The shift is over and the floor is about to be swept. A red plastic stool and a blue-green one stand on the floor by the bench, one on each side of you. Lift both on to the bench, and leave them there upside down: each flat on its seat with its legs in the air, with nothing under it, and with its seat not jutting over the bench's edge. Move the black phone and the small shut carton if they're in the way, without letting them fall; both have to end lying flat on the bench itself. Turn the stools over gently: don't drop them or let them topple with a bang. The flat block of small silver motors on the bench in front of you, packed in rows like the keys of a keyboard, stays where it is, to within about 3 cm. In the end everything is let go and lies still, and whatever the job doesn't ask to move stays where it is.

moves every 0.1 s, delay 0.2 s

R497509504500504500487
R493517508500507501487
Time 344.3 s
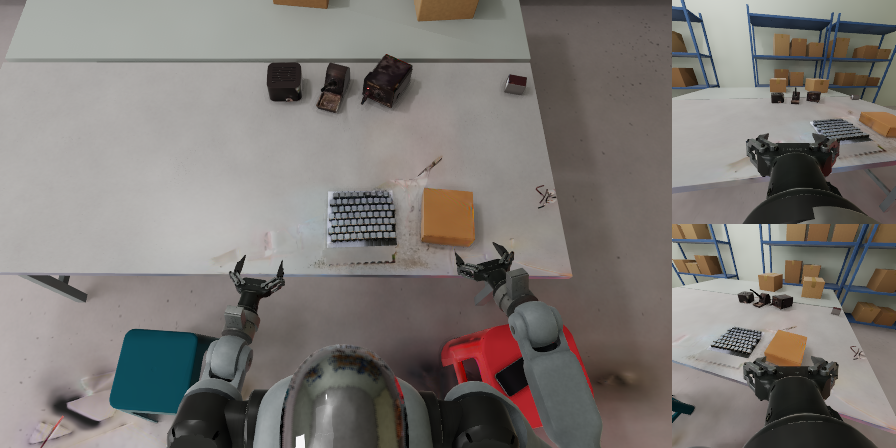C567 R585789356481556580597496526102e619747208 L448796354517531594599496483102e416765194

R484530513499511503491e498518519
R483538518499515502500e493526527
R479538515498513502500
R481531514499511503500
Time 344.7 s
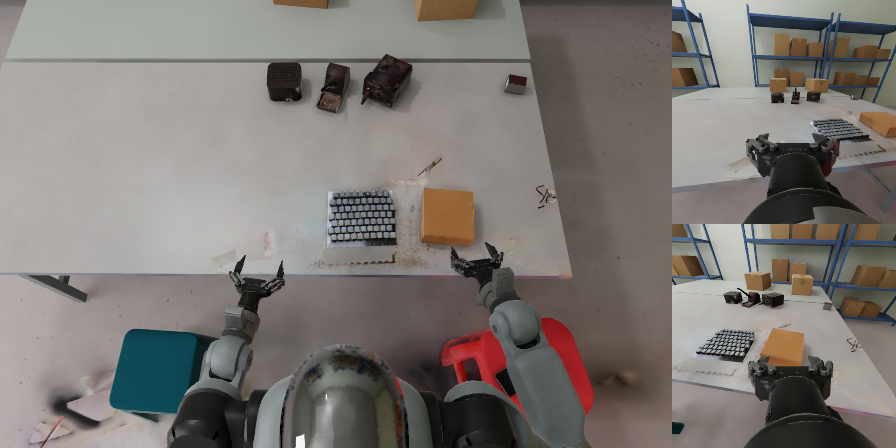C567 R583797361493556582599497511090e617753212 L448796354517531594599496483102e416765194

R487522511500508502500e492517519
R491517508500506502500e502505518
R496509504
R497504501
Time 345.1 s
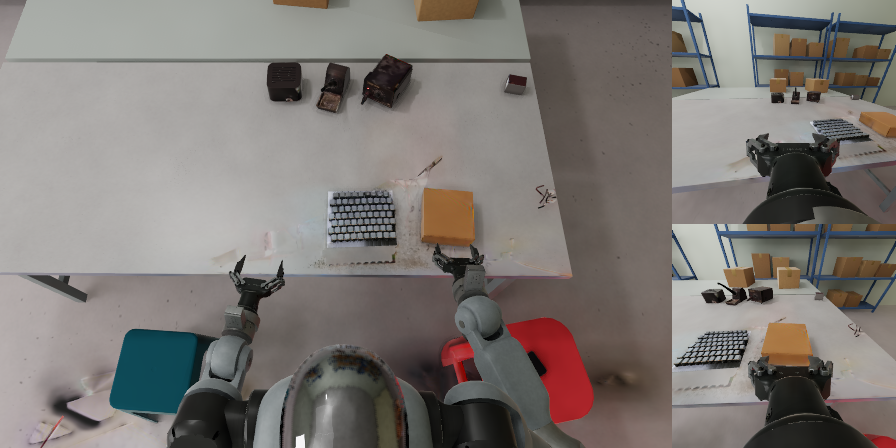C567 R578808367504557582600500496090e611764220 L448796354517531594599496483102e416765194

hold
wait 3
R500506501
R501512501
R501523502e507497509
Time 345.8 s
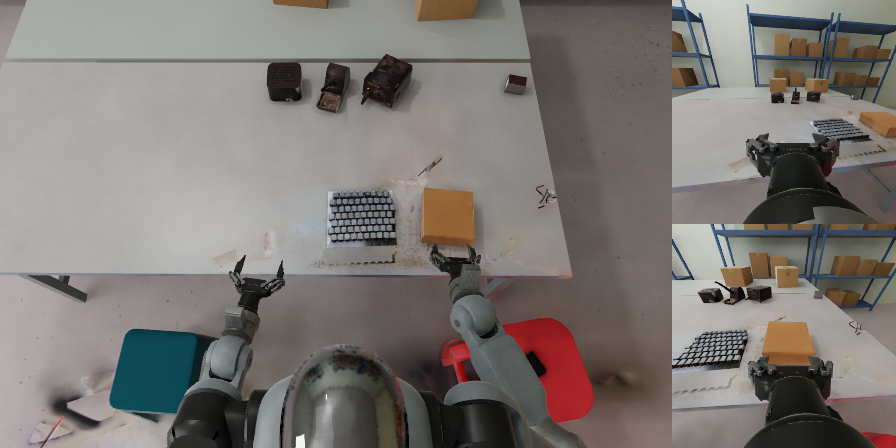C567 R577810367505557582600500494090e612764223 L448796354517531594599496483102e416765194

R501529504499500499500e506498512
R502525506
R501516508
R501507513
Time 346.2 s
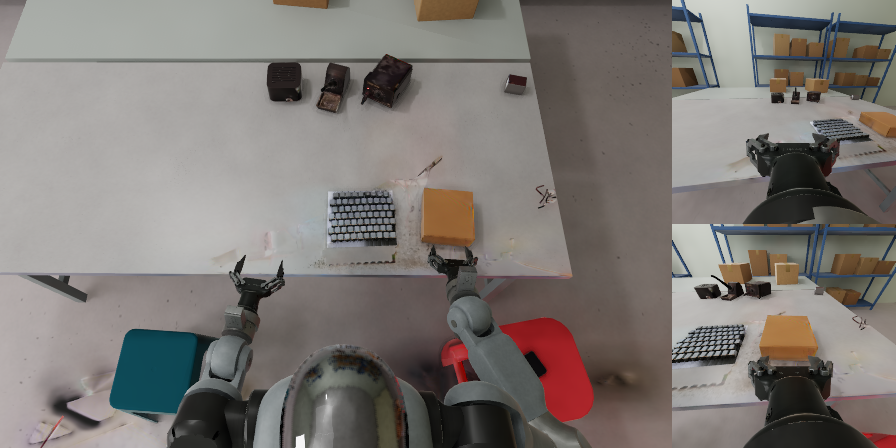C567 R577819369505557582600499494090e613764225 L448796354517531594599496483102e416765194

R501503517
R502500528e502504528
R502501536e503504535
R504499540500499499500
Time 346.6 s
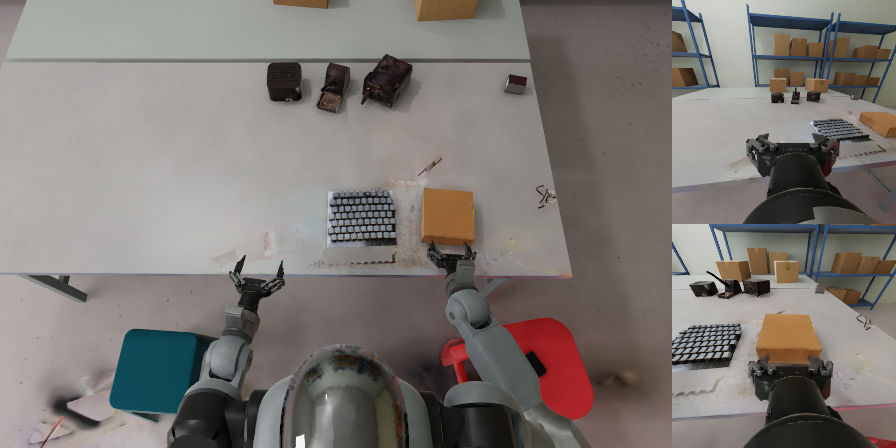C567 R577822375505557582600500494090e612767231 L448796354517531594599496483102e416765194

R503500540
R503500540
R503500540500499500500
R503501539e500497537
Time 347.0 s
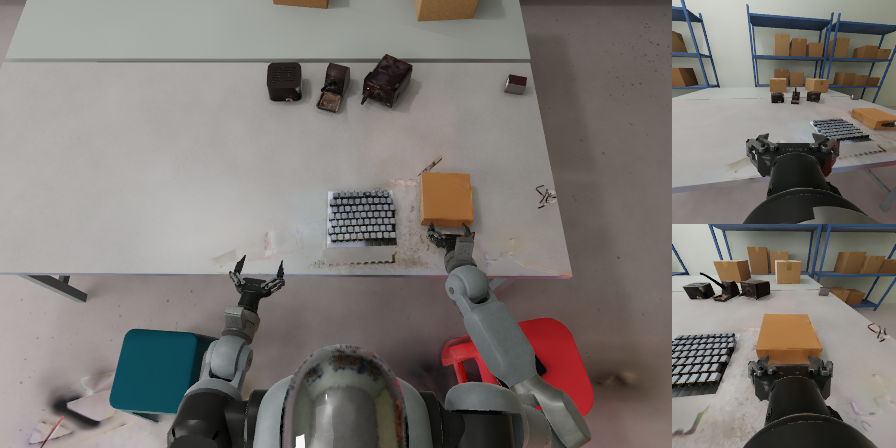C567 R578822391504558582600499495090e611769245 L448796354517531594599496483102e416765194

R504501539500499500500e500495538
R504500540
R504500540
R502501539500499500500
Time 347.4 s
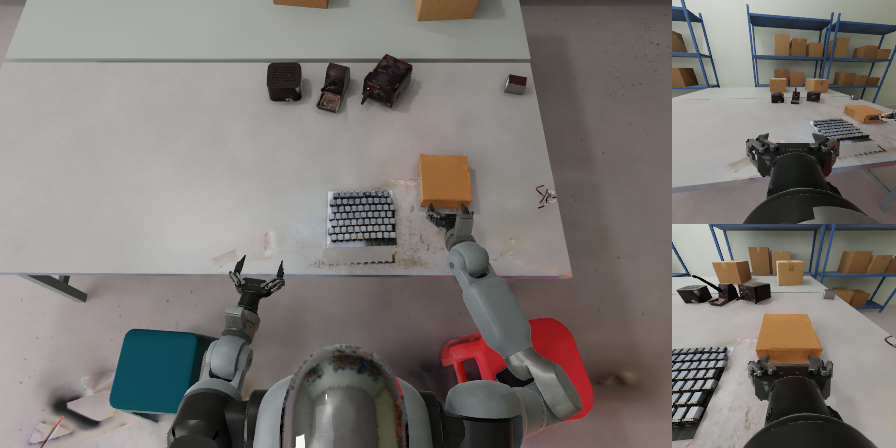C567 R579822406503557582600500497090e610769260 L448796354517531594599496483102e416765194

R503501539e493492537
R504501539499499499500e493490538
R503500540
R503500539
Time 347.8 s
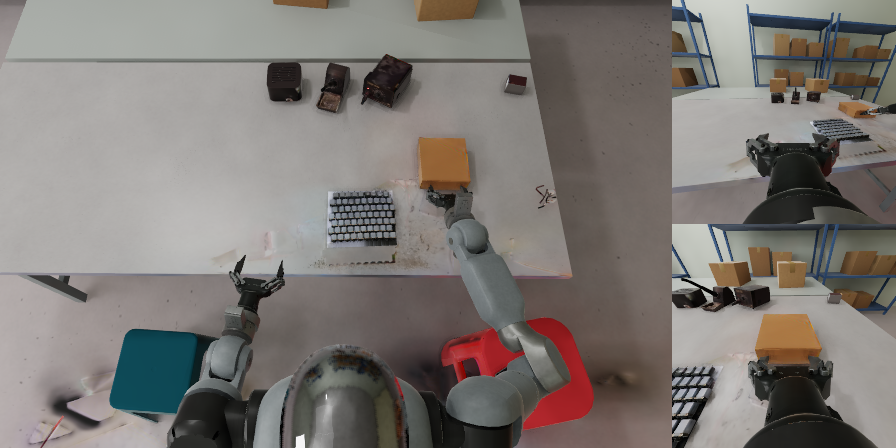C567 R580822422501557582600500498090e606768274 L448796354517531594599496483102e416765194

R502501539
R502501539500499500500
R502501539
R504501534
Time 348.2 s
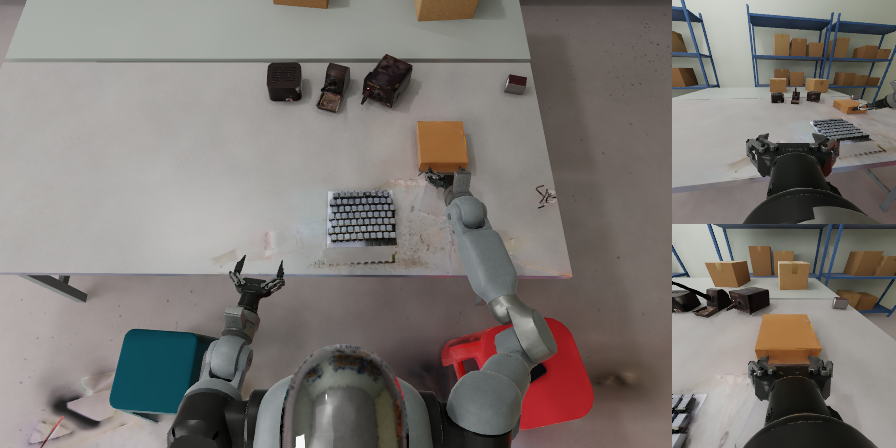C567 R580822439500558582600500500090e600765289 L448796354517531594599496483102e416765194

R503501529
R503502520
R503502514500500500500
R502499500
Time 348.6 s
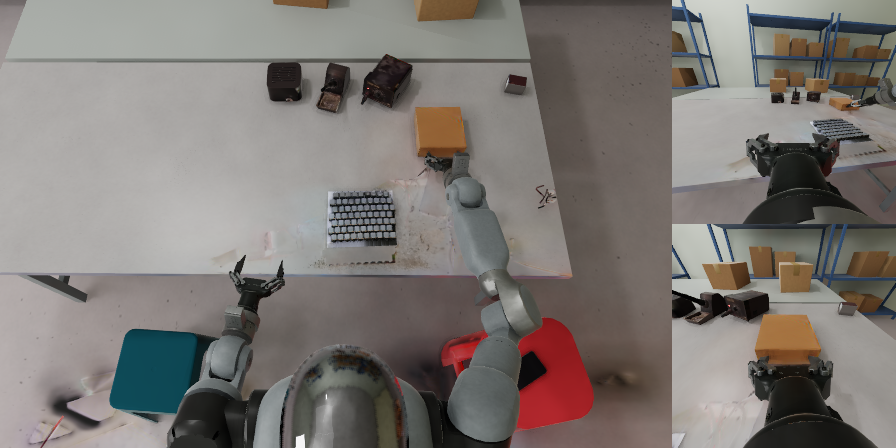C567 R581822452500557582600500500090e593760301 L448796354517531594599496483102e416765194

R502496488
R500486479e525504479
R499477475e529502475
R497482485
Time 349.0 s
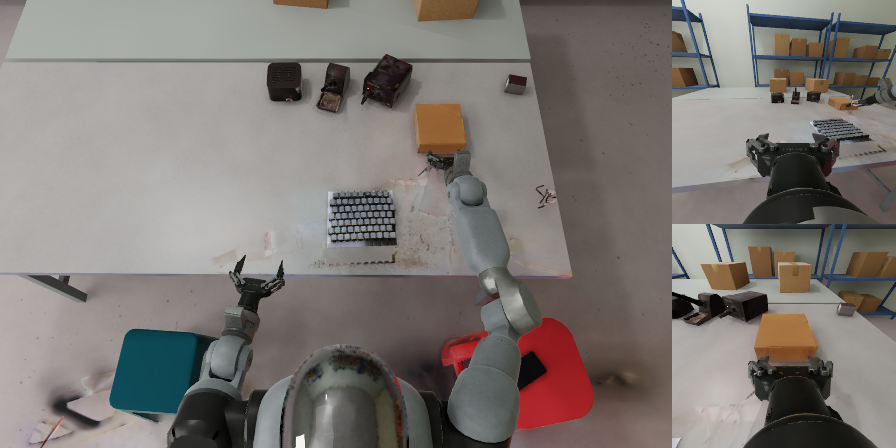C567 R582821451500558582600500500090e594759301 L448796354517531594599496483102e416765194

R496494495
R498500498
hold
hold
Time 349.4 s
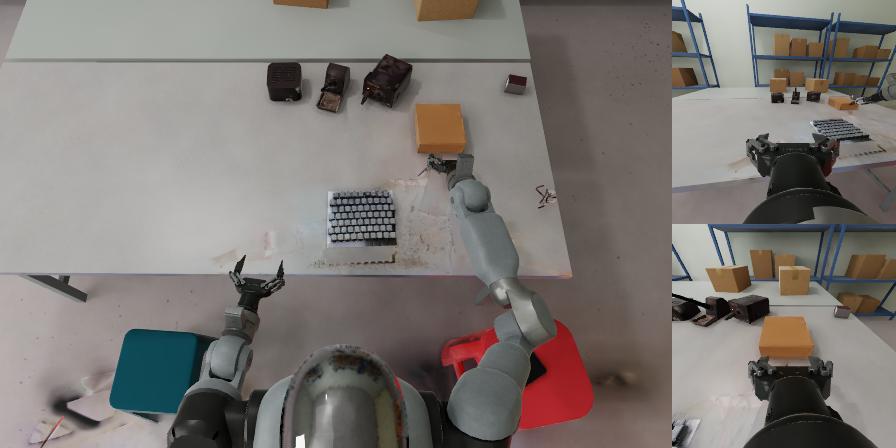C567 R581815446500557582600500501090e600760296 L448796354517531594599496483102e416765194

hold
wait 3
R506501487500503501511
R511502474499505502511
R516504455499508504508
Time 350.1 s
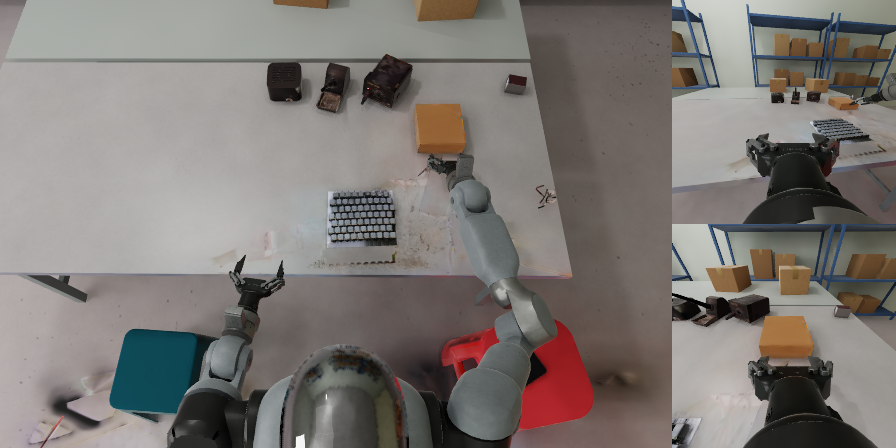C567 R582815445500557582600500500091e601761293 L448796354517531594599496483102e416765194

R520500443500512505500
R520501436499512505500
R517498436499510505500e526501446
R518496437500510504500e526494448
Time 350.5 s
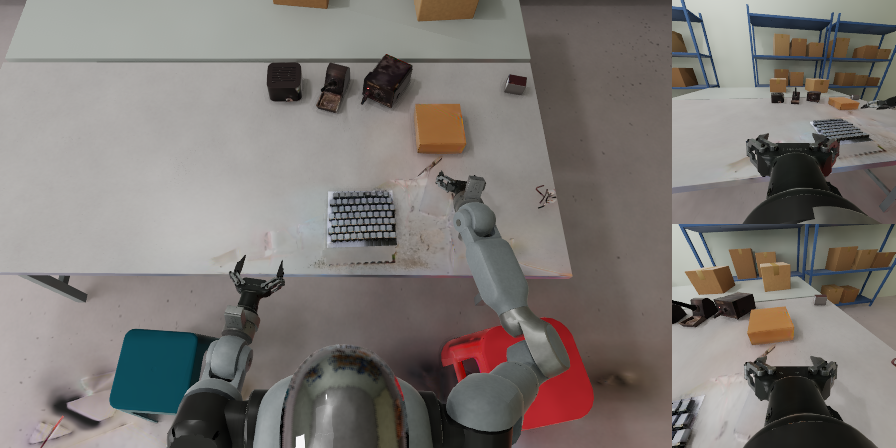C567 R590817425510559580599505484100e607765277 L448796354517531594599496483102e416765194

R519495437500510503500
R517497436499510503500
R518496436498511503500
R517496436498511503500
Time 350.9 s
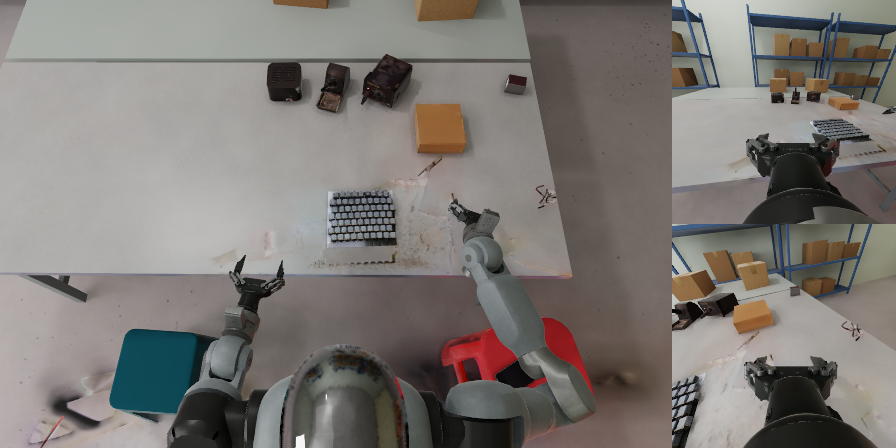C567 R599816399519561577594511468100e616764255 L448796354517531594599496483102e416765194

R518496436498510503500
R518499435497510503500
R519500436497510502500
R518505436496510502500
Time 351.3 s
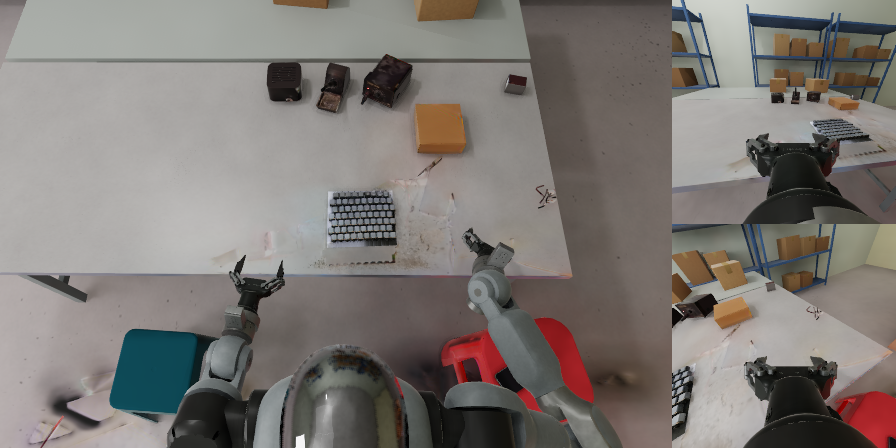C567 R607816372529565571587514452100e621758235 L448796354517531594599496483102e416765194

R519509435495510502500e497481454
R520518438494510502500e492485456
R521526440494510502500
R521536445493509502500
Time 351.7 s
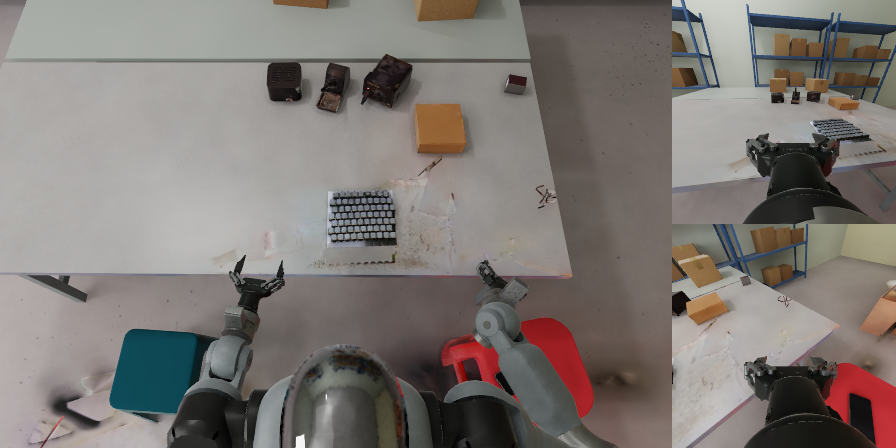C567 R615819346537570561578513439100e622749217 L448796354517531594599496483102e416765194

R520543449493509502500
R522549453494509502500
R522552456494508502500
R521554457493507502500
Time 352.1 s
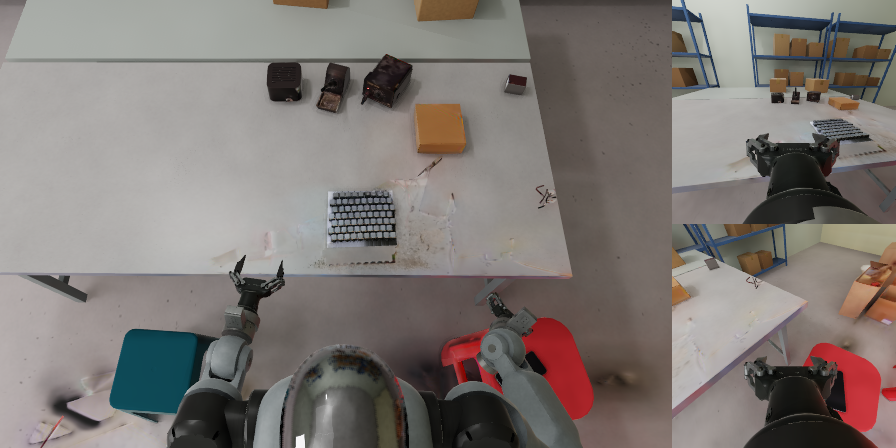C567 R623833325541576550569509429100e618745205 L448796354517531594599496483102e416765194

R521555458494507502500
R520556457494507502500e484513491
R520556456494507502500e483515493
R519555458494506502500
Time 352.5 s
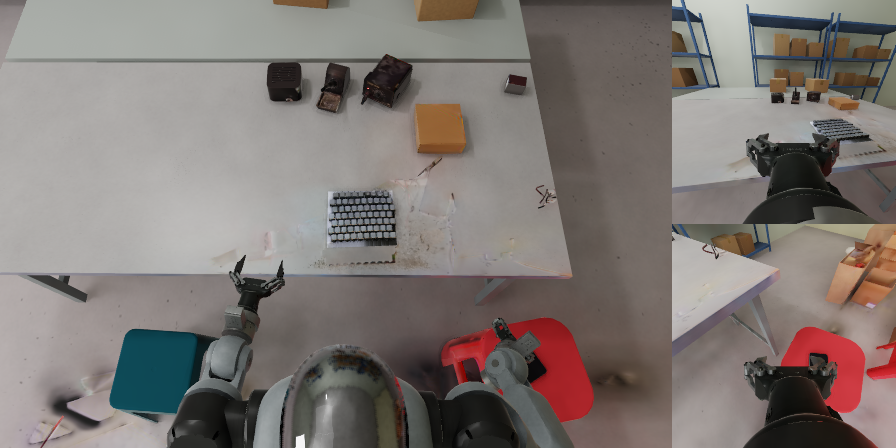C567 R631854309543581540562506422100e614747201 L448796354517531594599496483102e416765194

R520555458495506502500
R517547463496506501500
R514540467496505501500
R510529477497504501500
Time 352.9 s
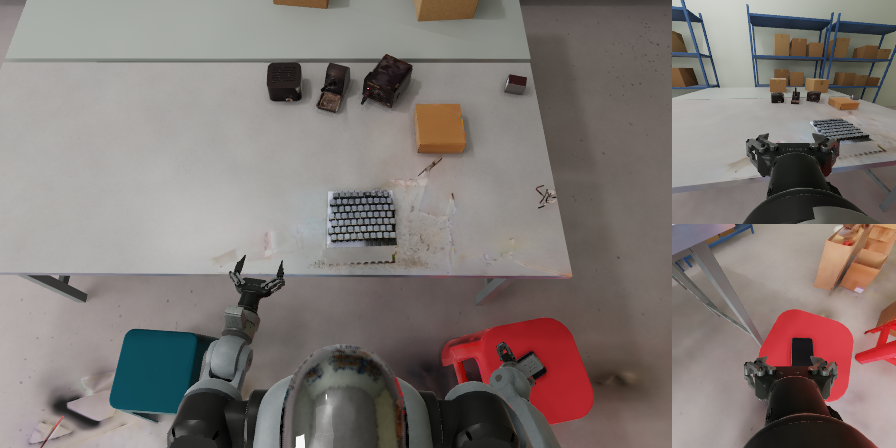C567 R638876293543585531555502417100e608753199 L448796354517531594599496483102e416765194

R508522481497503500500
R503511492
R501504497
hold
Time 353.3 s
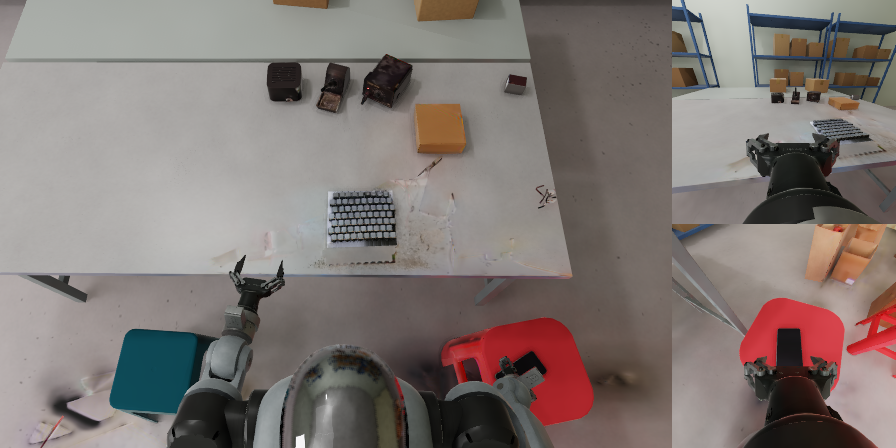C567 R641887284543587525551499414100e606756200 L448796354517531594599496483102e416765194

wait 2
R503506501
R504511502501500500500
R508518502
R510523502501500500500
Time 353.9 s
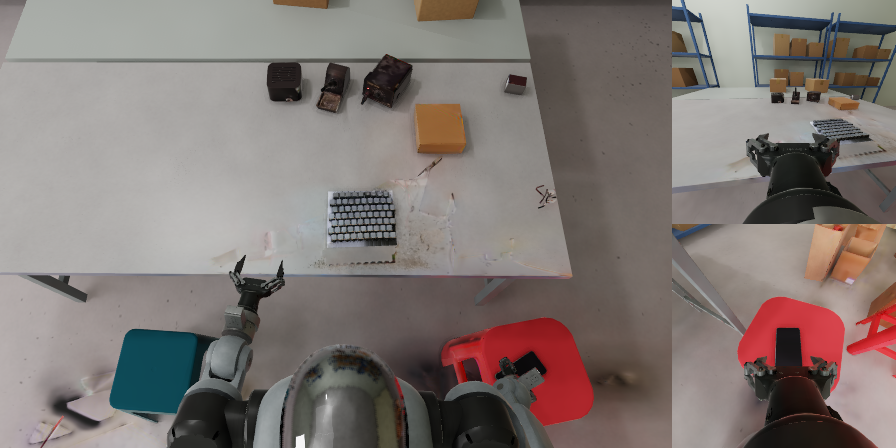C567 R642888284543587525551499414100e605757201 L448796354517531594599496483102e416765194

R512524503
R512525503
R511521504
R509518503
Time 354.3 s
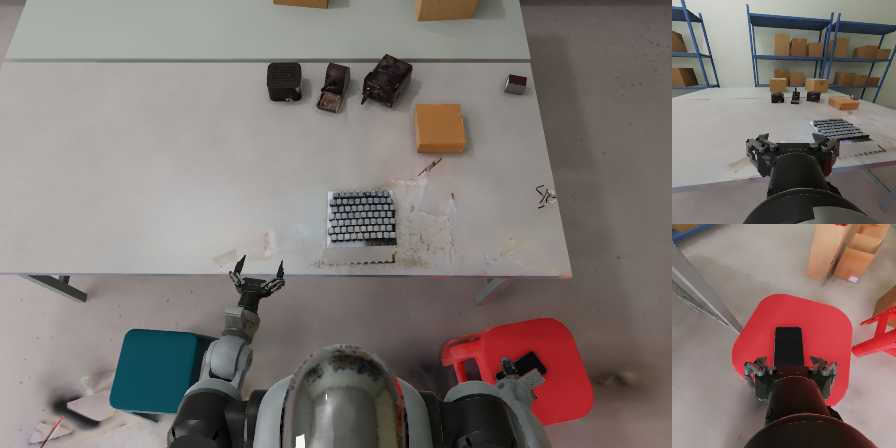C567 R646897286543586527552501414100e604762206 L448796354517531594599496483102e416765194

R506514502
R504511501
R502506500
R500502499
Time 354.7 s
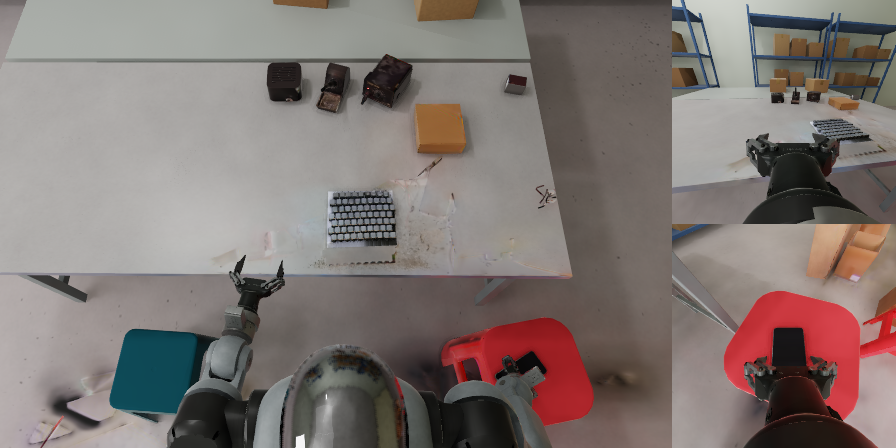C567 R649903287544586527551501414100e602767211 L448796354517531594599496483102e416765194

hold
hold
hold
R499502500500499501460
R499503500500499501460
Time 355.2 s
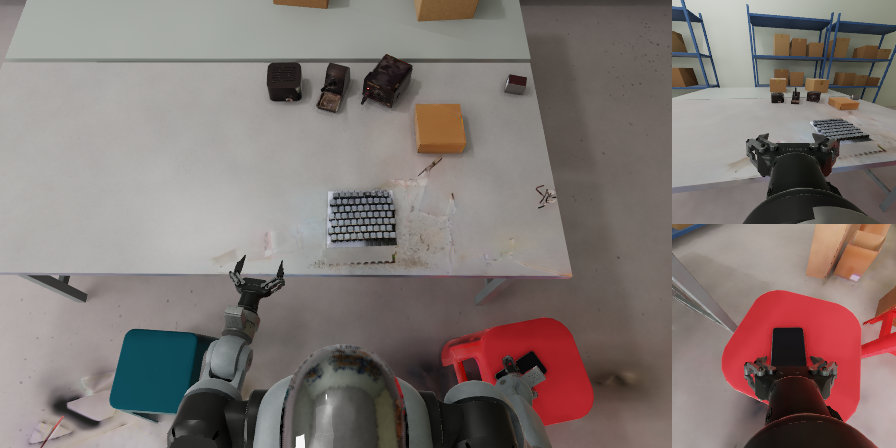C567 R650904287544586526551500414100e602768212 L448796354517531594599496483102e416765194

R501502499500500500460
R501501500500500500460
R500490500500500500460
R499481500500500500460
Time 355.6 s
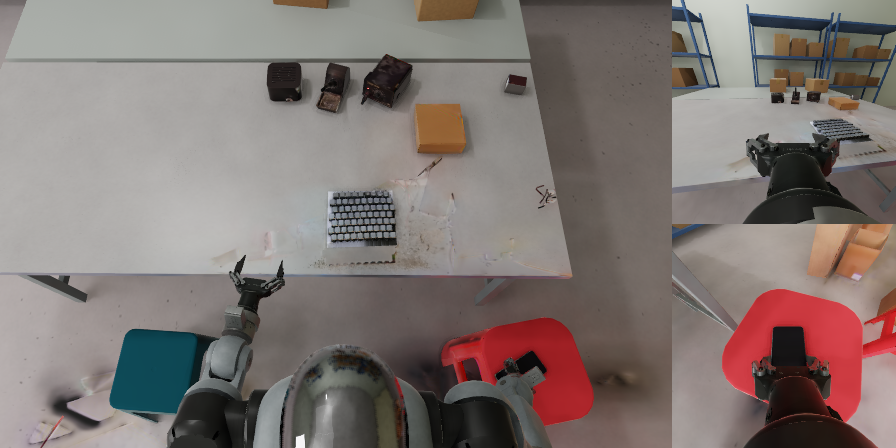C567 R649905287543586527552501414080e602767212 L448796354517531594599496483102e416765194

R499468505
R497460509
R493448515501501500490
R489441519
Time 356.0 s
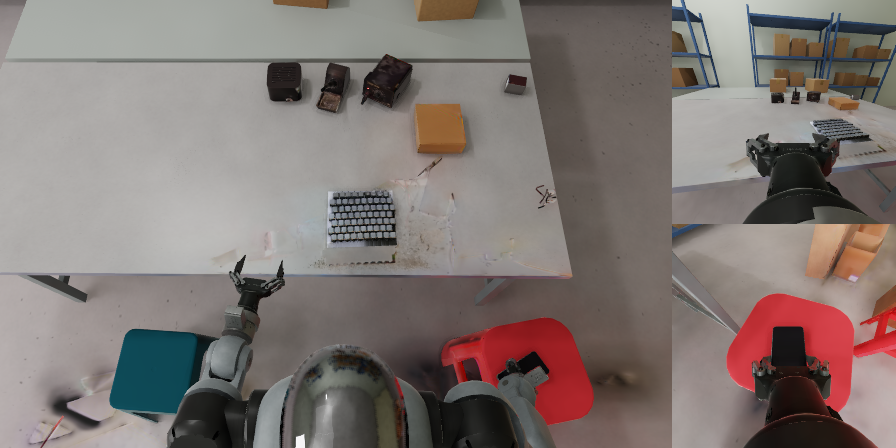C567 R649896286543587525551500414080e605762208 L448796354517531594599496483102e416765194

R485438526502500500490
R483439525502501500490e505483486
R481439527e502487489
R481440528
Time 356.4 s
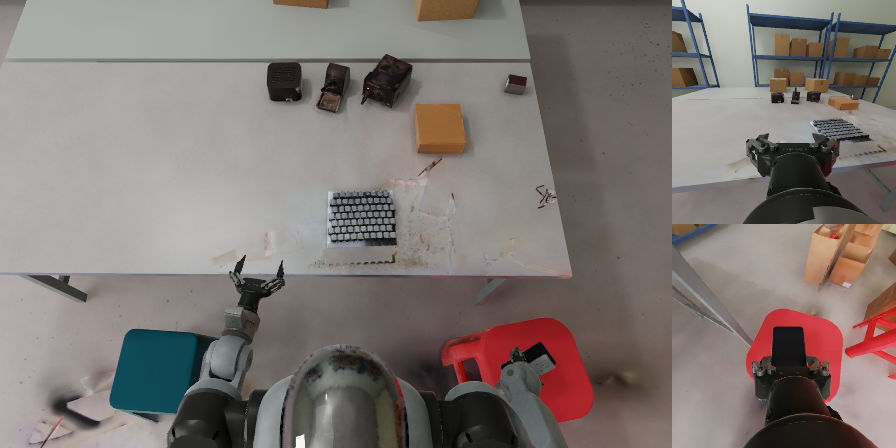C567 R645874292544587523549499413080e610753201 L448796354517531594599496483102e416765194

R481441529
R480441529
R478442530502498500490
R477443532502497500490
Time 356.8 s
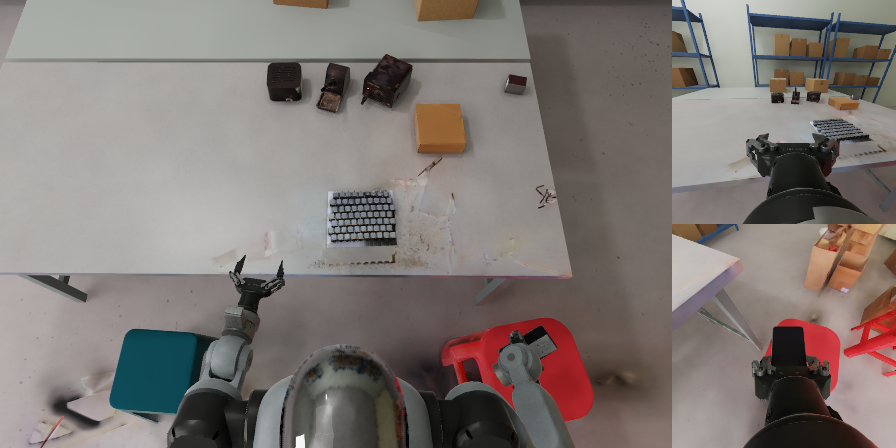C567 R637851301544587523548499412080e611749199 L448796354517531594599496483102e416765194

R476445536502495500490
R476446538502494499490
R474451542503492499490
R471456546503490500490
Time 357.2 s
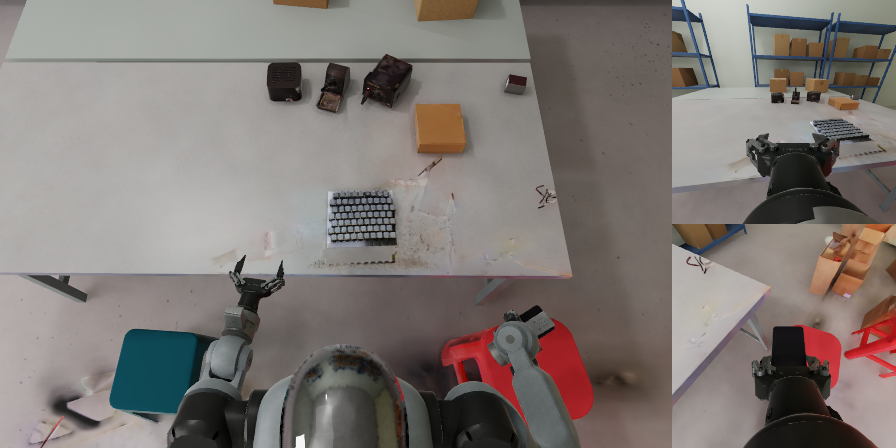C567 R628830311543587524551499414080e616749205 L448796354517531594599496483102e416765194

R470467550502488500490
R470475556503486500490e523496553
R469486557502485501490e521495555
R472492557501485500490
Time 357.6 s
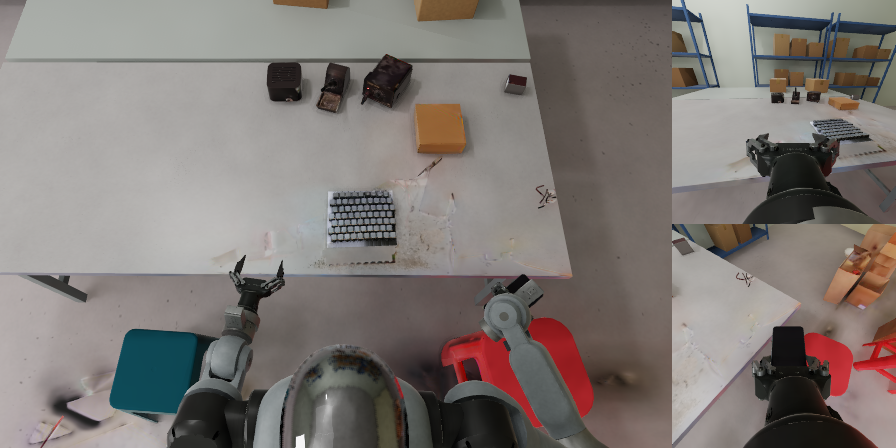C567 R616815329538587532563500423080e622751220 L448796354517531594599496483102e416765194

R470498556501486500490
R467501555501488500490
R465502554501490501490e493511553
R465501554501490501490e492506554
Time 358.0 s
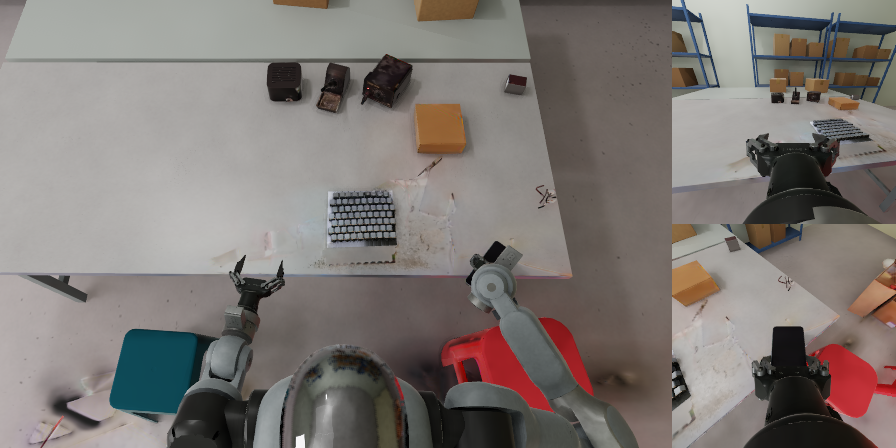C567 R604813351531586540578501438080e625754241 L448796354517531594599496483102e416765194

R467500554501491499490
R463501553501493500490
R460500551501494501490e478506553
R461498550501495500490e480497554
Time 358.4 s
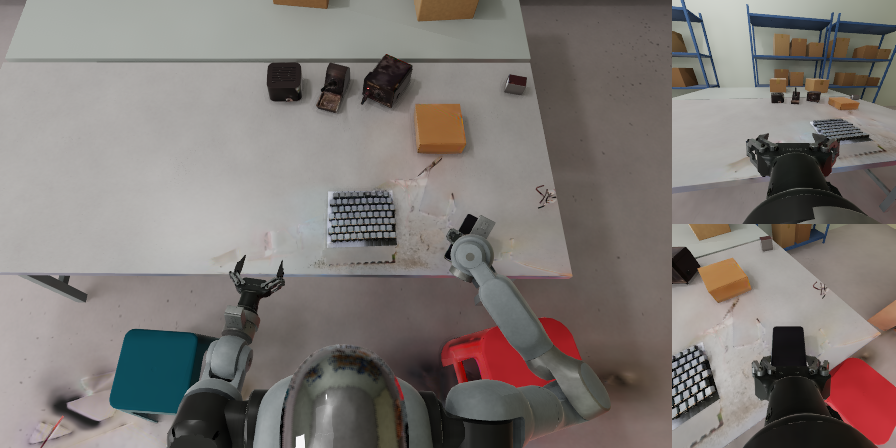C567 R589814373525586544586501449080e619760261 L448796354517531594599496483102e416765194

R462496550500496500490
R459496549500497500490
R459494548501497500490
R458494547e471485550
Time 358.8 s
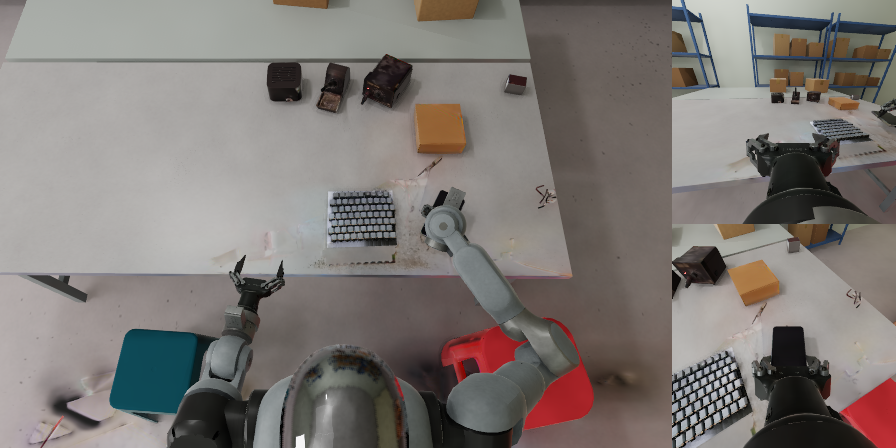C567 R573814392521586546590502456080e608762282 L448796354517531594599496483102e416765194

R459493547500497500490e473477551
R461491549501496498490
R461493549501495499490
R461494549501494500490
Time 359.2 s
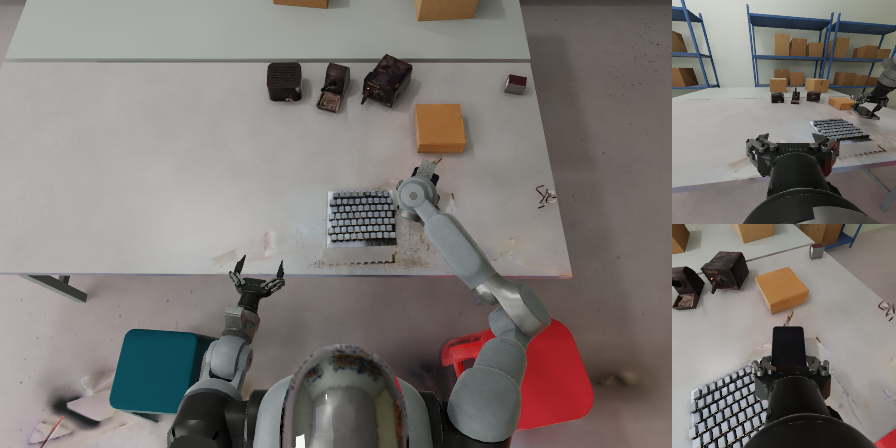C567 R555812412519586547592502460080e595757302 L448796354517531594599496483102e416765194

R470497553502491499490e471467537
R476501556502488499490e473460536
R496512548501488498490
R506522539500489498490
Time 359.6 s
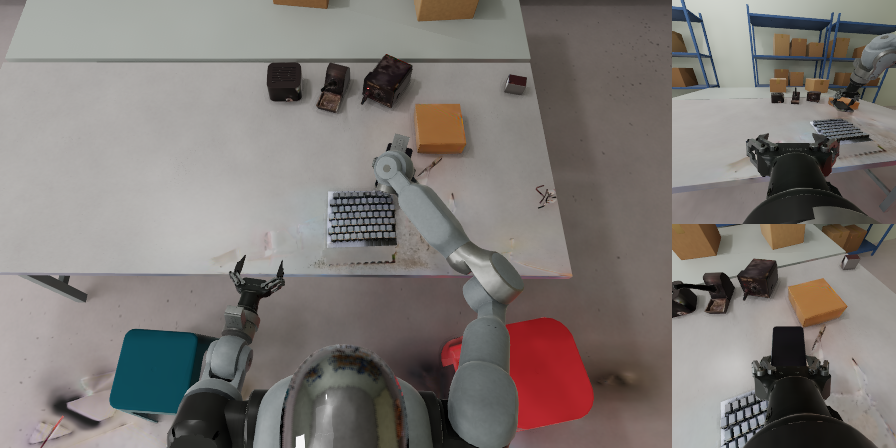C567 R538811432512585551596503473080e581749316 L448796354517531594599496483102e416765194

R511531520498492498490
R509531508497495499490e489487509
R505524501498497500490e493489506
R507515501499498498490
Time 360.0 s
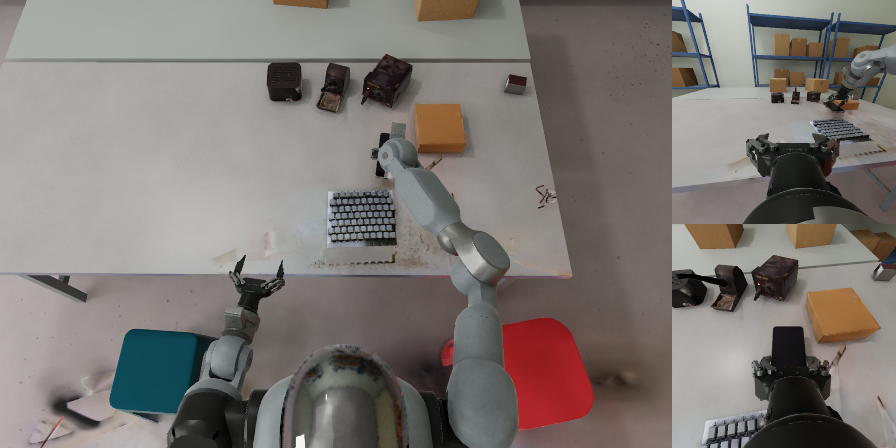C567 R538821445504585552599502488080e573741324 L448796354517531594599496483102e416765194

R503506502
R501500502
R500497502
R500498501
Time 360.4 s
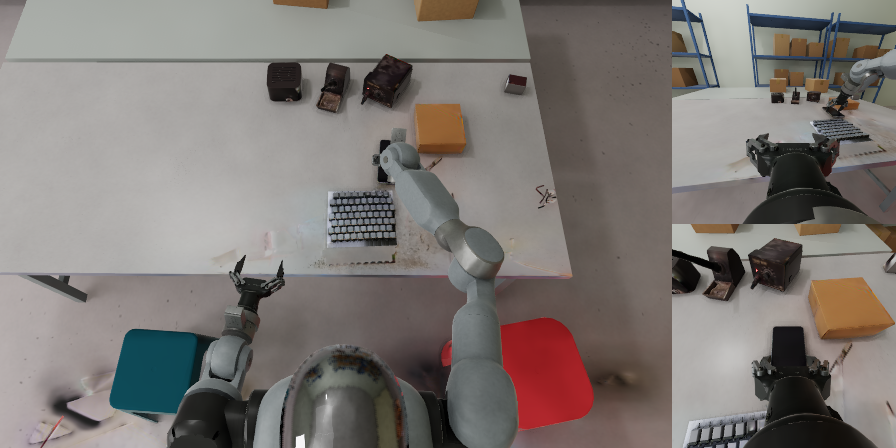C567 R539827444504586550600500491080e571739325 L448796354517531594599496483102e416765194

R500498501
R500498501
R500498501
R499498501
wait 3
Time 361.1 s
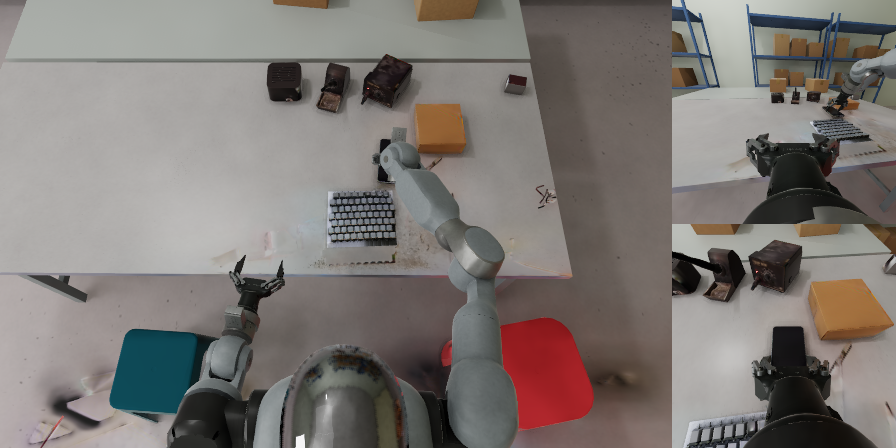C567 R539827445504586551600501491080e571738325 L448796354517531594599496483102e416765194

hold
R500501500500500501522
R500503500500500501522
R501502500500500500519
R502501499500501499507
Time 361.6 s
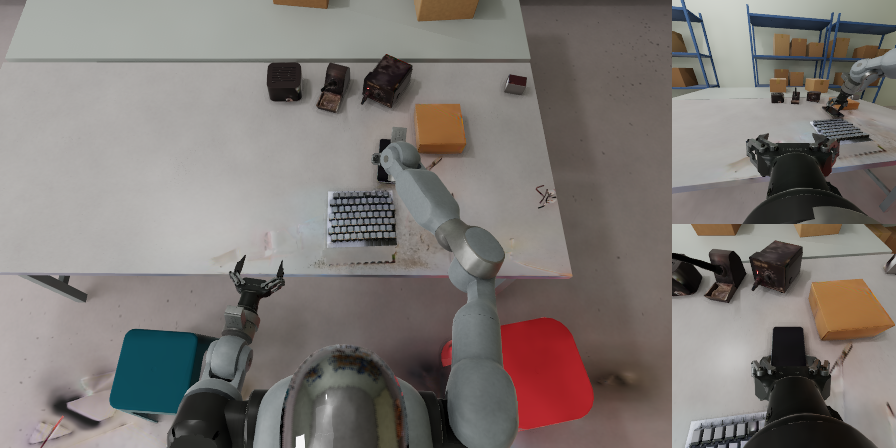C567 R539827445503586551600501491088e572738325 L448796354517531594599496483102e416765194

R501492493e514491501
R498484488e524488500
R501468483
R498459476
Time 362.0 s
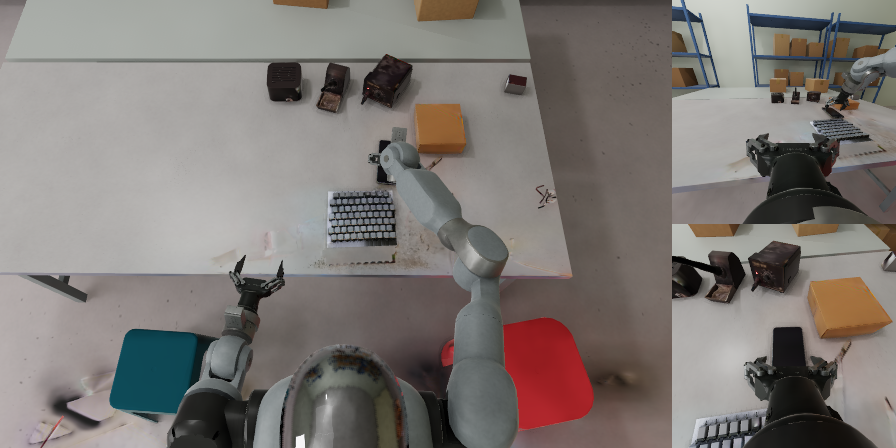C567 R539824443504586550599502490101e575737325 L448796354517531594599496483102e416765194

R494472484
R494491495e509494499
R499503497e502496501
R503502500
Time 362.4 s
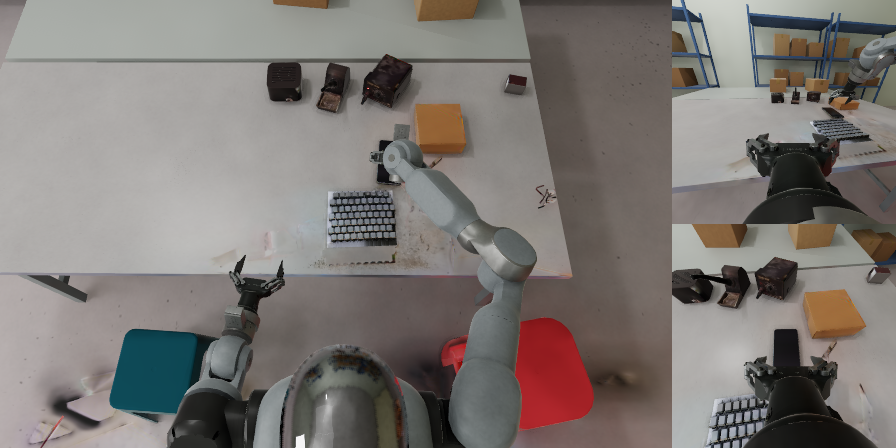C567 R538812437504586551600501490101e586733323 L448796354517531594599496483102e416765194

R502502499
R501503499
R501503499
R501502499
hold
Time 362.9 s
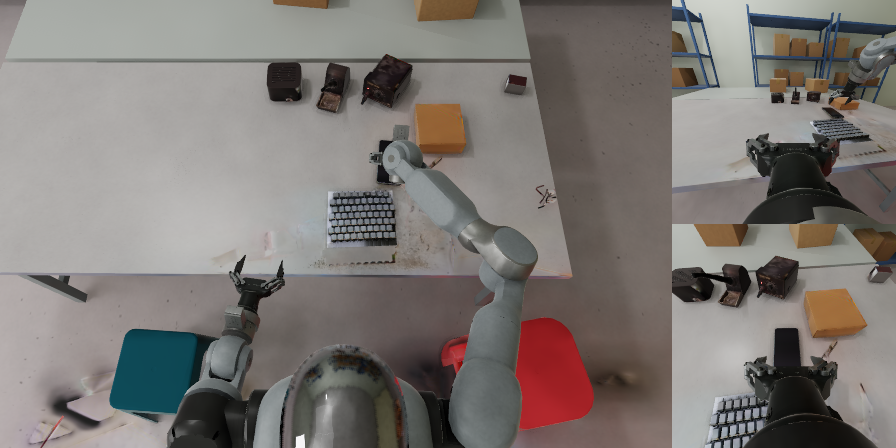C567 R538812437504586551600501491101e586732323 L448796354517531594599496483102e416765194

hold
hold
hold
R503501486499500500500
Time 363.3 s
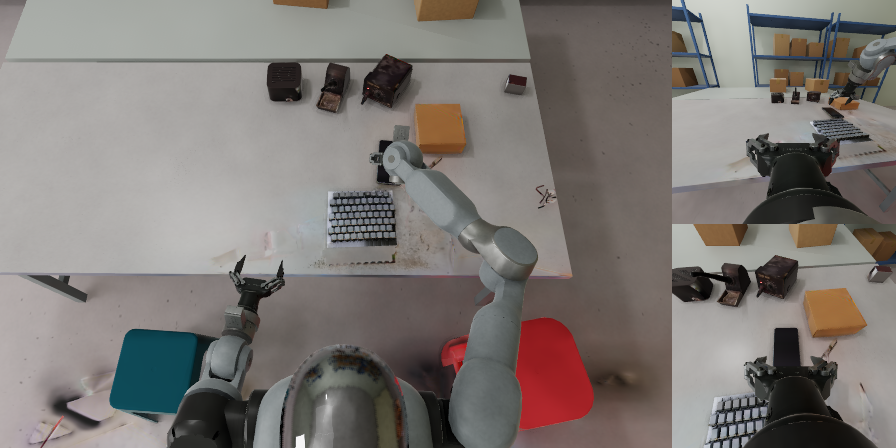C567 R539813436504586551600501491101e587733322 L448796354517531594599496483102e416765194

R507503473498500499500
R511503453497499499500
R512501439496499498500e545496477
R514500433495498498500e545491475
R514498433495496497500
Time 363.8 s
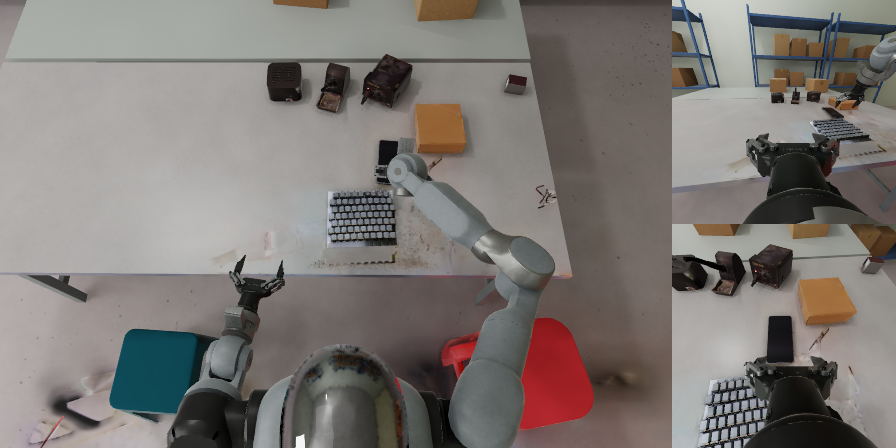C567 R543814422506588547599499489101e597734317 L448796354517531594599496483102e416765194

R516497434494496497500
R515499432493496498500
R516499433494497497500
R517500433494497496500
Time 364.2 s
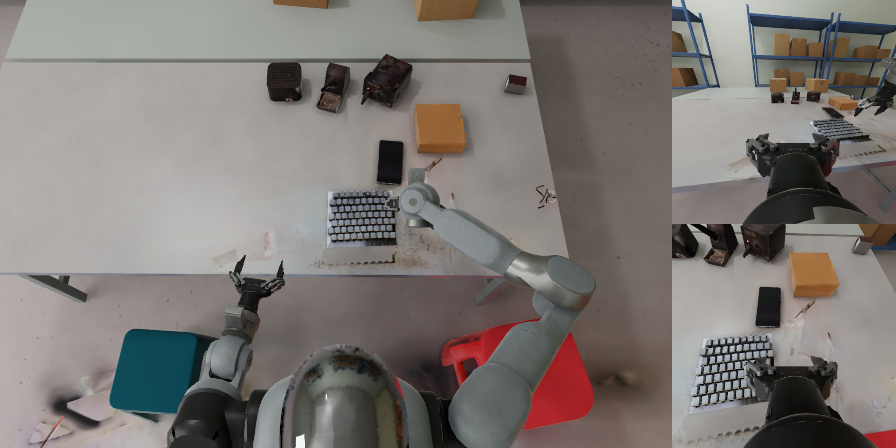C567 R550814395508592539600494493101e613730306 L448796354517531594599496483102e416765194

R515503432493496497500e526484475
R517504434493497496500e524482476
R521508436493497495500
R520512436492497495500
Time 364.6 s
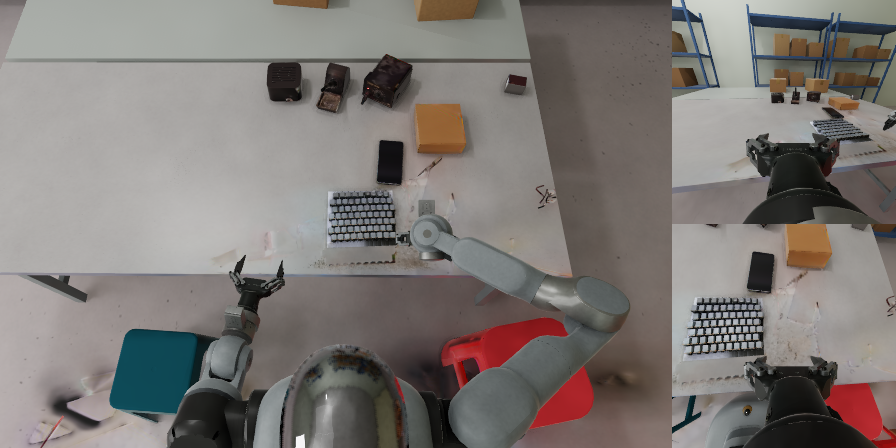C567 R558816367512595530599489497101e624726294 L448796354517531594599496483102e416765194

R523524439492498493500
R522533444493498492500
R524544451493499491500e501505496
R524550457493499491500e496509503
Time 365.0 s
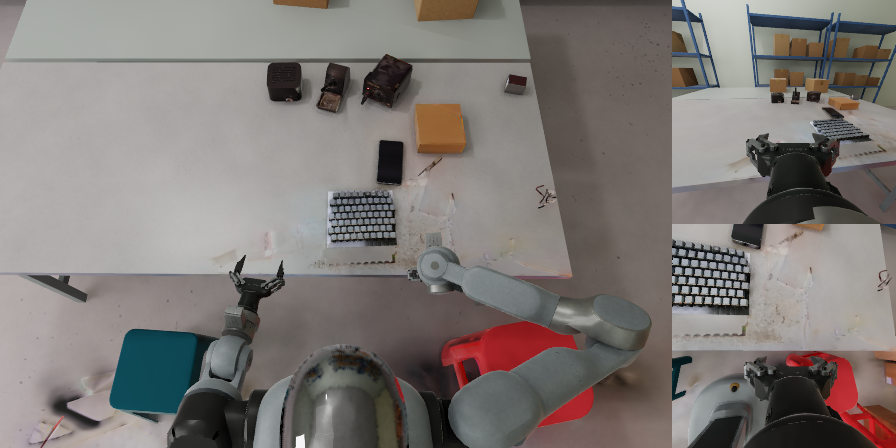C567 R567823342520596521598480501101e630725286 L448796354517531594599496483102e416765194

R526554464494499489500
R526557467495500489500
R526558469496500488500
R527559471496500488500
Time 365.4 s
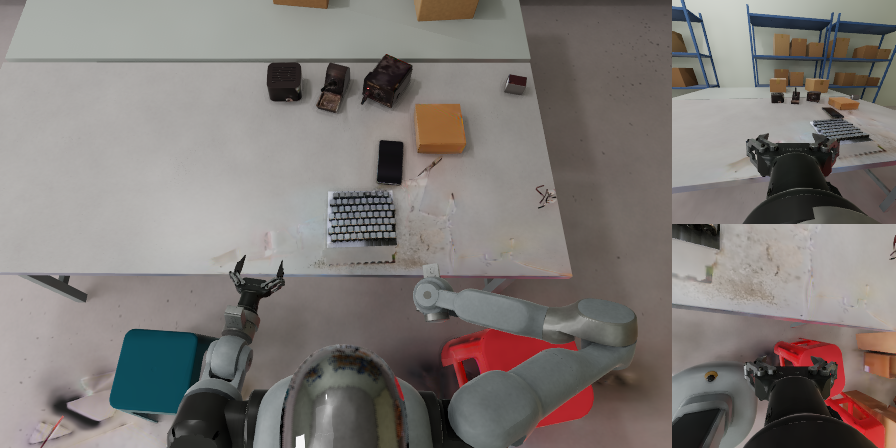C567 R577844326533594514594466504101e628730286 L448796354517531594599496483102e416765194

R526559470497499487500
R528558471498499486500
R527558468498499486500
R529556469499499485500
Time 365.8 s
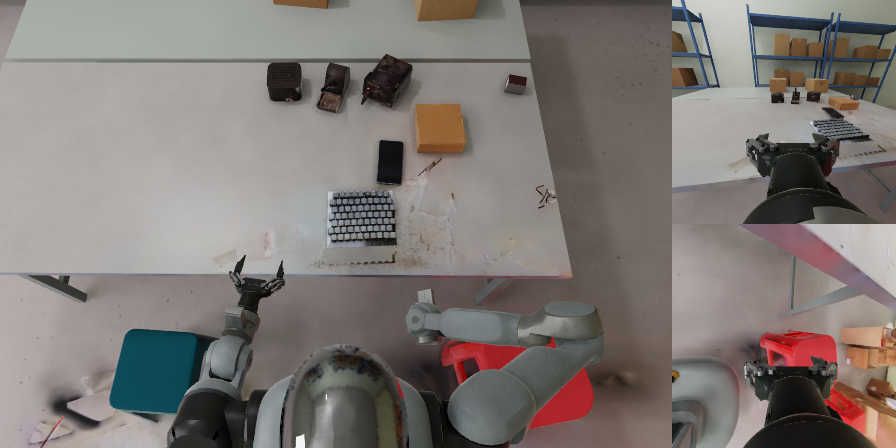C567 R587867314548587510587451506101e620744288 L448796354517531594599496483102e416765194

R529554467499498484500
R529553465500497483500
R530550462501497483500
R531547458501497482500
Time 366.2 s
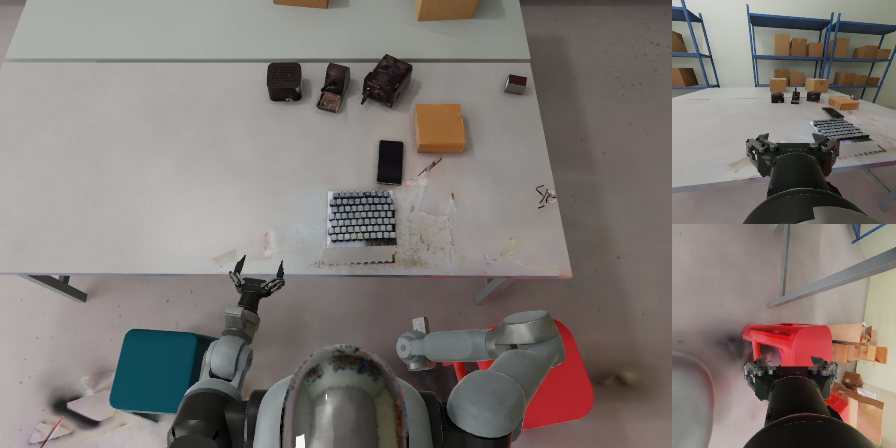C567 R598890301565575510575434509101e605761287 L448796354517531594599496483102e416765194

R529537462501497484500
R525528466501497487500
R520518476502498490500
R515511481502498493500
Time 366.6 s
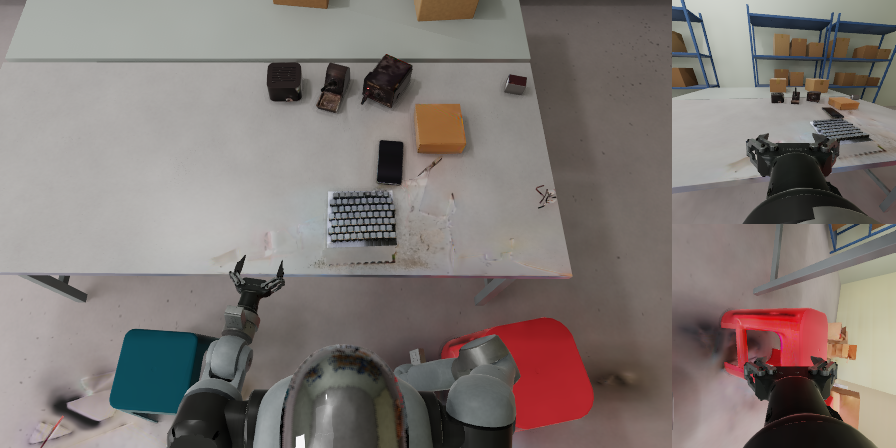C567 R608908284579559514558419511101e586779277 L448796354517531594599496483102e416765194

R508505492501499496500
R504501498
R500500502
hold
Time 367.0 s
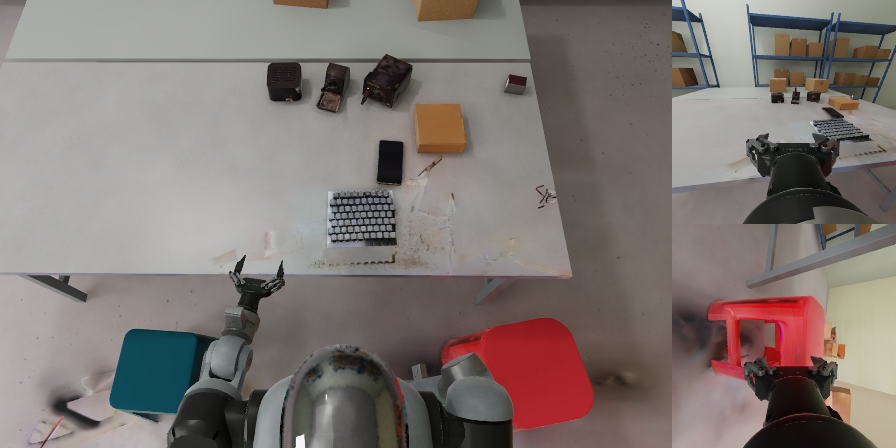C567 R613913278584552516551415510101e577785268 L448796354517531594599496483102e416765194

hold
hold
hold
hold
hold
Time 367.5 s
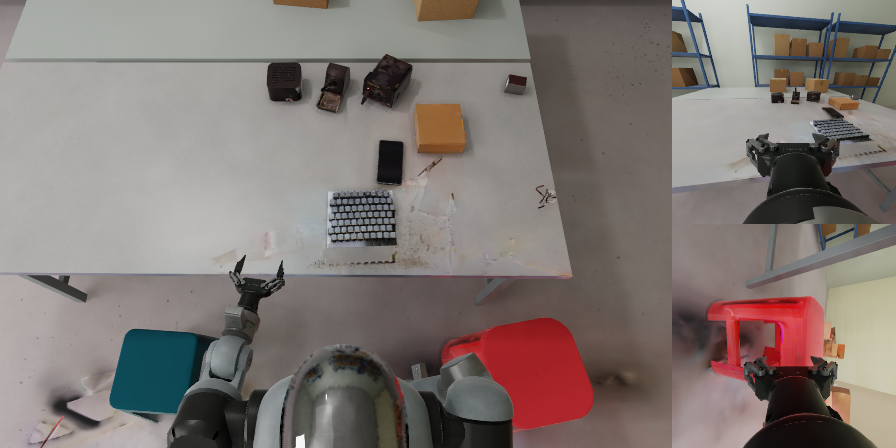C567 R613913278584552516551414511101e576785268 L448796354517531594599496483102e416765194

R508504503
R517509505
R523509505500500498500
R524509505500500497500
R522505505
R524499505
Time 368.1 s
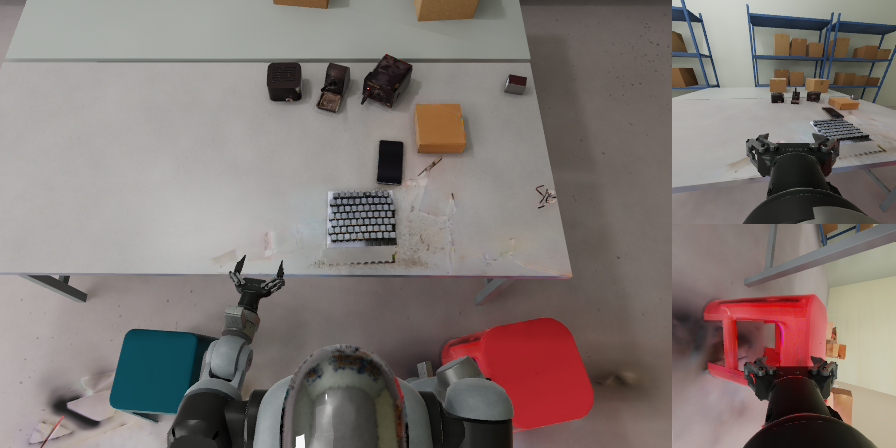C567 R619917280584552516551415511101e573786266 L448796354517531594599496483102e416765194

R524498505
R524498504
R523498505
R522499505
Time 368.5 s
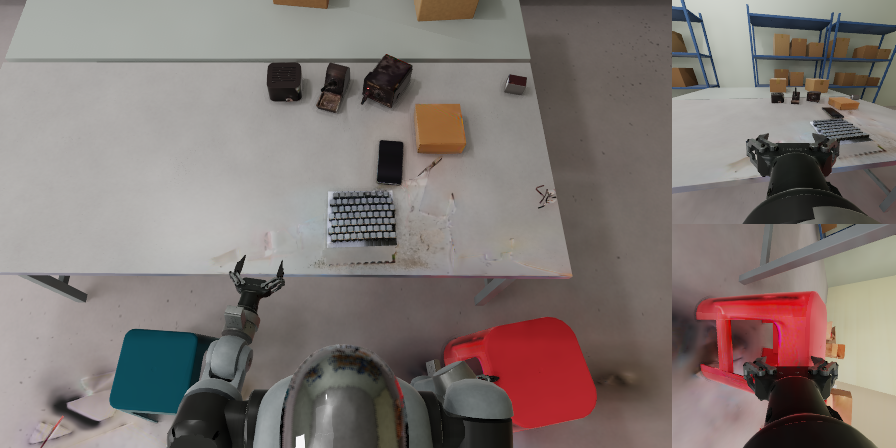C567 R627918281585551516550414511102e571787264 L448796354517531594599496483102e416765194

R521494505
R519488504501499498500
R523483506501499497500e531490506
R529478507501500496500e535488505
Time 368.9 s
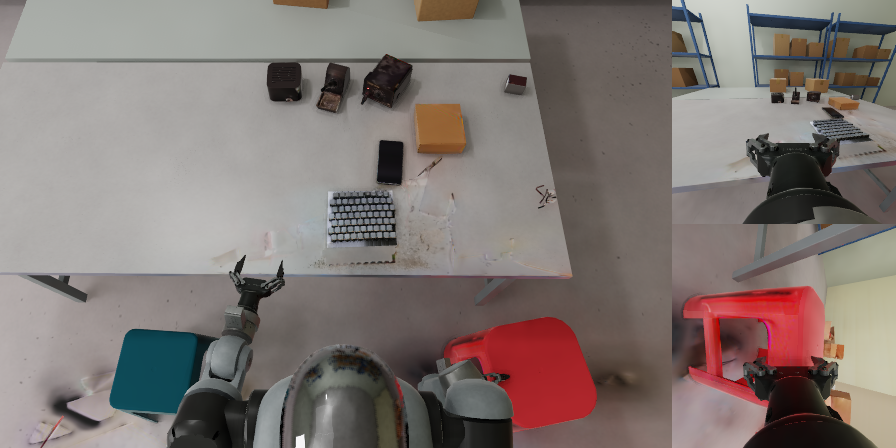C567 R635916282585550516549414511102e575786265 L448796354517531594599496483102e416765194

R537475506501502496500
R538475508501500496500
R536477509501500496500
R536479509501500496500
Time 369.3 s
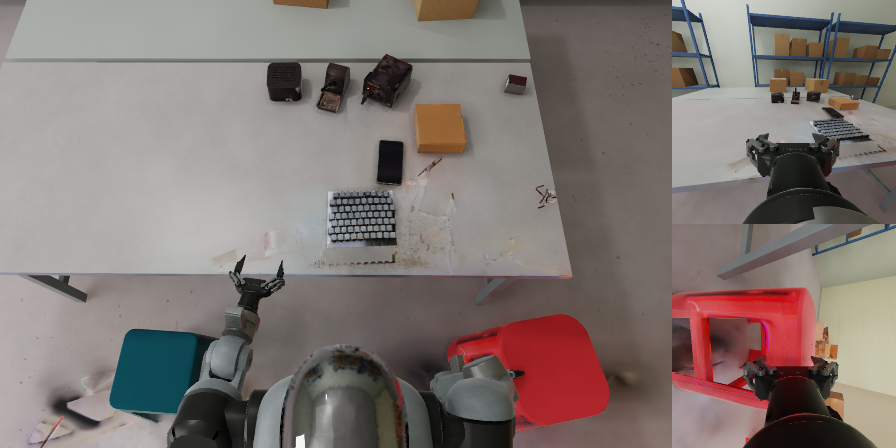C567 R647908285587546517545411510102e588781267 L448796354517531594599496483102e416765194

R538480510501500496500
R541482509501499496500
R542486509501499496500
R543489509501500497500
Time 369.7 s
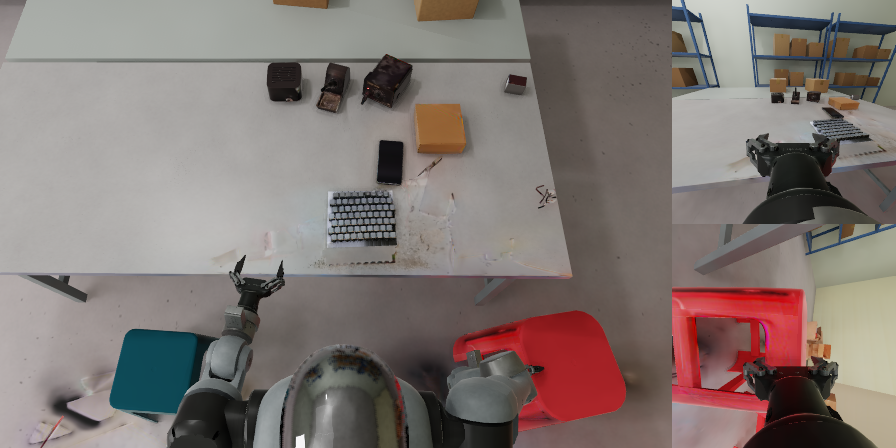C567 R661901288589542517541409509102e596777269 L448796354517531594599496483102e416765194

R536491508
R529492506
R517495503
R507496501
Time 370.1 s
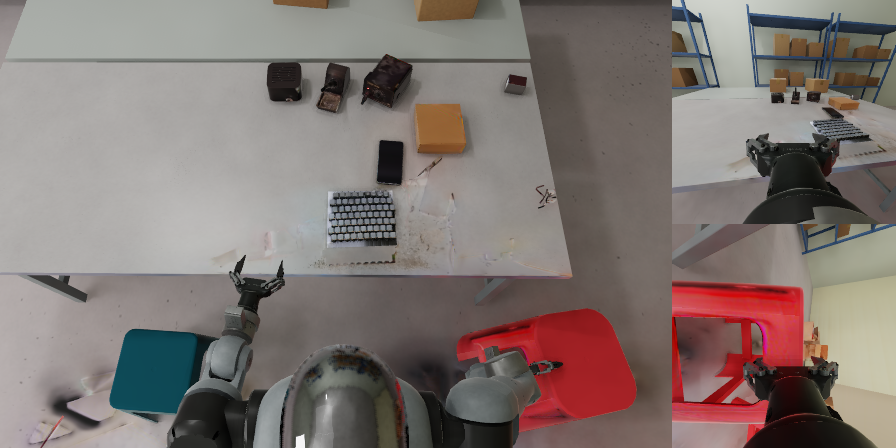C567 R674898291590541517540409508102e597776268 L448796354517531594599496483102e416765194

hold
hold
R502499500
R502498500
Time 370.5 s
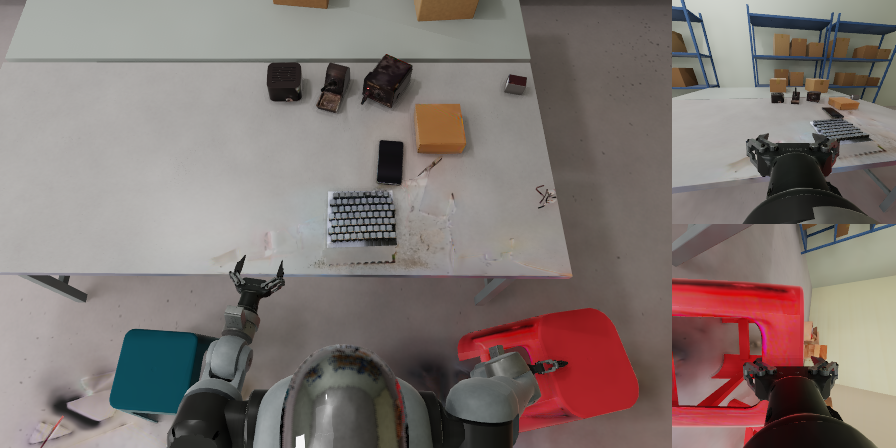C567 R677898291590540517539408508102e597776268 L448796354517531594599496483102e416765194

R502499500
hold
hold
hold
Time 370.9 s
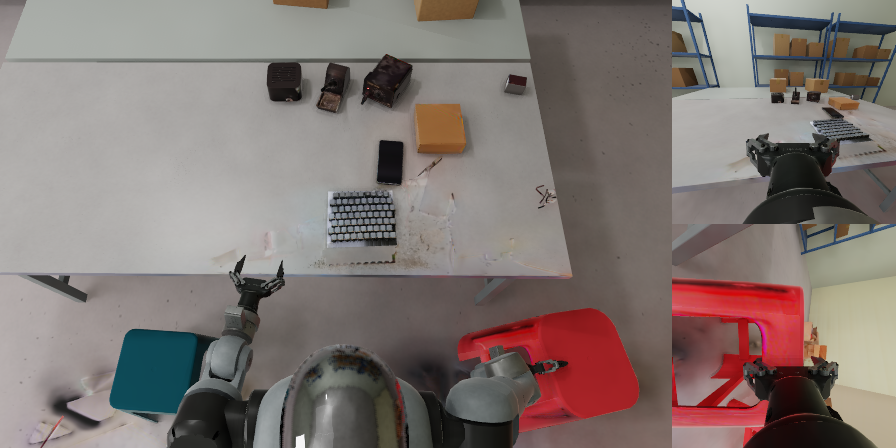C567 R677897291590540517539408508102e597777268 L448796354517531594599496483102e416765194

hold
R506501501
R512502503499500502500
R515500503e502499499
R515498503500500501500
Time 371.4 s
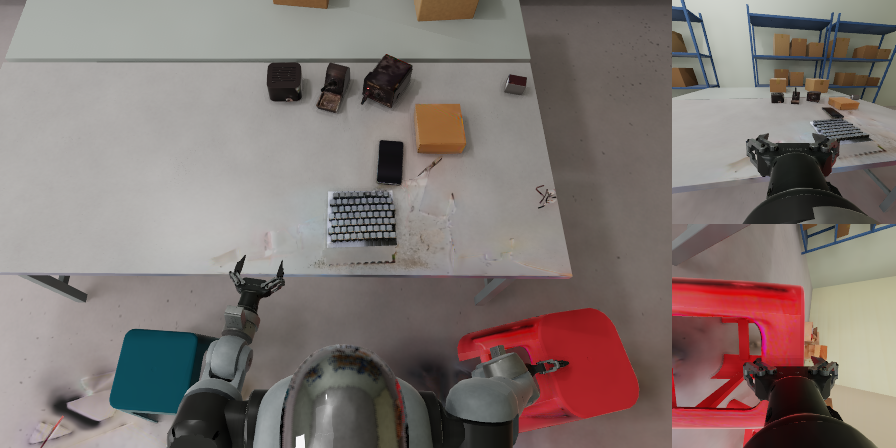C567 R678898291590541517540409509102e596777267 L448796354517531594599496483102e416765194

R508499501
R503500500
hold
hold
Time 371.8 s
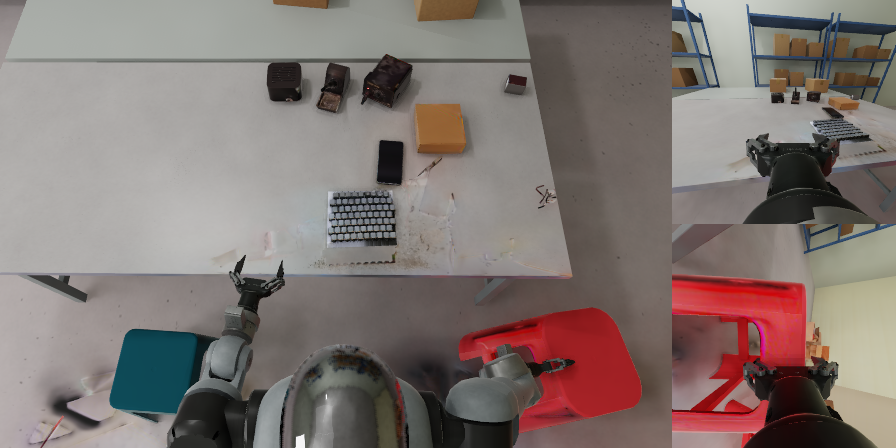C567 R683898292589542517541409509102e597777267 L448796354517531594599496483102e416765194

hold
R500500500501500500460
R500500501501500500460
R500499501500500500460
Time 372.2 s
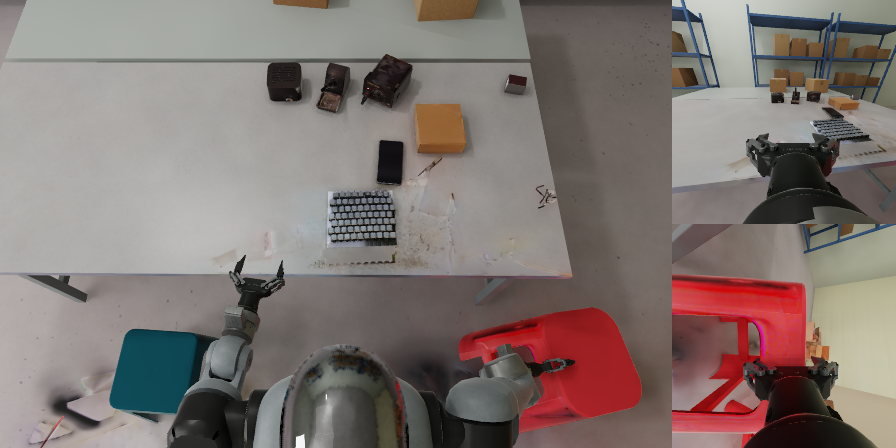C567 R683898292589542517541409509098e597777267 L448796354517531594599496483102e416765194

R499500501500500500460
R499500500500500500460
R499500500500500500460
R502495498498504498490
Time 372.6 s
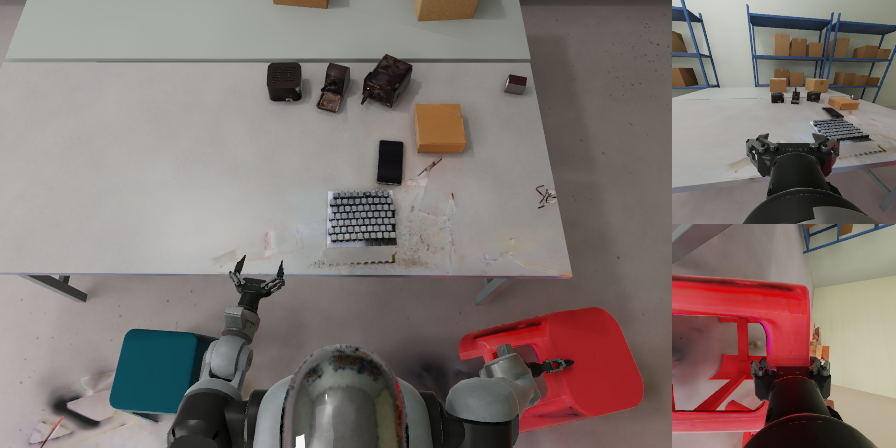C567 R683898292589542517541409509083e597777267 L448796354517531594599496483102e416765194

R504490496496508496490
R507484492494515496490
R509480487493520497460
R509481483497523499460
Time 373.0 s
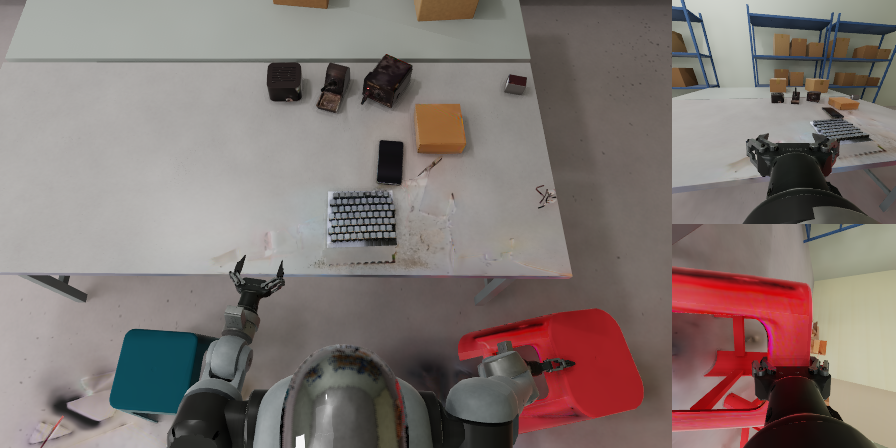C567 R684896290591540507539409510079e596776269 L448796354517531594599496483102e416765194

R509483478499523500460
R511481473500523499460
R511479469501523498490
R509480467502523497490
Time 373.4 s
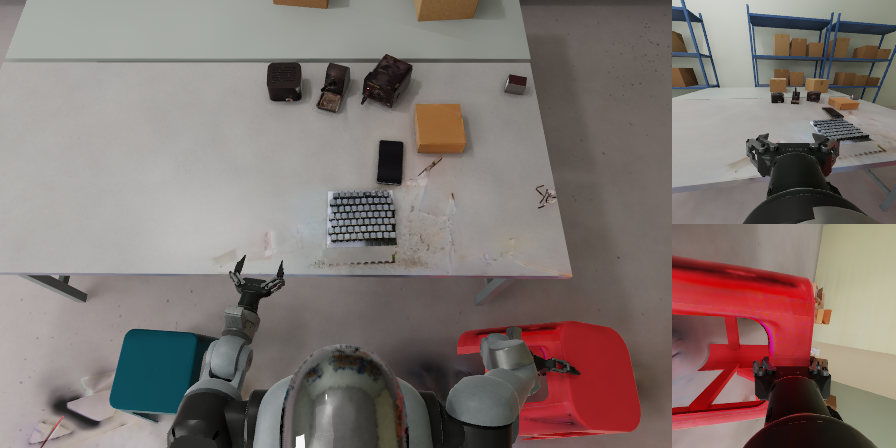C567 R684892280587542475543410501076e598774274 L448796354517531594599496483102e416765194

R508480464502523497490
R505481463503522496490
R504482463504522495490
R502485465505522496490
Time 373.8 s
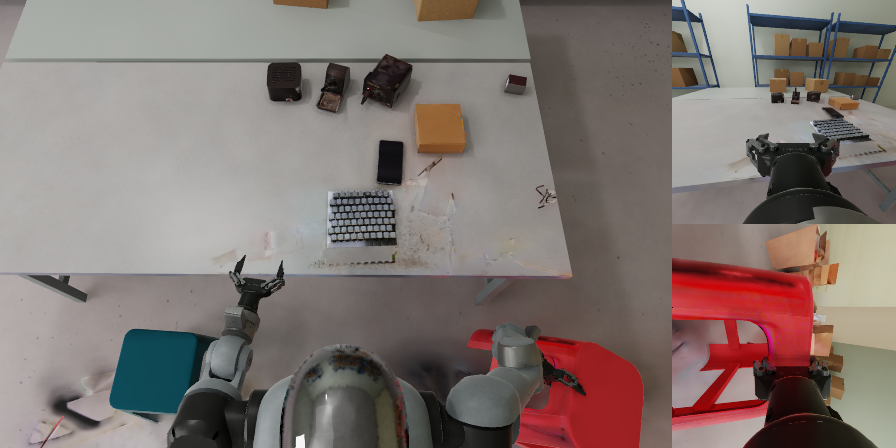C567 R682887266574543448541410484076e601772275 L448796354517531594599496483102e416765194

R501486466505523497490
R504486468506522497490
R505486468506522497490
R505487468507521498490
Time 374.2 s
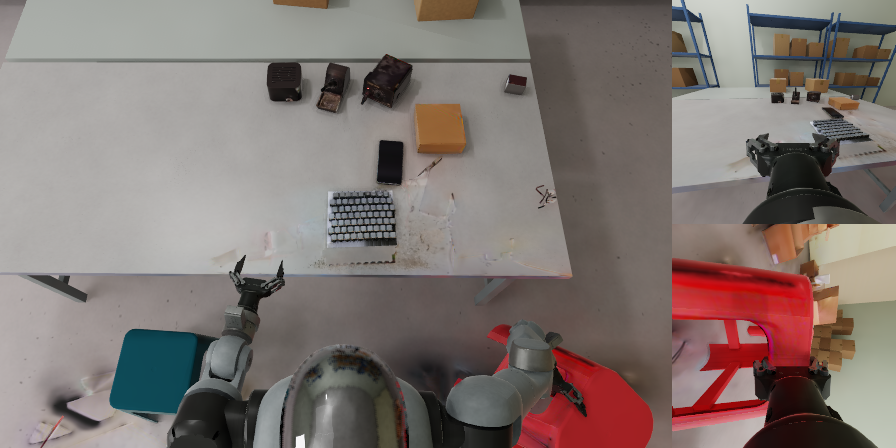C567 R679885253554548430531412464076e606769273 L448796354517531594599496483102e416765194

R504489468507521499490
R505491468508520501490e523485479
R504494467509520502490
R503499465512519503490
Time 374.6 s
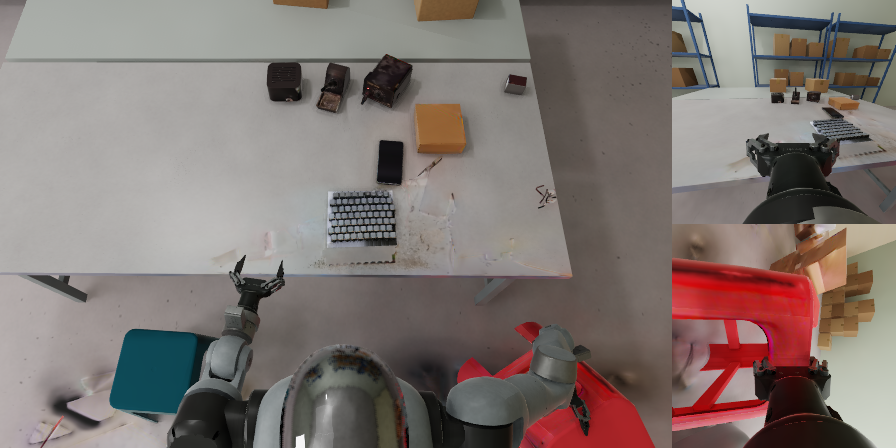C567 R677883242530557424517418445076e614764267 L448796354517531594599496483102e416765194

R503503465513517503490
R501509462515513503490
R499516459517511503490
R494522457518507504490e509488447
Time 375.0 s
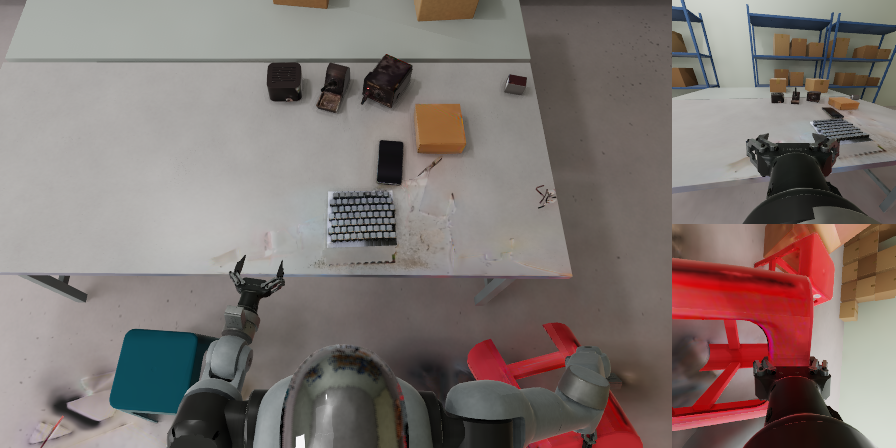C567 R676886231506574433504432426076e622757255 L448796354517531594599496483102e416765194

R490526455519505503490e502493446
R482525457521506503490
R480521459521504503490
R478512459520504502490
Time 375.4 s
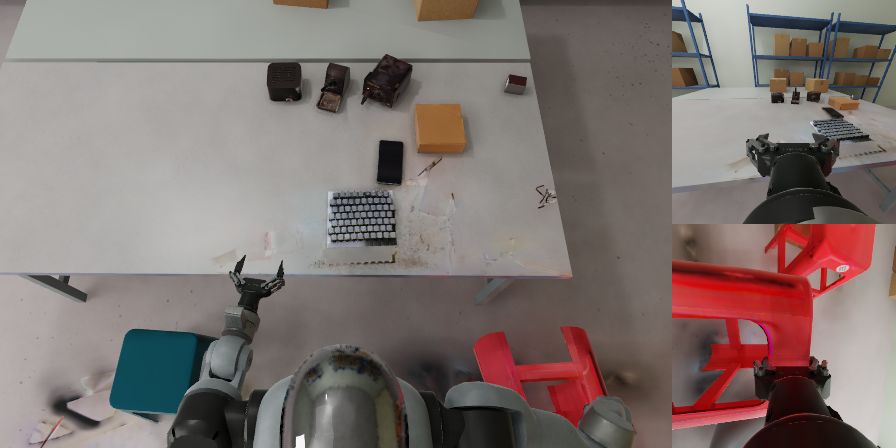C567 R671897218496591459498459409075e626752235 L448796354517531594599496483102e416765194

R476506459519504501490
R472499462519506502490e488491454
R468495467520507502490e483495455
R467487473521510501490
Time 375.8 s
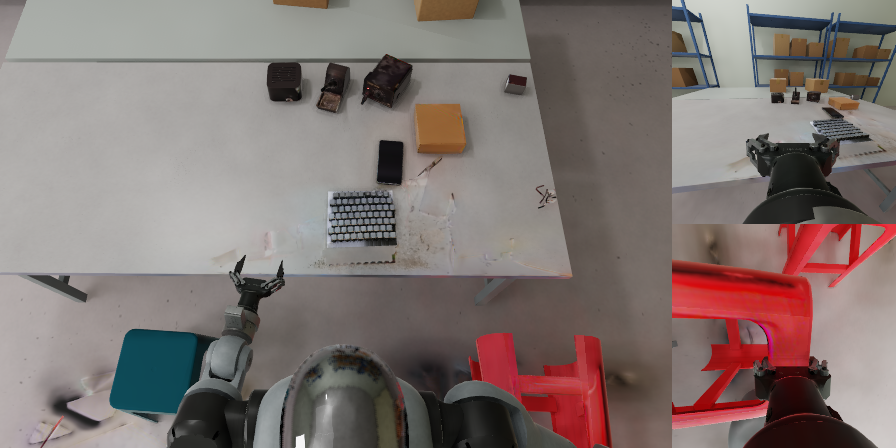C567 R661903205492599490493490401075e623748219 L448796354517531594599496483102e416765194

R468481475520510500490
R466475477520511500490
R463472480520512500490
R462467486520512498490
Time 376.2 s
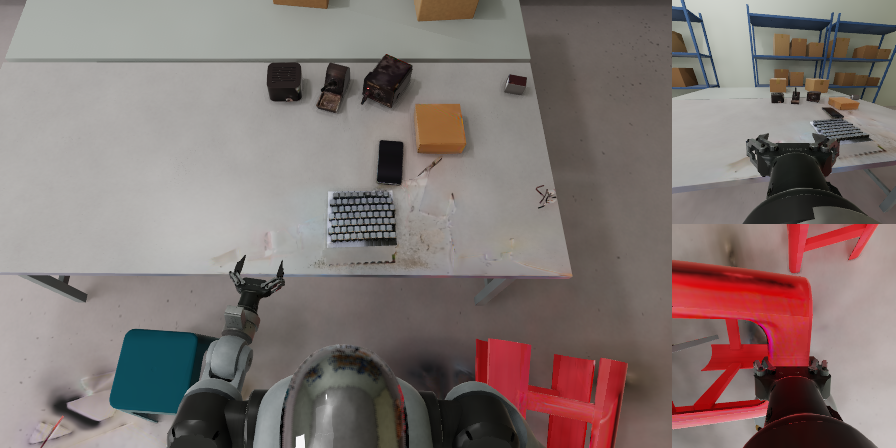C567 R647897196492597523480521404075e617745202 L448796354517531594599496483102e416765194

R464464490519512497490
R464458498520513497490
R464455505520513496490e475478465
R466451516521513495490e475474467
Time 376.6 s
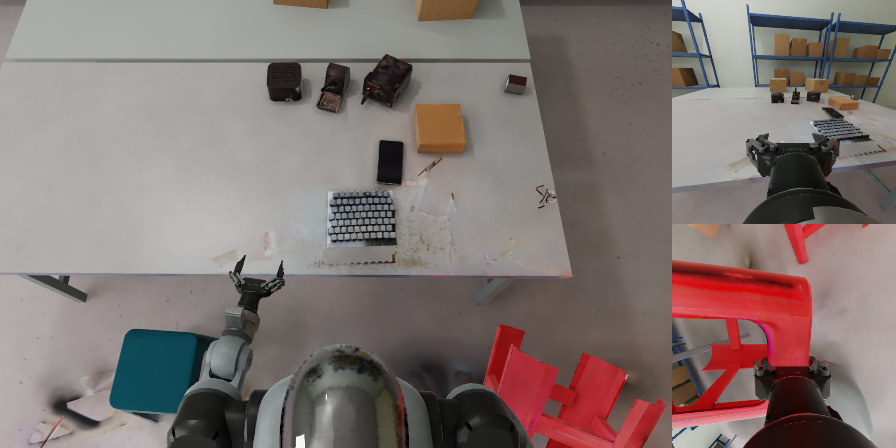C567 R631883191501587550467547418075e609739189 L448796354517531594599496483102e416765194

R470447524521513494490
R476446537520511493490
R478448544519509493490
R483449551518508494490e482475482
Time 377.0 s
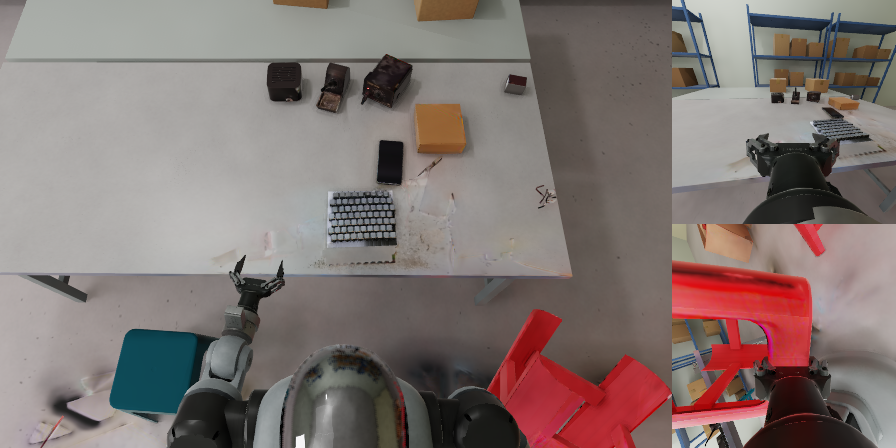C567 R618863197517569570460570440075e600729177 L448796354517531594599496483102e416765194

R487449553517507494490e480475482
R493448554516507493490
R496448556515506493490
R497449559515505493490
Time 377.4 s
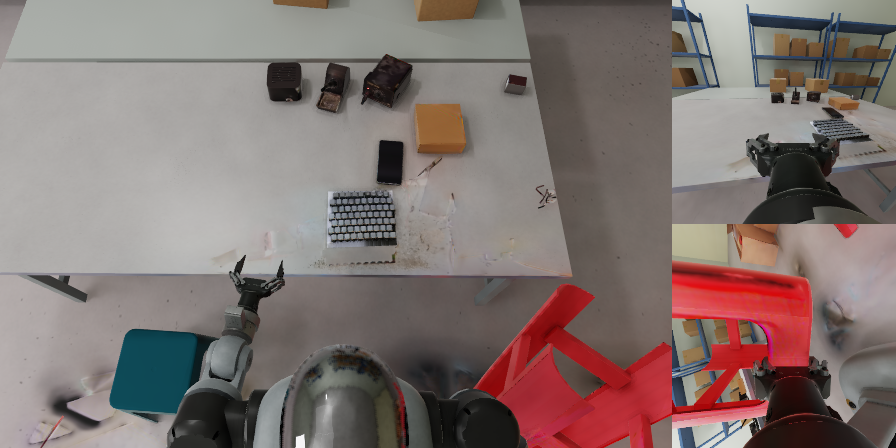C567 R610844215530551581462584461076e593720170 L448796354517531594599496483102e416765194

R499448559515504493490e480487488
R501448559516503494490e476491488
R504448558516503493490
R507450560516501492490
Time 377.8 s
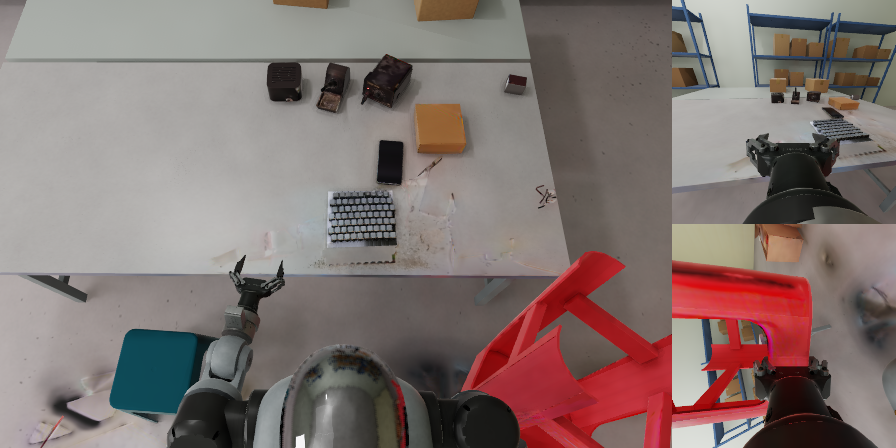C567 R608826237538533586469592478076e589714167 L448796354517531594599496483102e416765194

R504451562516499493490
R505454565516498492490e489515498
R506457567516496492490e488522499
R507465569514495492490
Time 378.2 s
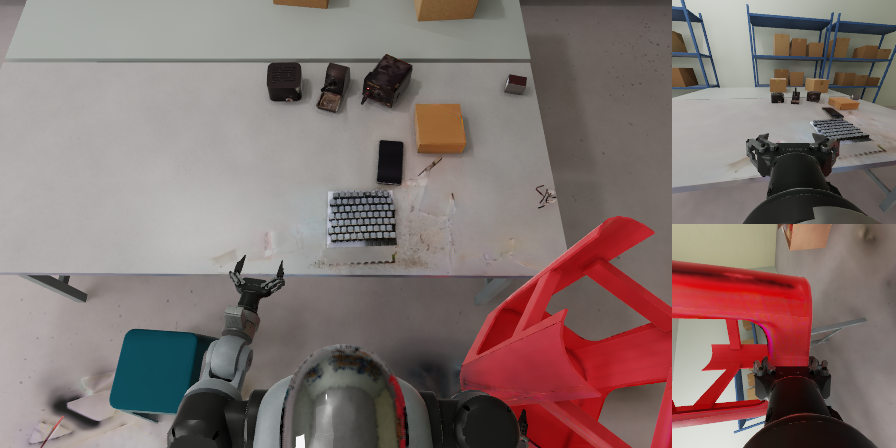C567 R610810259540514591478597495076e586716167 L448796354517531594599496483102e416765194

R507471571511493492490
R504479573509491493490
R504482573508491493490e519535521
R503488573505490492490e519535524
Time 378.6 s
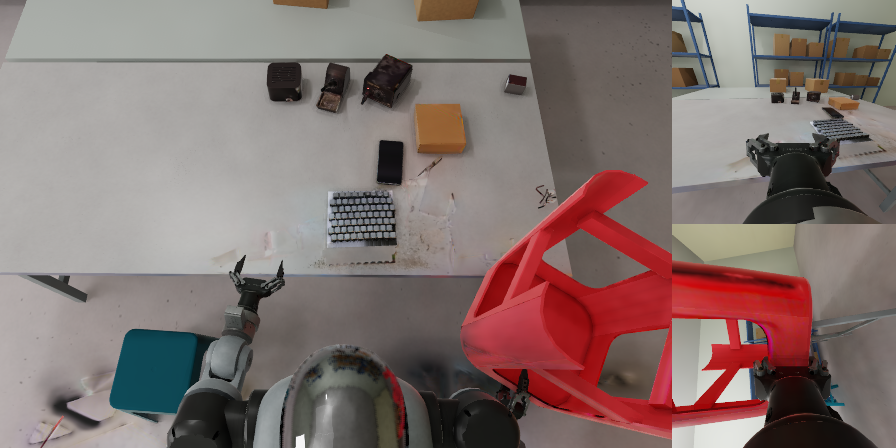C567 R612802285532499595487599505076e588726170 L448796354517531594599496483102e416765194

R504492571503490493490
R504495571501489494490
R503497571500489494490
R502497562499490495490
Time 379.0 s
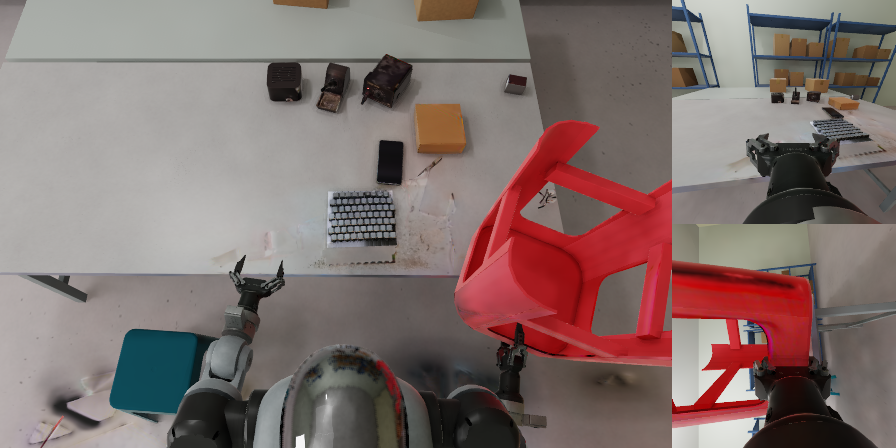C567 R613803313518497598494600504076e597739180 L448796354517531594599496483102e416765194

R500496553499491497490
R500495539500494498490e510514521
R501492531501496498490e505512515
R502489518
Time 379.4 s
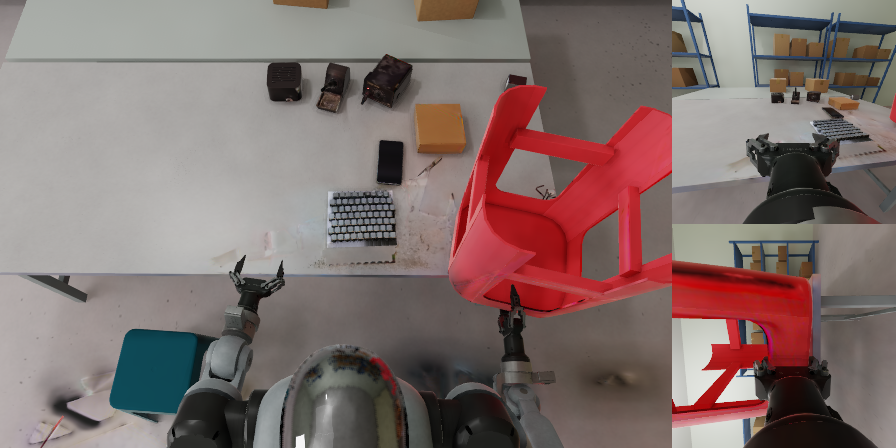C567 R614807335504503600499600497076e608746193 L448796354517531594599496483102e416765194

R502486509503499499490
R500487505503500500490
R500487505504500500490
R500486505504500500490
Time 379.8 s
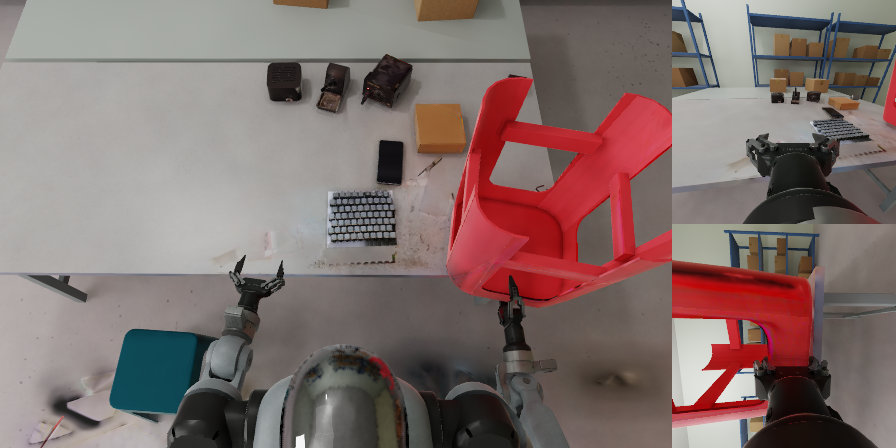C567 R614808340502505600500600495076e609748196 L448796354517531594599496483102e416765194

R500485505504500500490
R500489504
R500492503
R500496502
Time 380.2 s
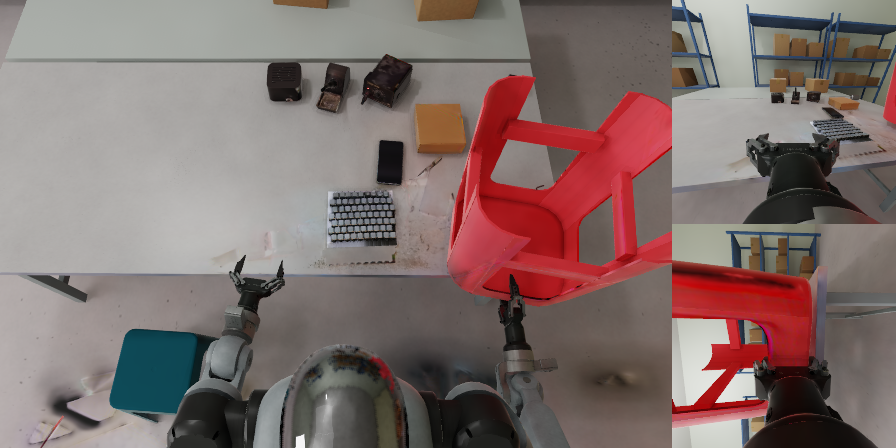C567 R614807340502503600500600497076e609749196 L448796354517531594599496483102e416765194

R500497501
hold
hold
hold
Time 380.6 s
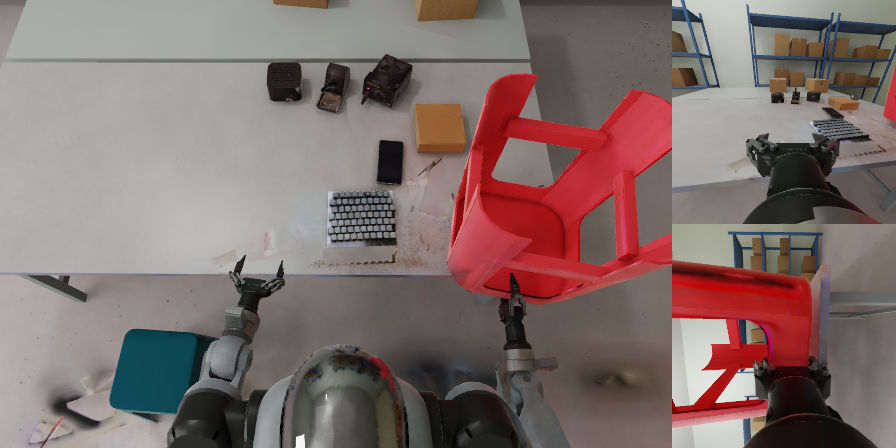C567 R614805341502502600500600498076e609749196 L448796354517531594599496483102e416765194

hold
R499508500500496500490
R497516500501493500490
R497524500500492499490
R499526499499492500490
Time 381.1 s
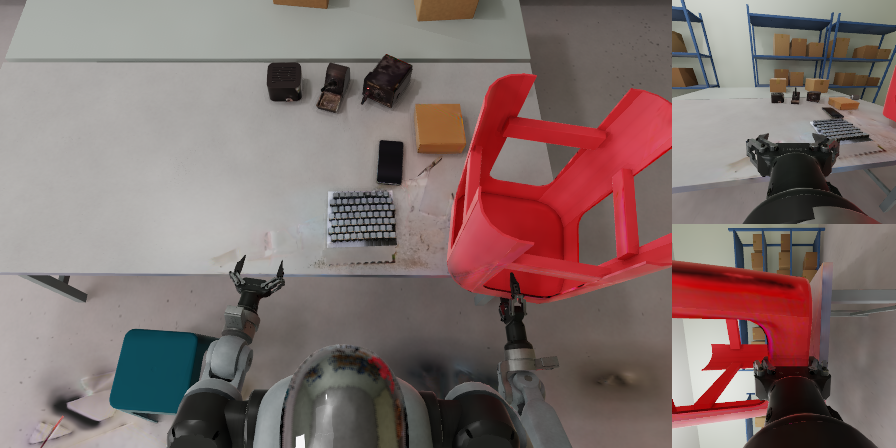C567 R613806341498500600500600500076e610749198 L448796354517531594599496483102e416765194

R500522499499493500490
R500518499499495500490
R500514499499496500490
R500510499
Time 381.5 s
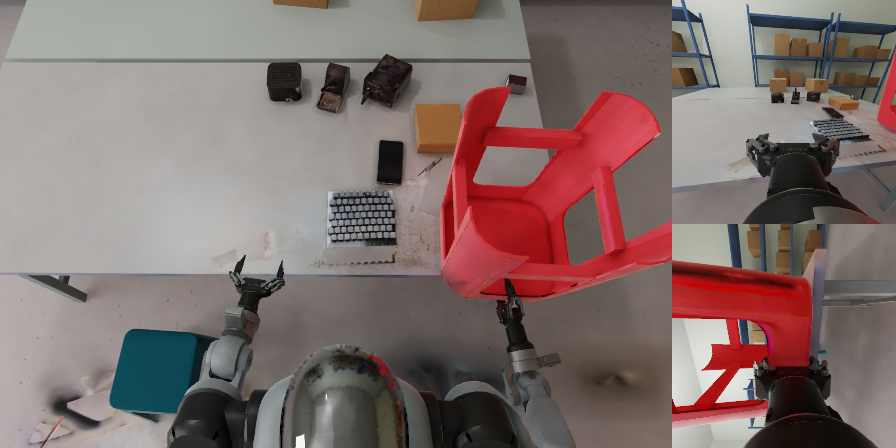C567 R612813341487499599501600501076e612752203 L448796354517531594599496483102e416765194

R501506500
R501504499
R500503499
R500503498
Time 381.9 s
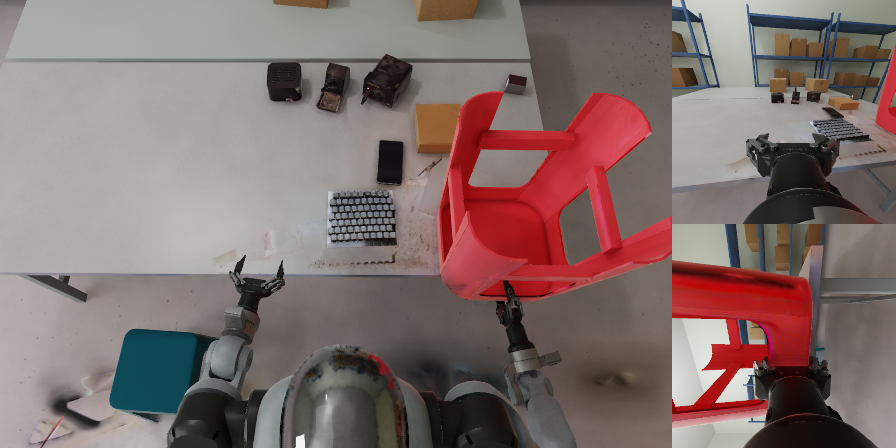C567 R612815342484500599501600501076e613753205 L448796354517531594599496483102e416765194

R500503498
R500503499
R500503499
R500502499
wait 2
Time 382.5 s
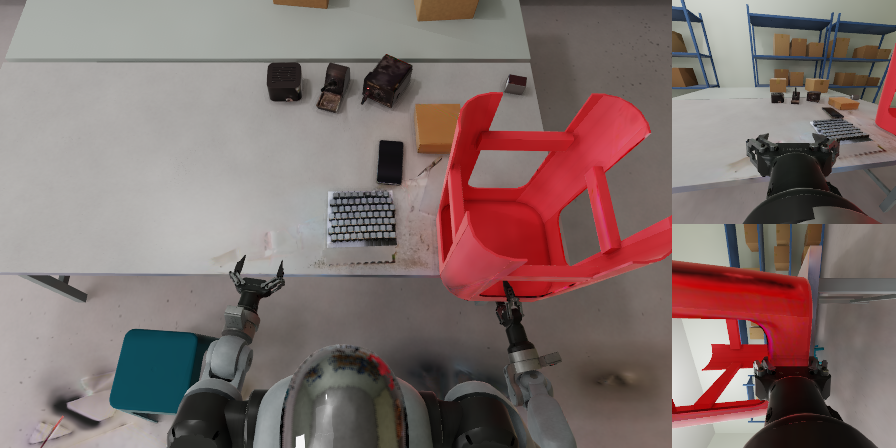C567 R612816341484500599501600500076e613753205 L448796354517531594599496483102e416765194

R500501500500500500527
R500501500500500500527
R500502500500500500523
R500507498499500500507
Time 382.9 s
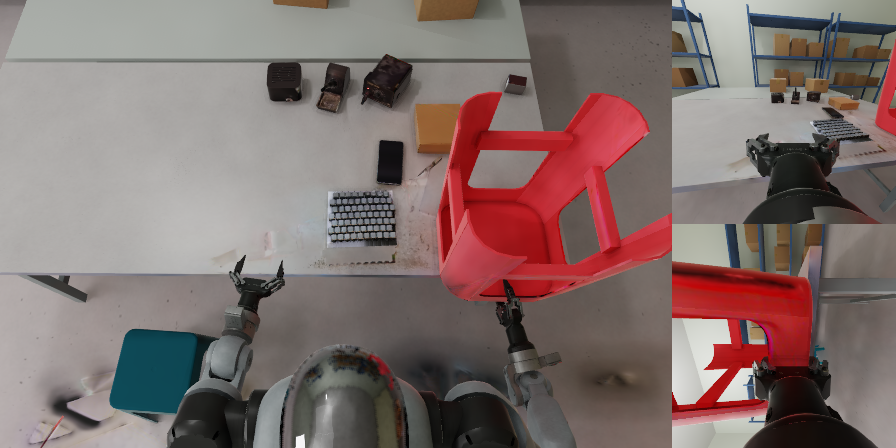C567 R612815342484499599500600501086e612753205 L448796354517531594599496483102e416765194

R499510491
R499509485
R500507472498501500500
R502505461498502500500
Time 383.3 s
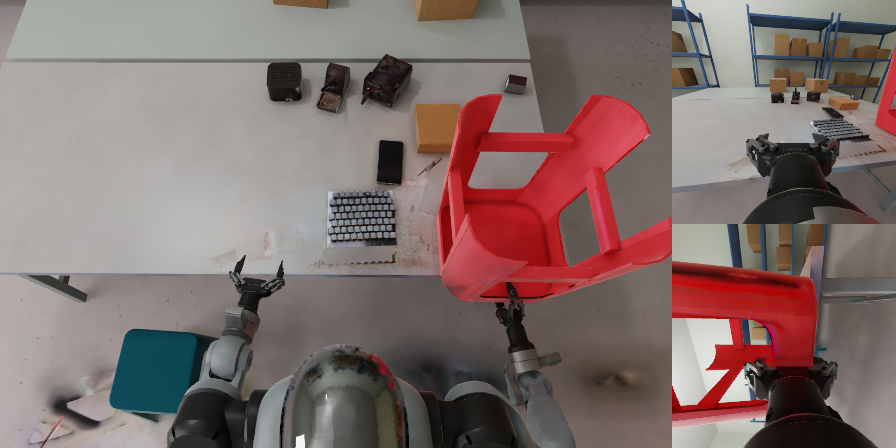C567 R612815340484498599500600502101e612753205 L448796354517531594599496483102e416765194

R502503460498505500500
R503500465497507499500
R501487478496508500500
R502476489495508500500e492474472
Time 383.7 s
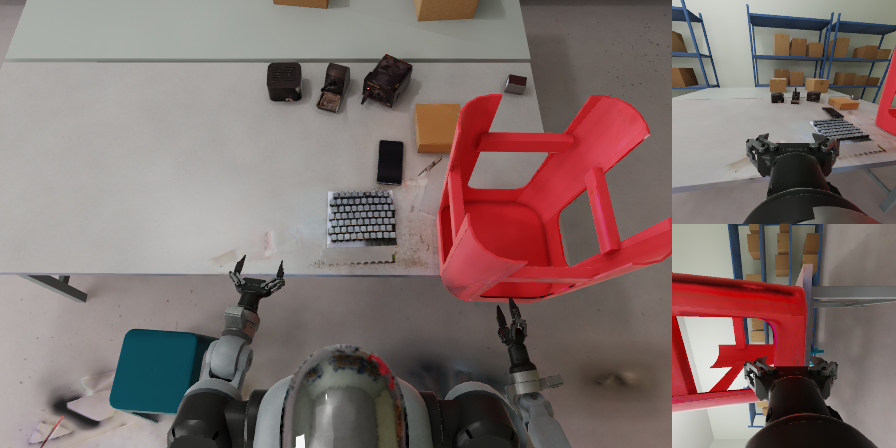C567 R613816327489500599501600500101e610747197 L448796354517531594599496483102e416765194

R499472504497506500500
R500475512498505500500
R499485519
R498495522
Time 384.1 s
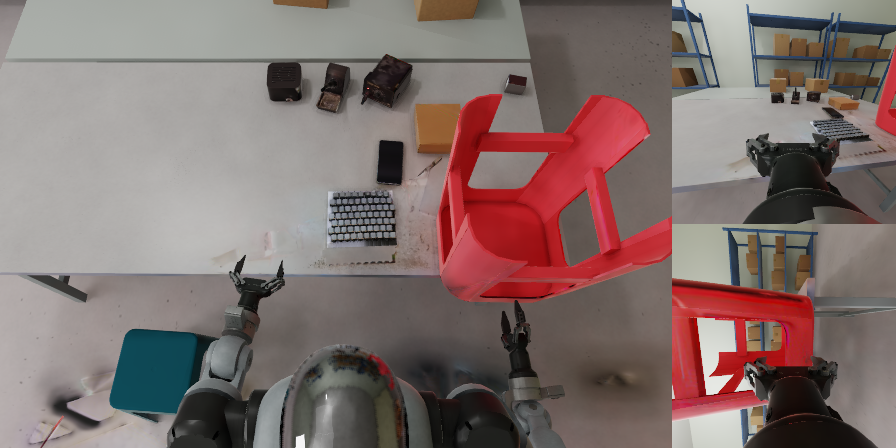C567 R614808325500506600500600494101e608740189 L448796354517531594599496483102e416765194

R499501533
R499502543
R500499549
R500499548
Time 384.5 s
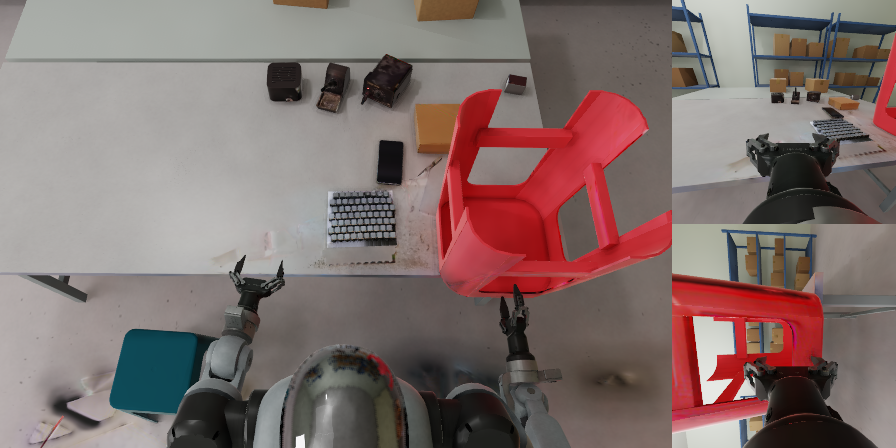C567 R614805336501507600500600493101e609743192 L448796354517531594599496483102e416765194

R500501541e498525523
R501501535e496522520
R501502525
R500502518
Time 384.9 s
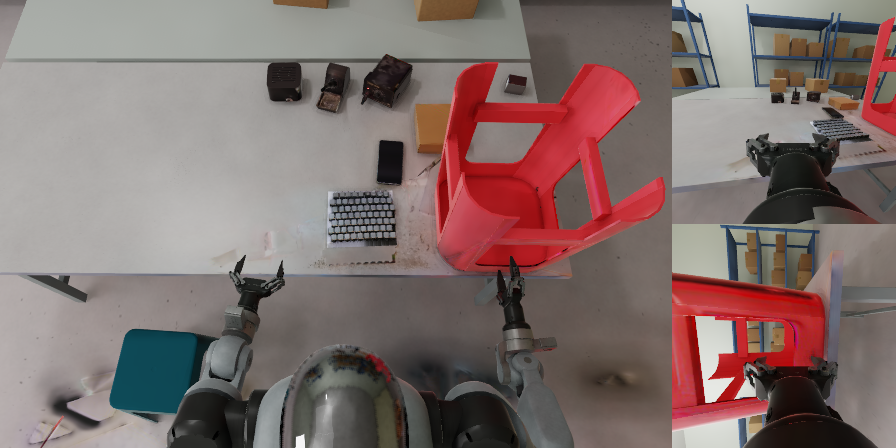C567 R614805354501506600500600494101e610753202 L448796354517531594599496483102e416765194

R500503509
R500503503
R500503500
R500503499
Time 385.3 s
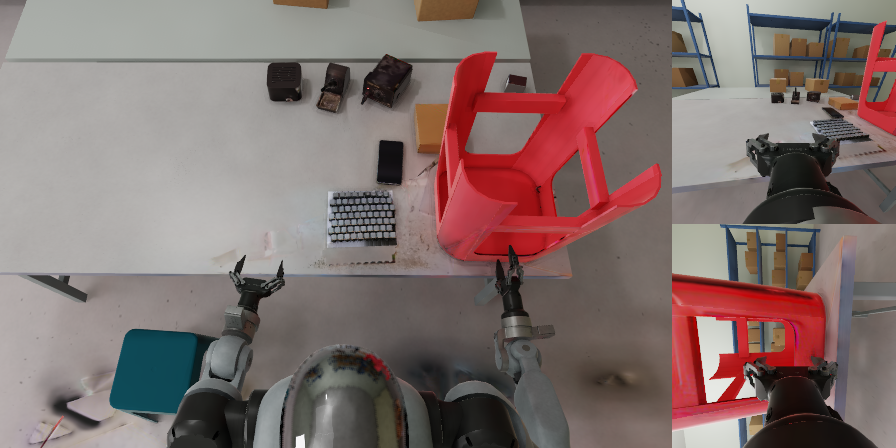C567 R614804360501506600500600494101e610757207 L448796354517531594599496483102e416765194

R500503499
R500503499
R500503499
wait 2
R500499491
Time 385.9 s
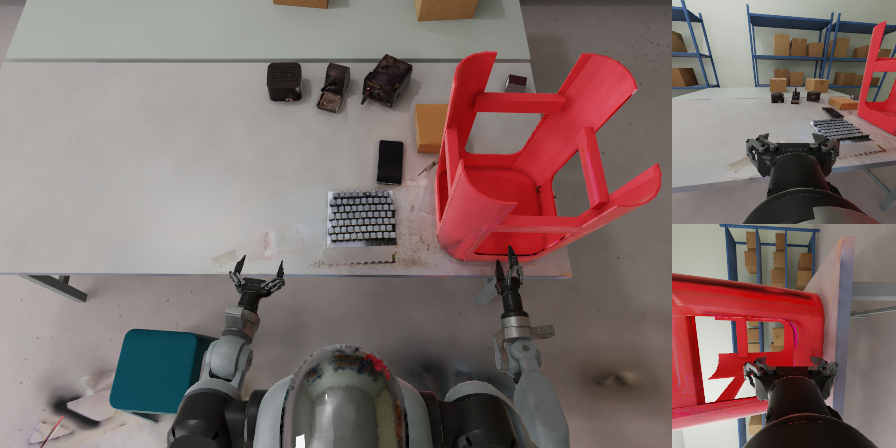C567 R614805360501506600500600494101e610757206 L448796354517531594599496483102e416765194

R501497482499500500500
R501493468498500500500
R500490459
R499491454498500500500
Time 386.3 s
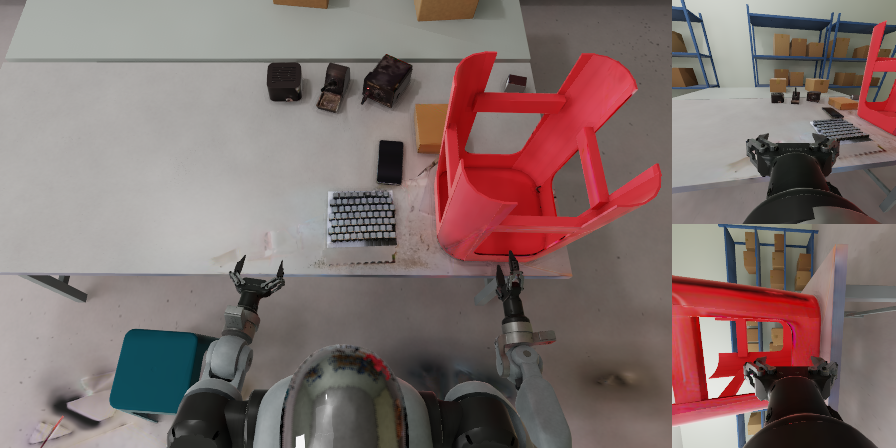C567 R614805355501507600500600493101e610753203 L448796354517531594599496483102e416765194

R500491454
R499491464499500500500e490477473
R499494473e489484479
R500495487
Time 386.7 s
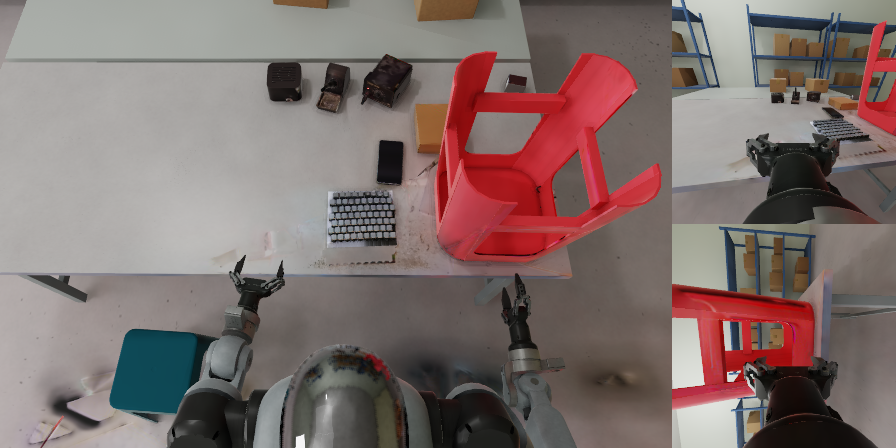C567 R614801337501510600501600490101e609742191 L448796354517531594599496483102e416765194

R500498496
R499497500
R499498500
R499498500
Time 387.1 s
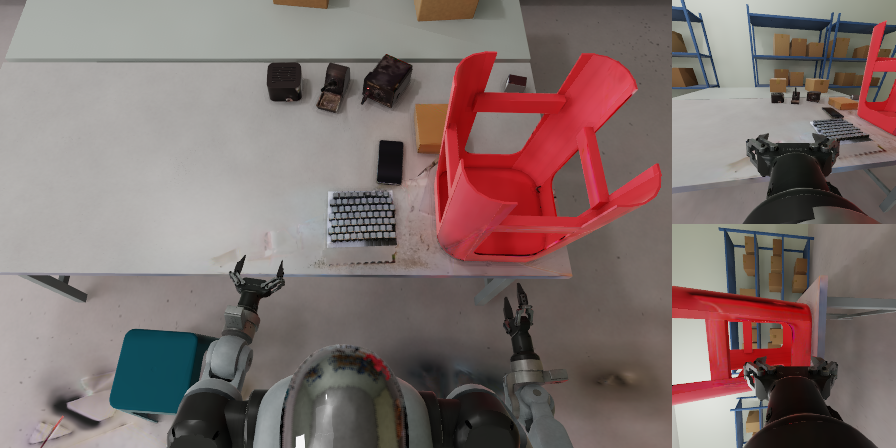C567 R614800332501510599501599490101e607739187 L448796354517531594599496483102e416765194

R499498500
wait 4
L494512495497498501500
L489523491494497502500
L481542483489495504500e493493496
L474553478486493506500e491493497
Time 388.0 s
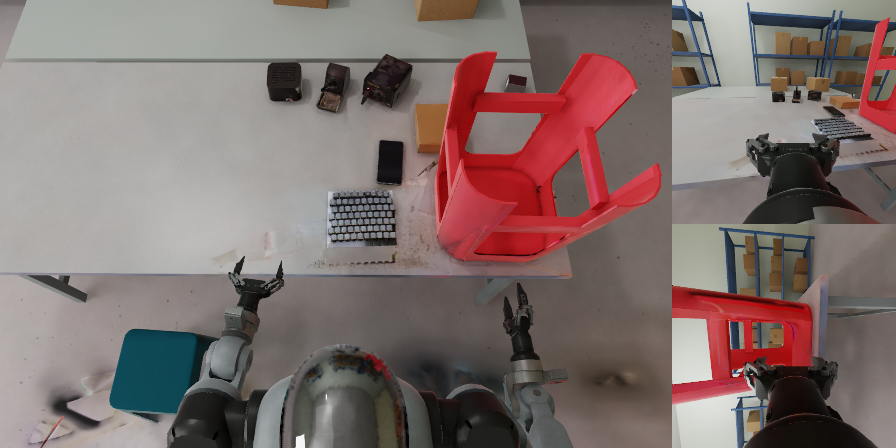C567 R614800332501510599501599490101e607738187 L446798353516533593599496485102e416764193

L474559474484494507500
L474558474485494507500
L472557475486493508500
L473558475486493508500
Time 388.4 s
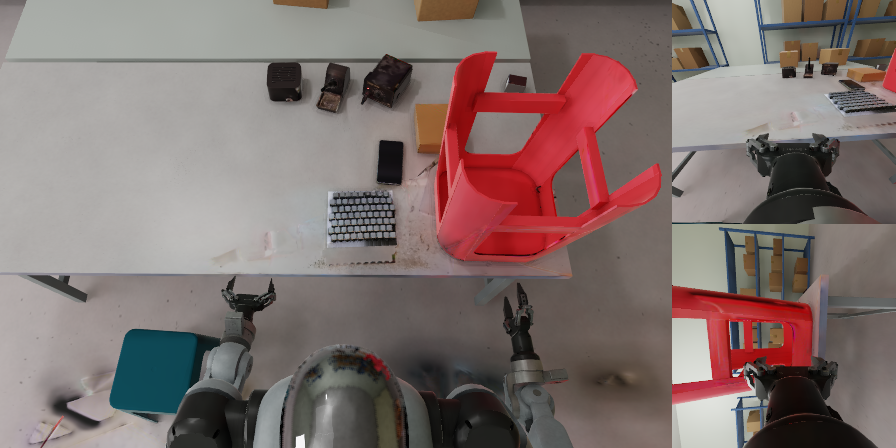C567 R614800332501510599501599490101e607738187 L436819344504551586600503494102e415763192

L473557477487494509500e493506510
L473557478487494510500e491508514
L473558477487494511500
L473557477488495511500
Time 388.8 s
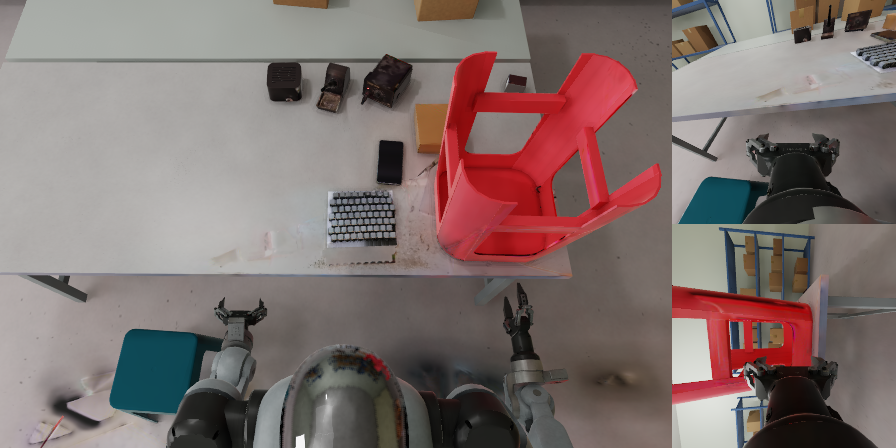C567 R614800332501510599501599490101e607738187 L424842335488566574599516502102e415764194

L472558475488495511500
L471557474488495512500e500514519
L472556472487495513500e499514521
L471555470487496514500
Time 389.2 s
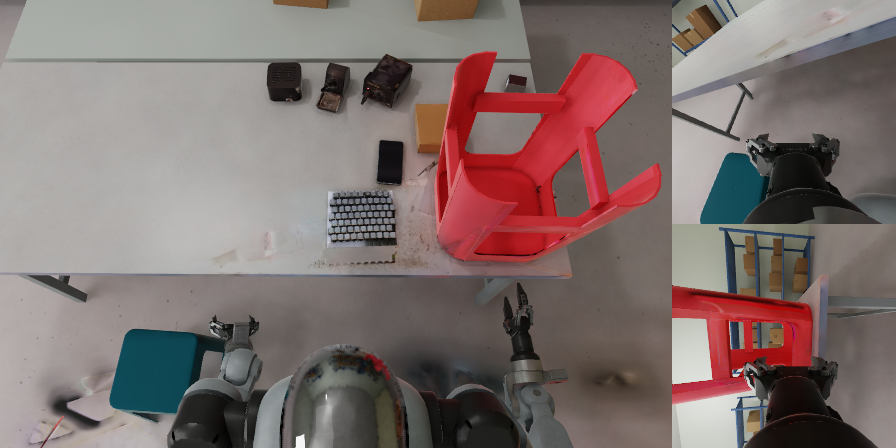C567 R614800332501510599501599490101e607738187 L412864326470573561594533506102e417770200

L471554468488496514500
L471554465487496514500
L471551462487496515500e508516527
L471549460487496516500e508517532
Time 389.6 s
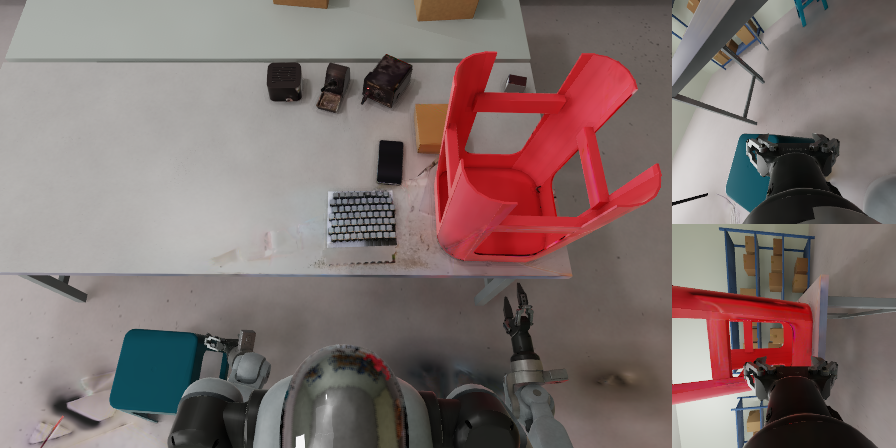C567 R614800332501510599501599490101e607738187 L400885314451574546585553505102e420776209

L472546455485496517500
L474543452485495517500
L483533456487494515500
L489524459488494513500
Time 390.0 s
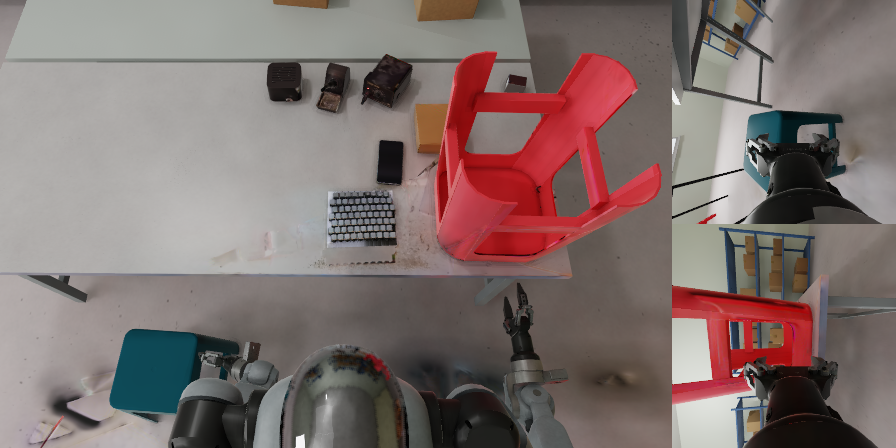C567 R614800332501510599501599490101e607738187 L388903299432567530570572499102e426783221

L495514469491495510500e513508531
L497508476493497507500e507505525
L498503490496500504500
L499502496
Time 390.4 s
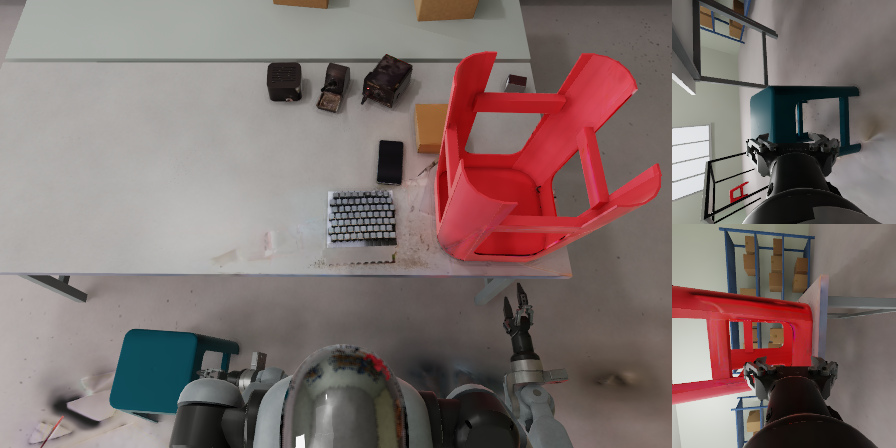C567 R614800332501510599501599490101e607738187 L384912285419557515557582493102e435788234

hold
hold
hold
hold
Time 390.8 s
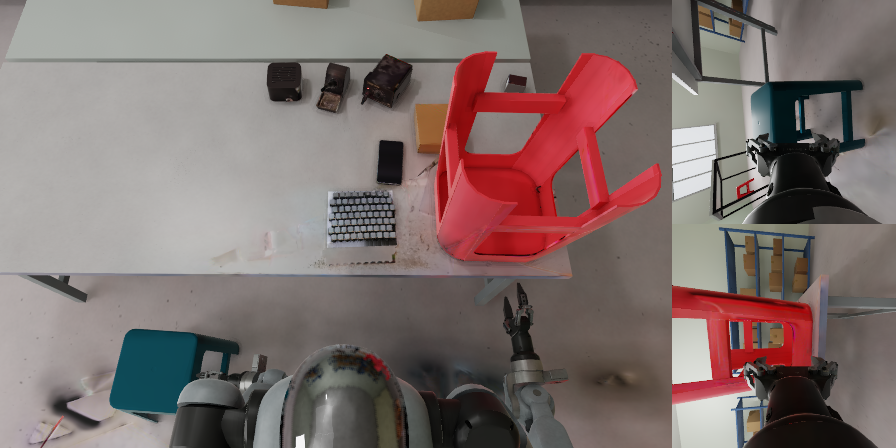C567 R614800332501510599501599490101e607738187 L383912283418556513555583492102e436789237

L491504504501497500500
L482508507501495500500
L477510509501494500500
L475510506500494500500
L475506501499496500500
L476501497
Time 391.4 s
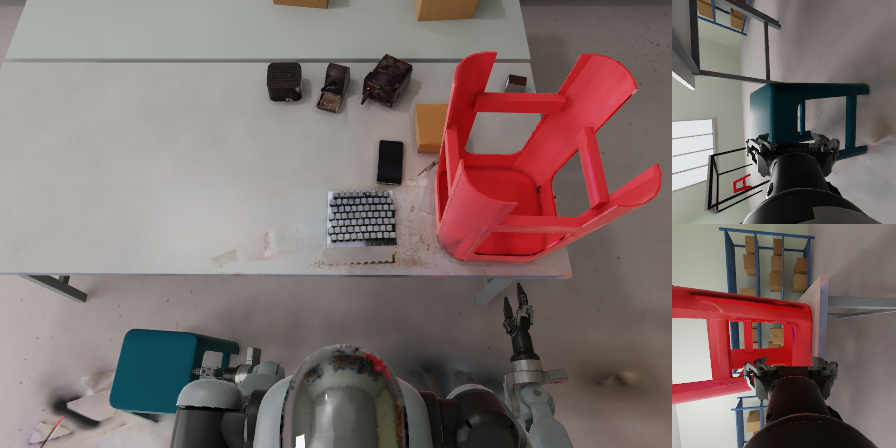C567 R614800332501510599501599490101e607738187 L377916288418556510556583497102e436789246

L478500495
L480500498
L480500500
L479500501
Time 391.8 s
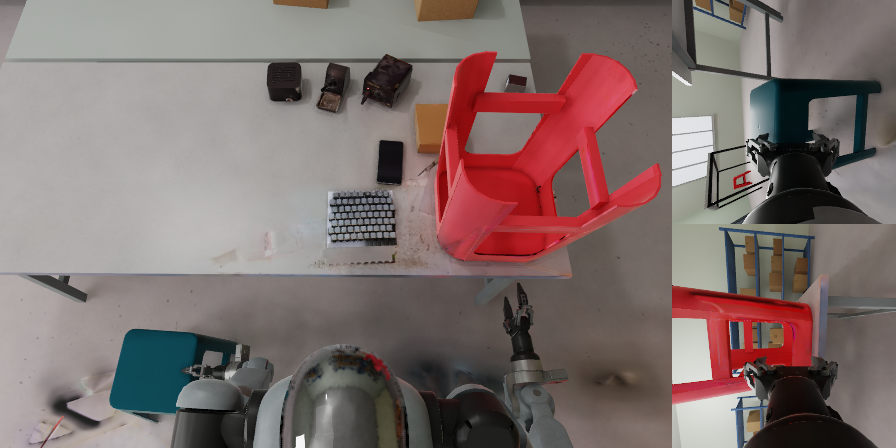C567 R614800332501510599501599490101e607738187 L368917288418556507556583498102e434789252

L479495500
L479490500
L468483501e470494479
L461479504e465491480
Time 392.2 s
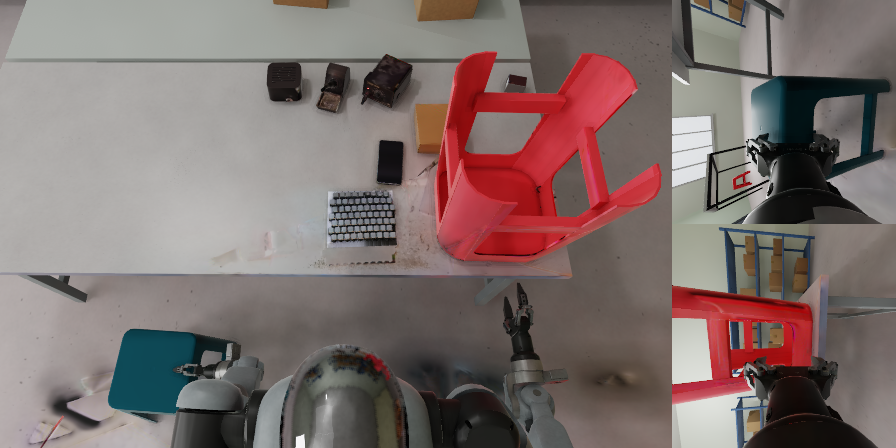C567 R614800332501510599501599490101e607738187 L361916288418556507556583497102e429788252

L457476508501502502500
L460480506
L459485503
L455485503
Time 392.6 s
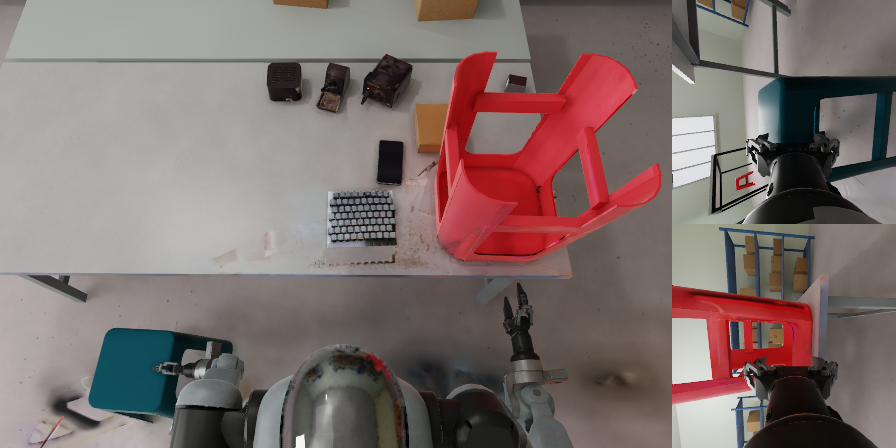C567 R614800332501510599501599490101e607738187 L346908289417556507556583497102e417785245

L454490502500500502500
L454495501
L463498499
L469498496
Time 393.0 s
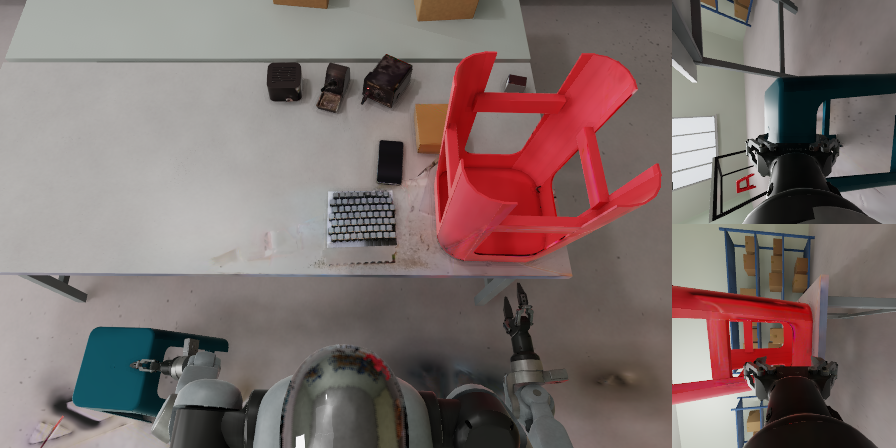C567 R614800332501510599501599490101e607738187 L328904291417555508555583498102e410782247

L484500496
L494499497
L498500498
L498500499
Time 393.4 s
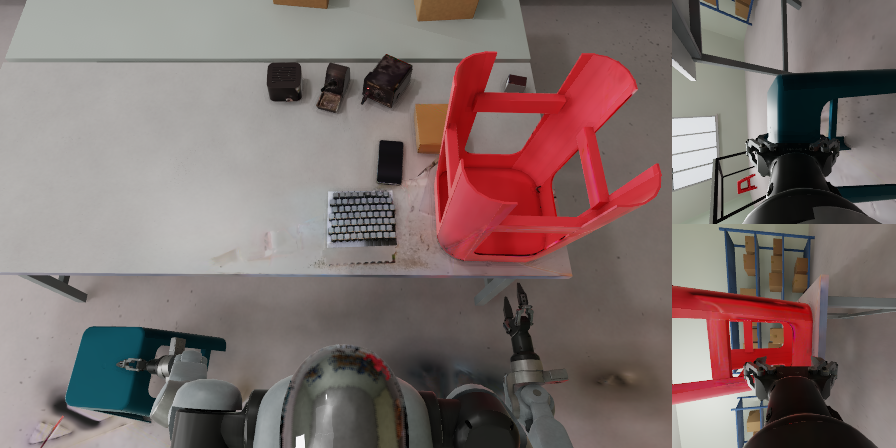C567 R614800332501510599501599490101e607738187 L319904292417555508555584498102e408782254

hold
hold
hold
L500500499500500500460
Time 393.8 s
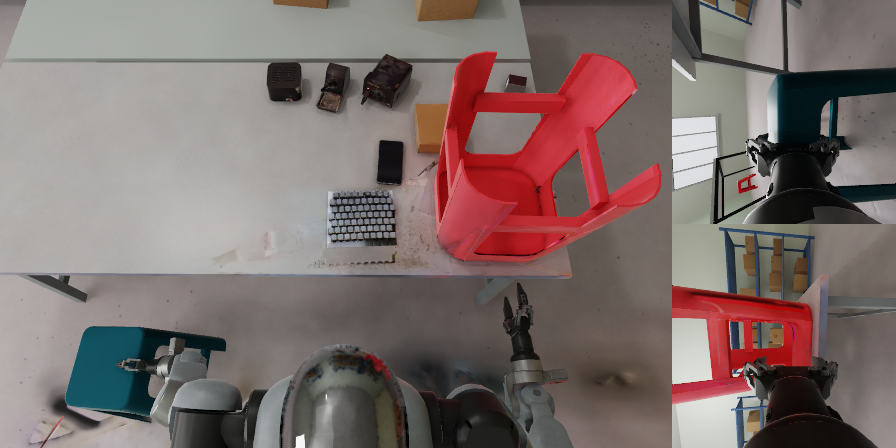C567 R614800332501510599501599490101e607738187 L319904291416554507554584498102e408782254

L500500499500500500460
L500499499500500500460
L500500500500500500460
L500500500500499500460
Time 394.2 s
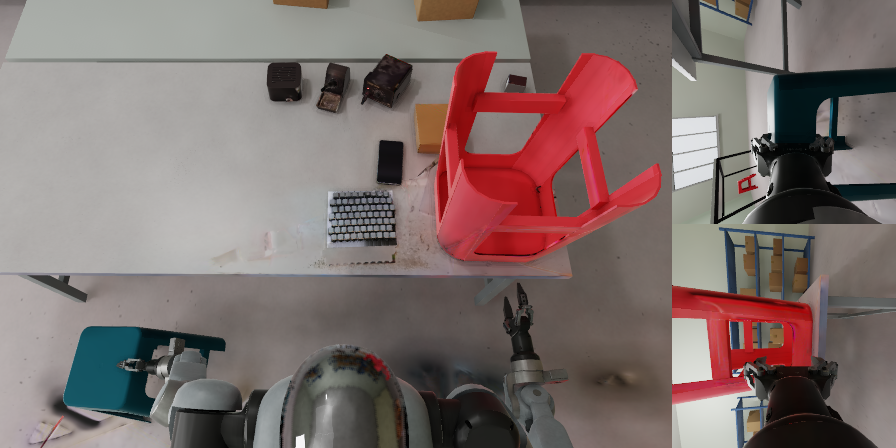C567 R614800332501510599501599490101e607738187 L319904291416554507554584498089e408782254

L500500500500499500460
L501491500
L501481500
L495470493502499500490
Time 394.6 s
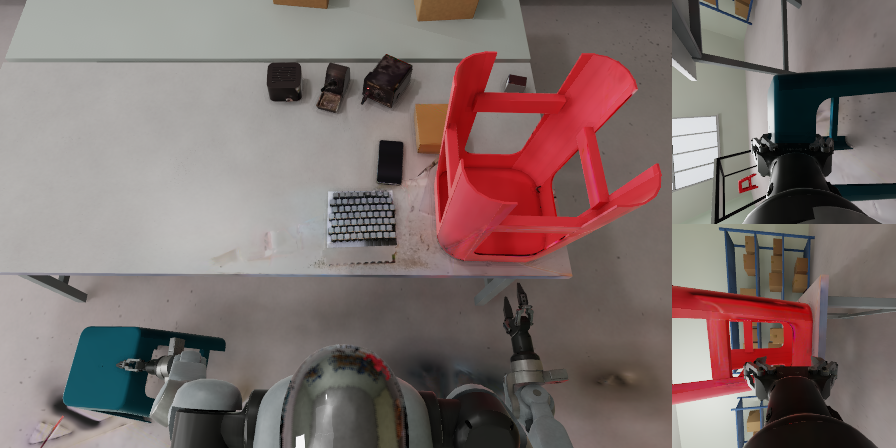C567 R614800332501510599501599490101e607738187 L319903291416554507554584498088e407781252

L493464489503498499460
L492468476505496496460
L489468469508495495460
L487474458510491491460
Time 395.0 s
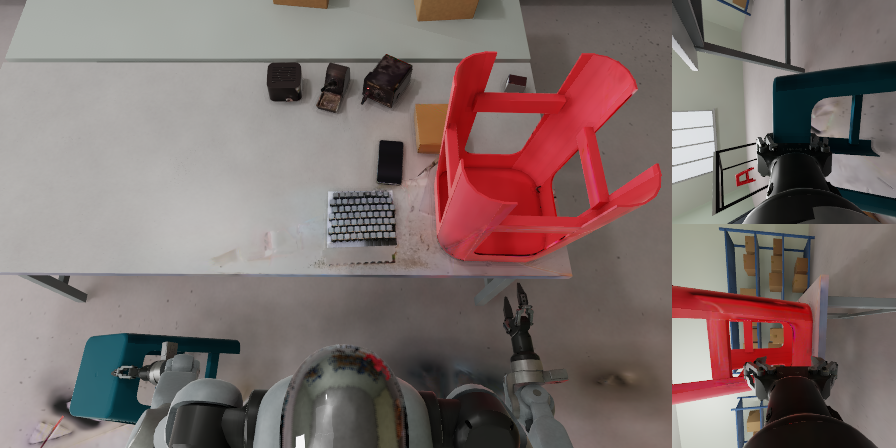C567 R614800332501510599501599490101e607738187 L318894283419558503558582501074e399775234

L491482451511489487460
L494486451510488486490e479457459
L494485453510487486490e481457466
L497484458509487487490
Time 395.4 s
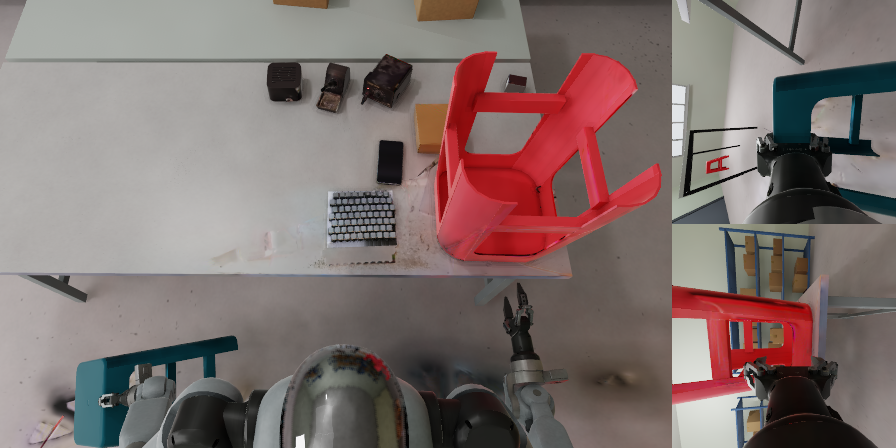C567 R614800332501510599501599490101e607738187 L316888261430572499570568522074e391761213

L500484458508487487490
L504483459508487486490
L504481461509486487490
L505478463509485488490e496461478
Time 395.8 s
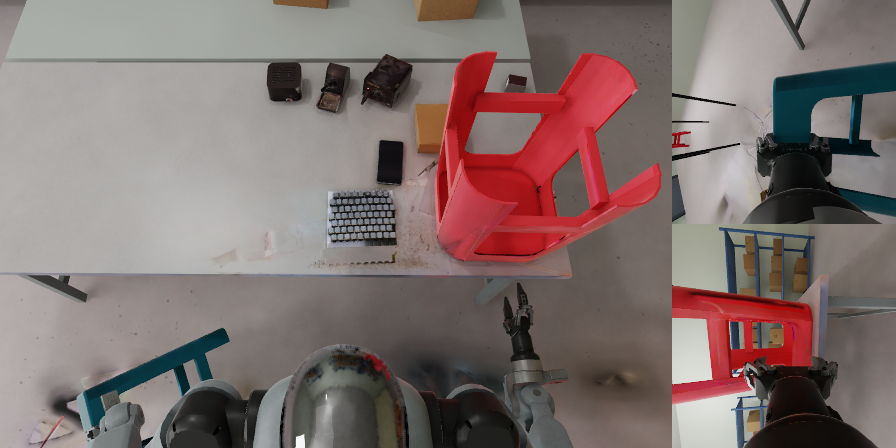C567 R614800332501510599501599490101e607738187 L318884241450586496577546545074e386745200

L509476463510485488490e497460480
L510474464510486488490
L511473466511485489490
L515471467512485490490
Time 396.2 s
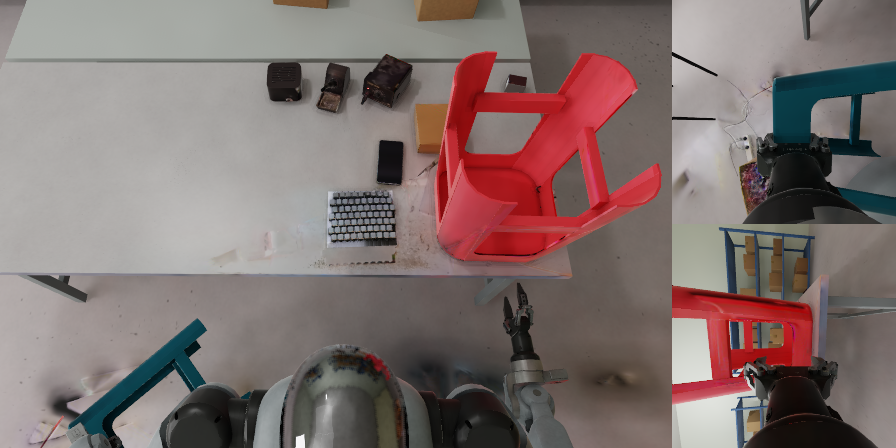C567 R614800332501510599501599490101e607738187 L324876225470595500571522567074e386730190

L516470468513486490490e512465480
L518468471514486491490e513465482
L517467472515486492490
L519466474516486493490
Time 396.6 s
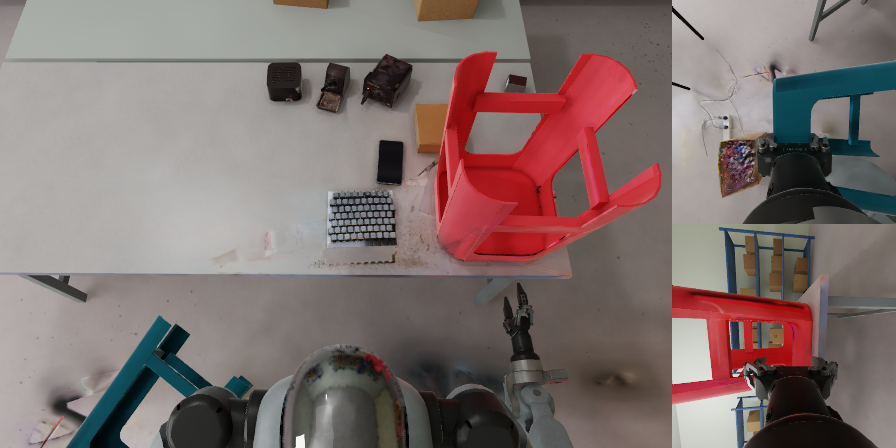C567 R614800332501510599501599490101e607738187 L332865212486598514556497583074e391717181

L520464478516485494490
L519462486517486495490
L519462493519488495490e524483486
L518462507521489496490
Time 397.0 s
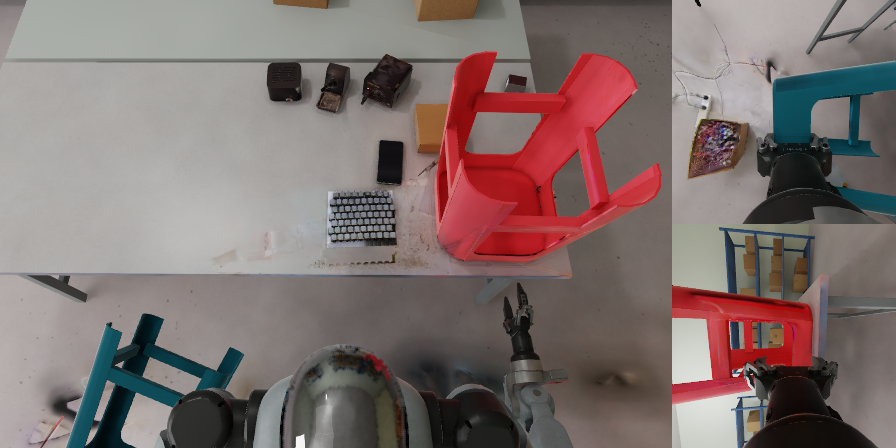C567 R614800332501510599501599490101e607738187 L342851203492594534536471588074e401708173

L518462514520490497490
L517462530522493498490
L514461546524495499490
L512461559525496500490
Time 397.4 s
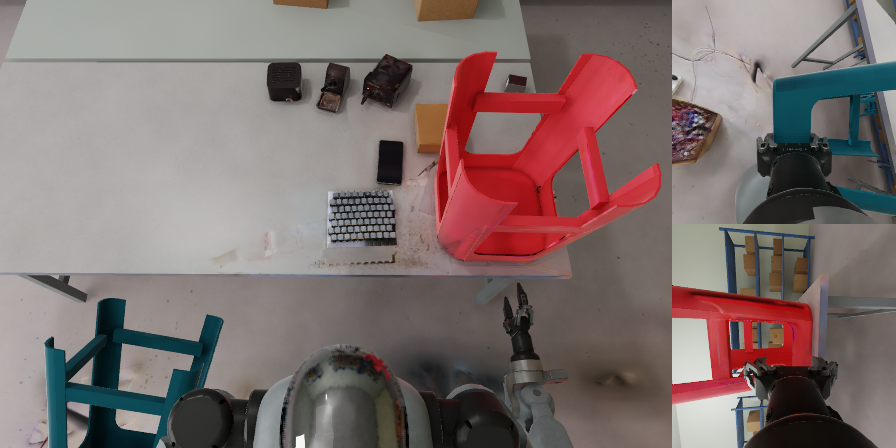C567 R614800332501510599501599490101e607738187 L350836205491581558520444581074e411703167

L512462564524497500490e507502498
L511463567524499499490e500503500
L512464566523500499490
L512467566521499498490
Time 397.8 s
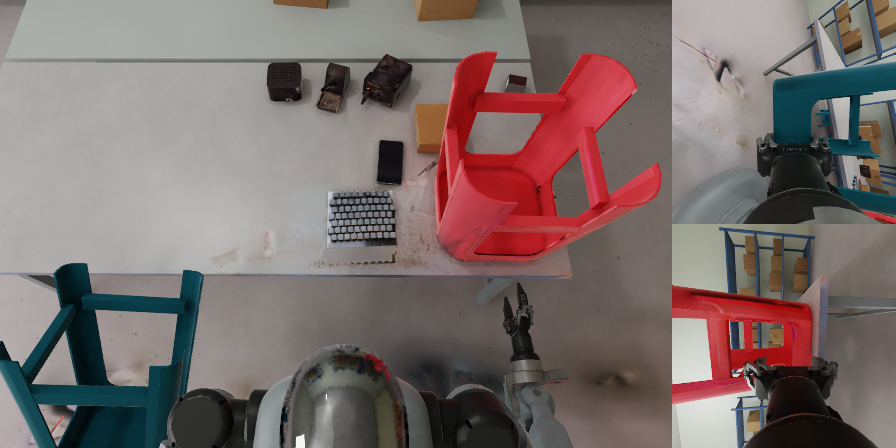C567 R614800332501510599501599490101e607738187 L356822226488558580515421559074e417704165

L512466568522500498490
L512465570522501498490e489514504
L512466569521501497490e485514506
L516470569519502496490
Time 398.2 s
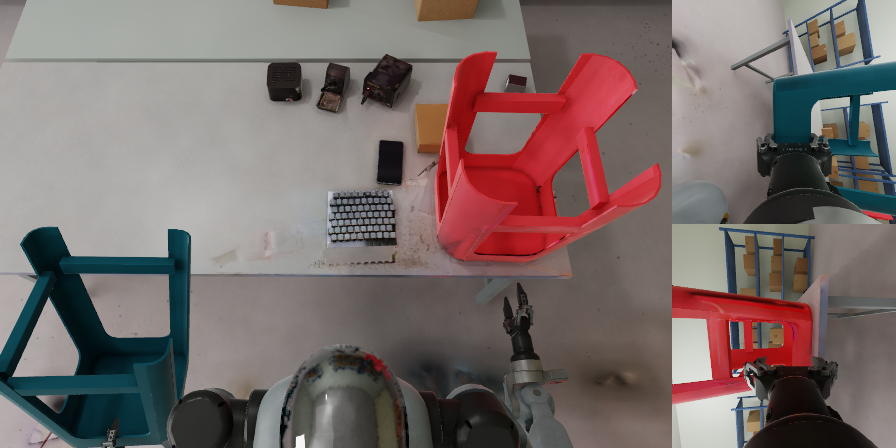C567 R614800332501510599501599490101e607738187 L361811251488534593511407536074e418710165

L518472570518502496490
L517476570516503496490
L518480570515504496490e482531514
L518487571512503497490e482534517
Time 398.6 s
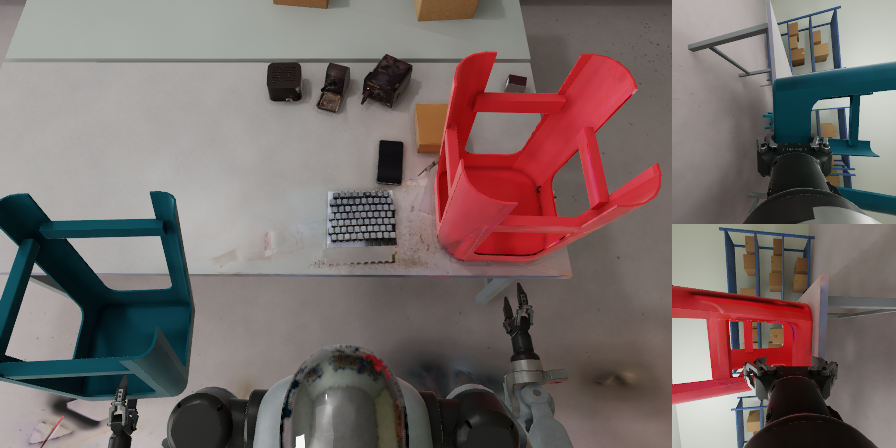C567 R614800332501510599501599490101e607738187 L367802277491513599506401513074e414719168

L519492571509503497490
L520496569507503498490
L519497569506503498490
L519501569504503498490
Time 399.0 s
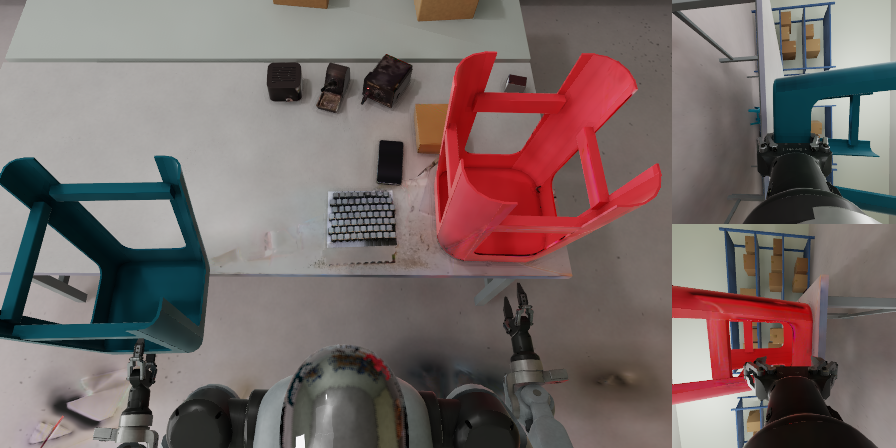C567 R614800332501510599501599490101e607738187 L375801304495502600502400502074e408733175

L519502568503503499490e494543530
L516501559502502499490e498537528
L512501549501501500490
L508500536
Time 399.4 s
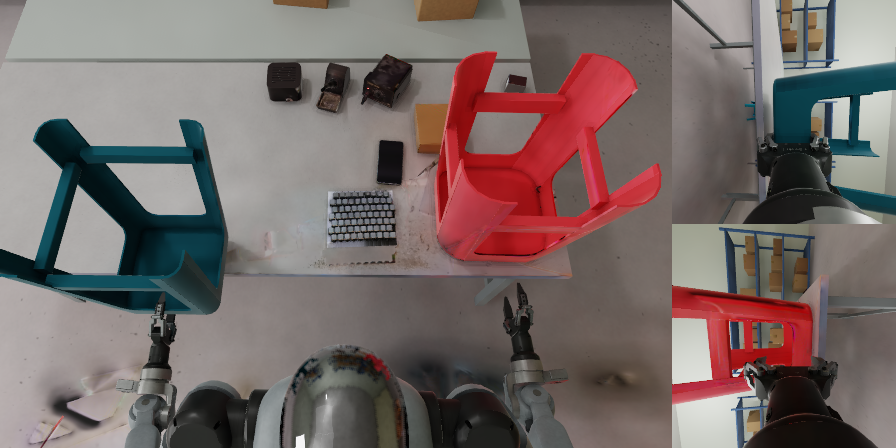C567 R614800332501510599501599490101e607738187 L383806330499501600499400501074e405748186

L507497528502501500490
L503494516
L500492508
L499490505
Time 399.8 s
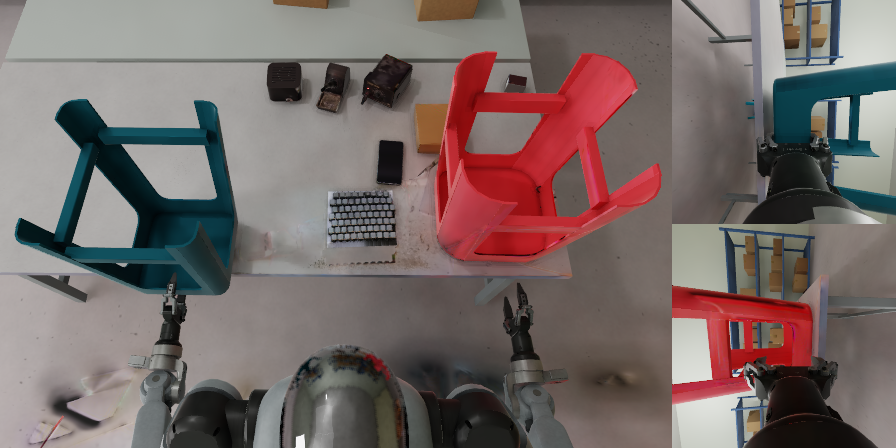C567 R614800332501510599501599490101e607738187 L386809343500503600499400503074e404756193

L500490505
L500490505
L500490505
L500491504
L500493502
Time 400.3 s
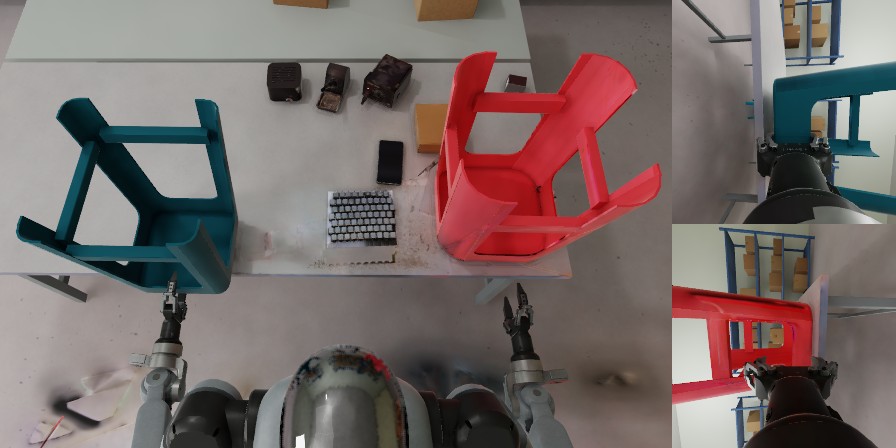C567 R614800332501510599501599490101e607738187 L386809343500503600499400503074e404757193

L500495501
L500497501
hold
hold
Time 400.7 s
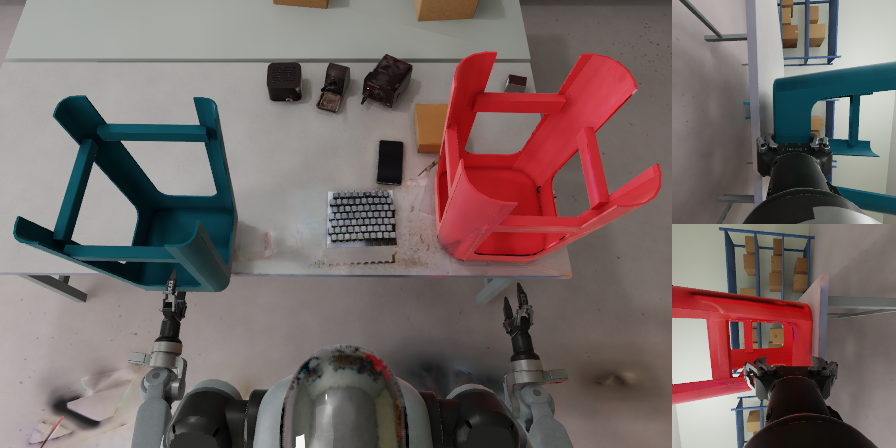C567 R614800332501510599501599490101e607738187 L386807344500501600499400501074e404757194

L499507500
L499515500501501500490
L499523498
L499527497500500500490
L499522498
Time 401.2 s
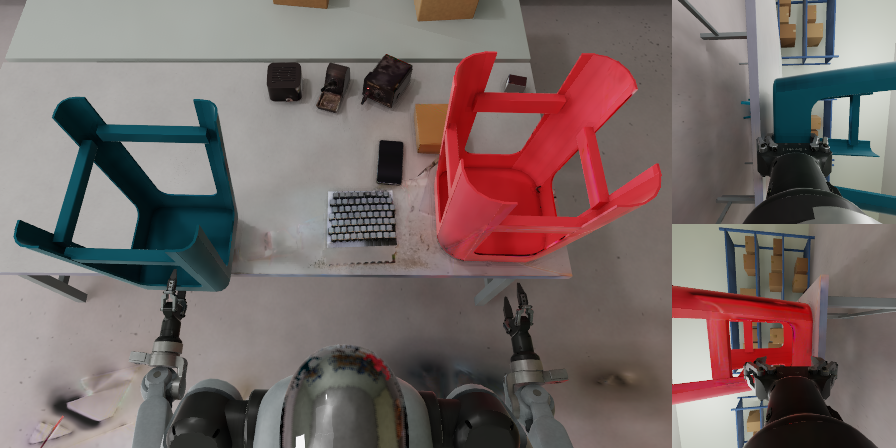C567 R614800332501510599501599490101e607738187 L386809345501499600499400499074e404759196

L500519498
L499515498
L500511498
L501507498
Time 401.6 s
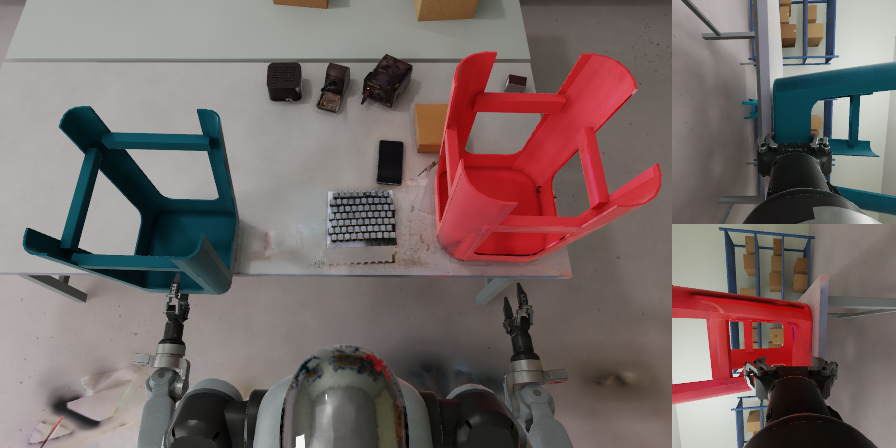C567 R614800332501510599501599490101e607738187 L386816344501498600500400498074e404762199

L501505498
L501504499
L501503499
L501503499
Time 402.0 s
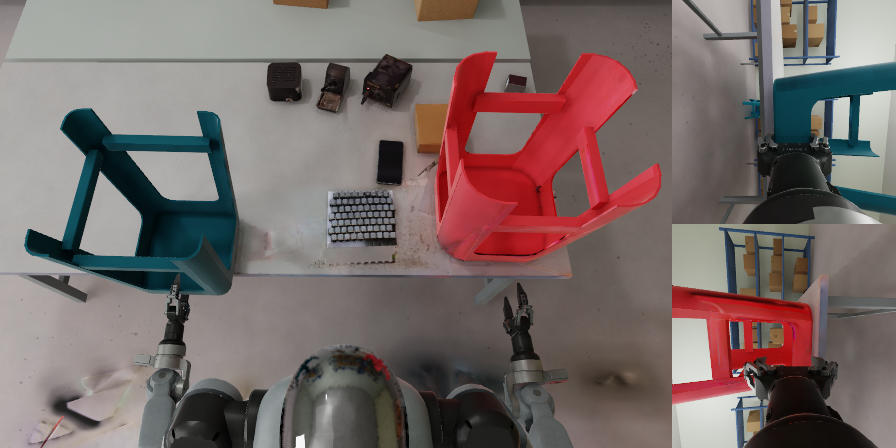C567 R614800332501510599501599490101e607738187 L386817344501498600500400498074e404763199

L501504498
L501503498
L501502499
hold
L501501500501500500529
L500501500501500500529
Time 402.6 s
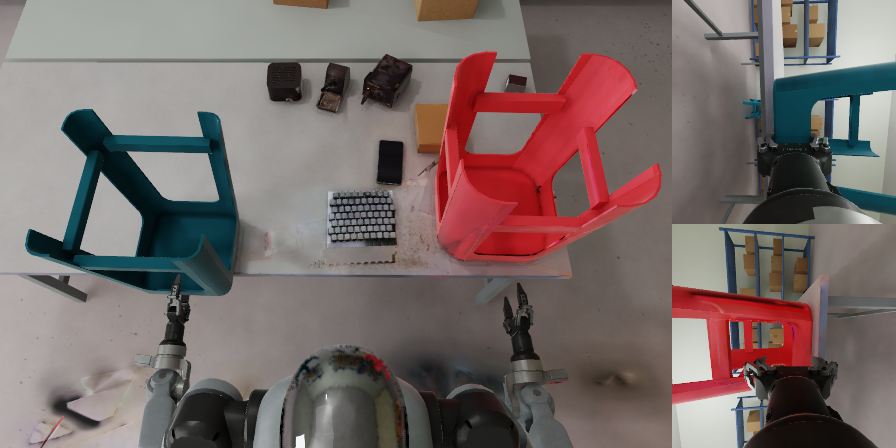C567 R614800332501510599501600490101e607738187 L386818344501499600499400499074e404763199

L500503500500500500525
L500508497498500500508
L500509491
L500508485
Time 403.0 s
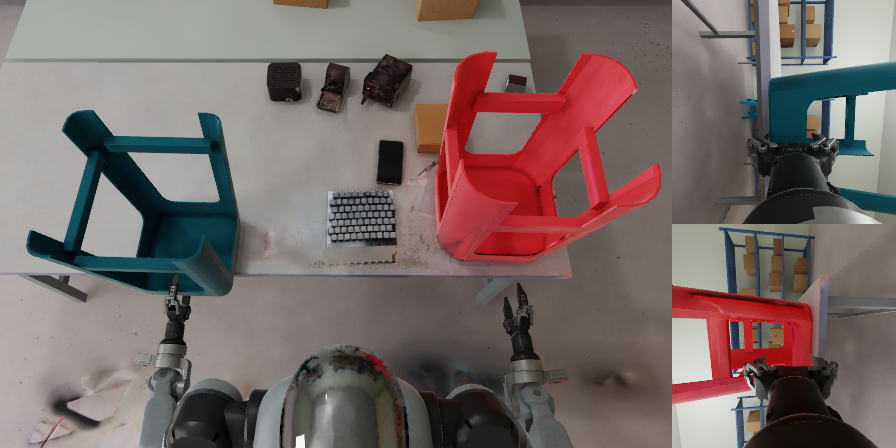C567 R614800332501510599501600490101e607738187 L386816345501496600499400496101e405763200

L500507472
L500505463
L502502462498500500500
L503498467497500500500
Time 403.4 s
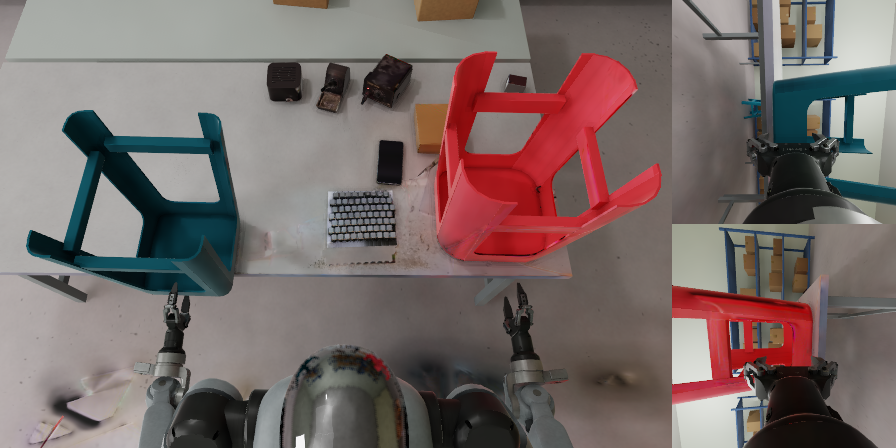C567 R614800332501510599501600490101e607738187 L386818337501497600499400497101e405760196

L504484479496500500500
L504472490496500499500
L504468506498500500500e503483485
L504473514498501500500e502492493
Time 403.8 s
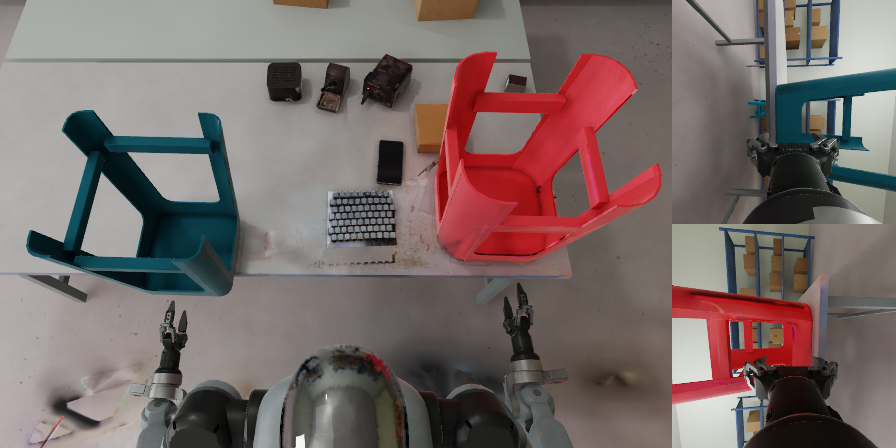C567 R614800332501510599501600490101e607738187 L386815325500503600499400503101e406752187

L503484519
L502495521
L501500534
L500500543
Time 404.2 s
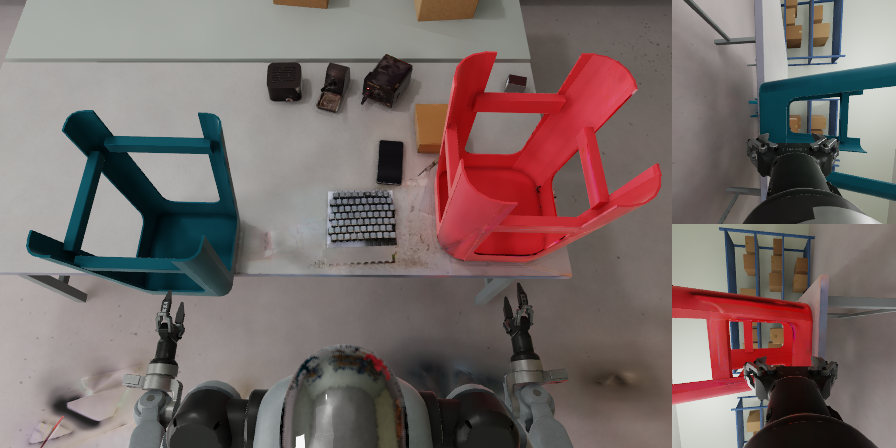C567 R614800332501510599501600490101e607738187 L387807331501505600499400505101e406749185

L500499547
L500500547
L500501540
L499501533
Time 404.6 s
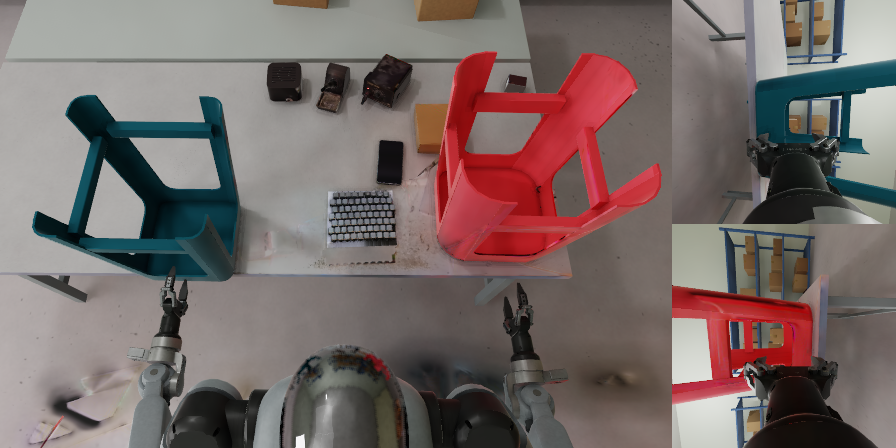C567 R614800332501510599501600490101e607738187 L387806349501505600499400505101e403757195

L499503524e502515518
L499502518e503513514
L499502509
L500502503
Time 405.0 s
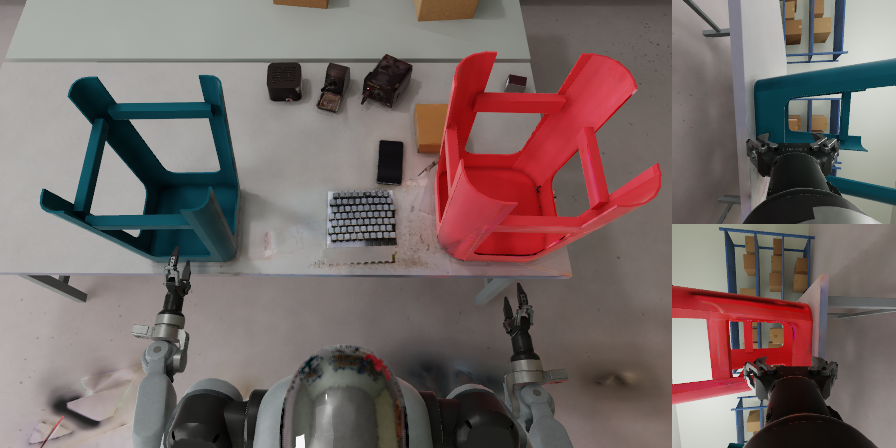C567 R614800332501510599501600490101e607738187 L388806361501505600499400505101e402764203

L500503500
L500503500
L500502500
hold
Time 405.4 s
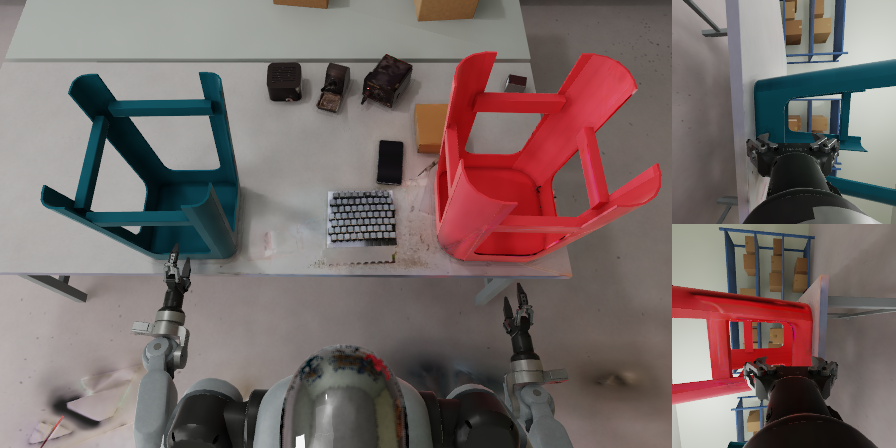C567 R614800332501510599501600490101e607738187 L387806363501505600499400505101e402765205

L501500491
L501498481
L500495467498499500500
L500491459
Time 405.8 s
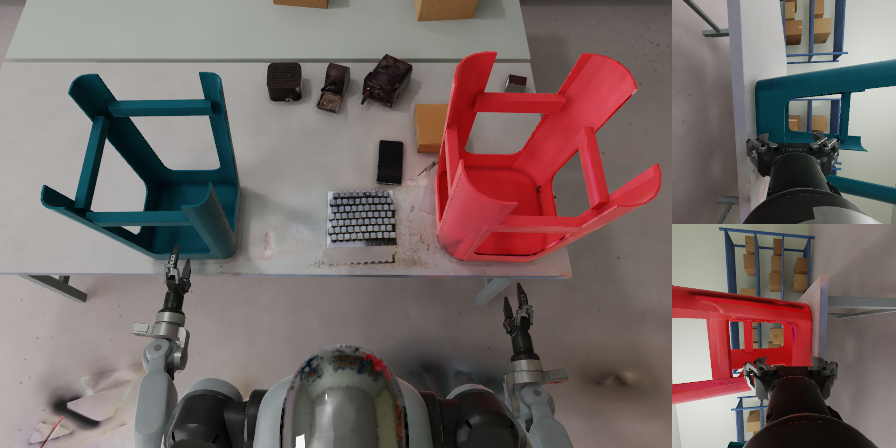C567 R614800332501510599501600490101e607738187 L388806360501505600499400505101e402764203

L501490455498500501500
L501490455
L501490465
L502494474499500500500e512484481
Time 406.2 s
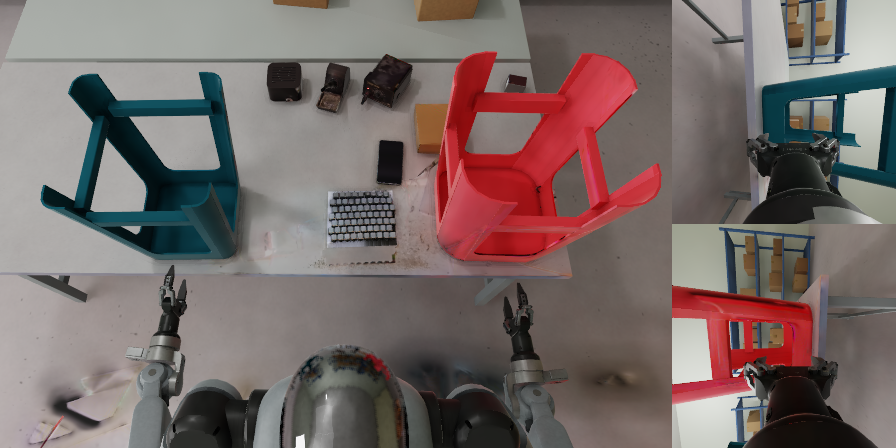C567 R614800332501510599501600490101e607738187 L387804344500508600499400508101e405755191

L501495487e508492490
L500497496
L500498500
hold
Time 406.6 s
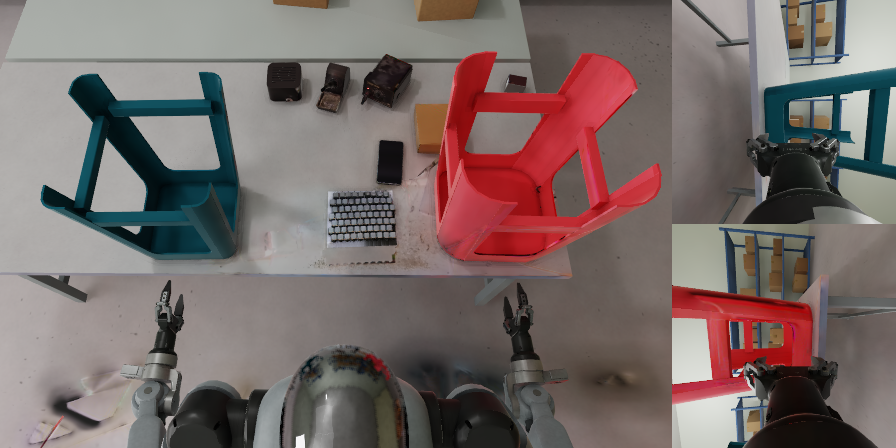C567 R614800332501510599501600490101e607738187 L387802335500509600499400509101e408749184

hold
hold
hold
hold
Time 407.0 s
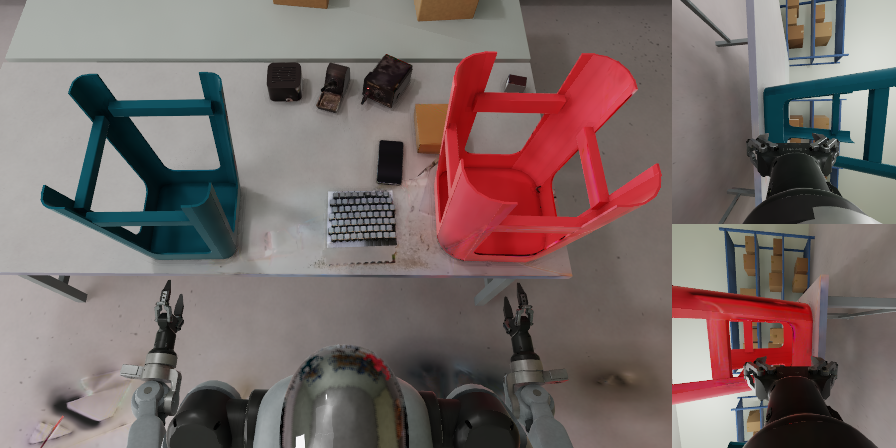C567 R614800332501510599501600490101e607738187 L387802335500509600500400509101e408749184

hold
hold
hold
hold
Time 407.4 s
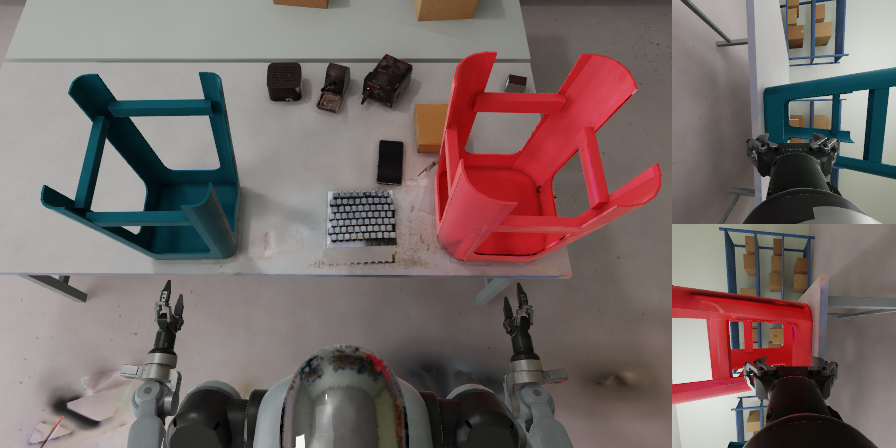C567 R614800332501510599501600490101e607738187 L387802335500509600500400509101e408749184

hold
hold
hold
hold
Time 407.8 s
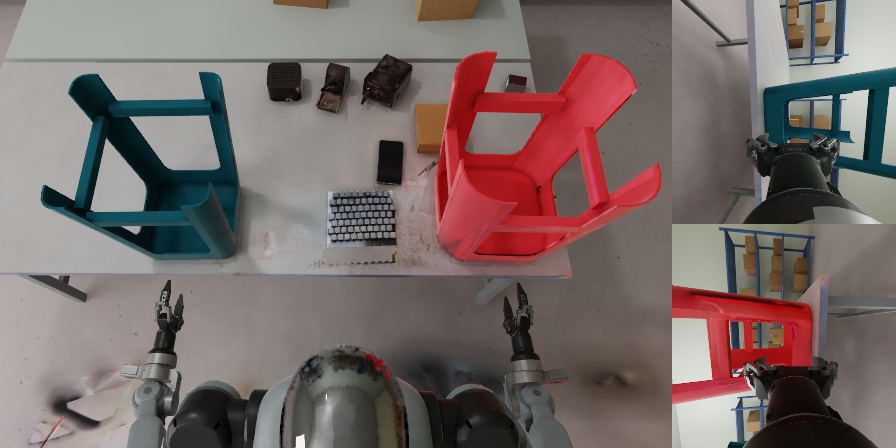C567 R614800332501510599501600490101e607738187 L387802335500509600500400509101e408749184

done
